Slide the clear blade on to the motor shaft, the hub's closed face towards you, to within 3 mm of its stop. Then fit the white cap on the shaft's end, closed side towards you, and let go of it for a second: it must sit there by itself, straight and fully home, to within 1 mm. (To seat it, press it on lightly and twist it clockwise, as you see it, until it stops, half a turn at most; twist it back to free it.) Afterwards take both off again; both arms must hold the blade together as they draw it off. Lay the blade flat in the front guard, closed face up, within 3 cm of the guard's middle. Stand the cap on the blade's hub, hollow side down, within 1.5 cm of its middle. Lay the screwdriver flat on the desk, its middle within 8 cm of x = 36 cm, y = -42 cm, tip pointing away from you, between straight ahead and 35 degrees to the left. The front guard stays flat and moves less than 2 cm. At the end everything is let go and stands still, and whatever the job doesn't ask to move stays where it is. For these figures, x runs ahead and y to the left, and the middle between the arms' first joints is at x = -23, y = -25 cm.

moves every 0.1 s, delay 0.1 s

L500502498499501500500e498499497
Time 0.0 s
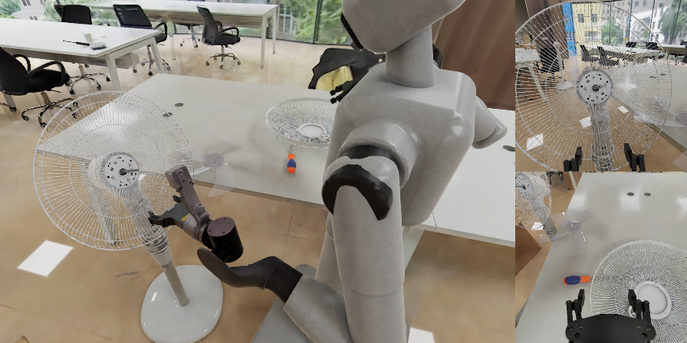C539 R568603487420558514519502598071e656596413 L434635379428525565567498574071e544626289

L499509494498504499500e494497489
L498517486496508498500e488493479
L496523476494511497500e482489470
L493522466492513496500e477484463
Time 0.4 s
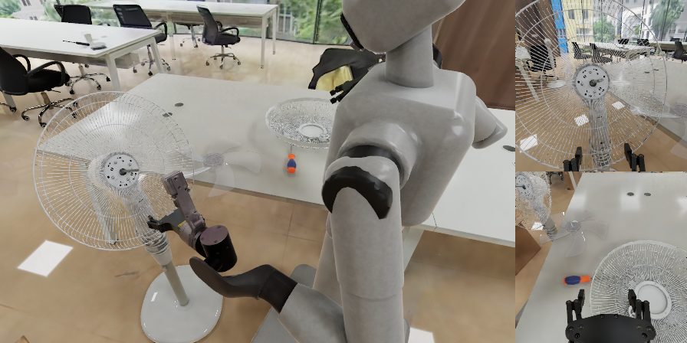C539 R568603487420558514519502598071e656596413 L434639376435529571573499568071e540623283

L490516458491514496500e472478459
L487505453492515496500e468471457
L486492451493515497500e465465458
L484478452494515498500e464460461
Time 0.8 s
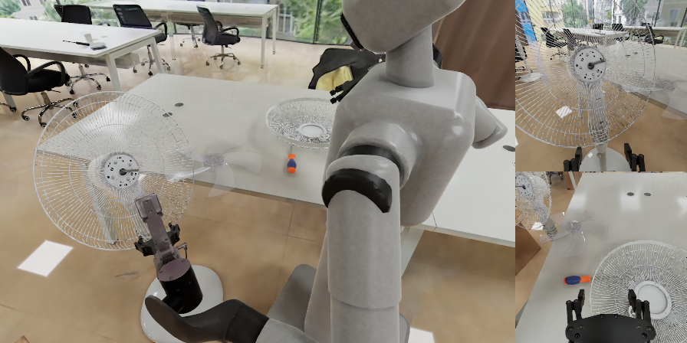C539 R568603487420558514519502598071e656596413 L431642360455539580587499549071e529614268

L486466457495516499500e464457467
L487455463496516500500e465456473
L490449472497515500500e467457479
L493448480497514501500e471460485
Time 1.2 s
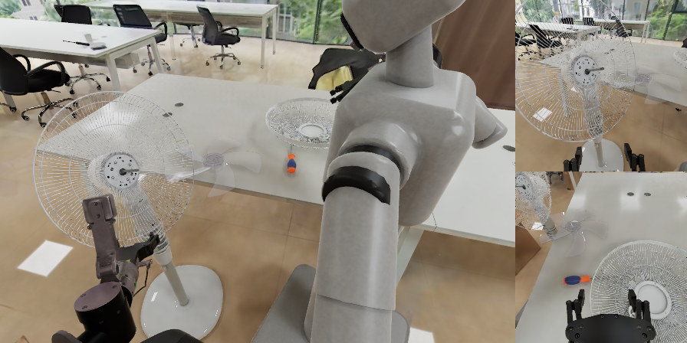C539 R568603487420558514519502598071e656596413 L426627345477544587596498527071e514597256

L497454487498512502500e477466490
L499464492499509502500e484474494
L500479496499505501500e491484497
L499492498e496494499
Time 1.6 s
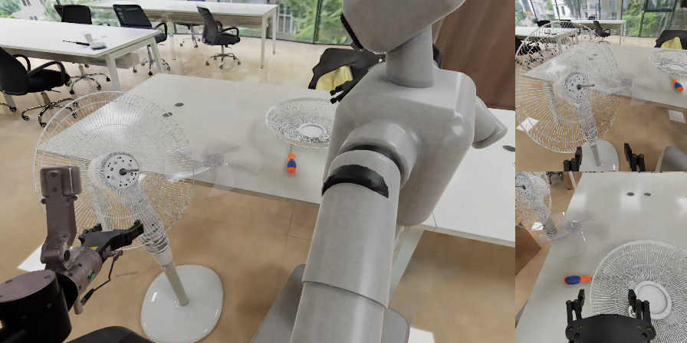C539 R568603487420558514519502598071e656596413 L426609340490545589599501511071e506585252

hold
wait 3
R499501500e499501501
R496505502499500501500e497504502
R492510503497500502500e494509505
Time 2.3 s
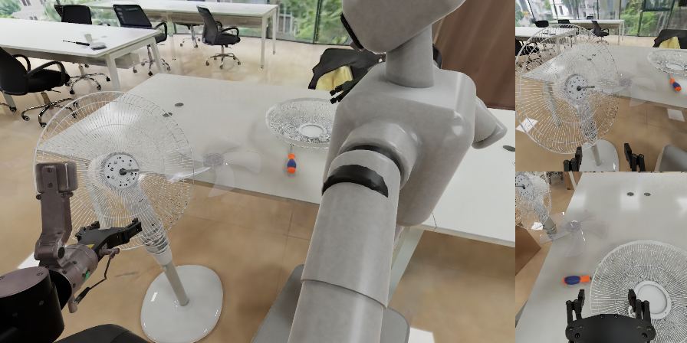C539 R567603487420558514519502598071e655597413 L425608340490545589599501510071e505584252

R487515505496500503500e490514507
R481519505495499503500e486518510
R475523505495498503500e482520512
R468526503494497504500e479522514
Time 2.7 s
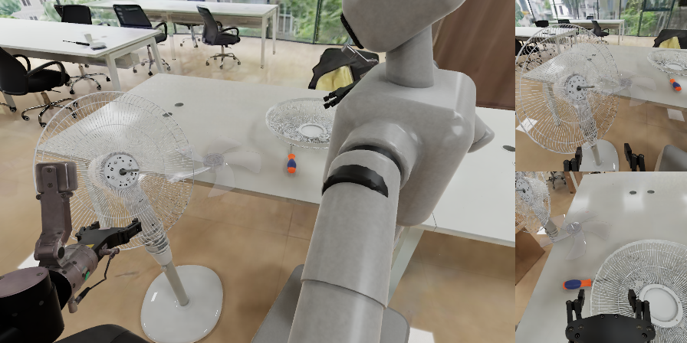C539 R562610489418556510518509598071e651602416 L425608340490546589599501510071e505584252

R461529501494496504500e475523516
R454530498494495503500e472523518
R448530493495494502500e468522521
R443529489496492500500e465521522
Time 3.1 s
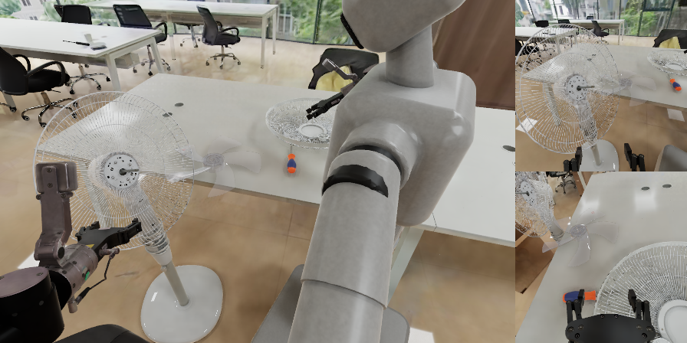C539 R546623489416554501512517598071e641611423 L425608340490546589599501510071e505584252

R439528485497490499500e462518525
R436526482499489498500e460515526
R437524479501488496500e459511526
R438521476503487495500e459507527
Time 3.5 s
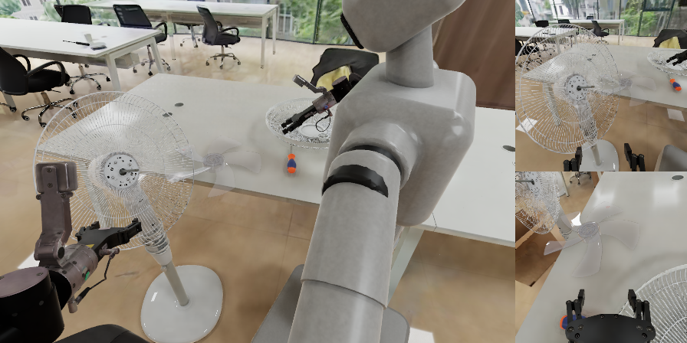C539 R521636483418557488500520598071e626618433 L425608340490546589599501510071e505584252

R441518477505487495500e459504527
R445517478507487494500e459500525
R450515480510488493500e461497524
R456512483511488493500e463494523
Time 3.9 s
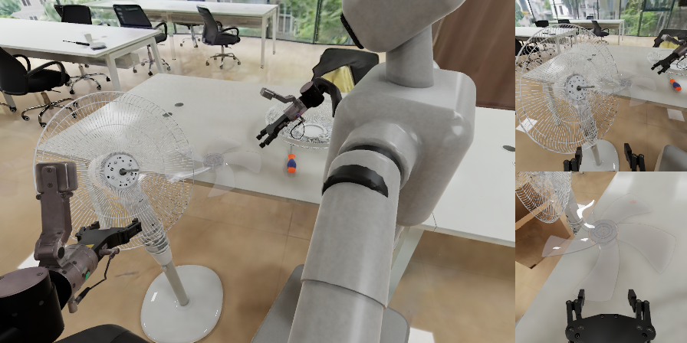C539 R501644476426564480486514598071e612619442 L425608340490546589599501510071e505584252

R463511487512489493500e466491522
R468509492513490493500e470489520
R473508496513492494500e473489517
R478506500513493495500e477489515
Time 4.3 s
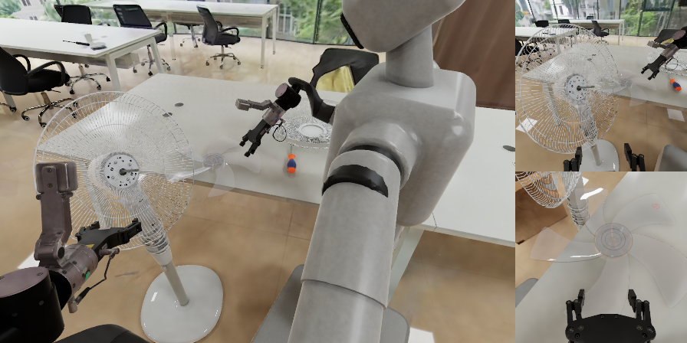C539 R484650470438576482470498595071e597616451 L425608340490546589599501510071e505584252

R483505502511494495500e481489513
R487503503509496496500e484490510
R491502504508497497500e489493507
R495501503505498498500e493496504
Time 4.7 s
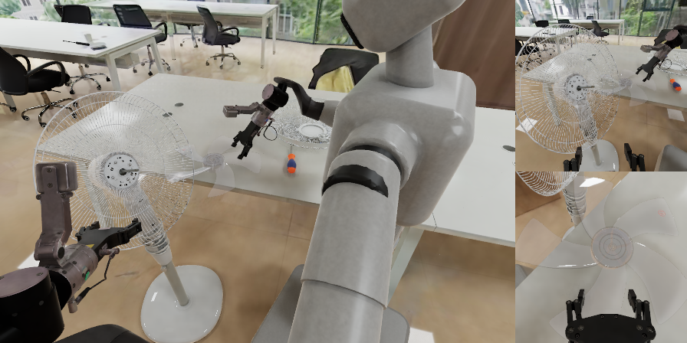C539 R478652471444582489462487592071e590612456 L425608340490546589599501510071e505584252

R498500502e497498502
hold
hold
hold
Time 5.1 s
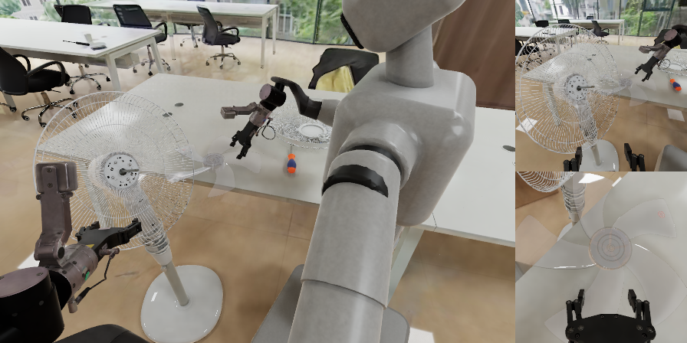C539 R477652471445583491461484591071e589611457 L425608340490546589599501510071e505584252

hold
R496504500
R491508500
R490508499
R490508498
R489509499
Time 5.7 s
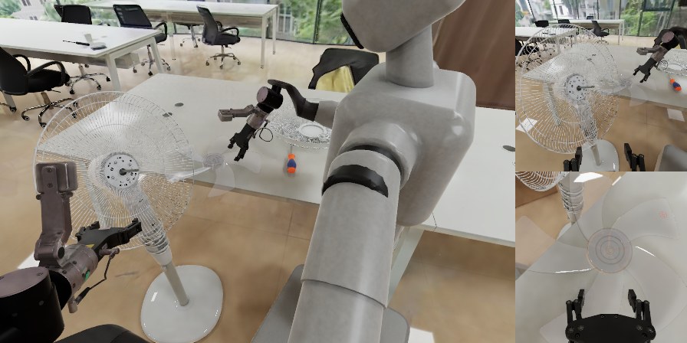C539 R474655471445583491461484591071e586612456 L425608340490546589599501510071e505584252

R488509498
R489509498501500500500
R490509498
R490511497
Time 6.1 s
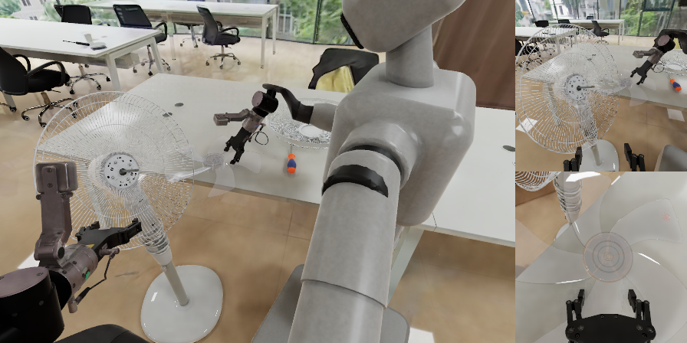C539 R470659471445583492461484591071e582612455 L425608340490546589599501510071e505584252

R491509498
R493507497
R494506498
R496505499
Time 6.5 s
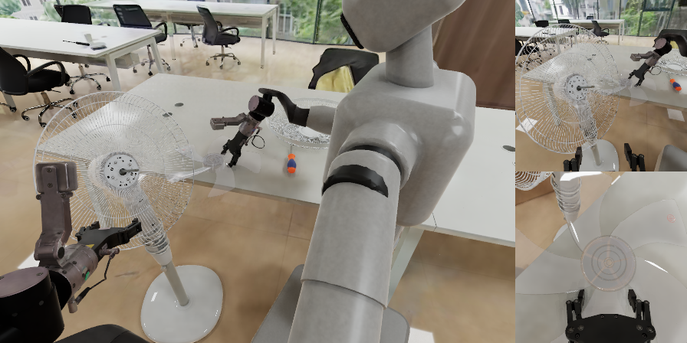C539 R467662471445583492461484591071e579613453 L425608340490546589599501510071e505584252

R497503499
R498501499500500500460
R499500499500499500460
R500500500500500500460
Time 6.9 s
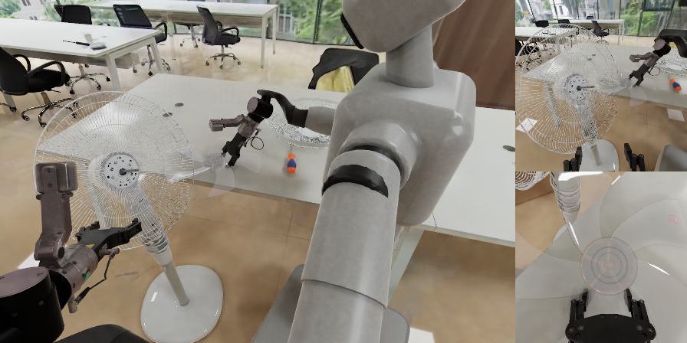C539 R466663470445583491461484591056e578613453 L425608340490546589599501510071e505584252

R500501500500500500460
R500501499500500500460
R500501500500500500460
R499498503
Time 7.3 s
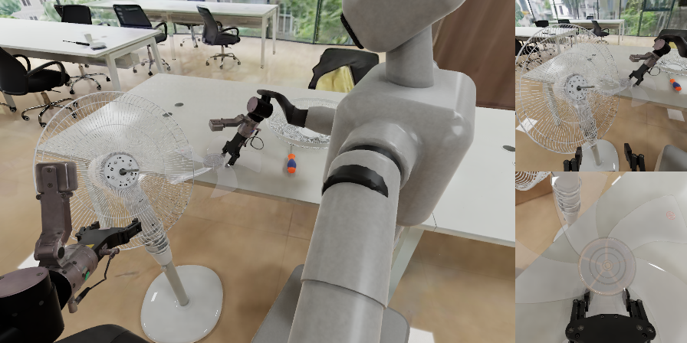C539 R466663470445583491461484591053e578613453 L425608340490546589599501510071e505584252

R499495507
R498491512
R497486516
R499481519
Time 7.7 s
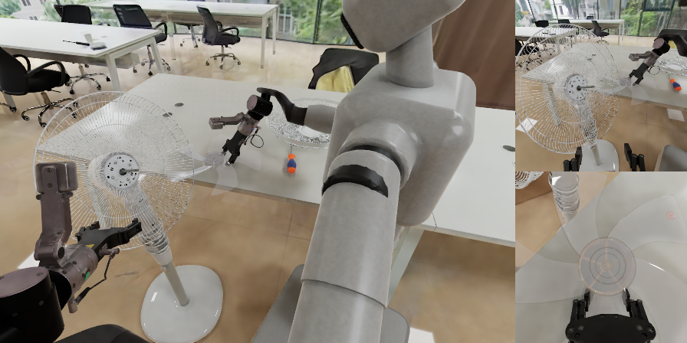C539 R466662473446584491461484591053e577611454 L425608340490546589599501510071e505584252

R502479521
R506476524
R509473525
R516470521502499501490e516483520
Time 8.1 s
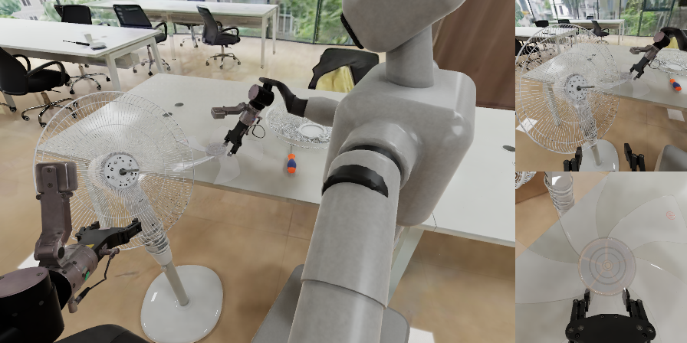C539 R469655481447584491461485591053e579607459 L425608340490546589599501510071e505584252

R521467516504498501490e524482521
R528467511510495500490
R531466504513493499490
R532468498516492499490
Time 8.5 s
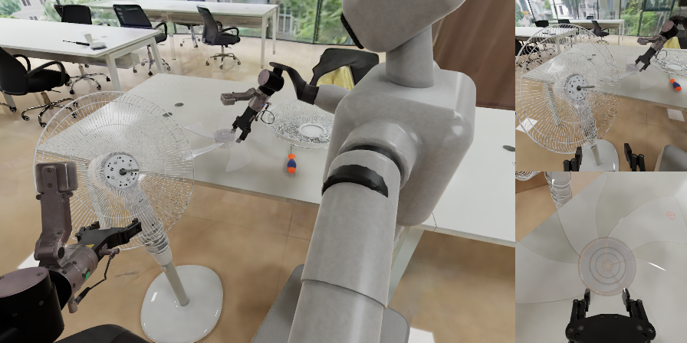C539 R478643487447585496457477587053e588601466 L425608340490546589599501510071e505584252

R531468497517491499490
R530469495517490499490e535470517
R530469497517490499490e535465516
R523472496516488501490
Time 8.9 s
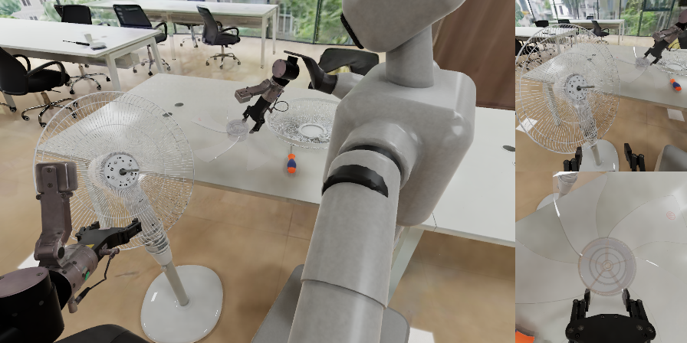C539 R491631485449585509446459573053e602592471 L425608340490546589599501510071e505584252

R513474492513487504490
R503481488509486507490
R495484486506485509490
R493487485505484509490
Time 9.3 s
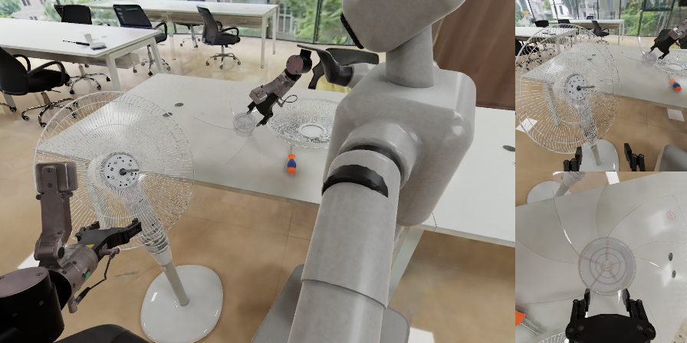C539 R495622482442581513437446556053e611585473 L425608340490546589599501510071e505584252

R492486485505484509490
R492486485504484509490
R491486484504483510490
R491487485504484510490
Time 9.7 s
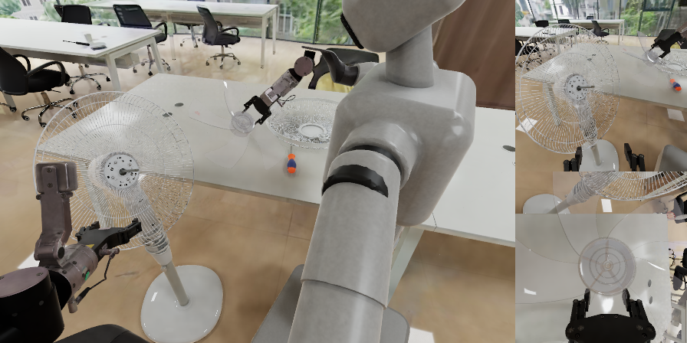C539 R491617475430572503434434536053e616583472 L425608340490546589599501510071e505584252

R491488487504485509490
R491487487504484509490
R490486487505484510490
R490486486504485510490
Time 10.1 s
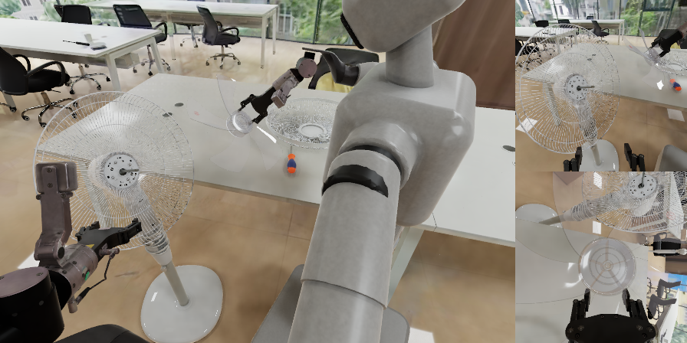C539 R487612467421560487438422512053e618583472 L425608340490546589599501510071e505584252

R490486485504484510490
R489485485504484510490
R489485485504484510490
R489485485504484510490
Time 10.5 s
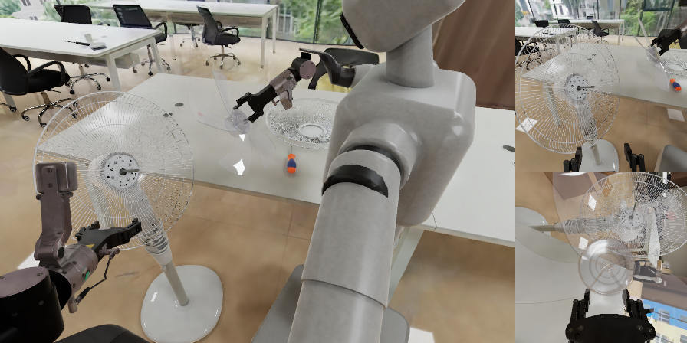C539 R483607461419551471449414493053e615586472 L425608340490546589599501510071e505584252

R489485486504485510490
R491487488503488508490
R492489491502490506490
R495492496501495504490
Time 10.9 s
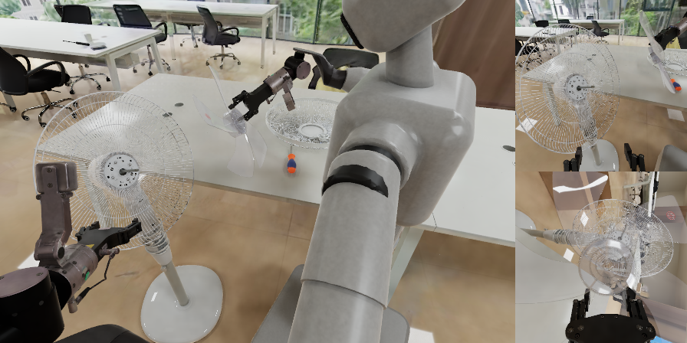C539 R480603455421544457462410478053e609589472 L425608340490546589599501510071e505584252

R497494499
R499496499
R500497499
R500497499
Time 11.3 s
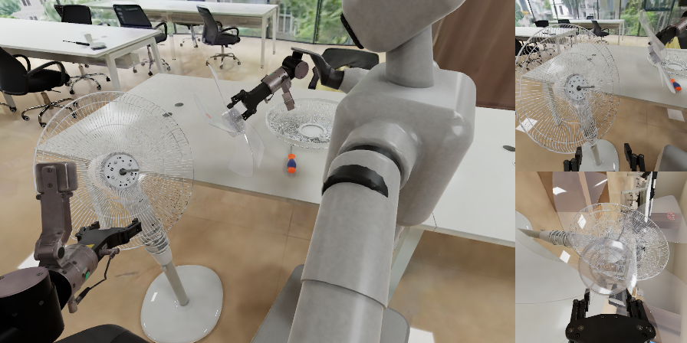C539 R479602454421542455464409477053e607590472 L425608340490546589599501510071e505584252

R500496500
R499497500
R500498500
hold
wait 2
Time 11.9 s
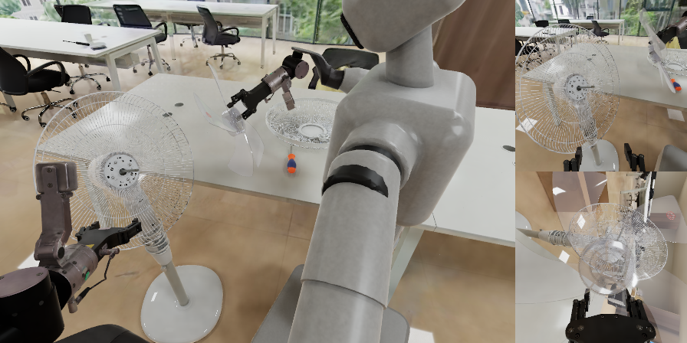C539 R479602454421542455465409477053e607590472 L425608340490546589599501510071e505584252

hold
R497501499e498501500
R490503496498502499490e493504499
R481508492496504499490e486507498
R473512486495506498490e480510497
R465514481495507498490e473512496
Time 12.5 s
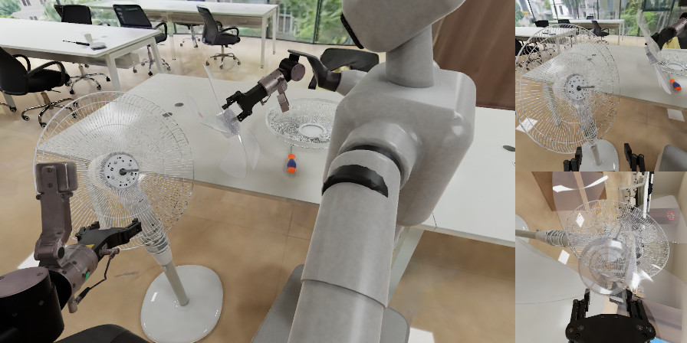C539 R473603453419541458463409482053e603592471 L425608340490546589599501510071e505584252

R460514474495507498490e467512495
R456515468495507497490e462511493
R455514461497507497490e458509491
R455512456499508498490e456507489
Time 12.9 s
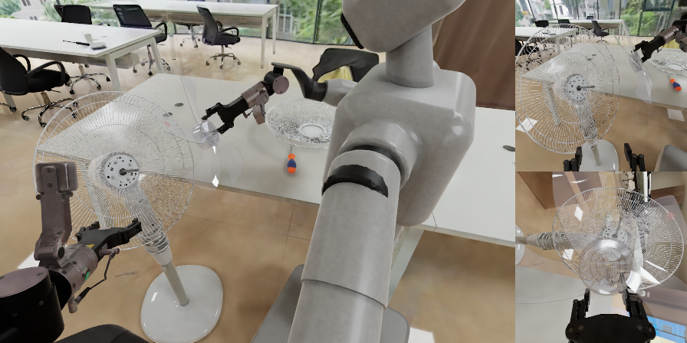C539 R456609443416541465458409493053e590596469 L425608340490546589599501510071e505584252

R458509451500507499490e455504488
R461507448502506500490e454500486
R465503449504506500490e454497484
R471500450506505501490e456495483
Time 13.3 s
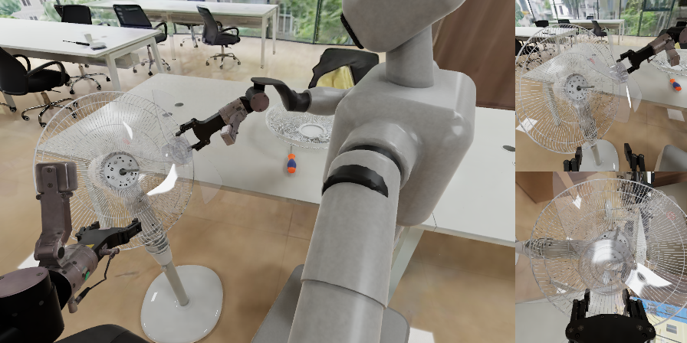C539 R439613426413543477456410498053e572598465 L425608340490546589599501510071e505584252

R476496452507504503490e460492483
R481494457507504504490e465491484
R486493463506503504490e470491485
R490492470506503504490e476491487
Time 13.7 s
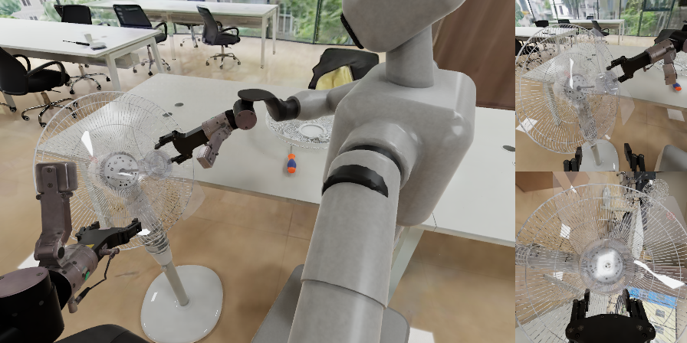C539 R429612409410541487460409494053e557595458 L425608340490546589599501510071e505584252

R493494478505502503490e482493489
R496496486503501502490e489496493
R498499495e496498497
hold
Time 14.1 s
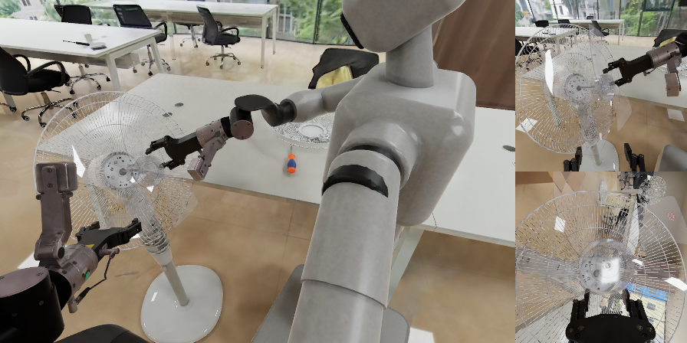C539 R427609401408538492462408491053e551593455 L425608340490546589599501510071e505584252

hold
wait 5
R496501504e501500501
R490505512501499502490e502501501
R489506515e503502501
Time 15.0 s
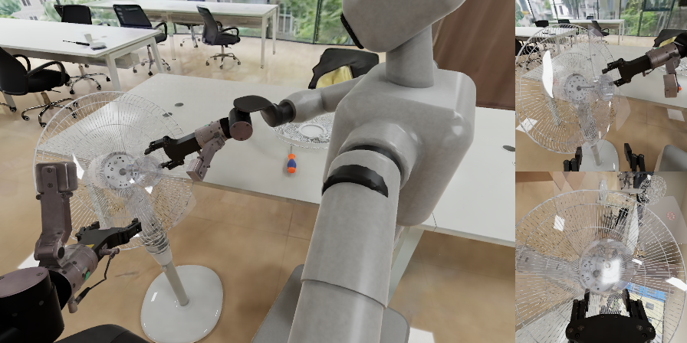C539 R425610402408537492464407489053e550593455 L425608340490546589599501510071e505584252

R495505511e502502501
R499501504
hold
hold
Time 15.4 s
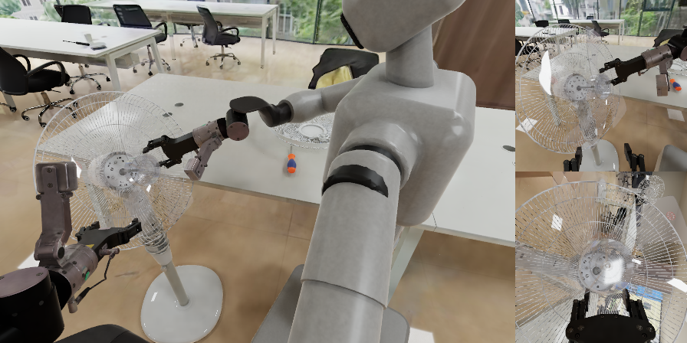C539 R423611405407537492464407489053e551593455 L425608340490546589599501510071e505584252

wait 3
R499501501
R498502501
R497502502
R497501501
R498501500
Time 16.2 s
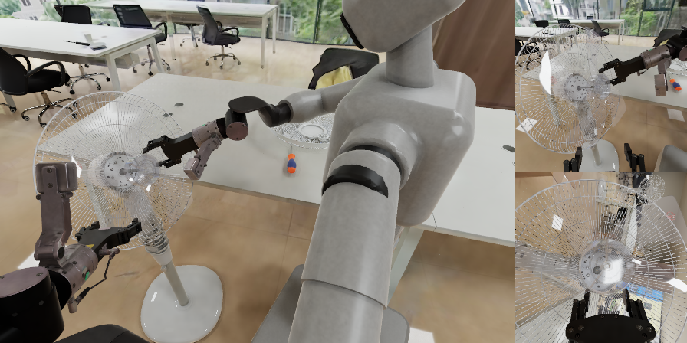C539 R423612406407537492464407489053e551593455 L425608340490546589599501510071e505584252

R498501500
R497501500
R497501501
R497500501
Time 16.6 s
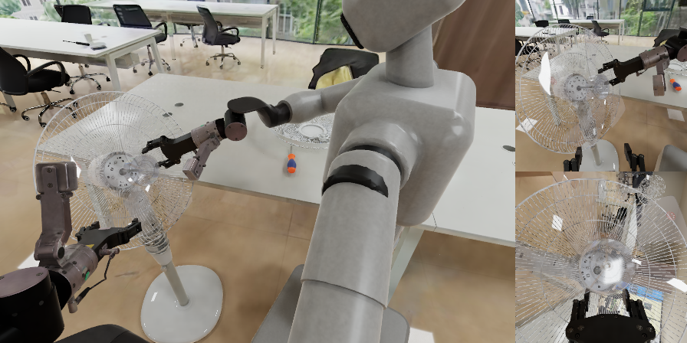C539 R422612406407537492464407489053e551593454 L425608340490546589599501510071e505584252

R497500501
R497500500
R497500501
R498500501
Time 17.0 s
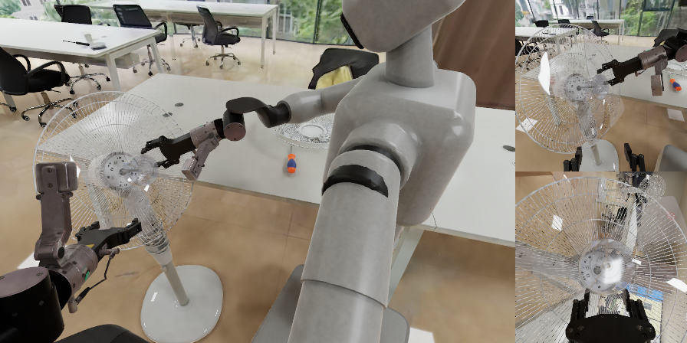C539 R421613407407537492464407489053e550593454 L425608340490546589599501510071e505584252

R498500501
R497501502
R497501502
R497501502
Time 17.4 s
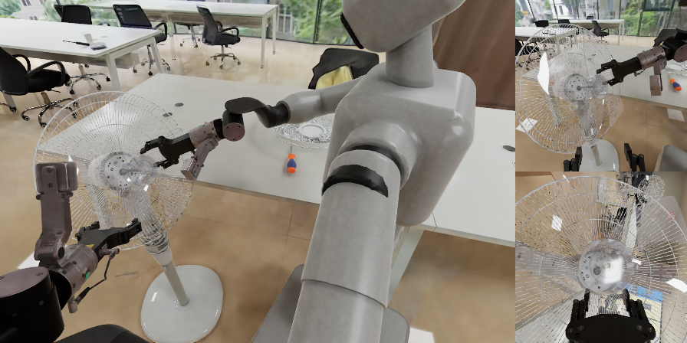C539 R421613407407537492464407489053e550593454 L425608340490546589599501510071e505584252

R497501503
R496502503
R497502502
R498502502
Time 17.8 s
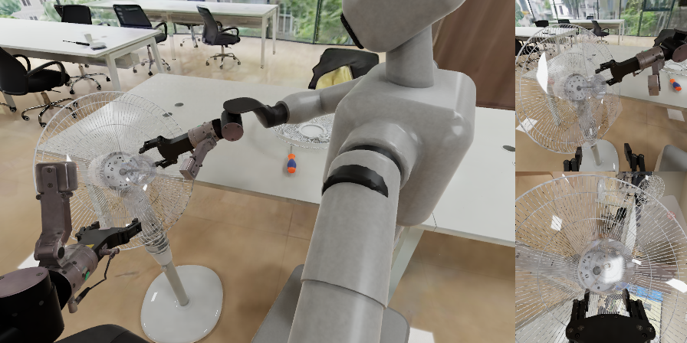C539 R419613407407536492465407489053e550593453 L425608340490546589599501510071e505584252

R498502502
R497502503
R497502503
R497502503
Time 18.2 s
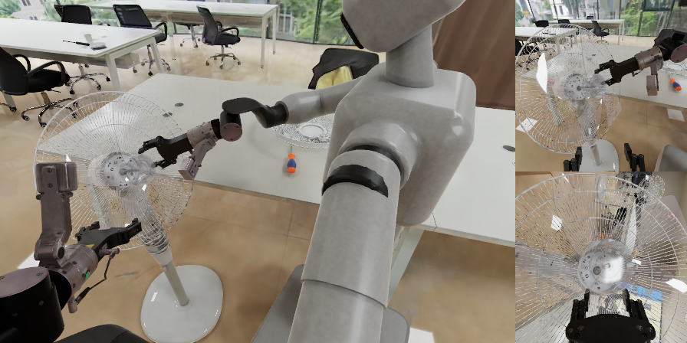C539 R419613408407536492465407489052e549593453 L425608340490546589599501510071e505584252

R497503503
R498502502
R498502502
R498502503
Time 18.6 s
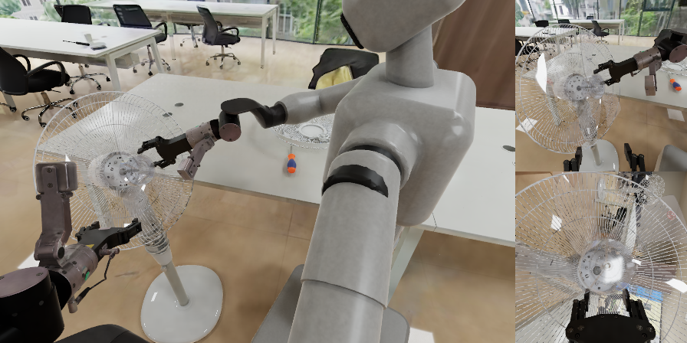C539 R418614408407536492465407489052e549593453 L425608340490546589599501510071e505584252

R497502503
R497503503
R497503503
R497503503
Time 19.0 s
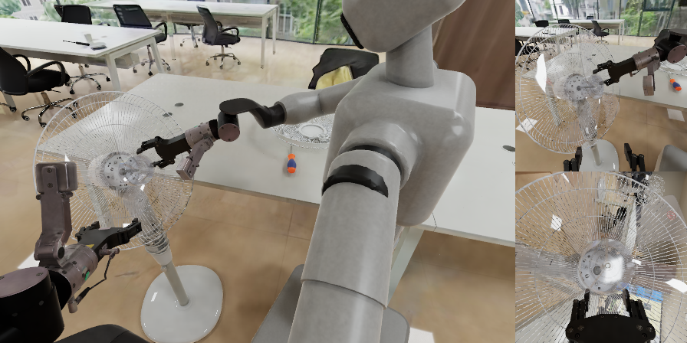C539 R417614409407536492465407489052e549593452 L425608340490546589599501510071e505584252

R498502503
R498502503
R498502503
R497503503
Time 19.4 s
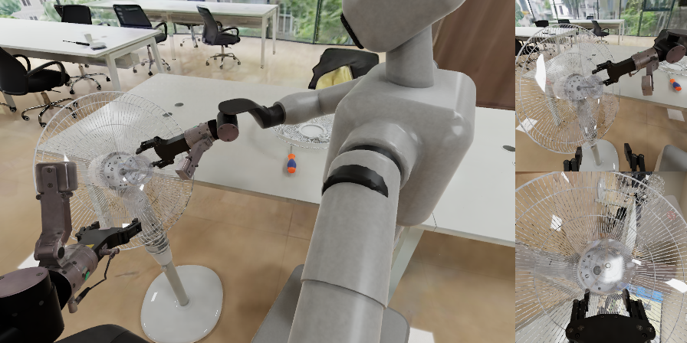C539 R416615409407536491465407489052e548593452 L425608340490546589599501510071e505584252

R497503503
R497503503
R497503503
R498502503
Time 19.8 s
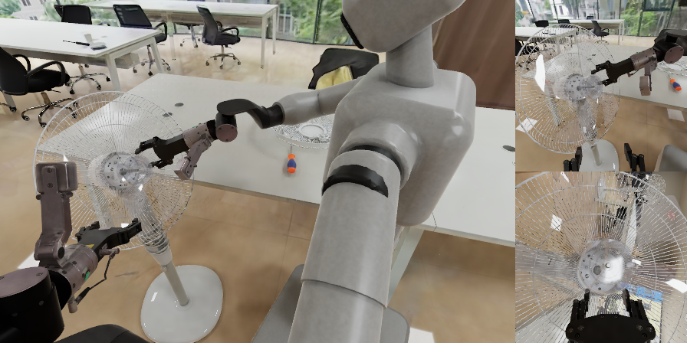C539 R415615410407536492465407489052e548593452 L425608340490546589599501510071e505584252

R498502503
R498502503
R497503503
R497503503
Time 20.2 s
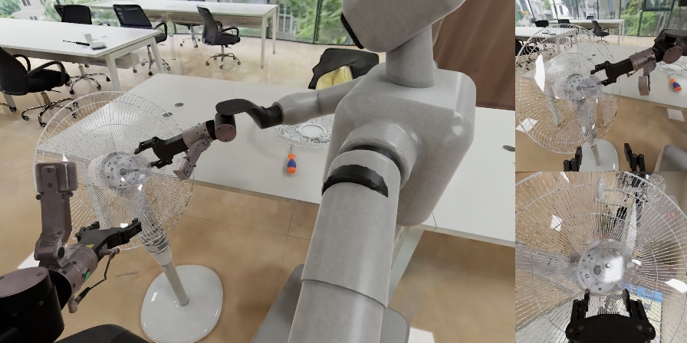C539 R415615410407536492465407489052e548593451 L425608340490546589599501510071e505584252

R497503503
R497503503
R498502503
R498502503
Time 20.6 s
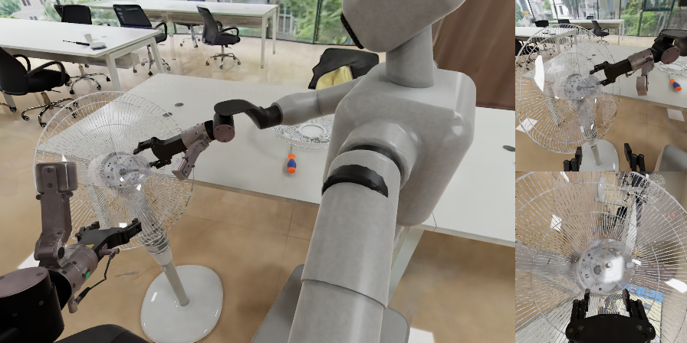C539 R414616411407536492465407489052e547593451 L425608340490546589599501510071e505584252

R498502503
R498503503
R497503503
R497503504
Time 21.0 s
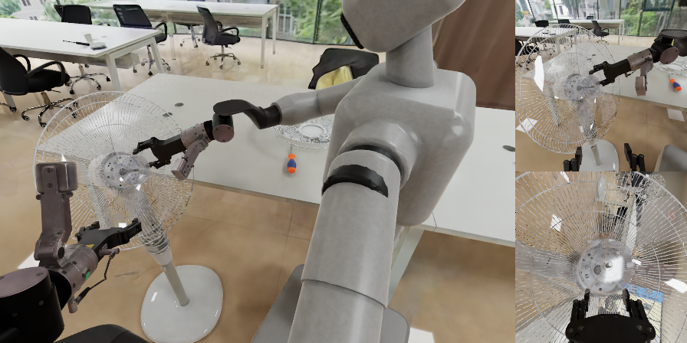C539 R413616411407536491465407489052e547593451 L425608340490546589599501510071e505584252

R500500500
R500500500500500500490
hold
hold
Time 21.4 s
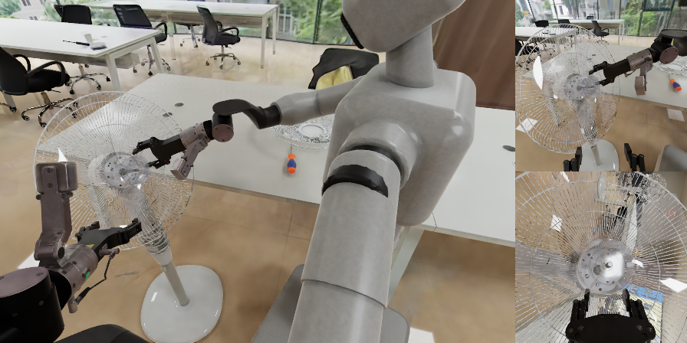C539 R413616411407536491465407489052e547593451 L425608340490546589599501510071e505584252

hold
hold
R499500500500500500519
R499500500500500500519
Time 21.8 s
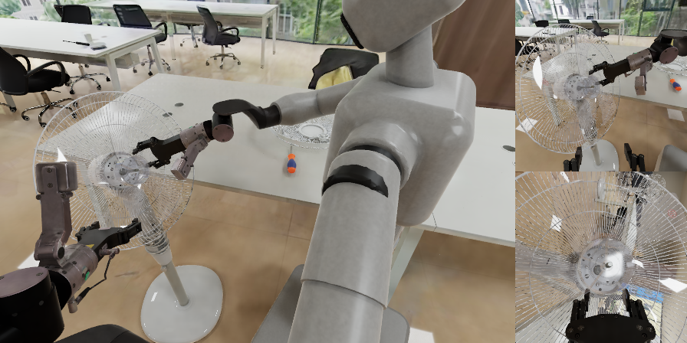C539 R413616411407536491465407489052e547593451 L425608340490546589599501510071e505584252

R500500500500500500517
hold
hold
hold
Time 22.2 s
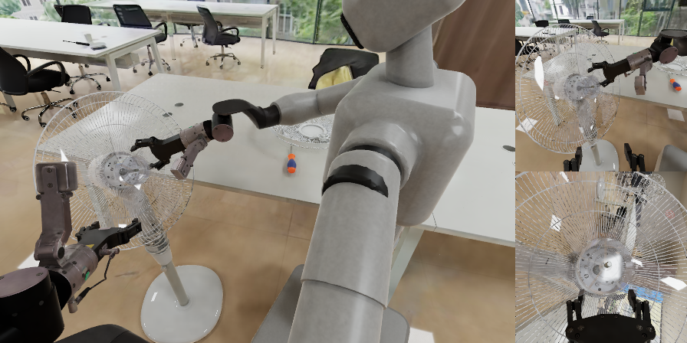C539 R412616411407536491465407489070e547593451 L425608340490546589599501510071e505584252

hold
R506499501
R511497502
R511497503
R511497503
R513496503
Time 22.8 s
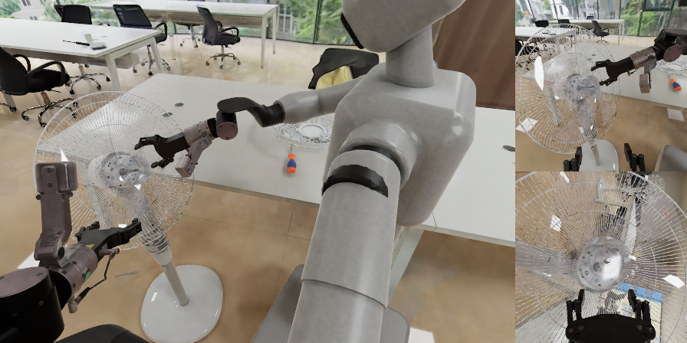C539 R416615412407536491465407489070e549593453 L425608340490546589599501510071e505584252

R514496503
R514495504
R510497503
R509496504
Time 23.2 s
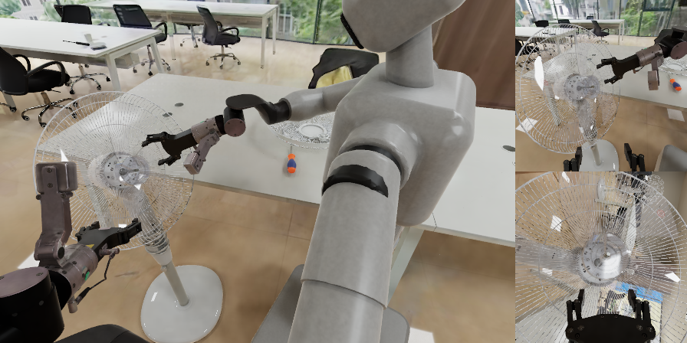C539 R421613413407536491465407489070e553593457 L425608340490546589599501510071e505584252

R511495505
R512493506
R512493506
R512493506
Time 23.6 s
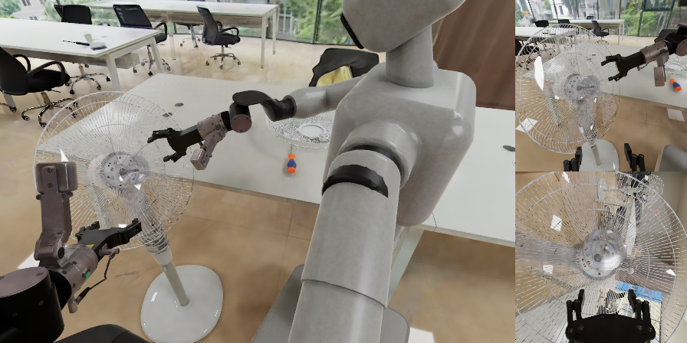C539 R426610414407536491465407489070e557592460 L425608340490546589599501510071e505584252

R511494506
R521485513
R532476521
R536469527
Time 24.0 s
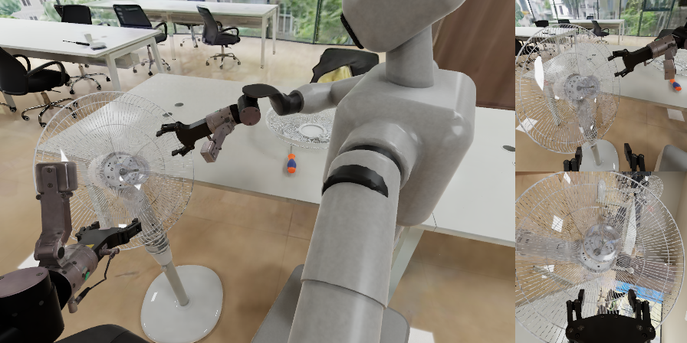C539 R433606418407537491464407489070e563590465 L425608340490546589599501510071e505584252

R536467527
R537466527
R537466527
R537466528
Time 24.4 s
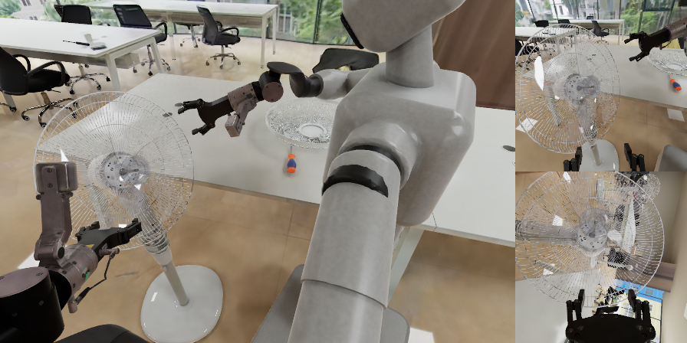C539 R448593428407537491464407489070e578584473 L425608340490546589599501510071e505584252

R537466528
R536467528
R535468527
R528474522
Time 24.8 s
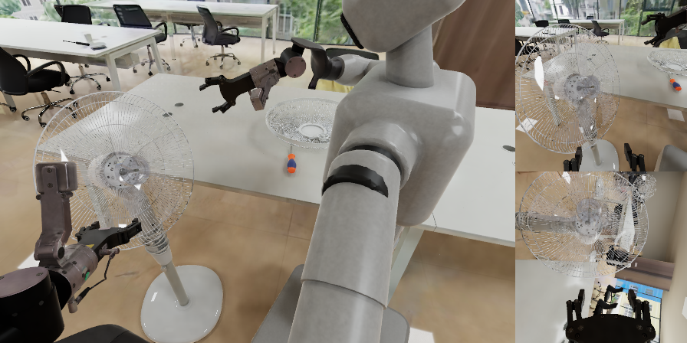C539 R464580438407537490464407490070e594577478 L425608340490546589599501510071e505584252

R522479518
R512489510
R504495505
hold
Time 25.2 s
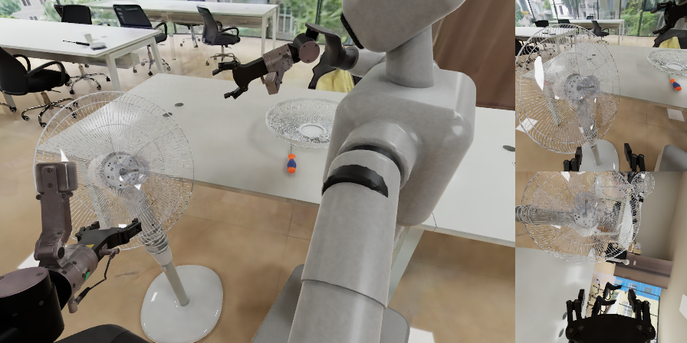C539 R471574444407536491465407489070e604572478 L425608340490546589599501510071e505584252

hold
R503513513499503496500e505500499
R515550548495511484500e517500497
R539595590489521469500e532498495
R577626616485529457500e543492491
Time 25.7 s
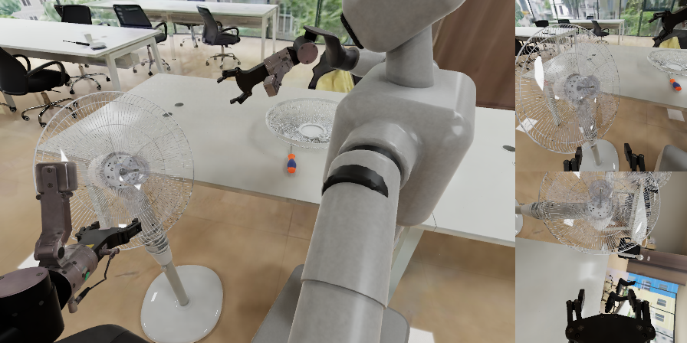C539 R476588457414551498449414499070e608572478 L425608340490546589599501510071e505584252

R557580574491520473500e527493494
R583577569489521471500e528487492
R635594579482529459500e536477489
R601563561490522471500e525482492
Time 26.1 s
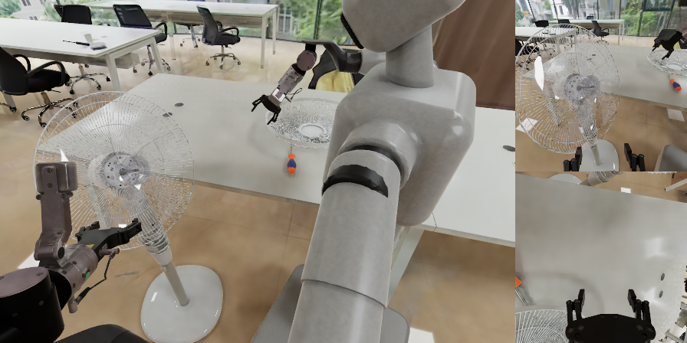C539 R511627490450587506420452536070e621568474 L425608340490546589599501510071e505584252

R601540542491520474500e519480492
R628534537486524469500e520473491
R628521538489525471500e519470490
R576504520494515484500e510480494
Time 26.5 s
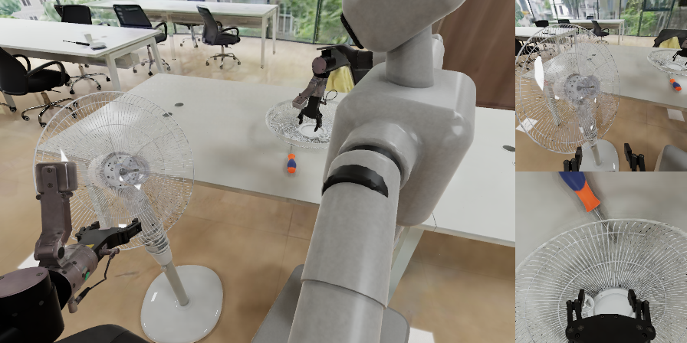C539 R559645507492600498426496567070e631558471 L425608340490546589599501510071e505584252

R531501507498506493500e503490498
R509502501
R503502500
hold
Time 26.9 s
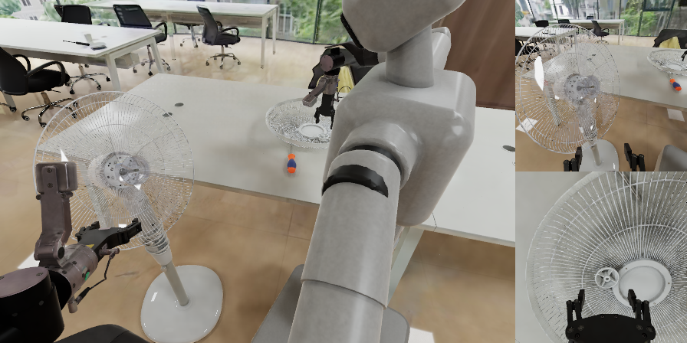C539 R572646510502600494432505573070e633555469 L425608340490546589599501510071e505584252

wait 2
R500506504498500499500
R500510506495500498500
R499510505495500499500
R498511504
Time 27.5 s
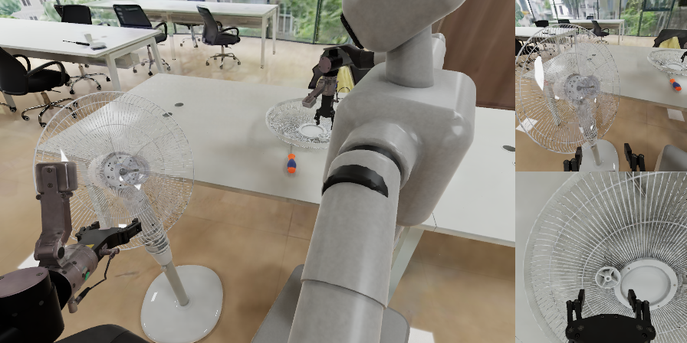C539 R573648512504599490432510573070e631559471 L425608340490546589599501510071e505584252

R499513501498500500500
R500515499
R501514499
R502514498
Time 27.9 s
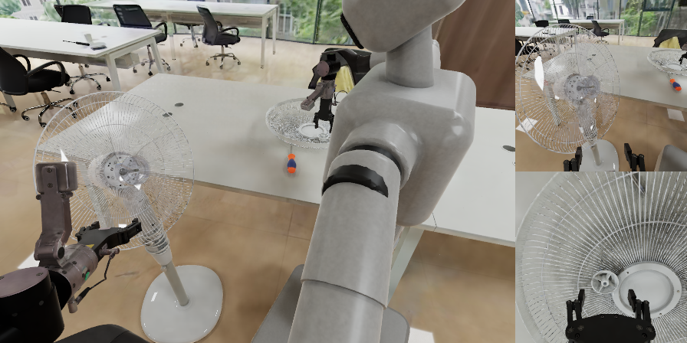C539 R573653513504599488433512573070e629563471 L425608340490546589599501510071e505584252

R502515498
R502516497
R502511497
R502509497
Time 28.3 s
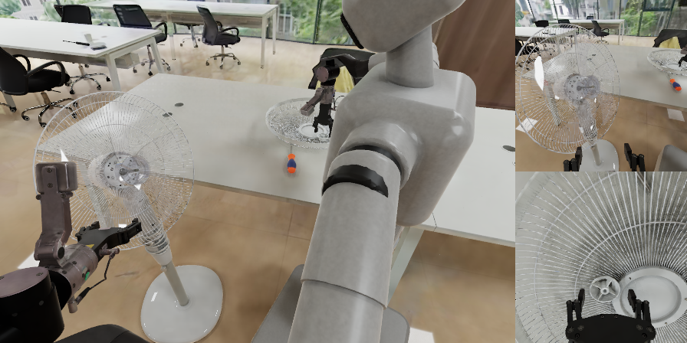C539 R573658512504599488433512573070e628565472 L425608340490546589599501510071e505584252

R501509498
R501508498
R502506499
R501503499499500499460
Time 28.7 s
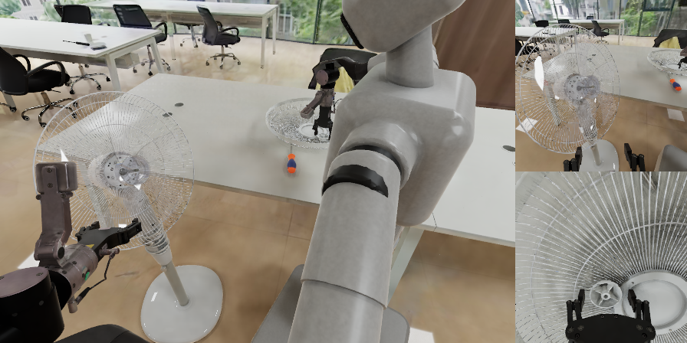C539 R573661512504599488433512573070e628566472 L425608340490546589599501510071e505584252

R501502499499500499460
R499501500500500500460
R500500500500500500460
R500500500500500500460
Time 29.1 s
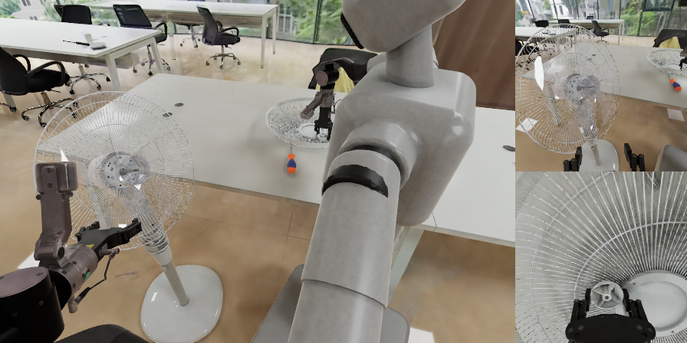C539 R574662512505599487433513573050e627567472 L425608340490546589599501510071e505584252

R500500500500500500460
R500492500
R500484499
R500476500
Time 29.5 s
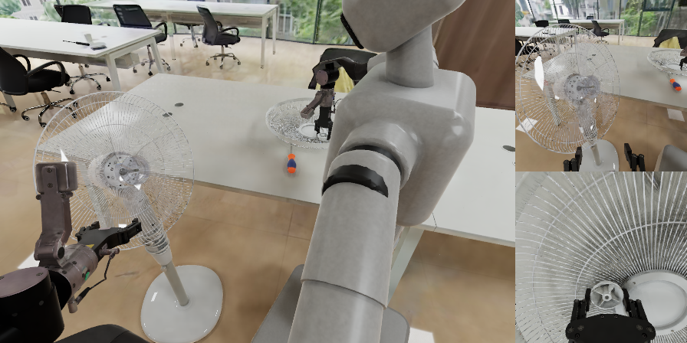C539 R574660511505599487433513573050e628566472 L425608340490546589599501510071e505584252

R499473501
R499474502
R498477501
R498486501
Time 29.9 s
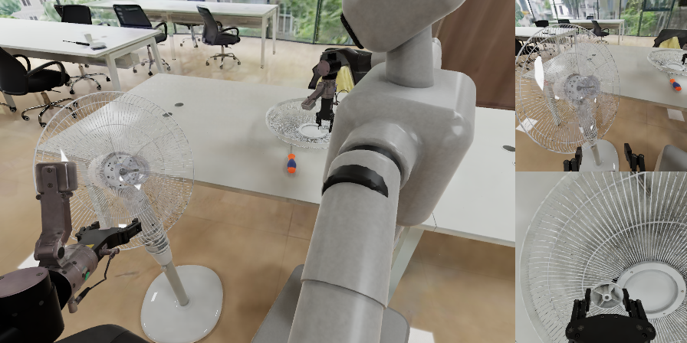C539 R574650511505599487433513573050e630562471 L425608340490546589599501510071e505584252

R500495501
hold
hold
hold
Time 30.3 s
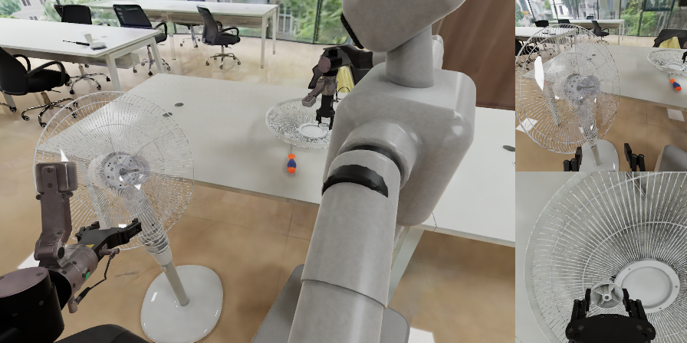C539 R574648512504599488433512573050e630560471 L425608340490546589599501510071e505584252

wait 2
R465491489499495510490e498502501
R393464459497483533490e495507502
R347429429495474551490e492511504
R407448450497483532490e494507502
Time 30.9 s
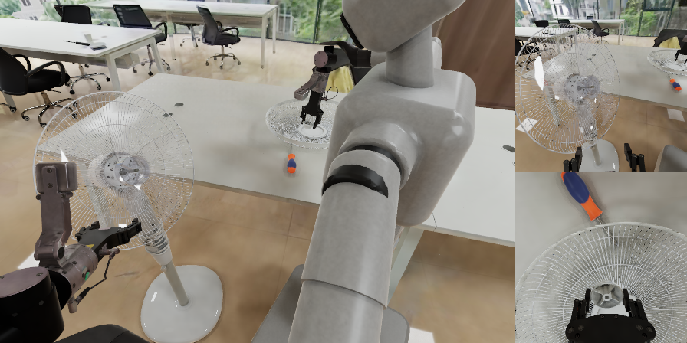C539 R545638501475595483422490562050e629561471 L425608340490546589599501510071e505584252

R452463467498490518490e496505502
R474479482499495510490e497503501
R488490492500498504490
hold
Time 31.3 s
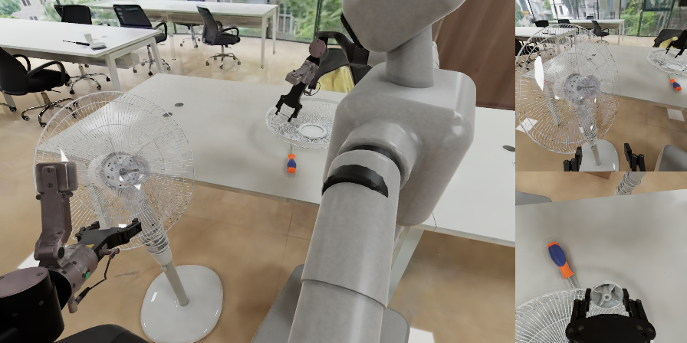C539 R524624489454586476419471551050e628563472 L425608340490546589599501510071e505584252

hold
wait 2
R488499483497496504490e496506501
R462495437488487512490e486520504
R440482381477476521490e472535506
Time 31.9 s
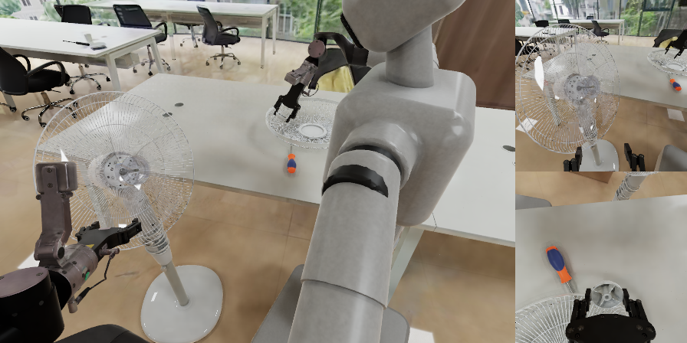C539 R522623487453584475419470551050e627564472 L425608340490546589599501510071e505584252

R438461346470470527490e461543505
R467470404481481517490e474526502
R482461409481482515490e473524500
R486444397476480518490e467527499
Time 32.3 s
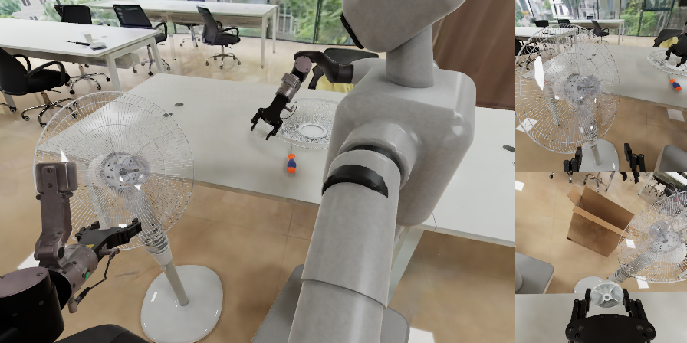C539 R500613440446554435416458535050e616578474 L425608340490546589599501510071e505584252

R496452412481482515490e472522498
R500480466492493506490e488508499
R500496493
hold
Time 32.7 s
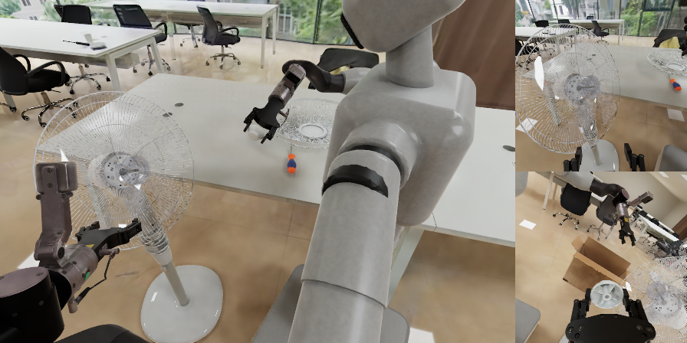C539 R496596410454526415418450529050e606585474 L425608340490546589599501510071e505584252

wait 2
L503502503502500497500e501503501
L510508511506499491500e504511503
L520516523511497483500e507522507
L532520538515498476500e510532512
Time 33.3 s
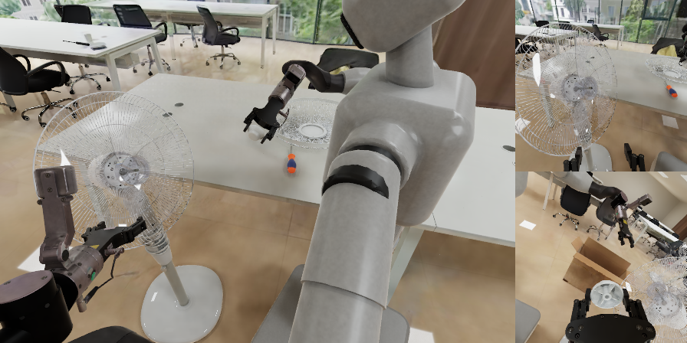C539 R496596410454526415418450529050e606585474 L428610343493541591599490512071e506587253

L544519553518502470500e509539519
L555512566520506466500e507543526
L565501576521510465500e506544532
L573487580520515466500e504542537
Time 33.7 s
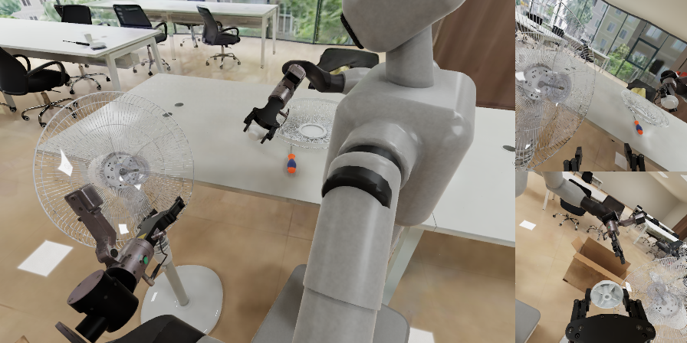C539 R496596410454526415418450529050e606585474 L448617365510516598584445500071e509602261

L578475576518520468500e500538541
L577465565516522473500e498532541
L570463551514522479500e498524537
L557467535510518486500e497517530
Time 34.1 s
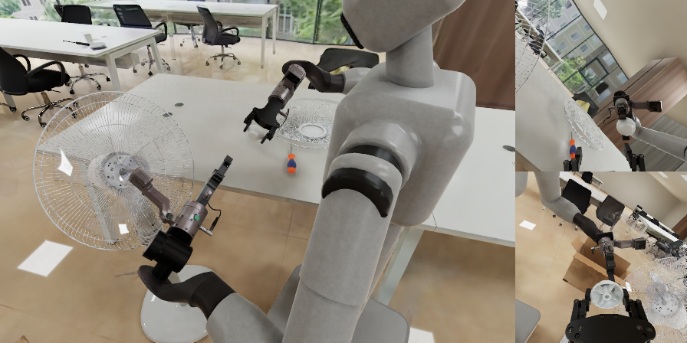C539 R496596410454526415418450529050e606585474 L479607393537483591547418466071e510616276

L535478520506511492500e498510518
L514490507503505497500e499504508
L503498502
hold
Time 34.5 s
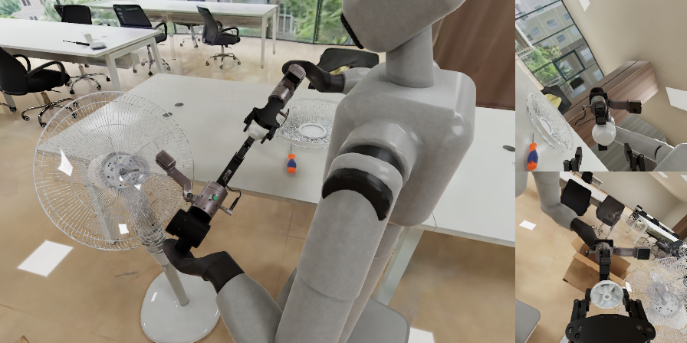C539 R496596410454526415418450529050e606585474 L492599400547472584532417454071e510620283

hold
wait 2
L504497505500500500484
L507495509500500501484
L507494506500500500490
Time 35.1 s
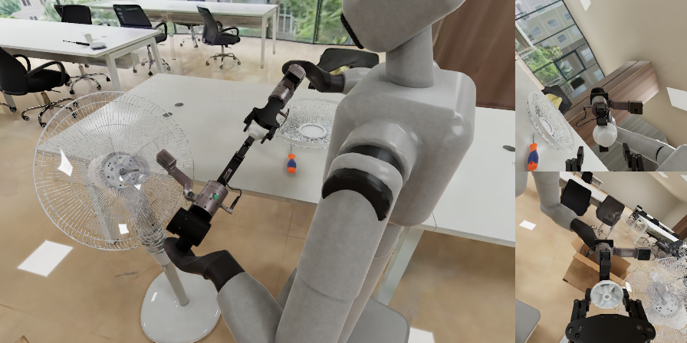C539 R496596410454526415418450529050e606585474 L493599401547473584533417455061e510621284

L505495505500500500494e494496496
L505496506500500500495e491495496
L505497506
L505496505
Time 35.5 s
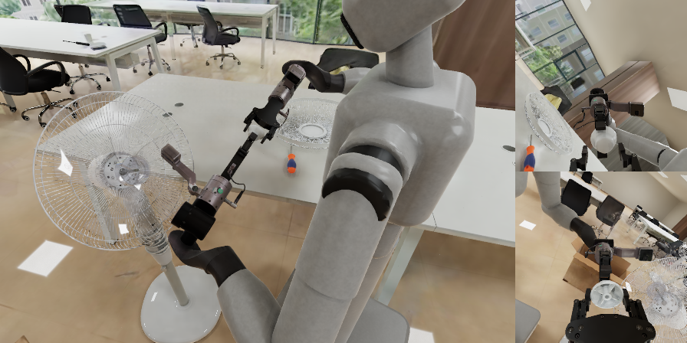C539 R496596410454526415418450529050e606585474 L495598404546473584533417455051e509620284

L503497503
L503497504
L503497505e493497499
L504497504e493496497
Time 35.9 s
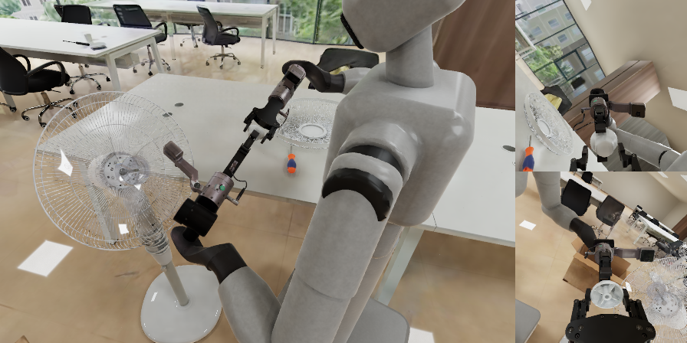C539 R496596410454526415418450529050e606585474 L496597405546473584533417455051e508621285

L503499502
L501499501500500501460
L500499500500500501460
L501499500500500500463
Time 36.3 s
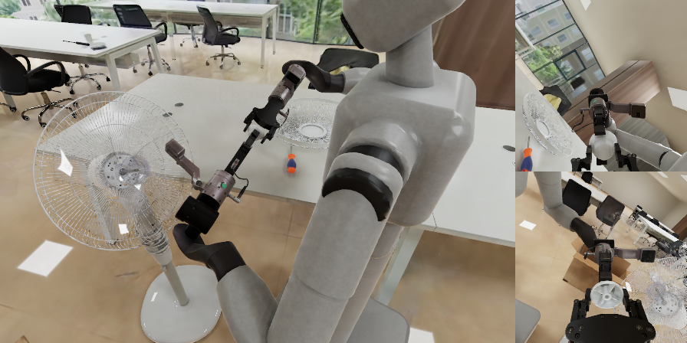C539 R496596410454526415418450529050e606585474 L496596406547473584533417455036e507620284

L500500500500500500469
L500500500500500500469
L500500500500500500469
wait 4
R501500500501500500521
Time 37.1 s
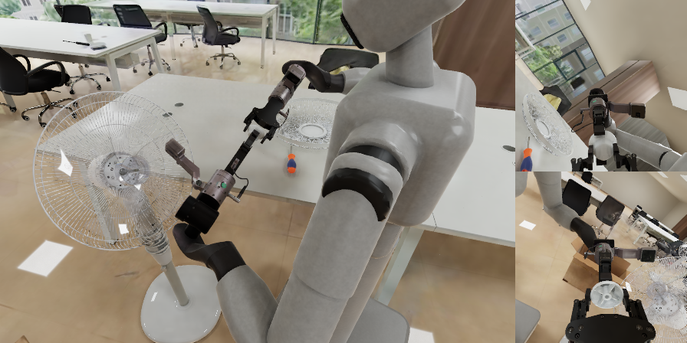C539 R496596410454526415418450529050e606585474 L496596406547473584533417455033e507620284

R501500500501500500521
R500500500500500500518
hold
hold
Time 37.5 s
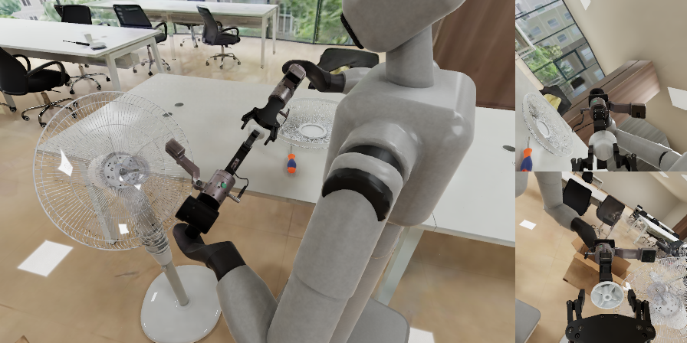C539 R496596410454526415418450529070e606585474 L496596406547473584533417455033e507620284

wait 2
R503494507
R507489513
R509483520
R510480522
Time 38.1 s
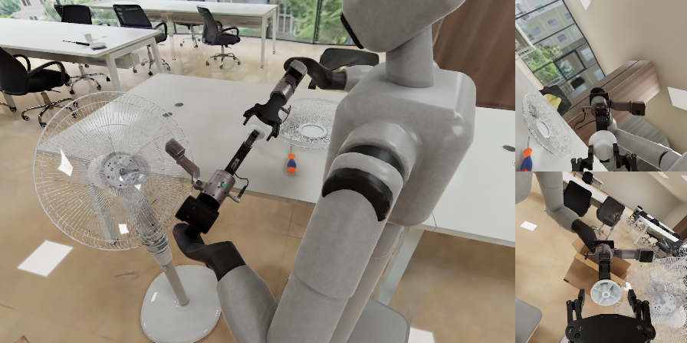C539 R498593413454525415418451529070e608583475 L496596406547473584533417455033e507620284

R508481521
R507484518
R504491510
R500496504
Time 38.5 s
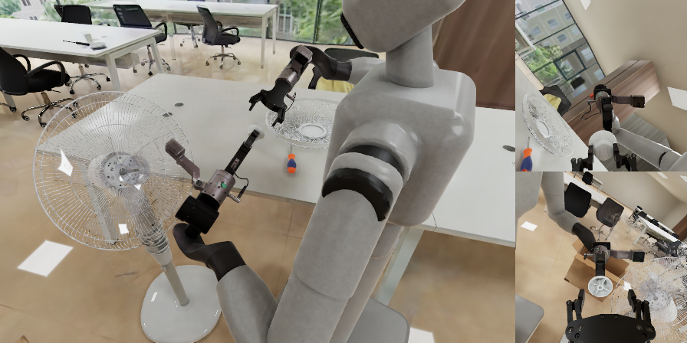C539 R502586420454526415418451529070e612579475 L496596406547473584533417455033e507620284

hold
hold
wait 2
L499499501500499500490e500500500
L494499505500496502490e499500500
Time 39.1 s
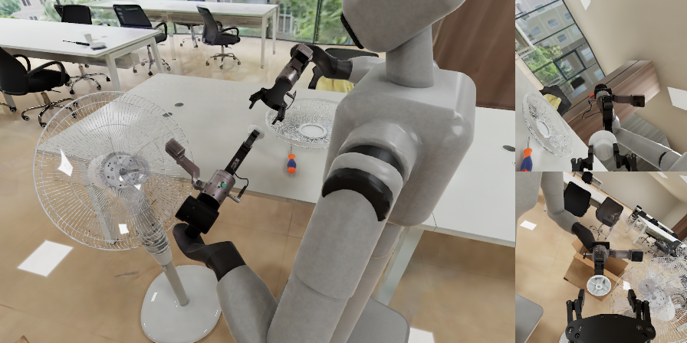C539 R502586421454526415418450529070e612578475 L496596406547473584533417455033e507620284

L488498509500493503490e497499501
L481497514500489504490e495498501
L474495517499486505490e494498501
L468493518499483505490e493497501
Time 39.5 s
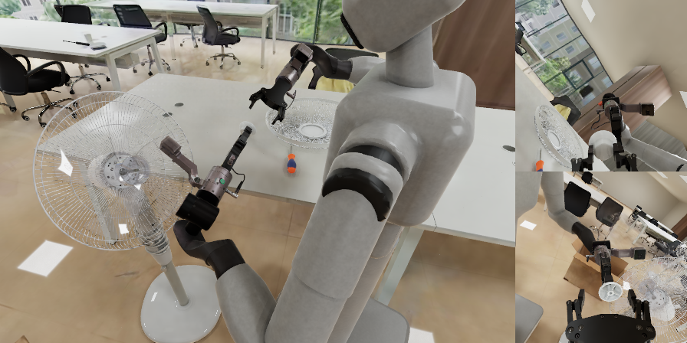C539 R502586421454526415418450529070e612578475 L490596411536475590543419461033e505619285

L460489517499480504490e492497501
L454488515498478502490e492496501
L448487511498475500490e491496501
L444487505498474497490e490495500
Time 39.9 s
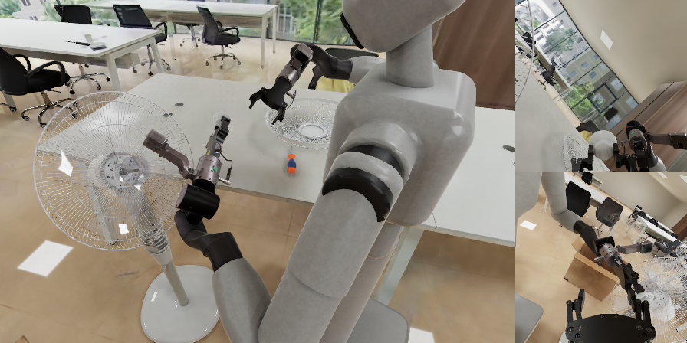C539 R502586421454526415418450529070e612578475 L474592418511478597555420476033e503618285

L442488499498474494490e490495501
L441491492498473491490e490495501
L444496485498473488490e490495501
L449502479497474486490e490494501
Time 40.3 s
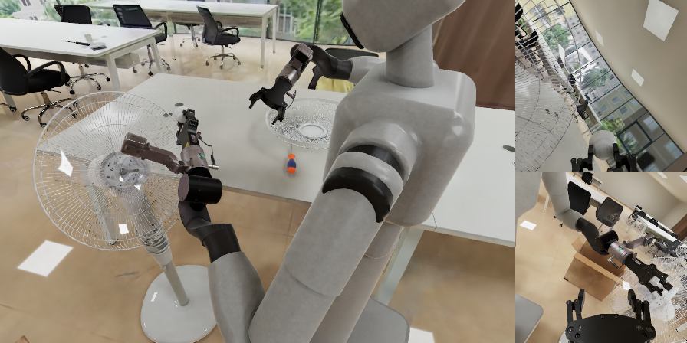C539 R502586421454526415418450529070e612578475 L445588418464484592549413505033e498616286

L456508475497476483490e490494501
L464514472498478481490e490494500
L472519471498480480490e491494500
L481524472498482479490e492495501
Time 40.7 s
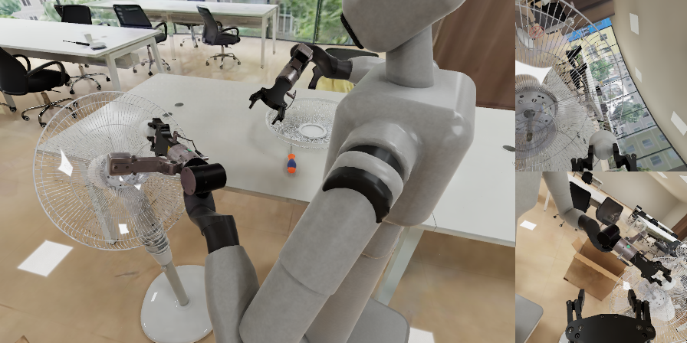C539 R502586421454526415418450529070e612578475 L426593407432503573519404522033e494614286

L490525474499484479490e492495501
L498526477499487480490e493495500
L503525480499490481490e494495500
L506522484500491483490e495496500
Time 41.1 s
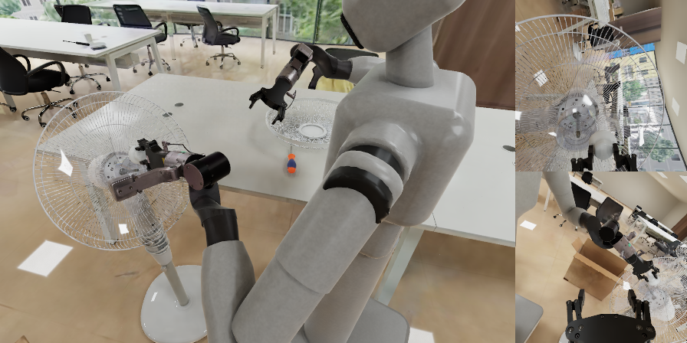C539 R502586421454526415418450529070e612578475 L422605396422528556484405525033e491612286

L507517488500493487490e496497500
L507513493500496490490e497498500
L505508496500498494490e498498500
L502503499e499499500
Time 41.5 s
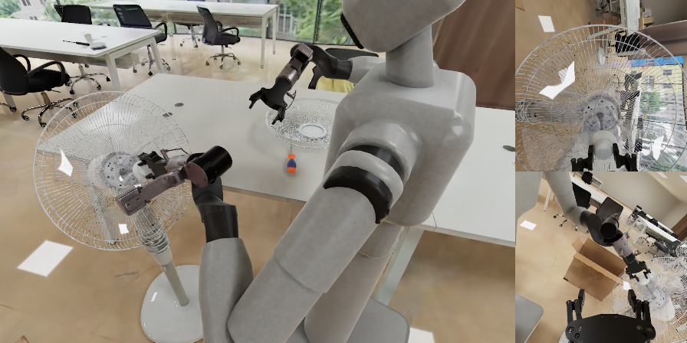C539 R502586421454526415418450529070e612578475 L424612391423542548465409523033e490611287

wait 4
L499501501
L496502503500500501490
L495503505
L495503505501500501490
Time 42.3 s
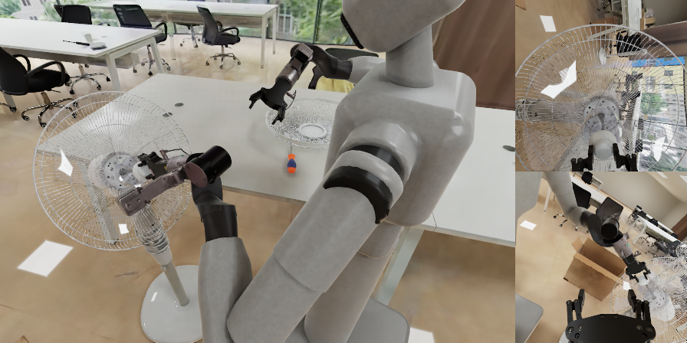C539 R502586421454526415418450529070e612578475 L423612392423543548464410523033e490611287

L496501504
L496503503
L495503504501500501490
L496502503
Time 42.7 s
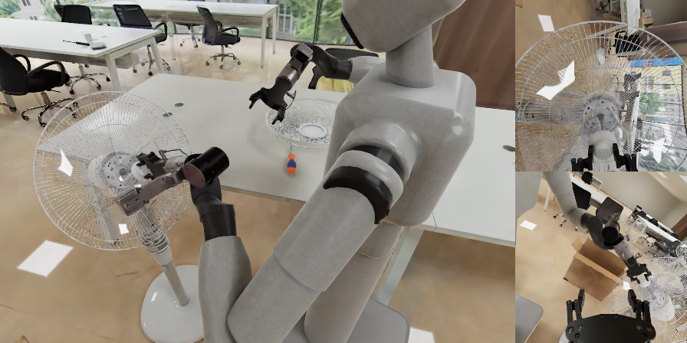C539 R502586421454526415418450529070e612578475 L421613394423541549466409522033e490612288

L497504502
L496504503
L495504503
L495503504
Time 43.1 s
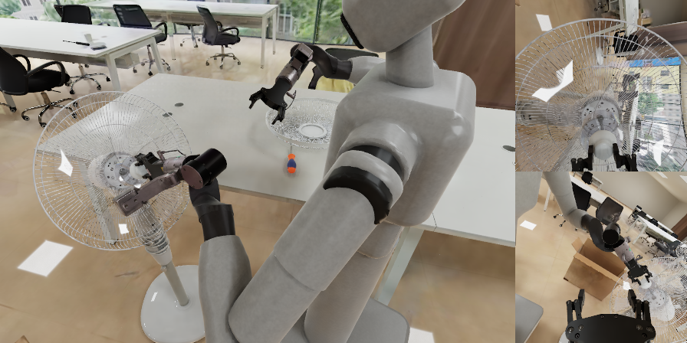C539 R502586421454526415418450529070e612578475 L420614394423540549466408522033e490612289

L495503503
L495502504
L495503504
L495503504
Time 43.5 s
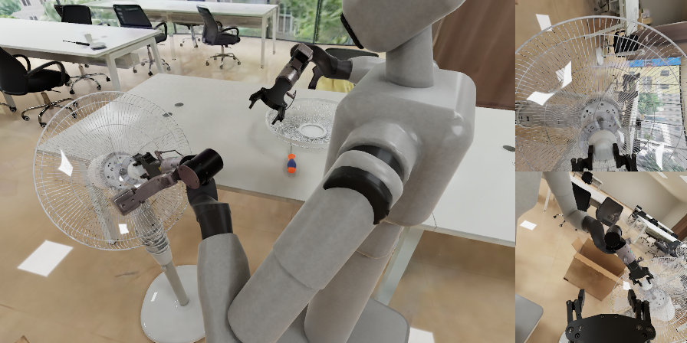C539 R502586421454526415418450529070e612578475 L418615396423540549466408522033e490613291

L500500500
L500500500
L500500500
L500500500
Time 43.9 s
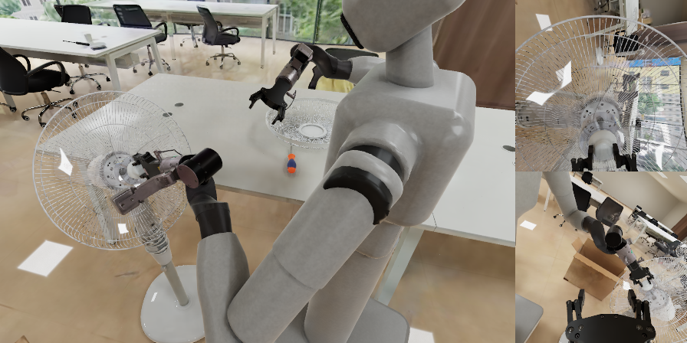C539 R502586421454526415418450529070e612578475 L417615396423540549466408522033e489613291

L501500499
L501499498
L501499498
hold
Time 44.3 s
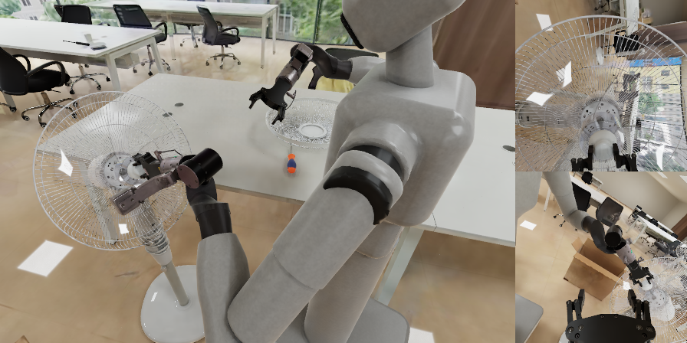C539 R502586421454526415418450529070e612578475 L418615396423541549466409522033e490613291

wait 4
L499500501
hold
hold
hold
L494502503490505507490
L493503504480511513490
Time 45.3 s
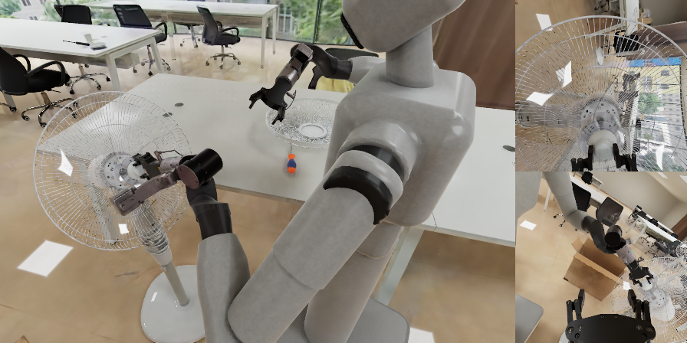C539 R502586421454526415418450529070e612578475 L417615396423540549468408524033e489612290

L496503502476512514490
L499503499476512514490
L501502498476512514490
L501502498475512514490
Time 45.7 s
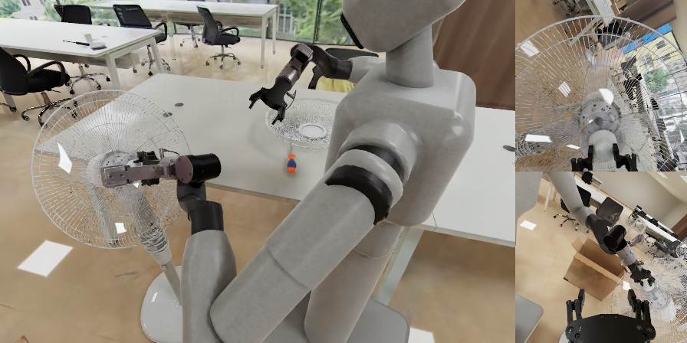C539 R502586421454526415418450529070e612578475 L416615397423539550495418557033e483604287

L501501499475512514490
L501501499476512514490
L501501498477512514490
L501500498476512514490
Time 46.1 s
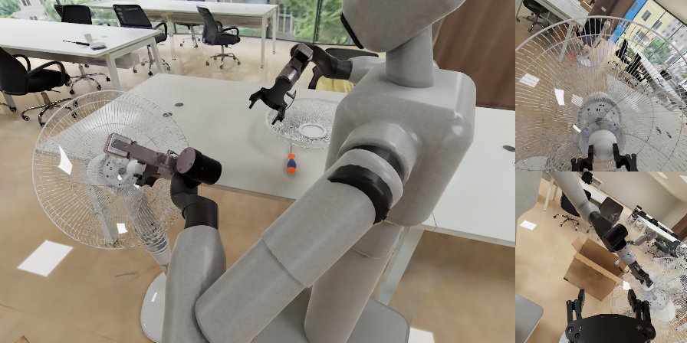C539 R502586421454526415418450529070e612578475 L417616396423540550523445580033e478597285

L501499499476512514490
L500498500477512514490
L499499500477513514490
L498499501477513514490
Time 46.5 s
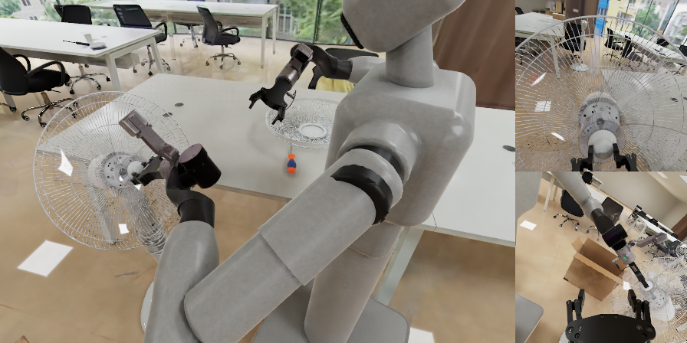C539 R502586421454526415418450529070e612578475 L417616395423541550547482587033e475591283

L497499502477512515490
L497500502477512515490
L497500502477512514490
L498500501477512514490
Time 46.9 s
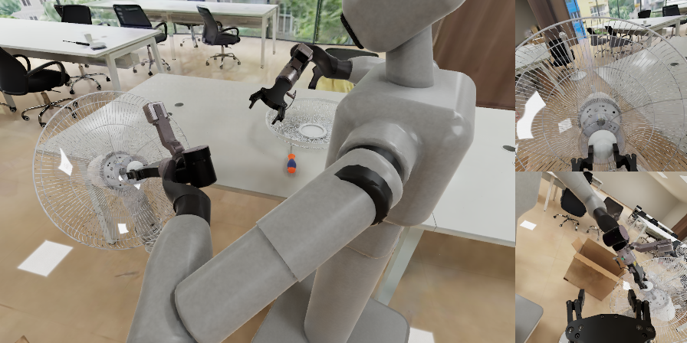C539 R502586421454526415418450529070e612578475 L416616396423541550562524575033e472586284

L499500500477512514490
L501500500477512514490
L501499500477512514490
L501499500477512514490
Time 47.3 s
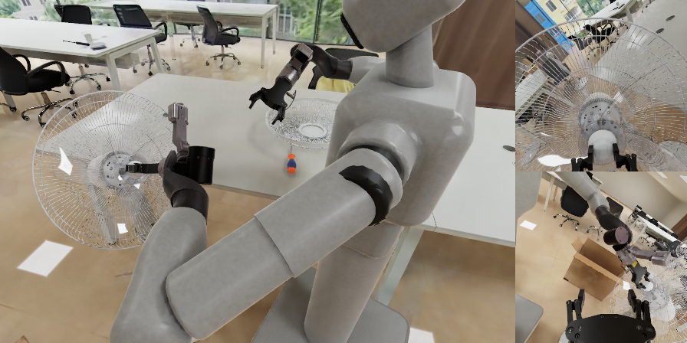C539 R502586421454526415418450529070e612578475 L416616395423541550564556553032e470582284

L501499500477512514490
L501499501477512514490
L501498501477512514490
L500500500500500500490
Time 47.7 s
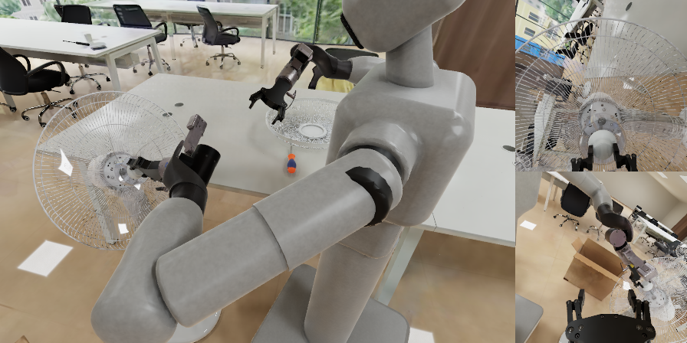C539 R502586421454526415418450529070e612578475 L416616395423542549553584512033e467574285

L500500500500500500490
L500500500494503504490
L500500500497501502490
hold
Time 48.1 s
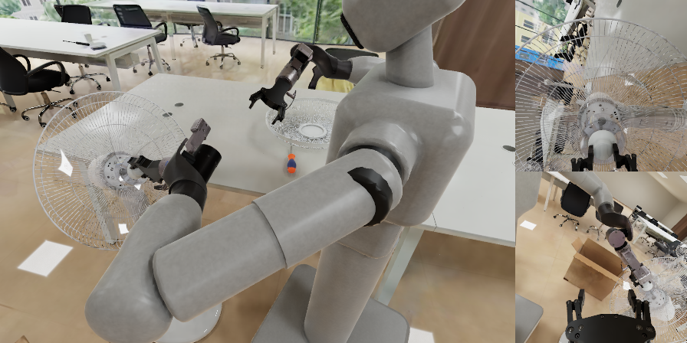C539 R502586421454526415418450529070e612578475 L416616395423542549551586507032e467573286

L500500501504498497490
L498501502508496495490
L497502502506497497490
L498502501
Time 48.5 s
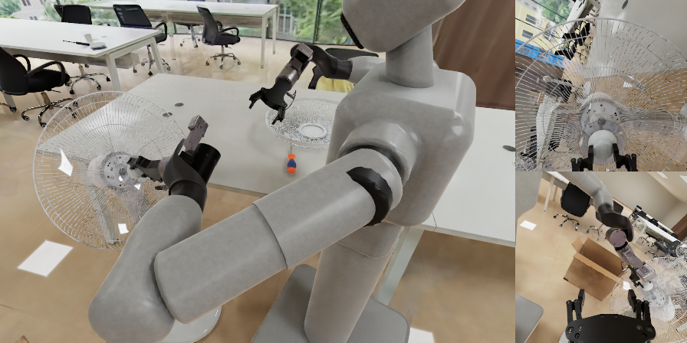C539 R502586421454526415418450529070e612578475 L416616395423542549554583514032e467574286

L500501500
L501501499
L502501499490506506490
L502500499480511512490
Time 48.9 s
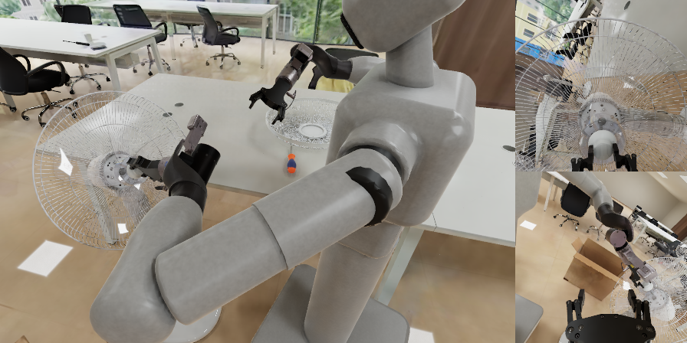C539 R502586421454526415418450529070e612578475 L416616395423541549553584512032e467573286

L501500499477512514490
L500500500476513514490
L500500500500500500490
L500500500500500500490
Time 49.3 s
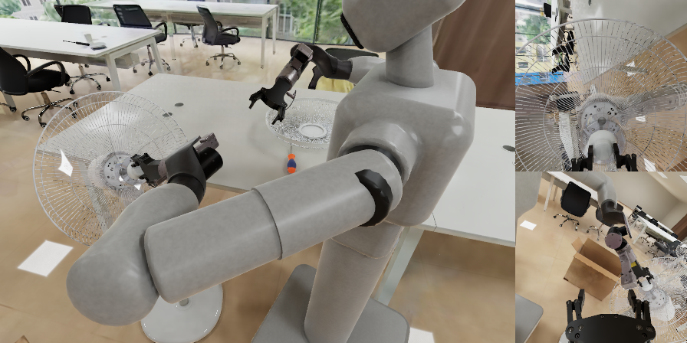C539 R502586421454526415418450529070e612578475 L416616395424542549538591482033e465564288

L500501500494504504490
L500500500497502502490
hold
L500501500500500500514
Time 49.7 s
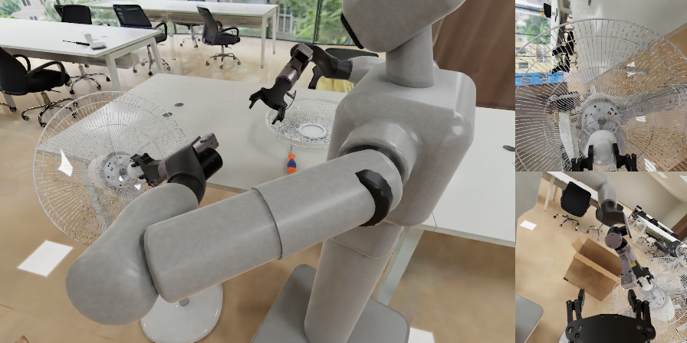C539 R502586421454526415418450529070e612578475 L416616395424542549536591479033e465564288

L500501500500500500513
L500501500500500500511
hold
hold
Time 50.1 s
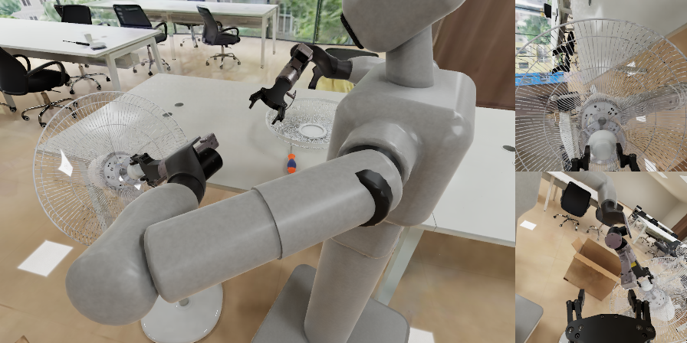C539 R502586421454526415418450529070e612578475 L416616395424541549536591479044e465564288

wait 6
R495500502502501500500e497500501
R482500505506505501500e491500502
R463497511510510503500e482498504
R447491517515515505500e473495506
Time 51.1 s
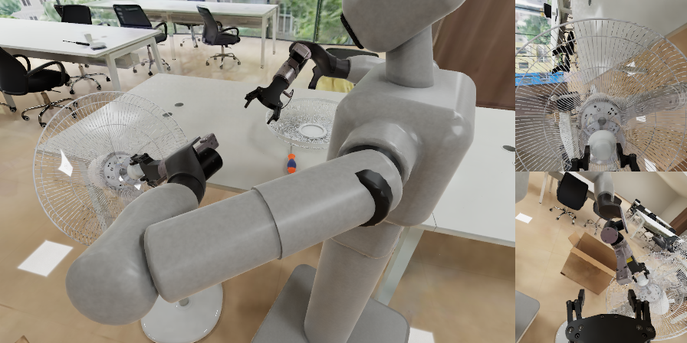C539 R496586423449531420420448531070e609578476 L416616395424542549536591479044e465564288

R435480525519519509500e467491507
R430464531522522513500e463485506
R430448536523524517500e461478506
R436431536523523521500e463473504
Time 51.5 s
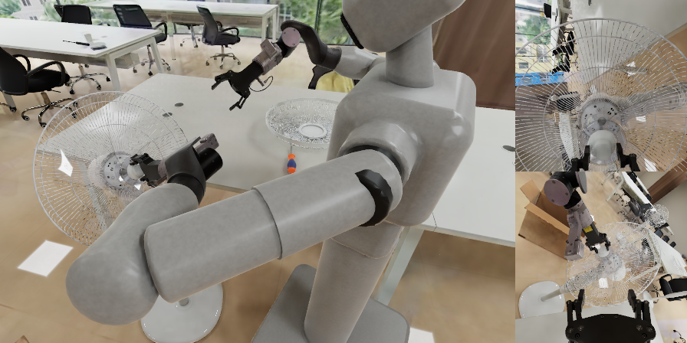C539 R469577436423541451439429535070e596574479 L416616395424542549536591479044e465564288

R448421533522522522500e466471502
R462420526519519521500e472471500
R476432516515514517500e480475499
R488456508509508511500e488484499
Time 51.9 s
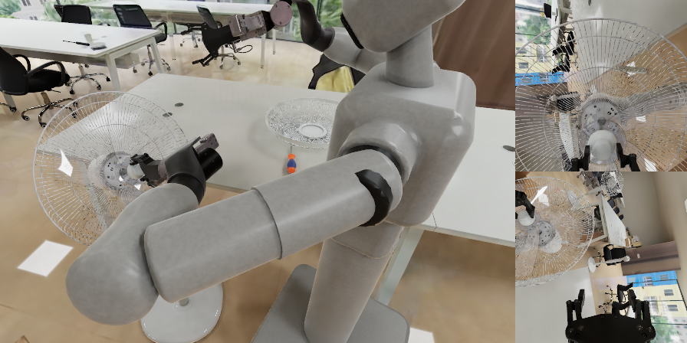C539 R450547450404525489474406524070e584564480 L416616395424542549536591479044e465564288

R496482502504502504500e495494499
R499498501
hold
hold
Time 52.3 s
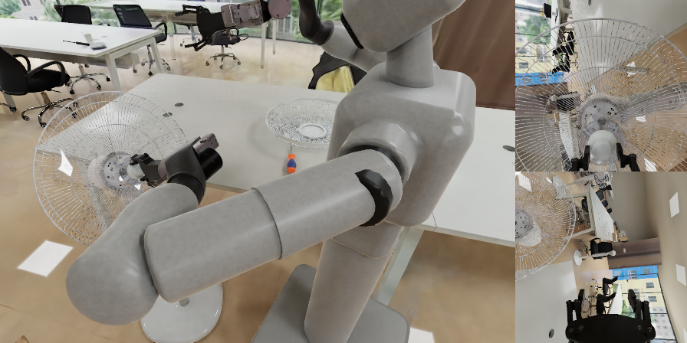C539 R448539452402519495480404519070e581560479 L416616395424542549536591479044e465564288

hold
L500500500500500500460
L500500500500500500460
L501500500500500500469
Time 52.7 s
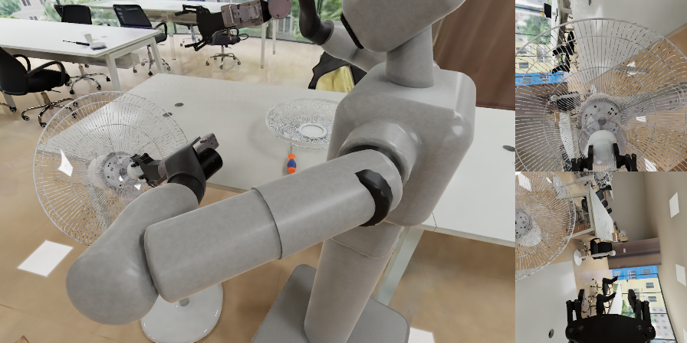C539 R448539452402519495480404519070e581560479 L416616395424541549536591479033e465565288

L501500500500500500469
L500500500500500500469
L500500500515492491490
L500500500529484481490
L500500500534482479490
L500500500535482479490
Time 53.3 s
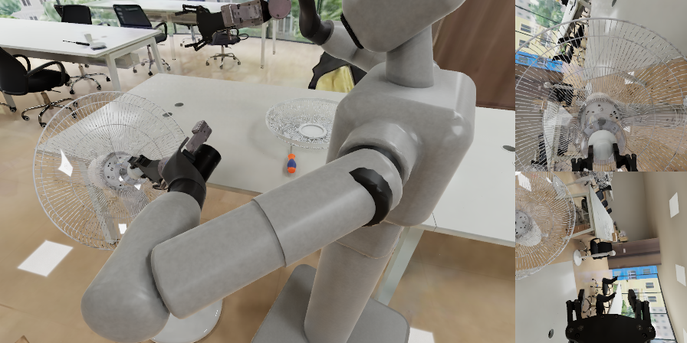C539 R448539452402519495480404519070e581560479 L416616395424542549553584510033e467572286

L501500500535482479490
L500499500534481479490
L501499500534481479490
L501499500534482480490
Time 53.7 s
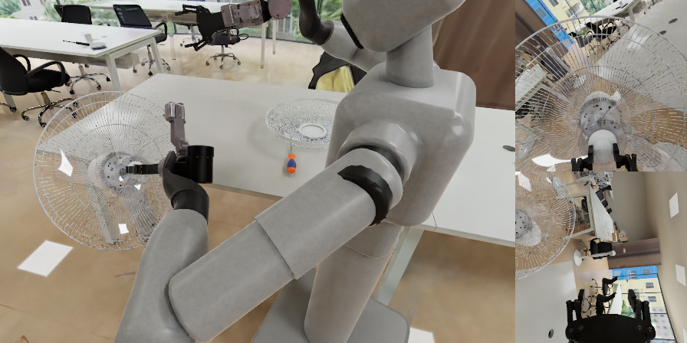C539 R448539452402519495480404519070e581560479 L417616395424542549565545561033e471584284

L501498499520490489490
L502498498505498498490
L503497498
L503497498
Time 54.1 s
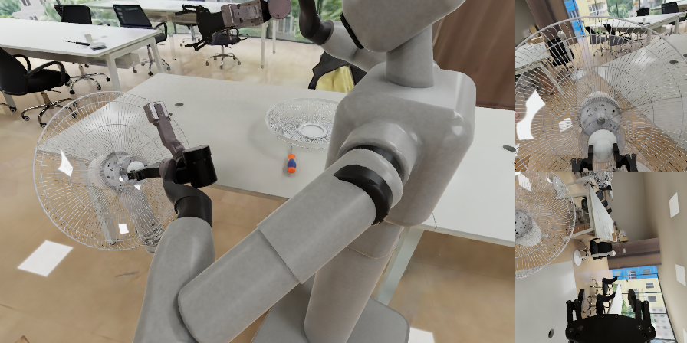C539 R448539452402519495480404519070e581560479 L418616395424542550561520576033e474588283

L501498498
L500498499
L500498499
L500498500
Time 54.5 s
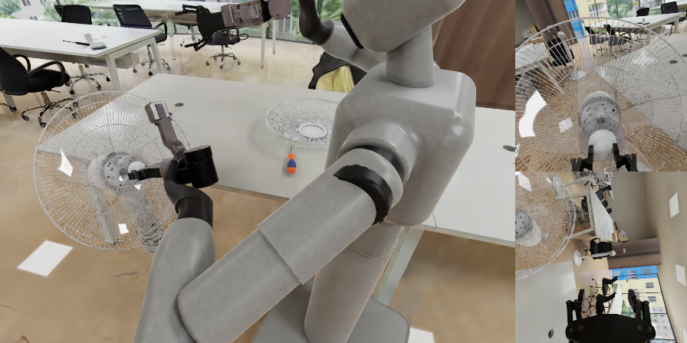C539 R448539452402519495480404519070e581560479 L418616394424541550561520576033e474588282

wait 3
L502498498
L504497497
L512493494499500499490
L519489492498501498490
L529481495496504496490
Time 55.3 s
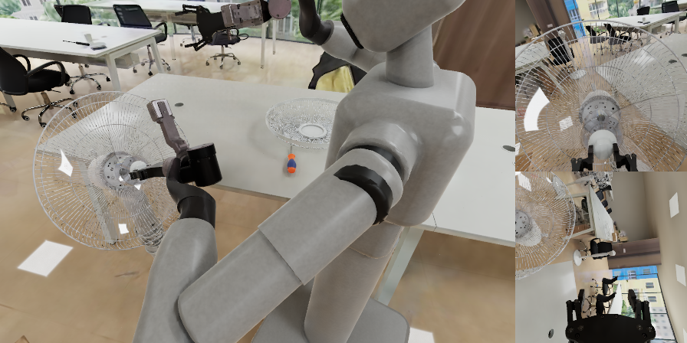C539 R448539452402519495480404519070e581560479 L422614392424543549561520576033e474587281

L536476497493506493490
L533472500494506494490
L526473501495505496490
L514484502497503499490
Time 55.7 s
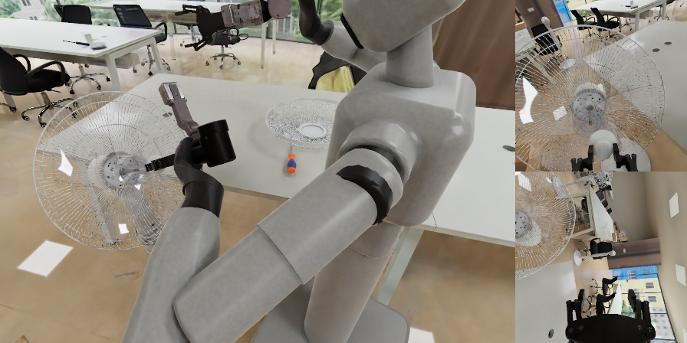C539 R448539452402519495480404519070e581560479 L435606390433555549569521570033e473583280

L503491503
hold
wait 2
L502503504500501499490e499501502
L506514513499503494490e496504511
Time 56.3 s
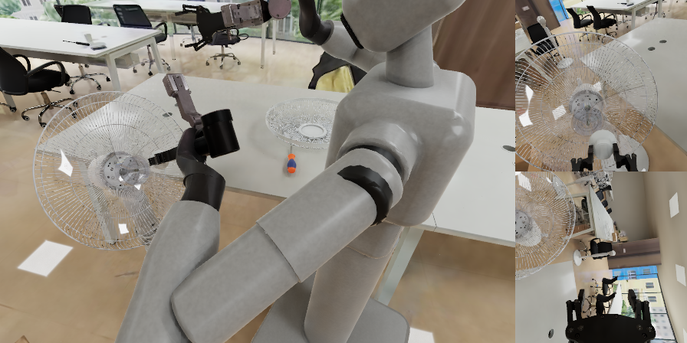C539 R448539452402519495480404519070e581560479 L437603390434556550570522568033e472582281

L513529526497504489490e492509523
L521540538495506486490e488511536
L533547548493510483490e487512546
L543551553491512481490e488510554
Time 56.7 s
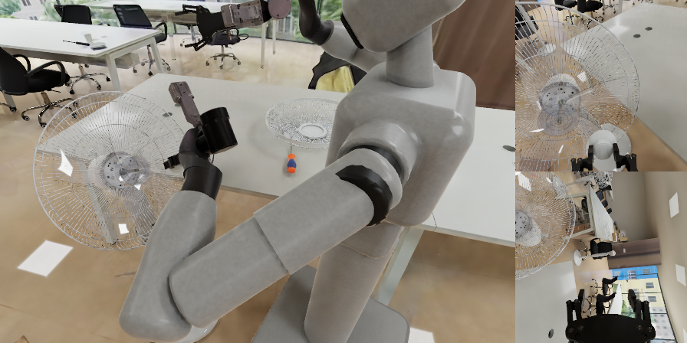C539 R448539452402519495480404519070e581560479 L445616402449569551578513561033e469586293

L553552555489513482490e491507562
L561550554487514484490e494503567
L566546549486515486490e499498570
L565539542485515489490e504493569
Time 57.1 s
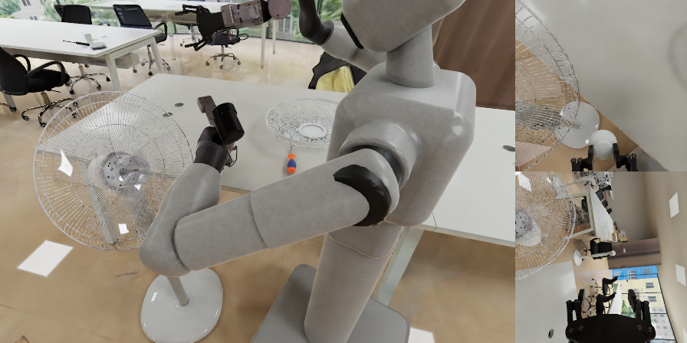C539 R448539452402519495480404519070e581560479 L469637423478587544590500544033e466588317

L560533534485513492490e509489566
L552527527486512496490e513486560
L543522520488510499490e515486551
L533515514490508500490e515487541
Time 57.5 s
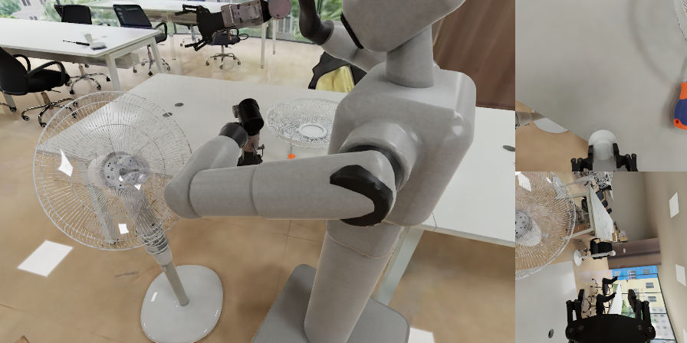C539 R448539452402519495480404519070e581560479 L493650435495596527596497527033e470584342

L522510509493506500490e513489529
L511506506496503501490e508493517
L503503502e504497507
hold
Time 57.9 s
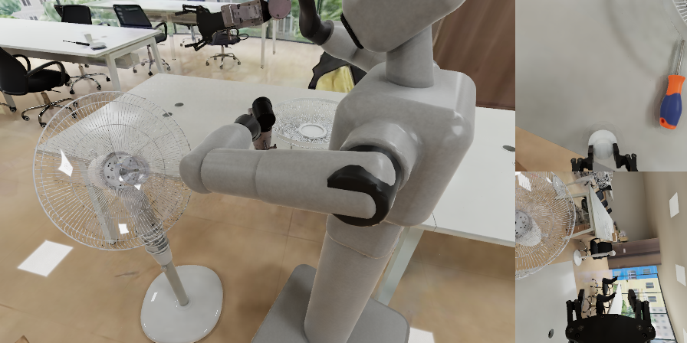C539 R448539452402519495480404519070e581560479 L501654438497598519598500520033e475581353

hold
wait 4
L500503500
L500506500
L501506500
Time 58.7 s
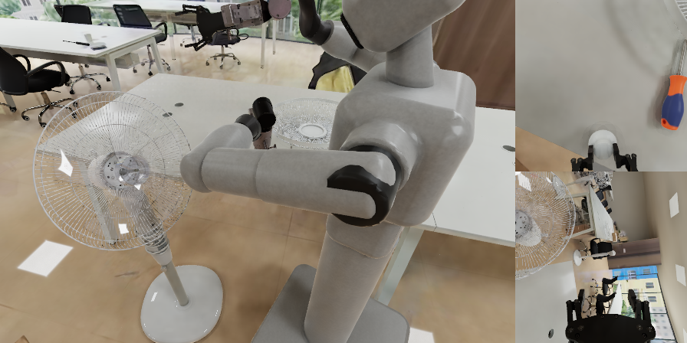C539 R448539452402519495480404519070e581560479 L501655438496598519598500520033e475580354

L501507500e499493502
L501508500e499492503
L498505500
L500506500
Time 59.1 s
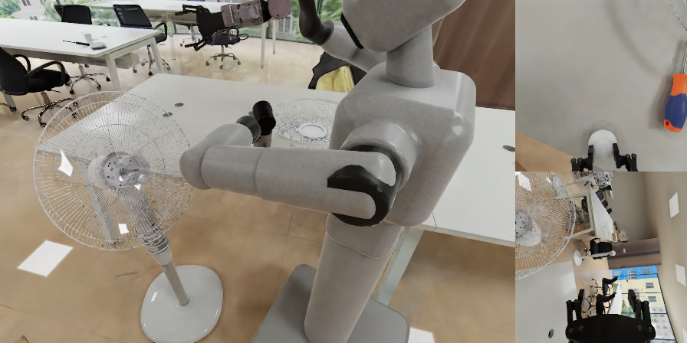C539 R448539452402519495480404519070e581560479 L501658438496598519598500520033e475579354

L500507500
L501507500
L501506500
L501505500
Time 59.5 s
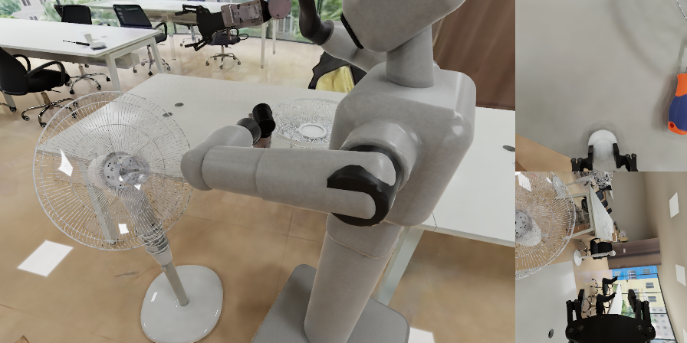C539 R448539452402519495480404519070e581560479 L501660438496598519598500520033e476580354

L501506500
L502506500
L502506499
L500500500
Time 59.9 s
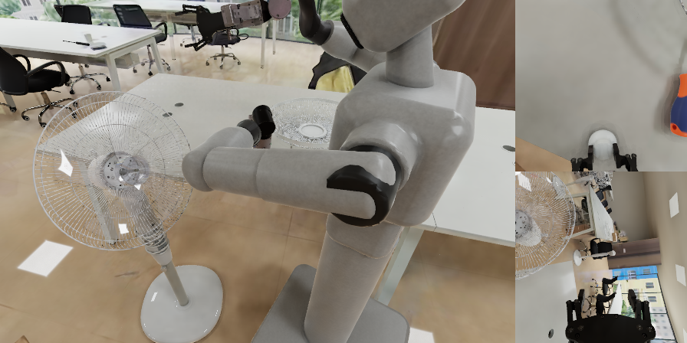C539 R448539452402519495480404519070e581560479 L501661439496598519598501519033e476581355

L500500500
hold
hold
L500500500501500501524
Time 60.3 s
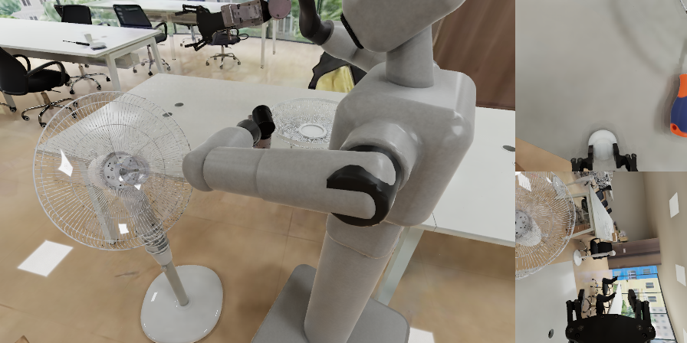C539 R448539452402519495480404519070e581560479 L501661439496598519598500520033e476581355

L500500500501500501524
L501501499500500500520
L500501500500500500505
hold
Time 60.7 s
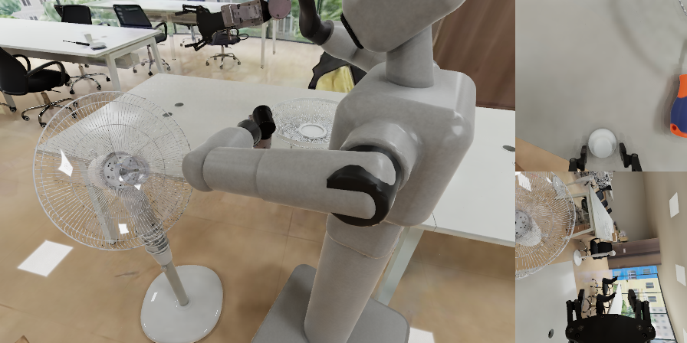C539 R448539452402519495480404519070e581560479 L501661439495598519598501520055e476581354

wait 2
L499489499501499500500
L497478497502498499500
L488469495506495499500
L481466491509491499500
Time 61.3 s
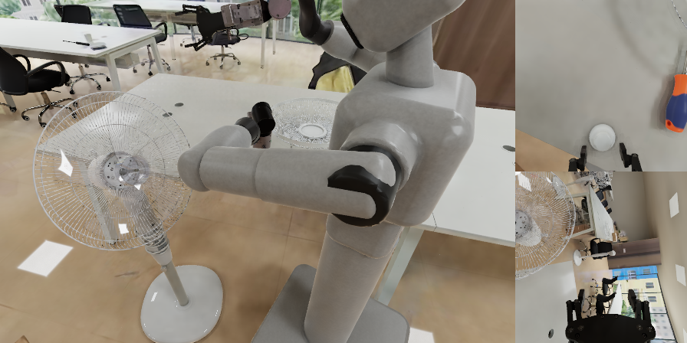C539 R448539452402519495480404519070e581560479 L501658438496598520598500521055e475579353

L477469486512488499505
L475472483513487498505
L474474481513487498506
L474474482514487498500
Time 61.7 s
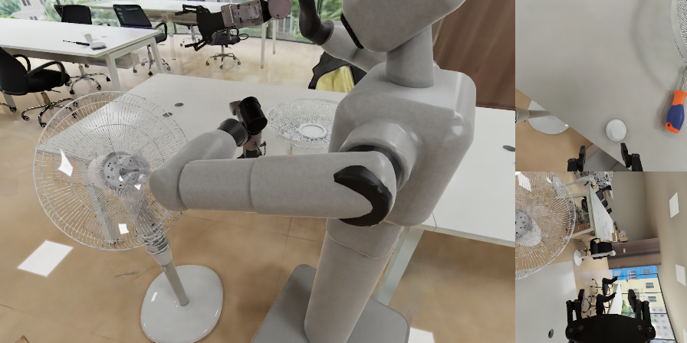C539 R448539452402519495480404519070e581560479 L490644432493593536592492538060e466577336

L476474481514487497500
L475475480513486497500
L475475481513486498505
L475474481514486498505
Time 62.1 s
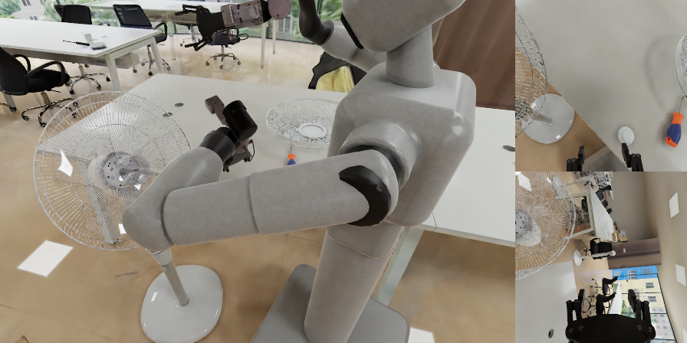C539 R448539452402519495480404519070e581560479 L481635426489586550584481551062e462577318

L475475481514487497506
L475476481513487497500
L485486489507492499500
L496496496
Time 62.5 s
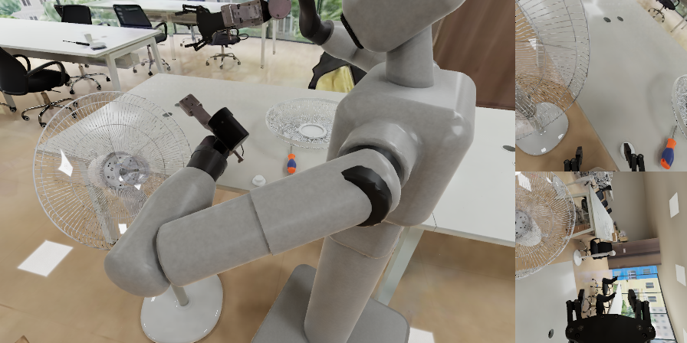C539 R448539452402519495480404519070e581560479 L470624419480574564570466562069e463577300

hold
hold
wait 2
L493496499501497499500e501501498
L473490495505487497500e503503492
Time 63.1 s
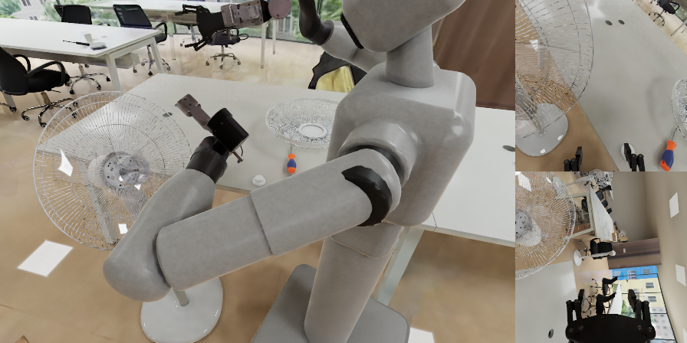C539 R448539452402519495480404519070e581560479 L469623418479574564570465563070e464577298

L447483487509475495500e506506483
L427479473511466493500e510508476
L416478458513461492500e513508472
L413480444513458492500e514506470
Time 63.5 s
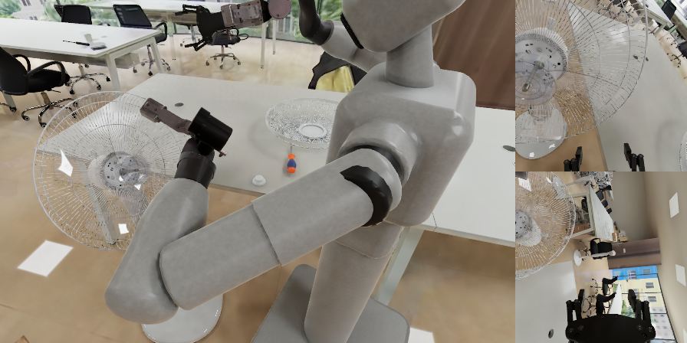C539 R448539452402519495480404519070e581560479 L446616411460567562538450578070e466580292

L420483434512459492500e515504472
L435486433511464493500e514502474
L452490442508472495500e511500479
L472495463505483497500e507499488
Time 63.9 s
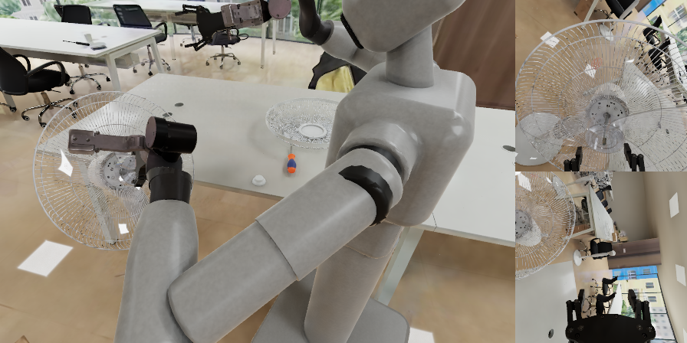C539 R448539452402519495480404519070e581560479 L416608387437564545488435575070e471581281

L489499486502493499500e503500495
L498501497
hold
hold
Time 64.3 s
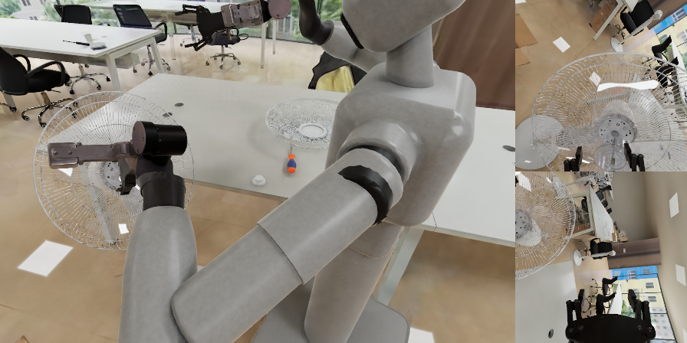C539 R448539452402519495480404519070e581560479 L411608381434564540479434572070e473581279

hold
R496506498e498501499
R486522492501500499500e490503498
R474546484502501496500e481505495
R467568474504500494500e473506492
R466583464506498494500e468508489
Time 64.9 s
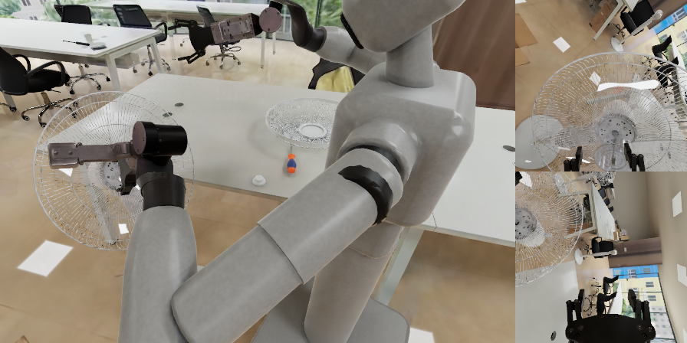C539 R441550447402521496479404517070e576562478 L411608381434564540479434572070e473581279

R469593458509498494500e466510486
R477596453511496495500e464510483
R486592450513494496500e467510482
R494582454514494498500e470510482
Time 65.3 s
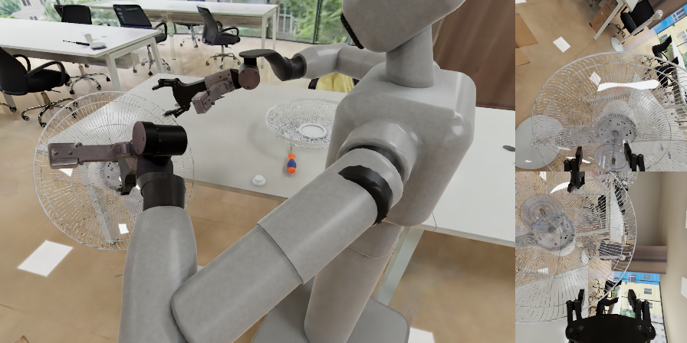C539 R429585430404527495473404502070e562565473 L411608381434564539479434572070e473581279

R500568458512493499500e475508483
R504552467509494499500e482506486
R504531481506496500500e489504491
R502513493503498500500e496501497
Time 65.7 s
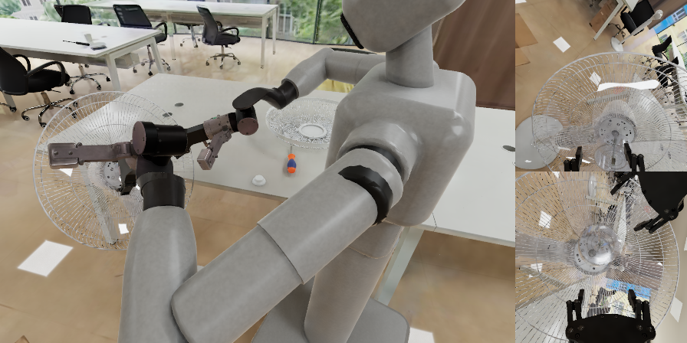C539 R428609415405528491473405486070e553568467 L411608381434564539479434572070e473581279

R500504500
hold
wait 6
R494501500 L496502503
R488503499 L493504505
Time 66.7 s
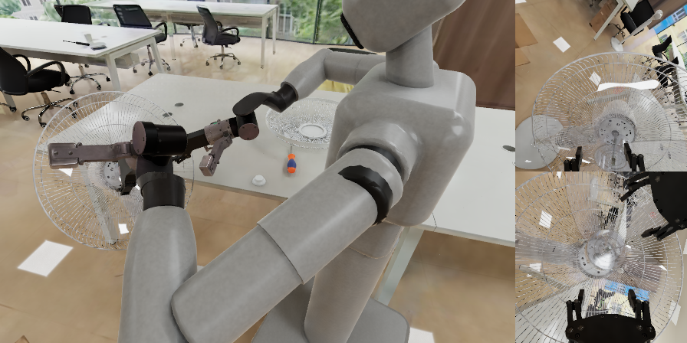C539 R428612414405529491473405484070e551569466 L411608381434564539479434572070e473581279

R487504498499499500500 L492505506500499501500
R488504497 L491505506
R487503498 L491506507
R486503497 L490505506
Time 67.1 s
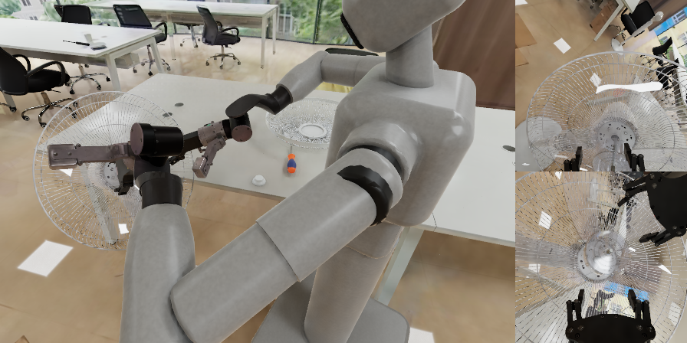C539 R423613414405529490473405483070e548570463 L407610383433563539478434572070e472583282

R486504497499499500500 L491505506500500501500
R491503498 L494503504
R491503498 L495504504
R488503497 L493504504
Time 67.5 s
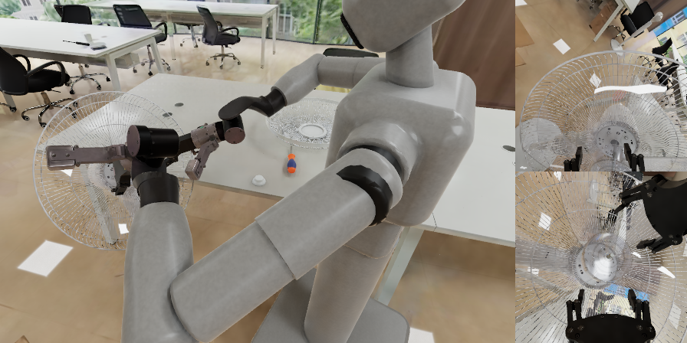C539 R418615413405529489473405483070e545571460 L404612385432563538479433571070e471584284

R486503496 L492505505
R491502498 L495502503e500507506
R494501498 L496502503e501507505
R493502498 L496504503
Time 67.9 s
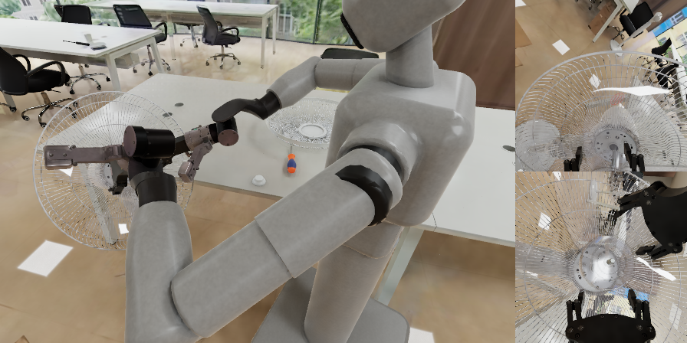C539 R414616412405529489473405483070e542572457 L402613387432562539479433572070e470585287

R494501497 L496503502
R496501498 L497502501
R498500499499500500460 L499501501500500500460
R499500500499500500460 L500500500500500500460
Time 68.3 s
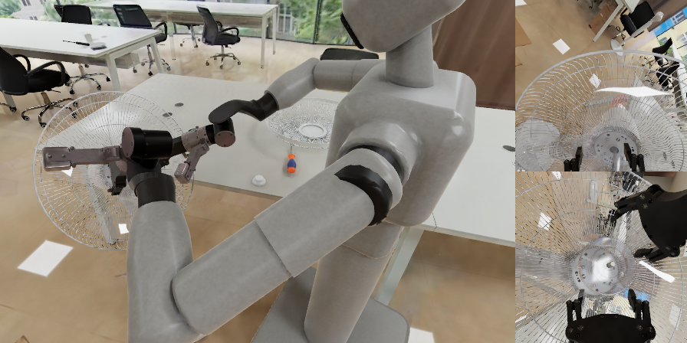C539 R412616412405529489473405483064e541572455 L400614388432563539479433571064e470586288

R500500499499500500460 L500500500500500500460
R500500499499500500460 L500500500500500500460
R500500499499500500460 L500500500500500500460
R500500499500500500460
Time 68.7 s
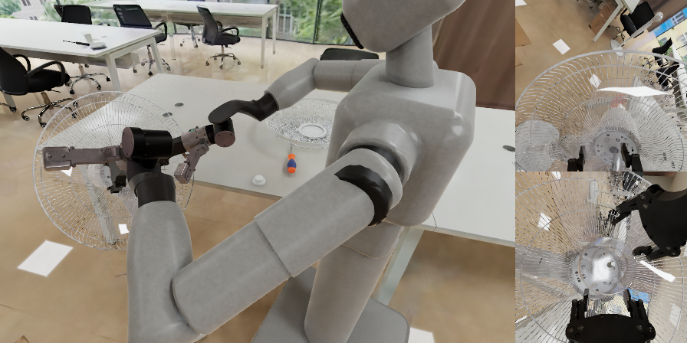C539 R411616412405528489473405484055e541572455 L400614388432563538479433571059e470586288

R501499498 L502500499
R503498497 L503499498
R506496496 L506497497
R508495494 L508496495
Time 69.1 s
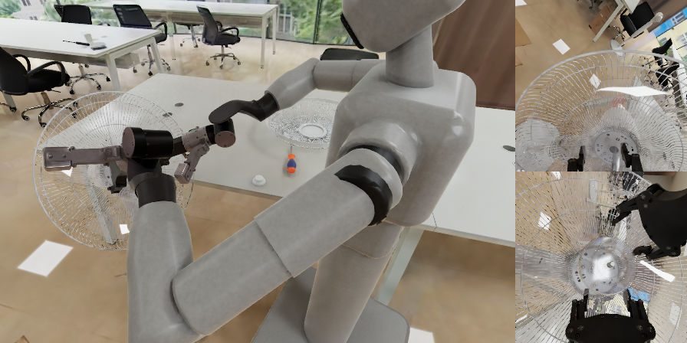C539 R412616411405528489473405484055e541572456 L401614387432563538479433571059e471586287

R510494493 L510495494
R511494492 L511494494
R507495494 L507496496
R507496494 L506496496
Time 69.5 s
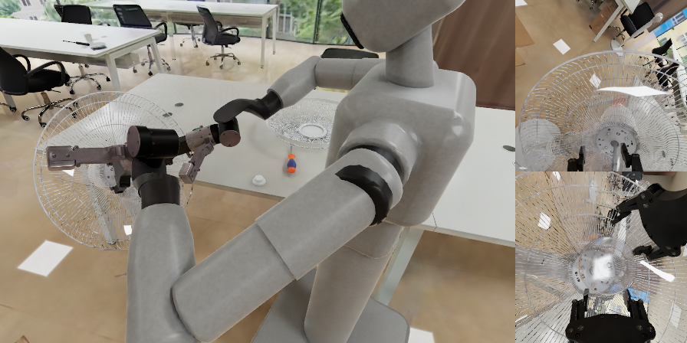C539 R416614409405528490473405484055e543571457 L405612385432563538479433571059e471585285

R508495494 L508496495
R508495494 L508496495
R507495494 L507496495
R507495494 L507496496
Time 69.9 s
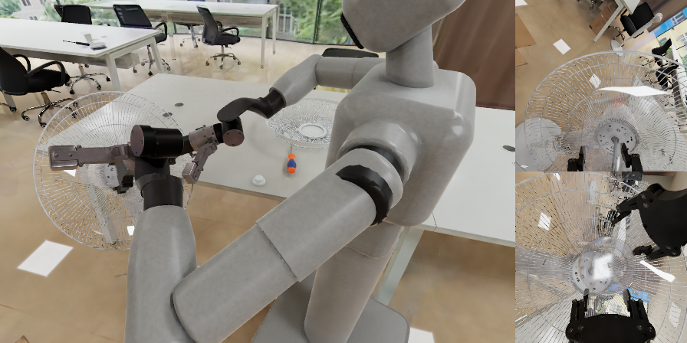C539 R418613408405529489473405484055e543571459 L407611383432563538479433571059e472584282

R507495495 L506496496
R506496495 L505496497
R505496496 L505496497
R505496496 L504496497
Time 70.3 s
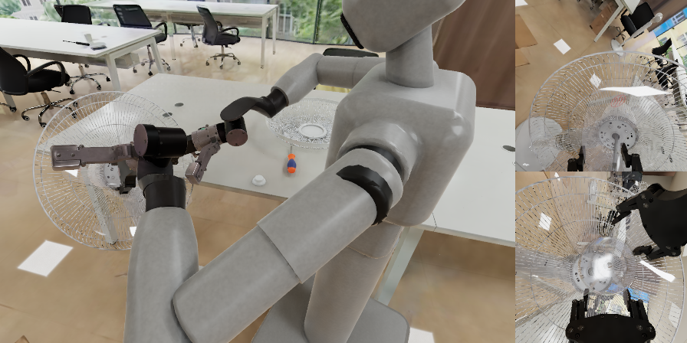C539 R421612406405529489473405484055e544570459 L410609382432563538479433571059e473584281

R505496496 L504497497
R504496496 L504497498
R504497496 L503497498
R503497497 L503497498
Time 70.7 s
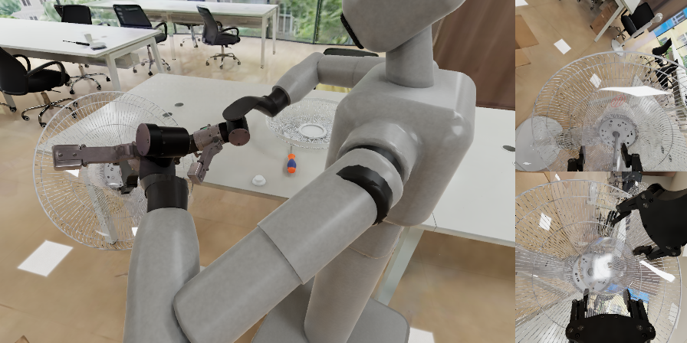C539 R422611405405529489473405484055e545570460 L411609381432563538478433571059e473583280

R503497497 L502497498
R503497497 L502497499
R503497497 L502498499
R503497497 L503498498
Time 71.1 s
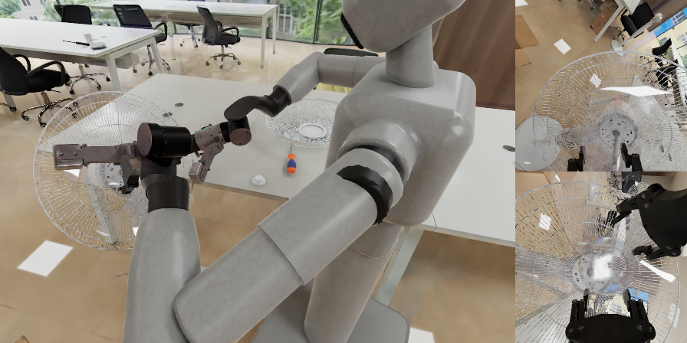C539 R423611405405529490473405484055e545569460 L412608380432563538479433571059e473583279

R503497496 L503497498
R503497497 L502497498
R503497497 L502497499
R503497497 L503497499
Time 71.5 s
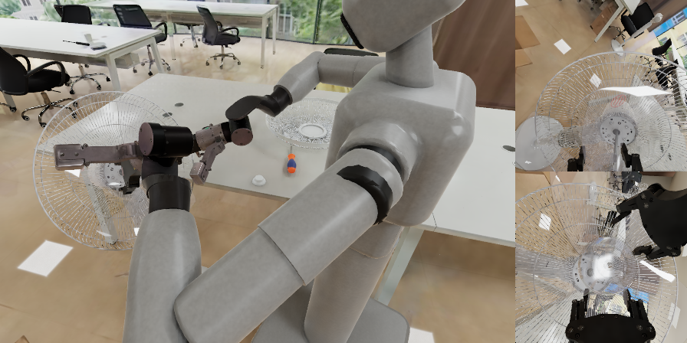C539 R424610404405529489473405484055e545569461 L413608380432563538479433571059e474582278

R503497497 L503497498
R503497497 L502497498
R503497497 L502498499
R502498498 L501498499
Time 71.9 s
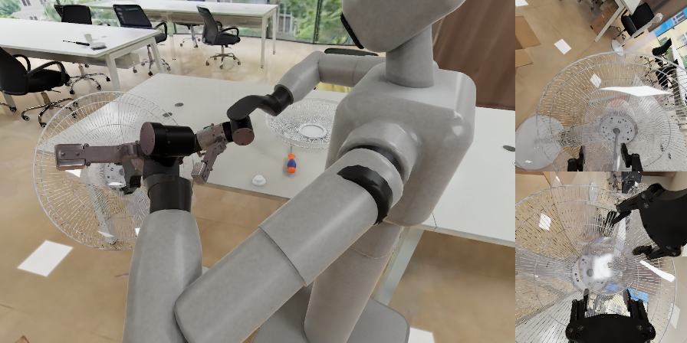C539 R425610403405529489473405484055e545569461 L414607379432563538478433571059e474582277

R501498498
R501498498
R501498498
R501498498
R500498499
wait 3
L500500500500500500514
L500500500500500500513
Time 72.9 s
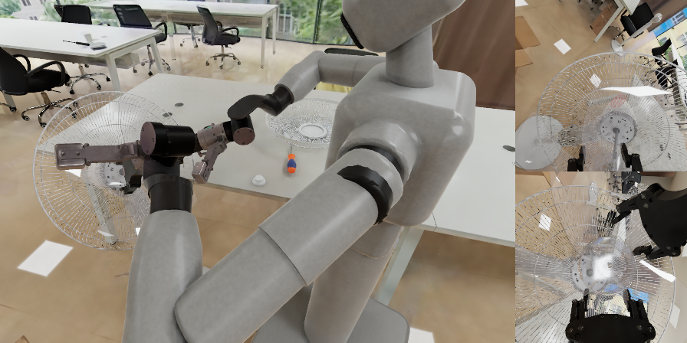C539 R425609403405529489473405484055e546569461 L414607379432563538479433571059e474582277

L500500500500500500511
hold
hold
hold
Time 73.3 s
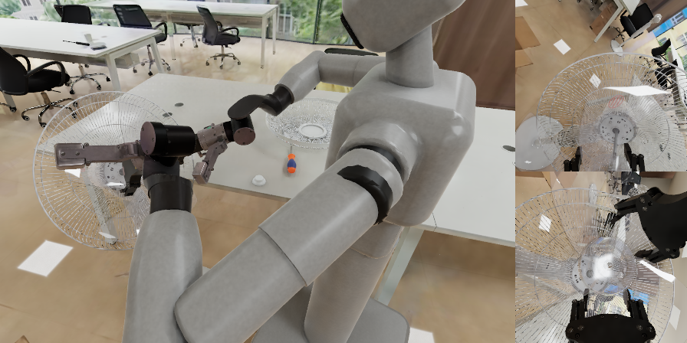C539 R425609403405529489473405484055e546569461 L414607379432563538479433571070e474581277

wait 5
L505497498
L509494495
L512483487500500502500
L514475480499499503500
L508465473496499506500
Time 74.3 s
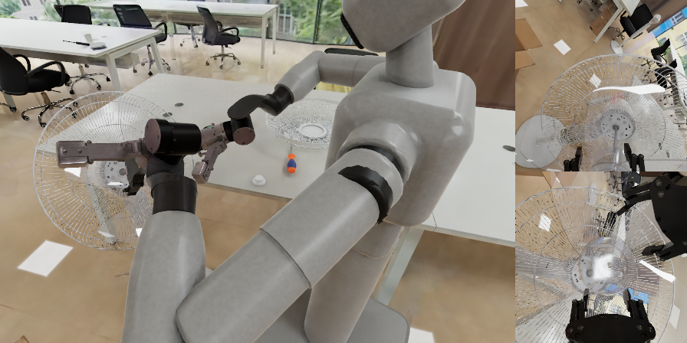C539 R425609403405529489473405484055e546569461 L418603375432562538479434572070e476578273

L501458470495500509500
L496461472496499509500
L494469477497499508500
L497483488498500504500
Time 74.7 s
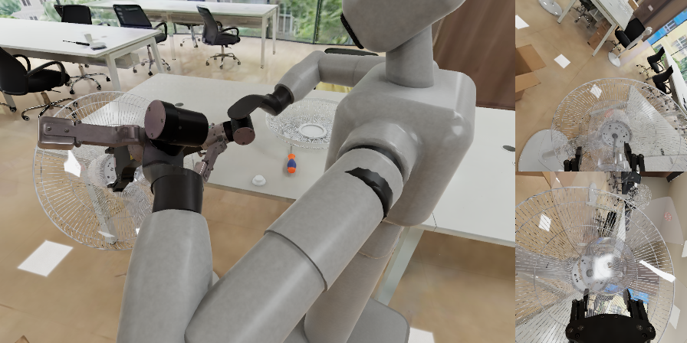C539 R425609403405529489473405484055e546569461 L419590365426558534484436575070e479571266

L499494496
hold
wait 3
R507493504498501499490
R513486508496502497490
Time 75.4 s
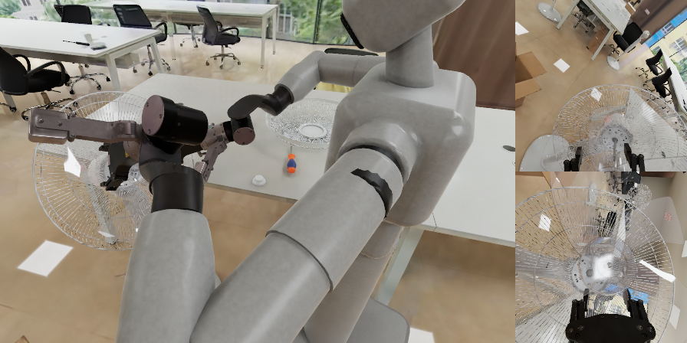C539 R426609403405529489473405485055e546568462 L418586362424556533486437576070e481569264

R517478514493505493490
R519474519491507491490
R521470522490505491490
R522471524489504490490
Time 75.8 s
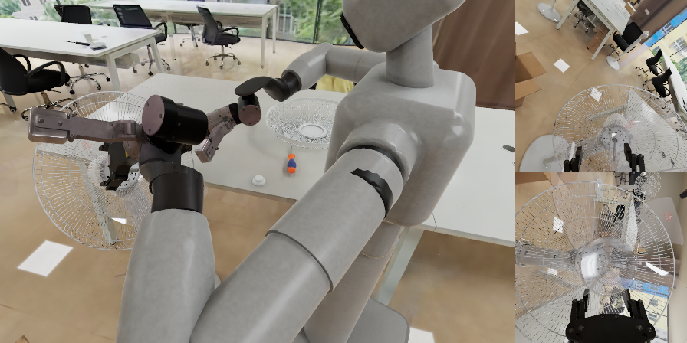C539 R432602409407537493463407496055e551564466 L418586362424556533486437576070e481569264

R526468527489499492490
R530466528490493495490
R534467533490490496490
R536467534489488496490
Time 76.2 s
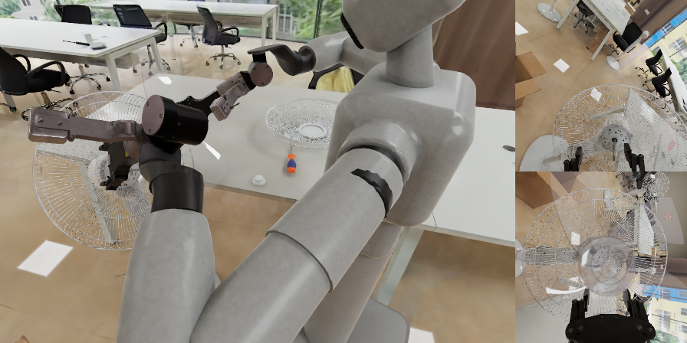C539 R443591418413547484451413509055e566558475 L418586362424556533486437576070e481569264

R536467536489488497490
R535467538489488497490
R535468537489488497490
R533468537489489497490
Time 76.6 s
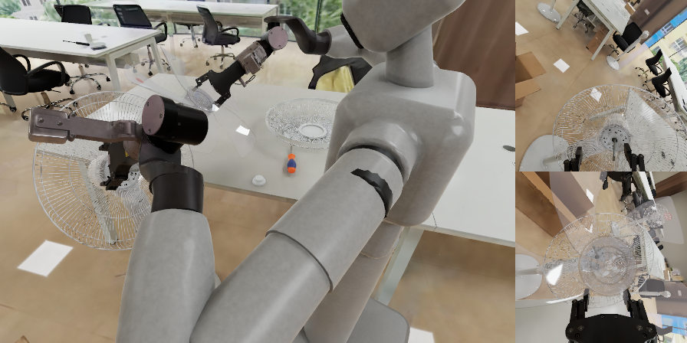C539 R461577432424547455443419513055e588555480 L418586362424556533486437576070e481569264

R527474531491491497490
R521479525494493498490
R511490512497497499490
R502497505
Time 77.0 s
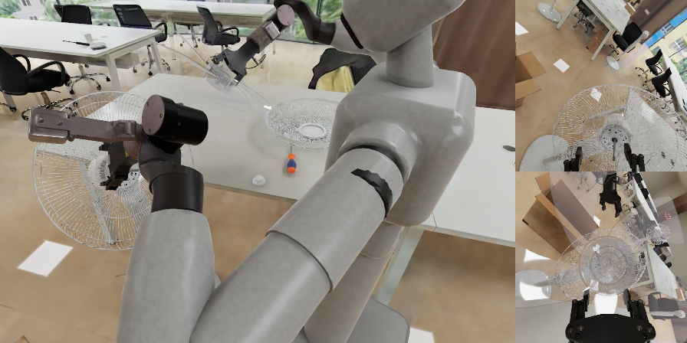C539 R471568441432544441438423514055e594554481 L418586362424556533486437576070e481569264

hold
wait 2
R502509514499502498490e505502500
R509533555496511492490e517506500
R526567608493524485490e534511498
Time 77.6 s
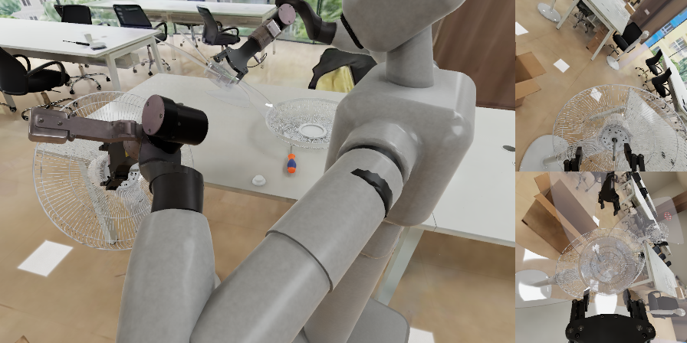C539 R473569447431544442437425518055e597555480 L418586362424556533486437576070e481569264

R558597647491534478490e549512495
R546566595494522485490e532507496
R573572596494525483490e535505492
R623594616492533478490e548504486
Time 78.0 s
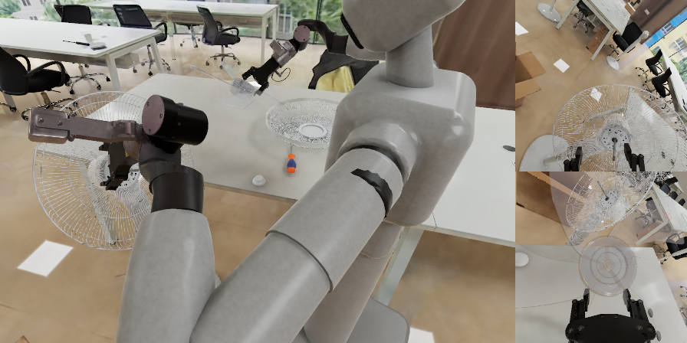C539 R492598492426556463434443548055e612558478 L418586362424556533486437576070e481569264

R602574591495526482490e537502488
R613560565495523483490e532499487
R641560561494526481490e536497483
R614546549497522484490e528496486
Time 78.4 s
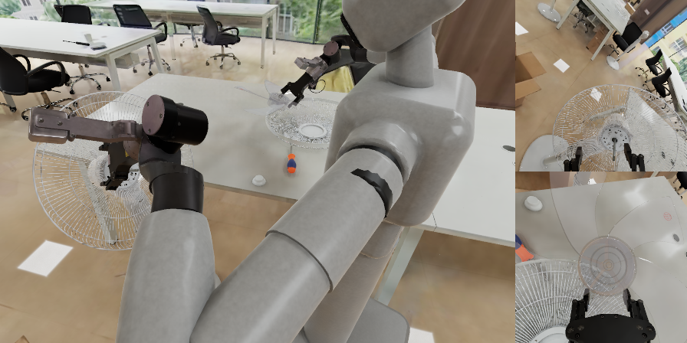C539 R539627526432572485445465576055e625559473 L418586362424556533486437576070e481569264

R585527523498515488490e519496489
R565519513498510491490e514497492
R548513510499508494490e509498494
R509502501
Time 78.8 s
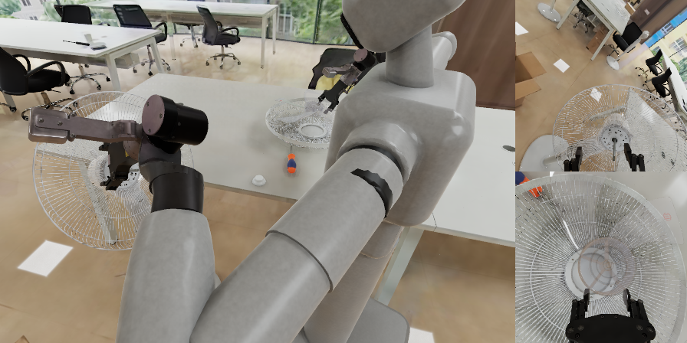C539 R574639537443582496459475588055e635557468 L418586362424556533487437576070e481569264

R499500498
hold
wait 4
R500507500
R500513499499500500490
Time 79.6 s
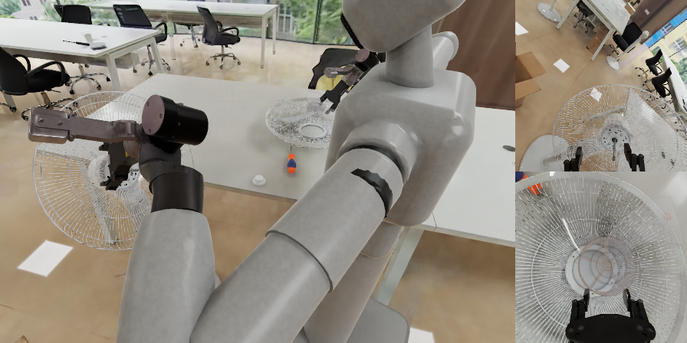C539 R575639537443582497459475588055e635557468 L418586362424556533487437576070e481569264

R501515499
R502515500
R501515501
R501516500499500499490
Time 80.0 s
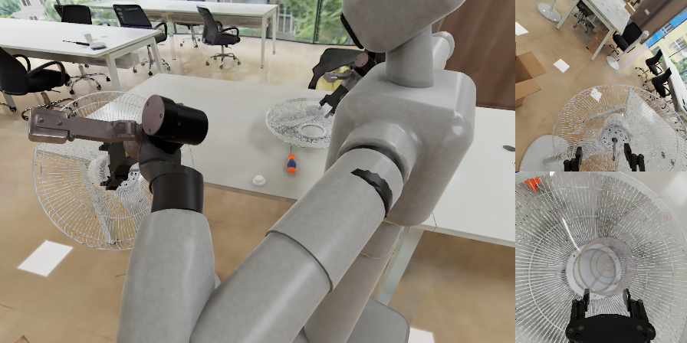C539 R575644537443582496459476588055e633558469 L418586362424556533487437576070e481569264

R501516500
R501511500
R501511500
R501513501
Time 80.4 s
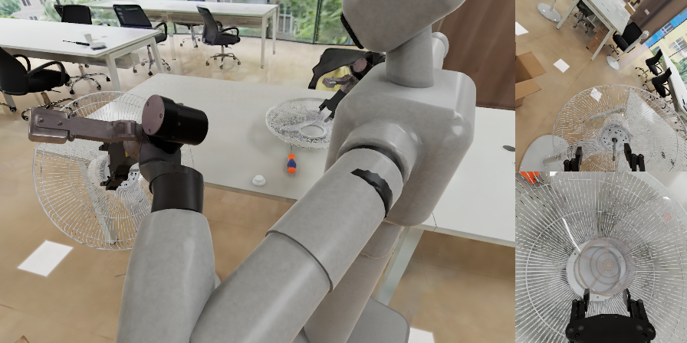C539 R575650536443582495459477588055e630559471 L418586362424556533487437576070e481569264

R501516500
R501511500
R501508500
R501508501
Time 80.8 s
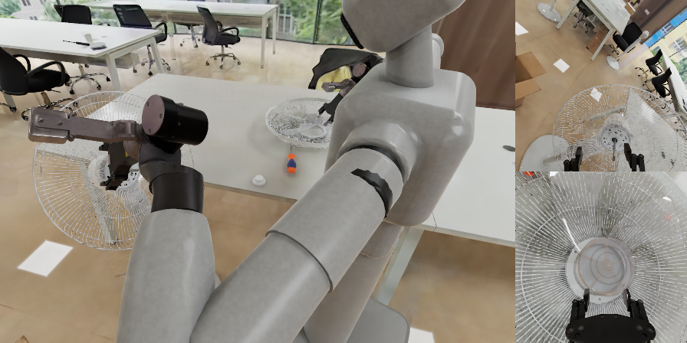C539 R575654536443582495459477588055e628560472 L418586362424556533487437576070e481569264

R501508501
R501506501
R500503501500500500517
R500501501500500500517
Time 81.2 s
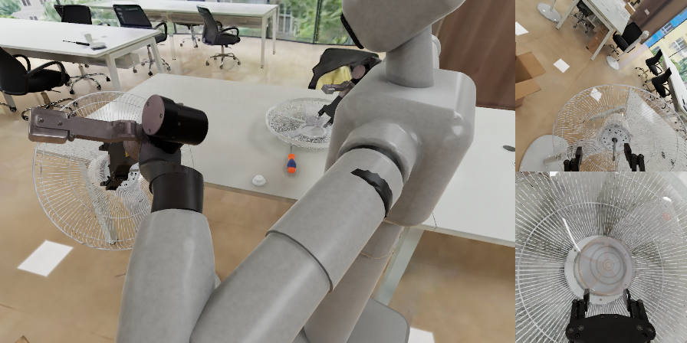C539 R575656536443582495459477588055e627561473 L418586362424556533487437576070e481569264

R501501500500500500514
hold
R502502500
hold
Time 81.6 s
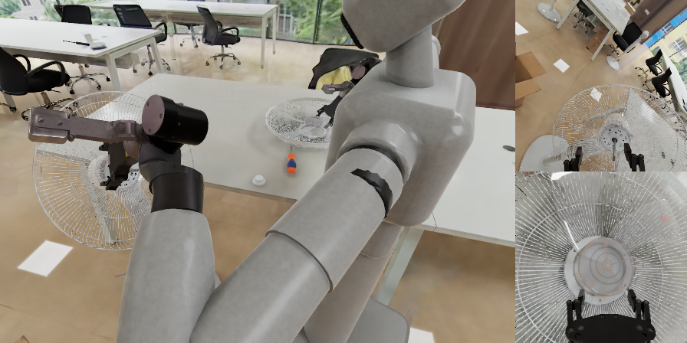C539 R575656536443582495459477588070e627562473 L418586362424556533487437576070e481569264

hold
R508490501
R517480502
R519467501
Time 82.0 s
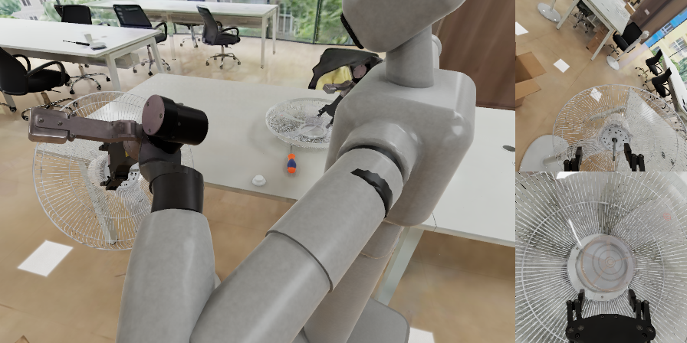C539 R578655536443582494459478588070e628561472 L418586362424556533487437576070e481569264

R517461496
R500458487
R486460478
R472461469501499502495
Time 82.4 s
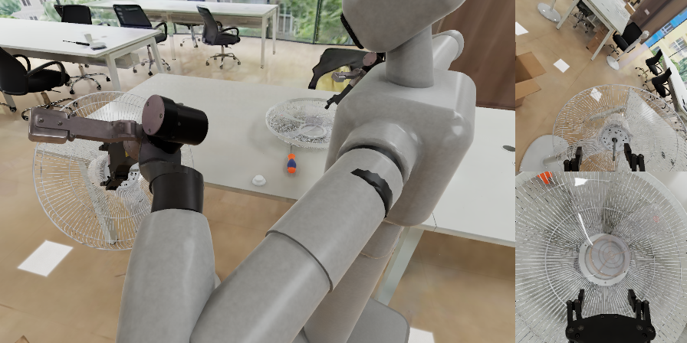C539 R583641532444583495459478589070e639556465 L418586362424556533487437576070e481569264

R468462465501499502495
R465463463500499502494
R467464464
R468464464501499501495
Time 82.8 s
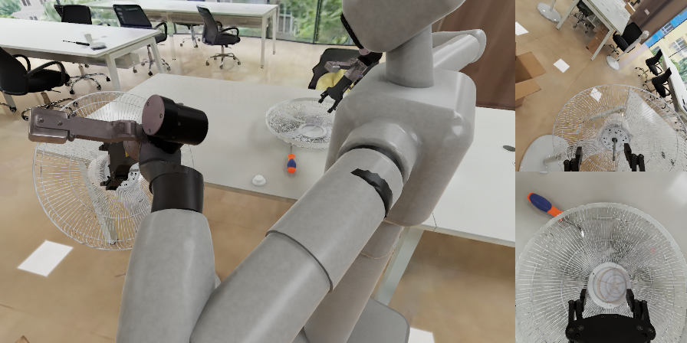C539 R570627519444582495460478589064e648553456 L418586362424556533487437576070e481569264

R468464464
R468465464501499501495
R469465464
R475471471
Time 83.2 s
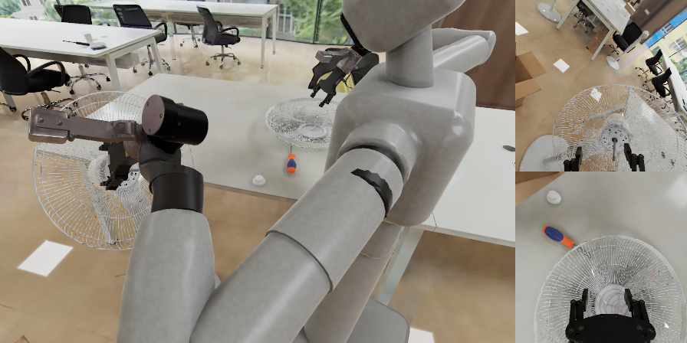C539 R557613504444582495460478589059e652552452 L418586362424556533487437576070e481569264

R480477477
R489487488
R495494495e499495500
R499498500e499495500
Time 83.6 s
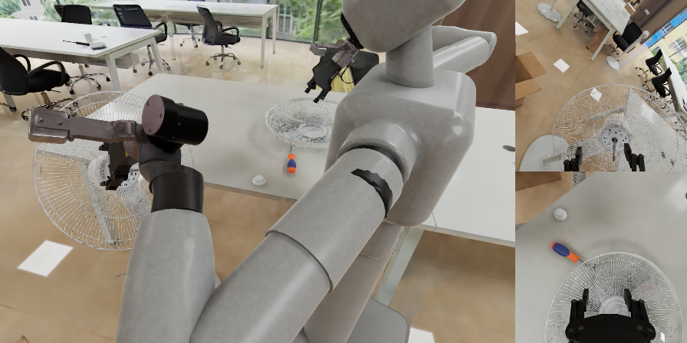C539 R550606497443582495460477589058e652552451 L418586362424556533487437576070e481569264

hold
hold
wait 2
R498501499500499500500e498500502
R493507496499497498500e494502508
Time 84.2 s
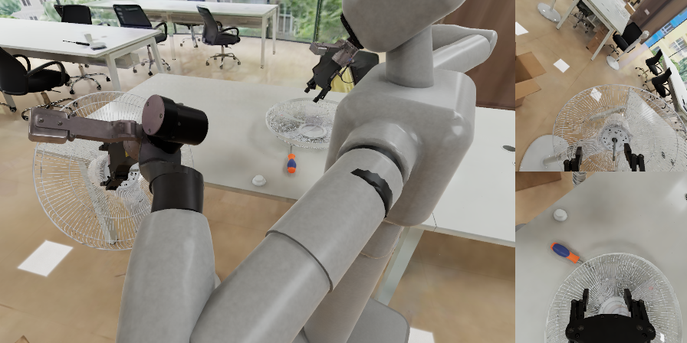C539 R550606497443582495459477588058e651551452 L418586362424556533487437576070e481569264

R485515491498495496500e487505516
R478522486497494495500e481507522
R472527481497492493500e474509527
R468531476498490491500e467510530
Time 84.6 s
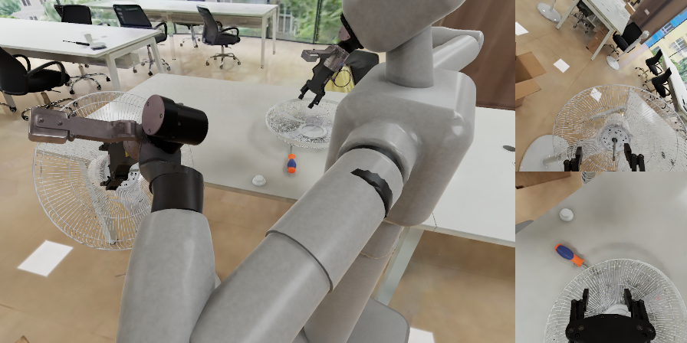C539 R544612493449585489452482586058e646553458 L418586362424556533487437576070e481569264

R464534470498488491500e460511532
R463535465499486490500e453512531
R463536461500485489500e447512530
R463535458502484489500e441511526
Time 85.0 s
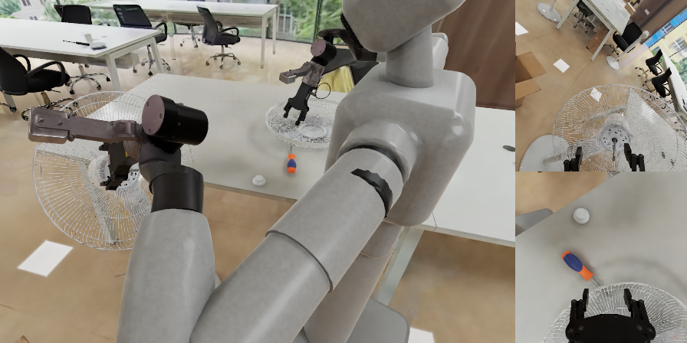C539 R529626481464591481436491576058e629558471 L418586362424556533487437576070e481569264

R465534456504484488500e438511521
R467531455505484489500e435510516
R469528454506483491500e436508509
R473526456508484491500e437506503
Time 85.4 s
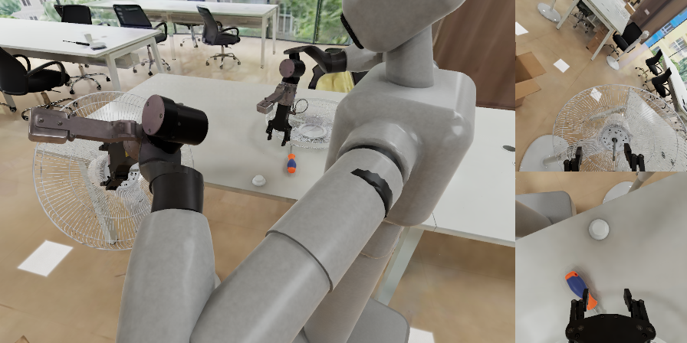C539 R515640465483597481420498559058e605562479 L418586362424556533487437576070e481569264

R476522458509485493500e440505498
R479519461509486494500e445504494
R482516466508487495500e451503491
R485512470508489497500e458502490
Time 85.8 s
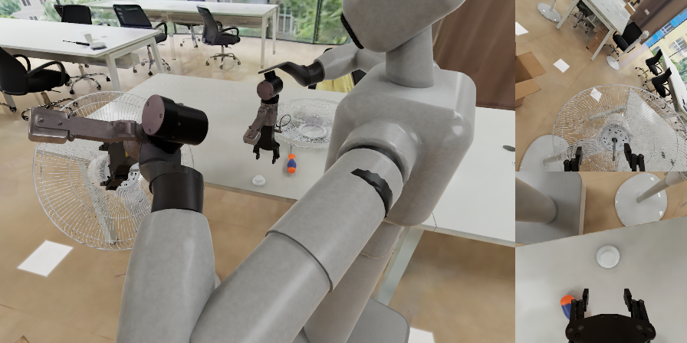C539 R505648449496600491409500542058e582564479 L418586362424556533487437576070e481569264

R489509476507491498500e467501490
R492507482505493498500e476500492
R495504490503496499500e485500495
R498502496e495500498
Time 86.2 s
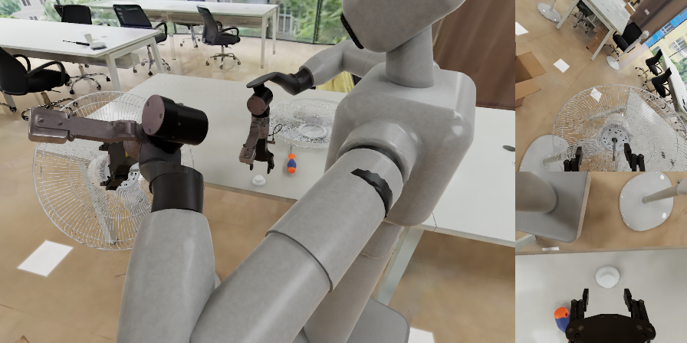C539 R501652440500600499405500531058e569565476 L418586362424556533487437576070e481569264

hold
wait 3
R500506502
R500511505
R501514506
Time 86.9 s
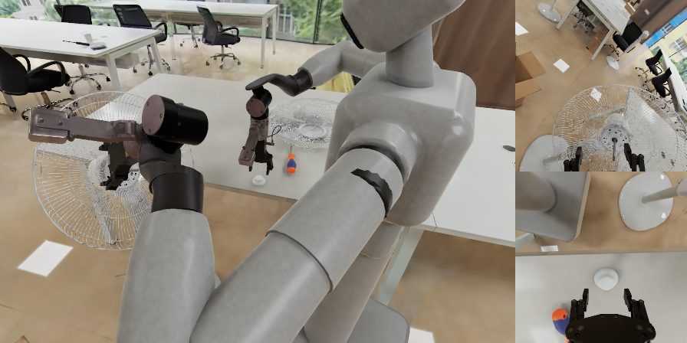C539 R500653440500600500405499530058e568565475 L418586362424556533487437576070e481569264

R501515505e497498499
R501515504e496497499
R500514505
R500511502
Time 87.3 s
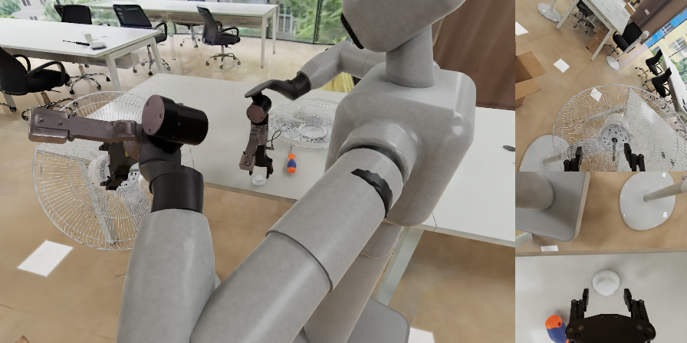C539 R500659442500600500405499530058e567565475 L418586362424556533487437576070e481569264

R501510500
R501510500
R501509500
R501506499
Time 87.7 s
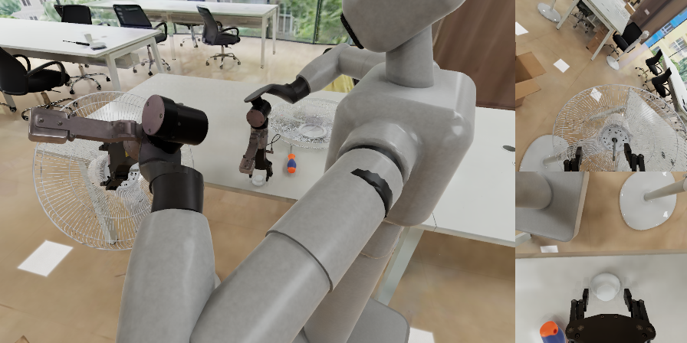C539 R500663443500600500405500530058e567567475 L418586362424556533487437576070e481569264

R500503499500500500460e497496499
R500501500500500500460e498496500
R500499501500500500460
R501501500500500499465
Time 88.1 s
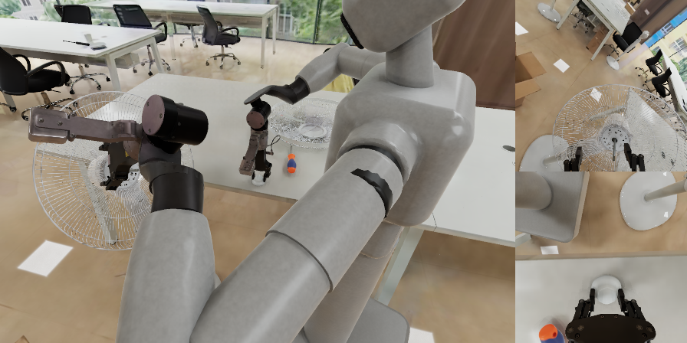C539 R500663442500600500405500530037e566567475 L418586362424556533487437576070e481569264

R501502500500500499468
R501502501500500500468
R501502501500500500468
R501501500
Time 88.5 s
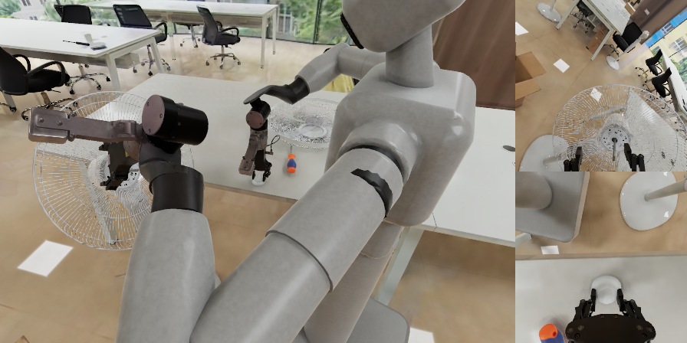C539 R500663442500600500405500530033e566566475 L418586362424556533487437576070e481569264

R501500500
R501497500
R501493500
R501484500
R500478500
R498476500
R498476500
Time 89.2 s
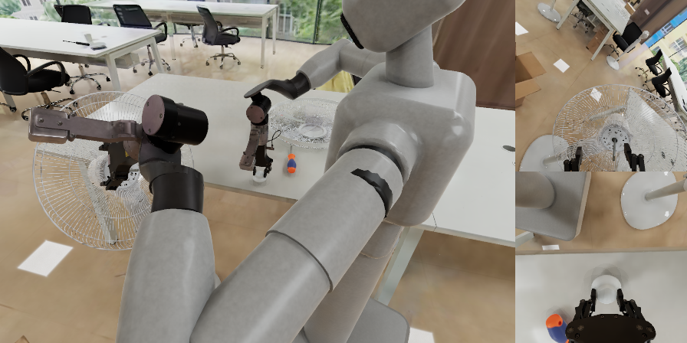C539 R501658442501600500405501530033e567563475 L418586362424556533487437576070e481569264

R498485500e500485501
R498493500e499490500
R500498501
hold
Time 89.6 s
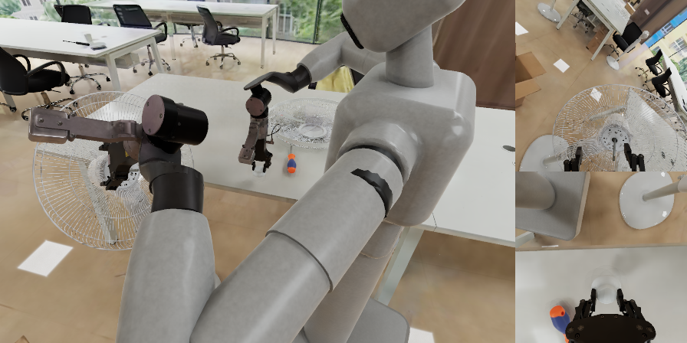C539 R500653443500600500405500531033e568559476 L418586362424556533487437576070e481569264

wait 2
R495487513497509502490e510497504
R485460545491528506490e532492511
R479436573487541510490e548489514
R484441566489535510490e542491510
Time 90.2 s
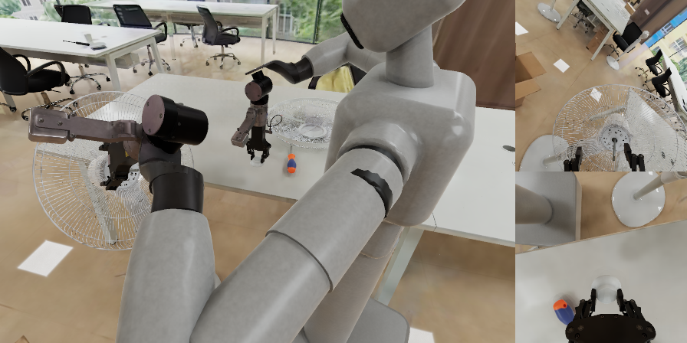C539 R498643453495600492415500553033e574557478 L418586362424556533487437576070e481569264

R493470532495516506490e520496504
R498492507499503502490
hold
hold
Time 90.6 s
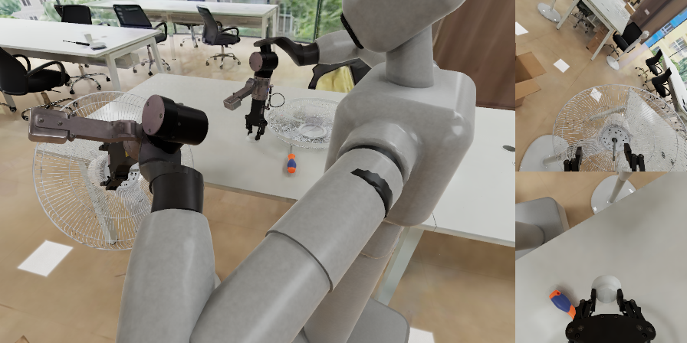C539 R495632466486598487429499570033e585555480 L418586362424556533487437576070e481569264

hold
R508500522502505499490e508497501
R536500576505519496490e529490503
R579501632508535492490e555486502
R560499594506525494490e539492501
R583500590503529494490e545495497
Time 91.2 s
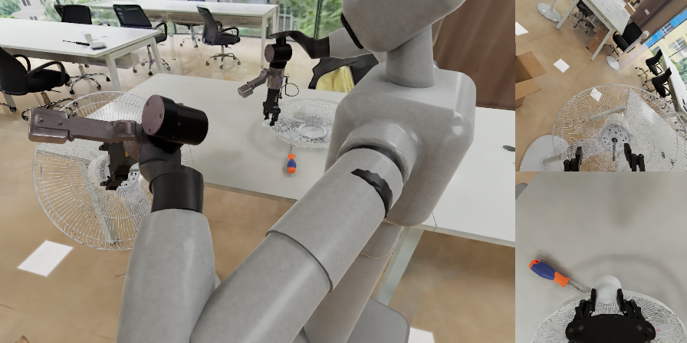C539 R514632497490600498451497587033e597552480 L418586362424556533487437576070e481569264

R623505597501538493490e559499491
R595506572502529495490e545502492
R577508538498522497490e533505492
R564508526498518498490e526505492
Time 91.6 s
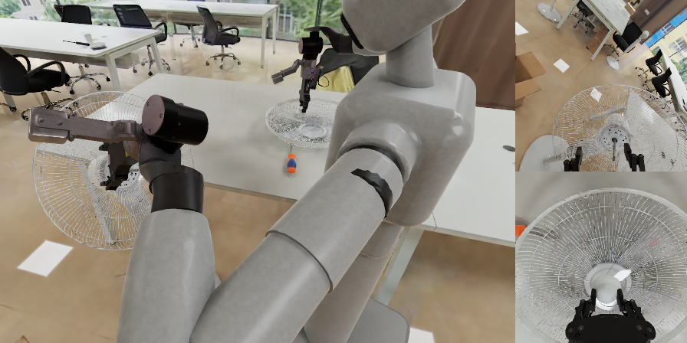C539 R552634526498600501489498599033e614552477 L418586362424556533487437576070e481569264

R545507518499512498490e518504495
R508500502
hold
hold
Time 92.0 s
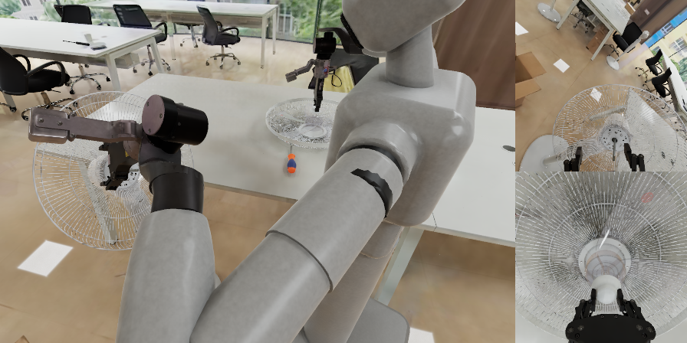C539 R566636531500600499502501600033e620553476 L418586362424556533487437576070e481569264

hold
R500506501
R500512501
R502515499
R502515499
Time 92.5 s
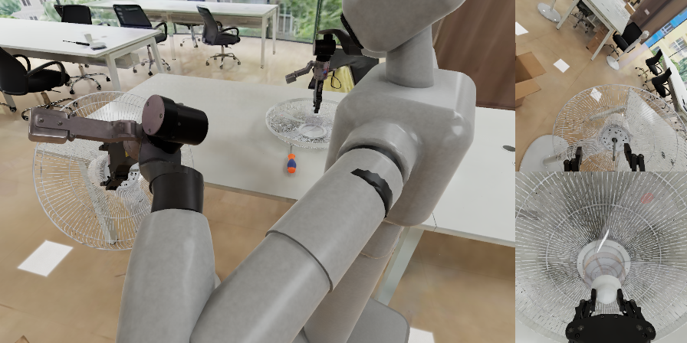C539 R566639532500600500502500600033e619553476 L418586362424556533487437576070e481569264

R501515499
R501515499500500500490
R501511499
R502510499
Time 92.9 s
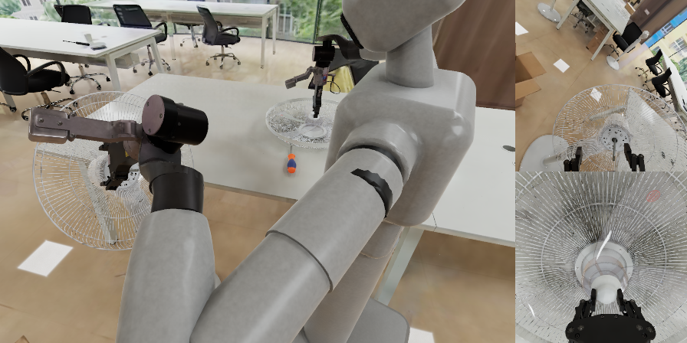C539 R566644531500600500502500600033e618554476 L418586362424556533487437576070e481569264

R501510500
R501508500
R501506499
R501503499500500500522
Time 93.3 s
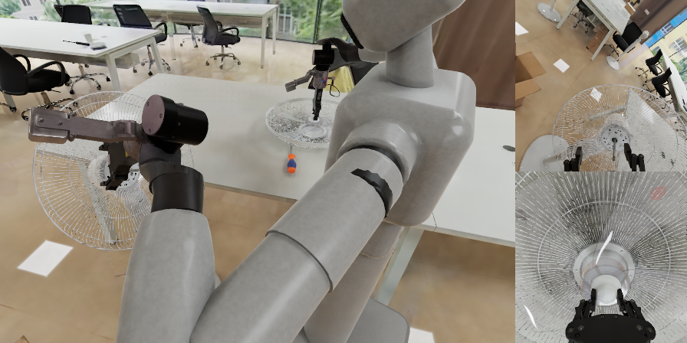C539 R566647532500600500502500600033e618554477 L418586362424556533487437576070e481569264

R500501499500500500522
R500501499500500500519
hold
hold
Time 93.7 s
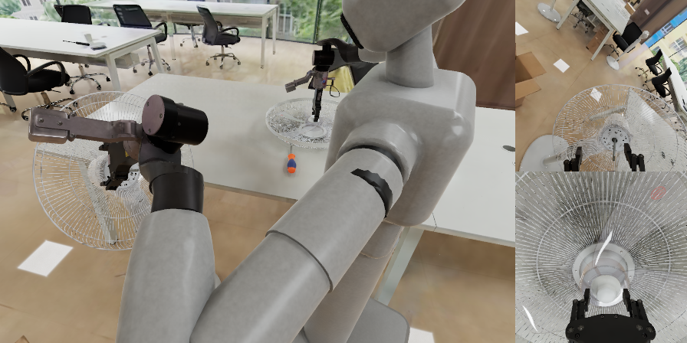C539 R566647532500600501502499600054e618555476 L418586362424556533487437576070e481569264

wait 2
R500488499
R498476499
R488464496503497503500
R480459492505494505500
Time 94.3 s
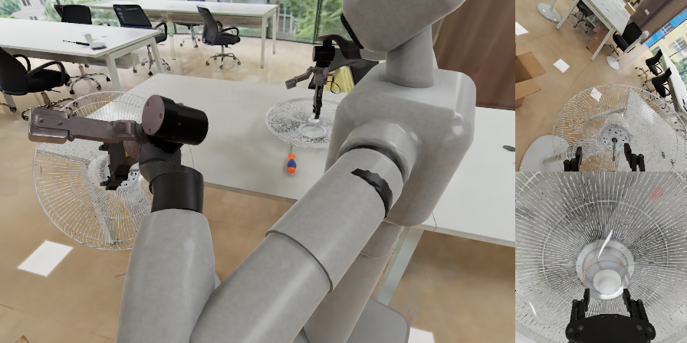C539 R566642531500600501501499600054e620554476 L418586362424556533487437576070e481569264

R468459485507491509500
R462461481509489510500
R460463478510487510500
R459464478510487510500
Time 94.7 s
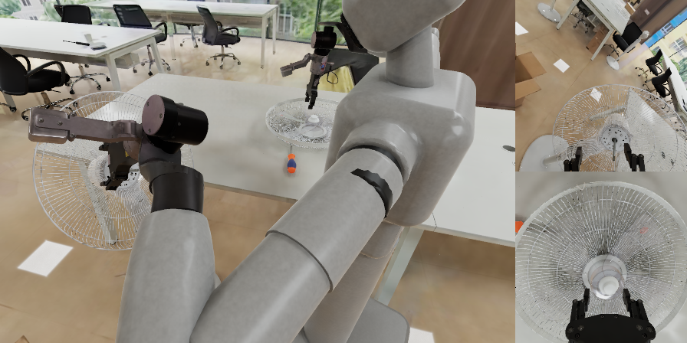C539 R553626525489599511488488599054e626554473 L418586362424556533487437576070e481569264

R459464478510487510500
R459464478510487510500
R461465479510487510500
R462466479509488510500
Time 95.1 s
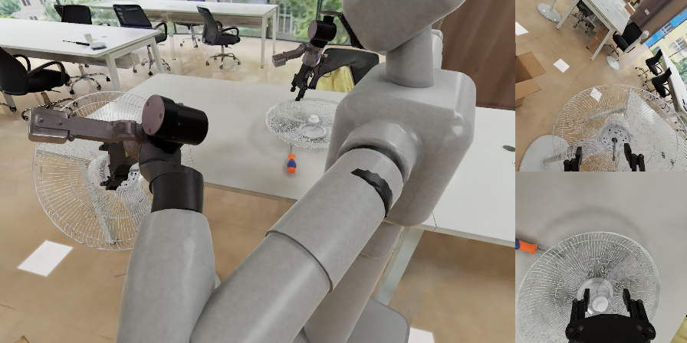C539 R538613517475595521475473593054e628555472 L418586362424556533487437576070e481569264

R468472482507490508500
R474477485507491506500
R486488492504495503500
R496496497
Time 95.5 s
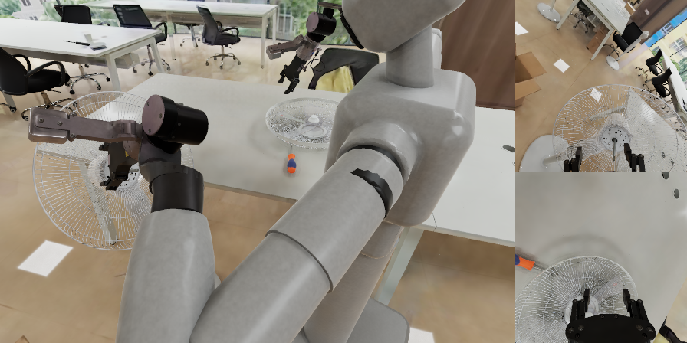C539 R525602510461588527465459584054e627554472 L418586362424556533487437576070e481569264

hold
hold
R497511493502495495500e494496503
R493542471506481484500e479490509
R496581441509464470500e460485514
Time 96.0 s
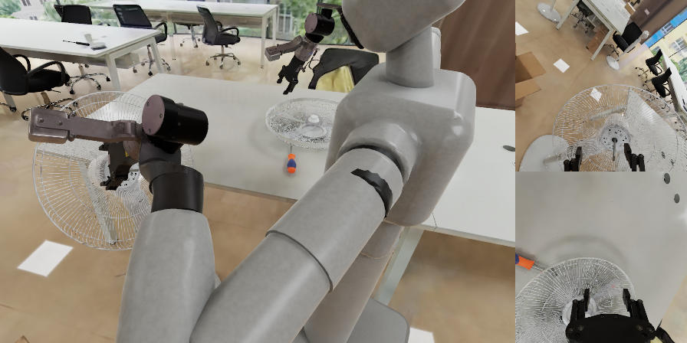C539 R523605507463589527457458580054e624553474 L418586362424556533487437576070e481569264

R511606418508452462500e444488516
R530608409505448461500e439496513
R542589418501454467500e445503509
R535556443498469478500e463505504
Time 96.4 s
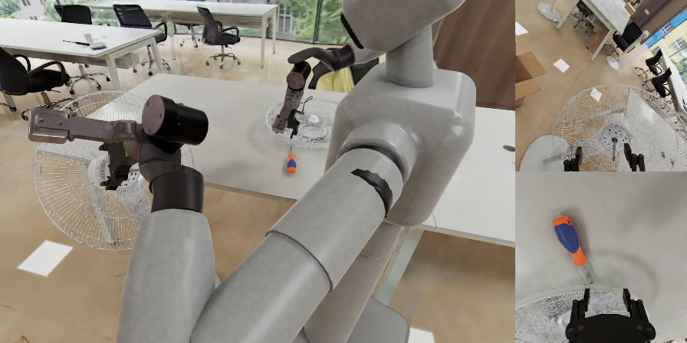C539 R528642477493597523405487529054e606549479 L418586362424556533487437576070e481569264

R518523476499488491500e484503501
R505506495500498498500
hold
hold
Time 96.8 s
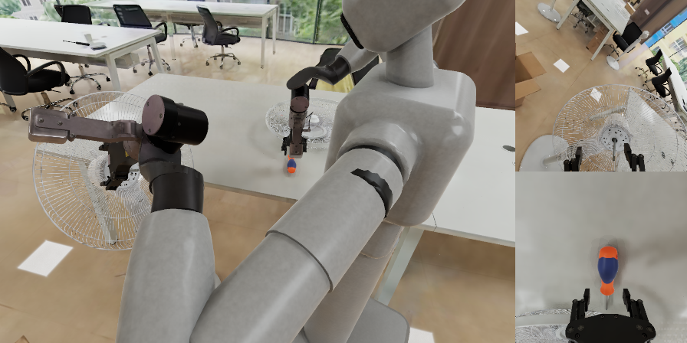C539 R534652466502598521401500511054e597550480 L418586362424556533487437576070e481569264

hold
R500506502500499500500
R498512503500498499500
R499514504
R499514500
R500514497
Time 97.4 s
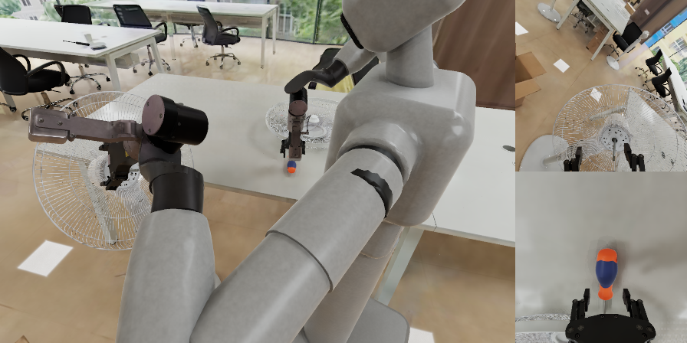C539 R533656467502598521400500509054e595551480 L418586362424556533487437576070e481569264

R501515495
R501513496
R501512496
R500512496e498511500
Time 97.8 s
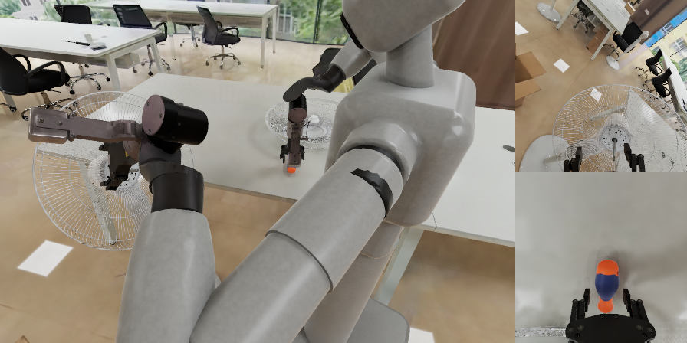C539 R533662466502598521400501509054e592554480 L418586362424556533487437576070e481569264

R500509497e500510500
R501506497
R500502500500500500460
R499500500500499501460
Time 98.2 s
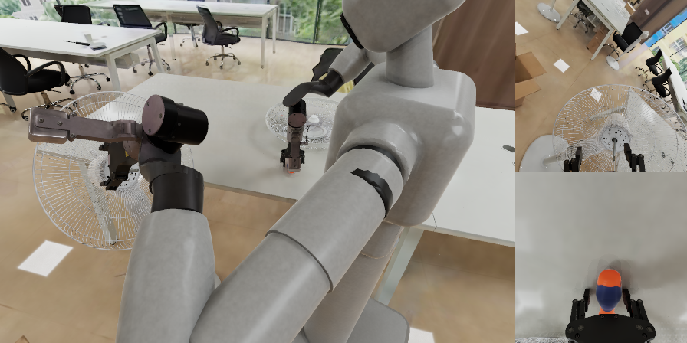C539 R533665464503598521400501509048e591556481 L418586362424556533487437576070e481569264

R499500500500499501460
R500500500500500500465
R500500500500500500465
R500500500500500500465
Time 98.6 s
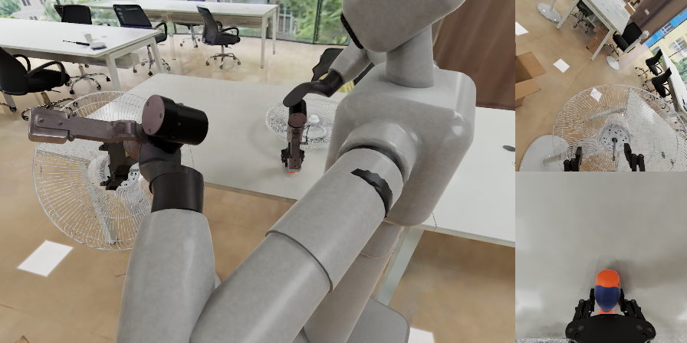C539 R533665464502598521400501508036e591556481 L418586362424556533487437576070e481569264

R498498500500498500490
R497497499500496500490
R492496498500491500490
R489496496500486500490
R487495497501485500490
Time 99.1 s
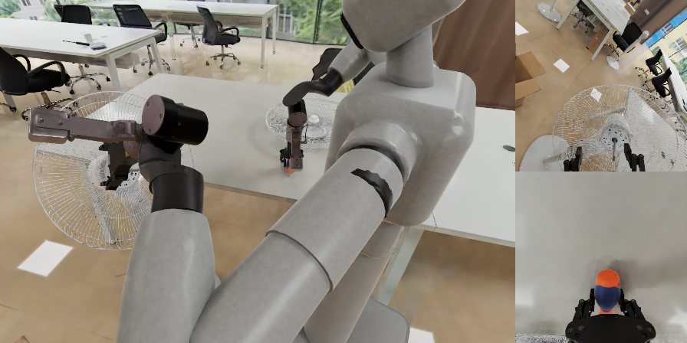C539 R531664464500598520400501498036e591556480 L418586362424556533487437576070e481569264

R487495497501485500490
R490496498500489500490
R488486500500490500490
R482476500501489500490
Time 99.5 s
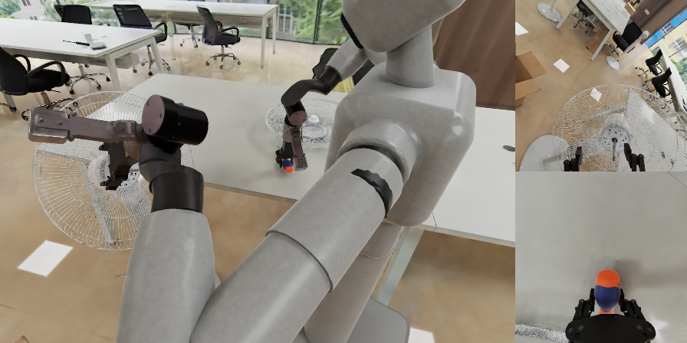C539 R526662462497598520402501479036e588553480 L418586362424556533487437576070e481569264

R470466504501488501490
R463462506500487502490
R463467510501489502490
R468475509501490501490
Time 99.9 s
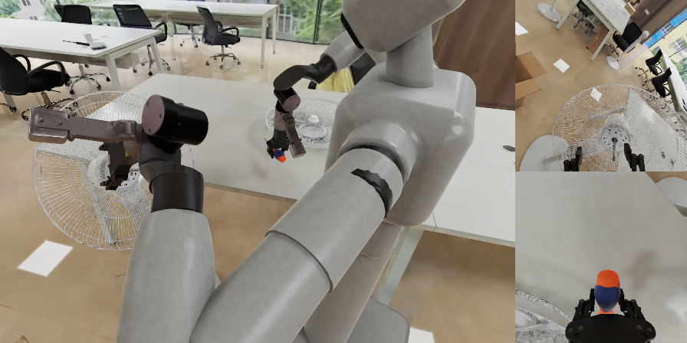C539 R516650463493598519408501462036e586548479 L418586362424556533487437576070e481569264

R481487505501495501490
R493494503
hold
Re498495499
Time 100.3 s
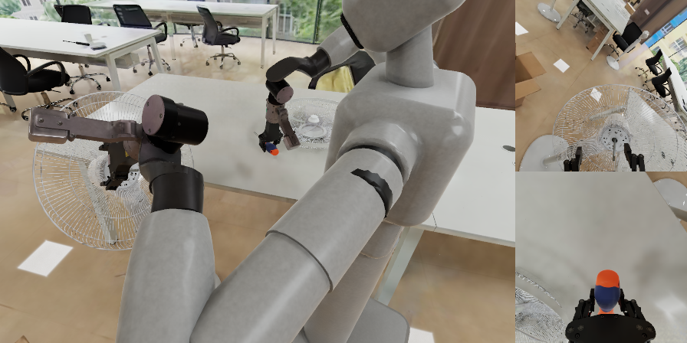C539 R510645465491598519410501456036e583546479 L418586362424556533487437576070e481569264

Re498495499
hold
hold
R494501502500498501490e497499499
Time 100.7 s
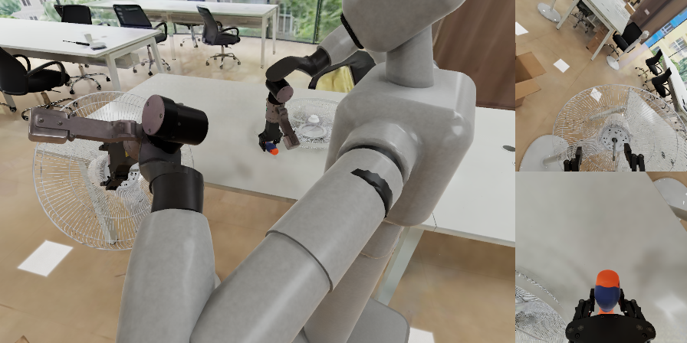C539 R510645465491598519410501456036e582545478 L418586362424556533487437576070e481569264

R480503507501493504490e491499498
R462505514503487506490e484500496
R451507517504481507490e476501494
R445509516504477507490e472501492
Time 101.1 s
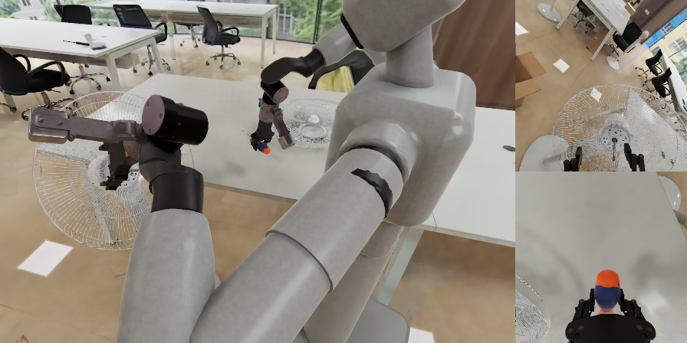C539 R498646468481596520418496442036e578545477 L418586362424556533487437576070e481569264

R447511514503474505490e469502490
R454512510502473501490e467504488
R465513507502474497490e467505486
R475513504502477494490e468505485
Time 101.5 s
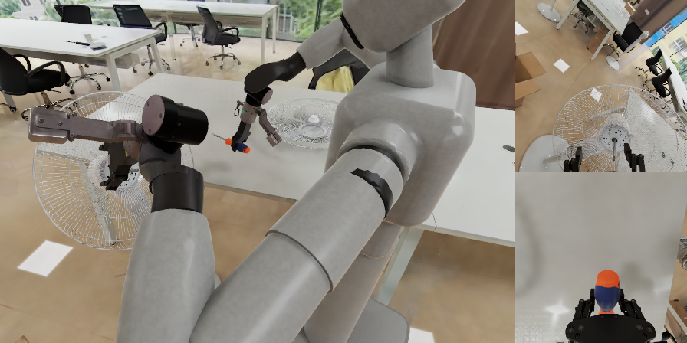C539 R477650473469594513448494415036e565546474 L418586362424556533487437576070e481569264

R486512504501481492490e472505485
R493509504501485492490e477505486
R498506504501490492490e483504489
R500503502500494495490e489502493
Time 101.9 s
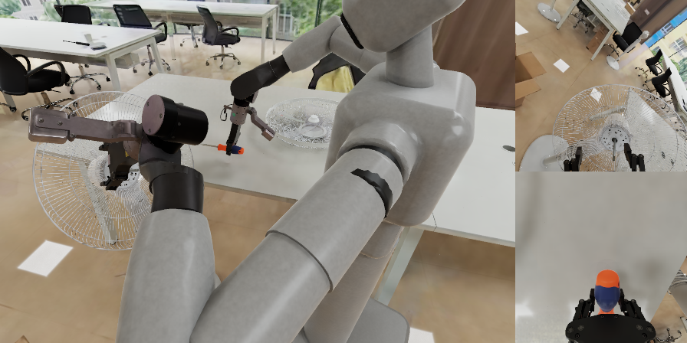C539 R472654473476597507471499404036e555548469 L418586362424556533487437576070e481569264

R499501502e496500497
R501500503
hold
hold
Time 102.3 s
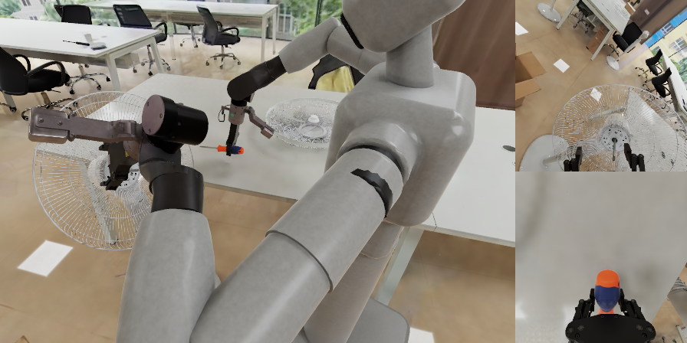C539 R472655474479598505476500403036e553549467 L418586362424556533487437576070e481569264

hold
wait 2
R499505500
R499511500
R500513500
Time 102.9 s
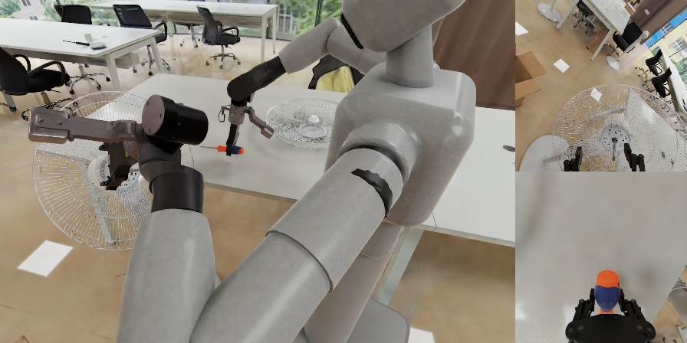C539 R472656474479598505476500403036e553550467 L418586362424556533487437576070e481569264

R501513500500501499490e502517503
R500514500e502519503
R500514497
R500511499
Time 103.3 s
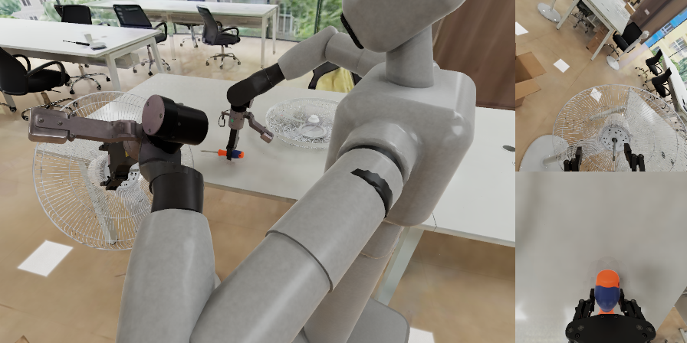C539 R472660474480598506475501403036e552555467 L418586362424556533487437576070e481569264

R499509499
R499506499
R500504499
R499502499501500501517
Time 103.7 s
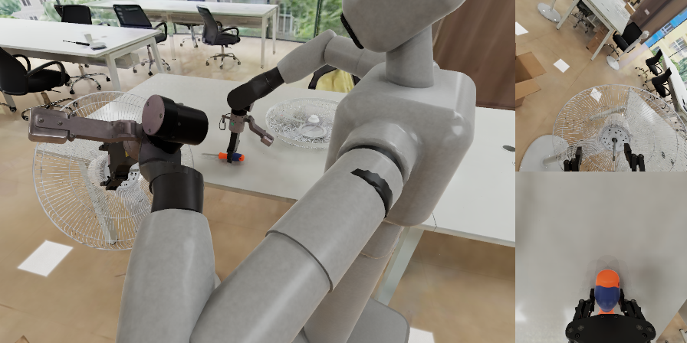C539 R472664474481598505475500403036e552557467 L418586362424556533487437576070e481569264

R499501499500500501517
R501501498499500500514
hold
hold
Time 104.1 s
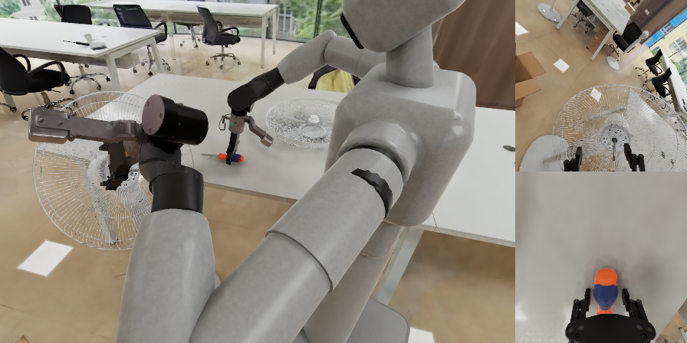C539 R472664474480598506475500403051e552557467 L418586362424556533487437576070e481569264

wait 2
R501488499
R503476499
R506461499
R511454498
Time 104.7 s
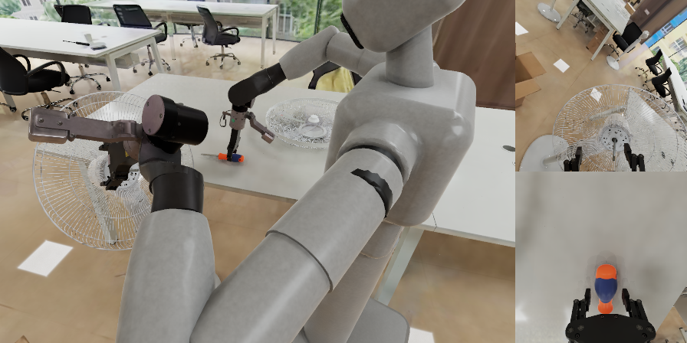C539 R473660474480598506474500403051e553555468 L418586362424556533487437576070e481569264

R512458498
R511466497
R506482498
R501493499
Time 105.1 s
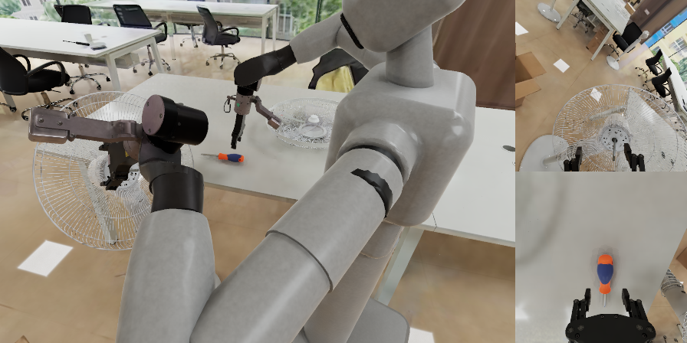C539 R478644473480598505474500403051e562544472 L418586362424556533487437576070e481569264

hold
hold
hold
hold
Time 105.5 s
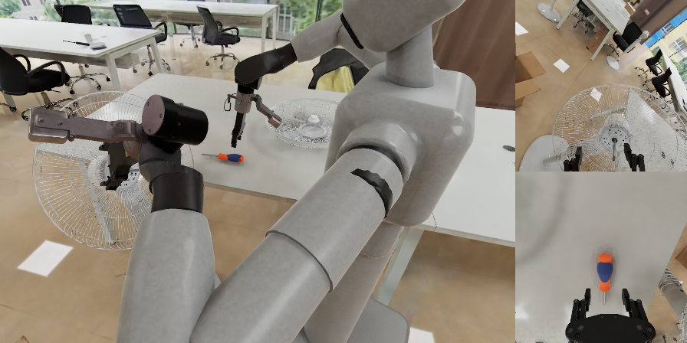C539 R479643473480598506474500403051e562544472 L418586362424556533487437576070e481569264

hold
hold
hold
hold
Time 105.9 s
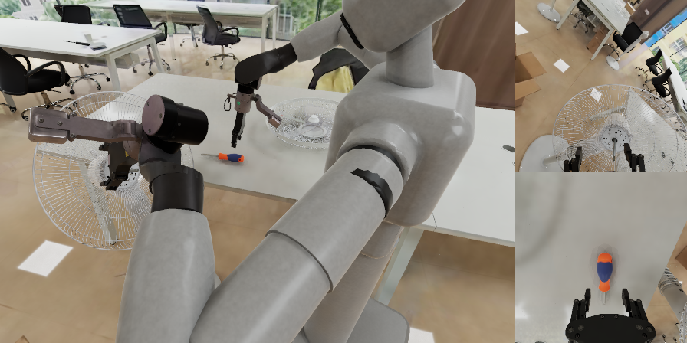C539 R479643472480598505475500403051e562544472 L418586362424556533487437576070e481569264

hold
hold
hold
hold
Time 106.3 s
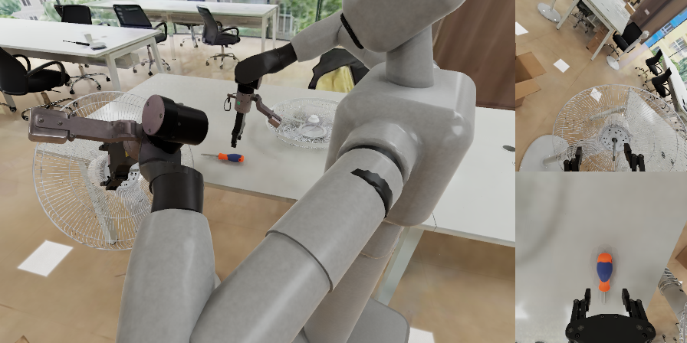C539 R479643472480598505475500403051e562544472 L418586362424556533487437576070e481569264

hold
hold
hold
hold
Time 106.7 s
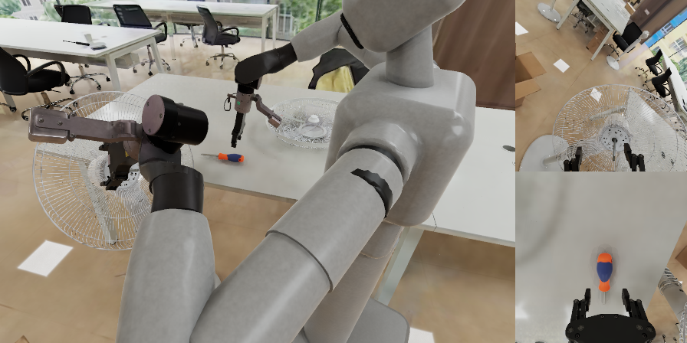C539 R479643472480598505475500403051e562544472 L418586362424556533487437576070e481569264

done
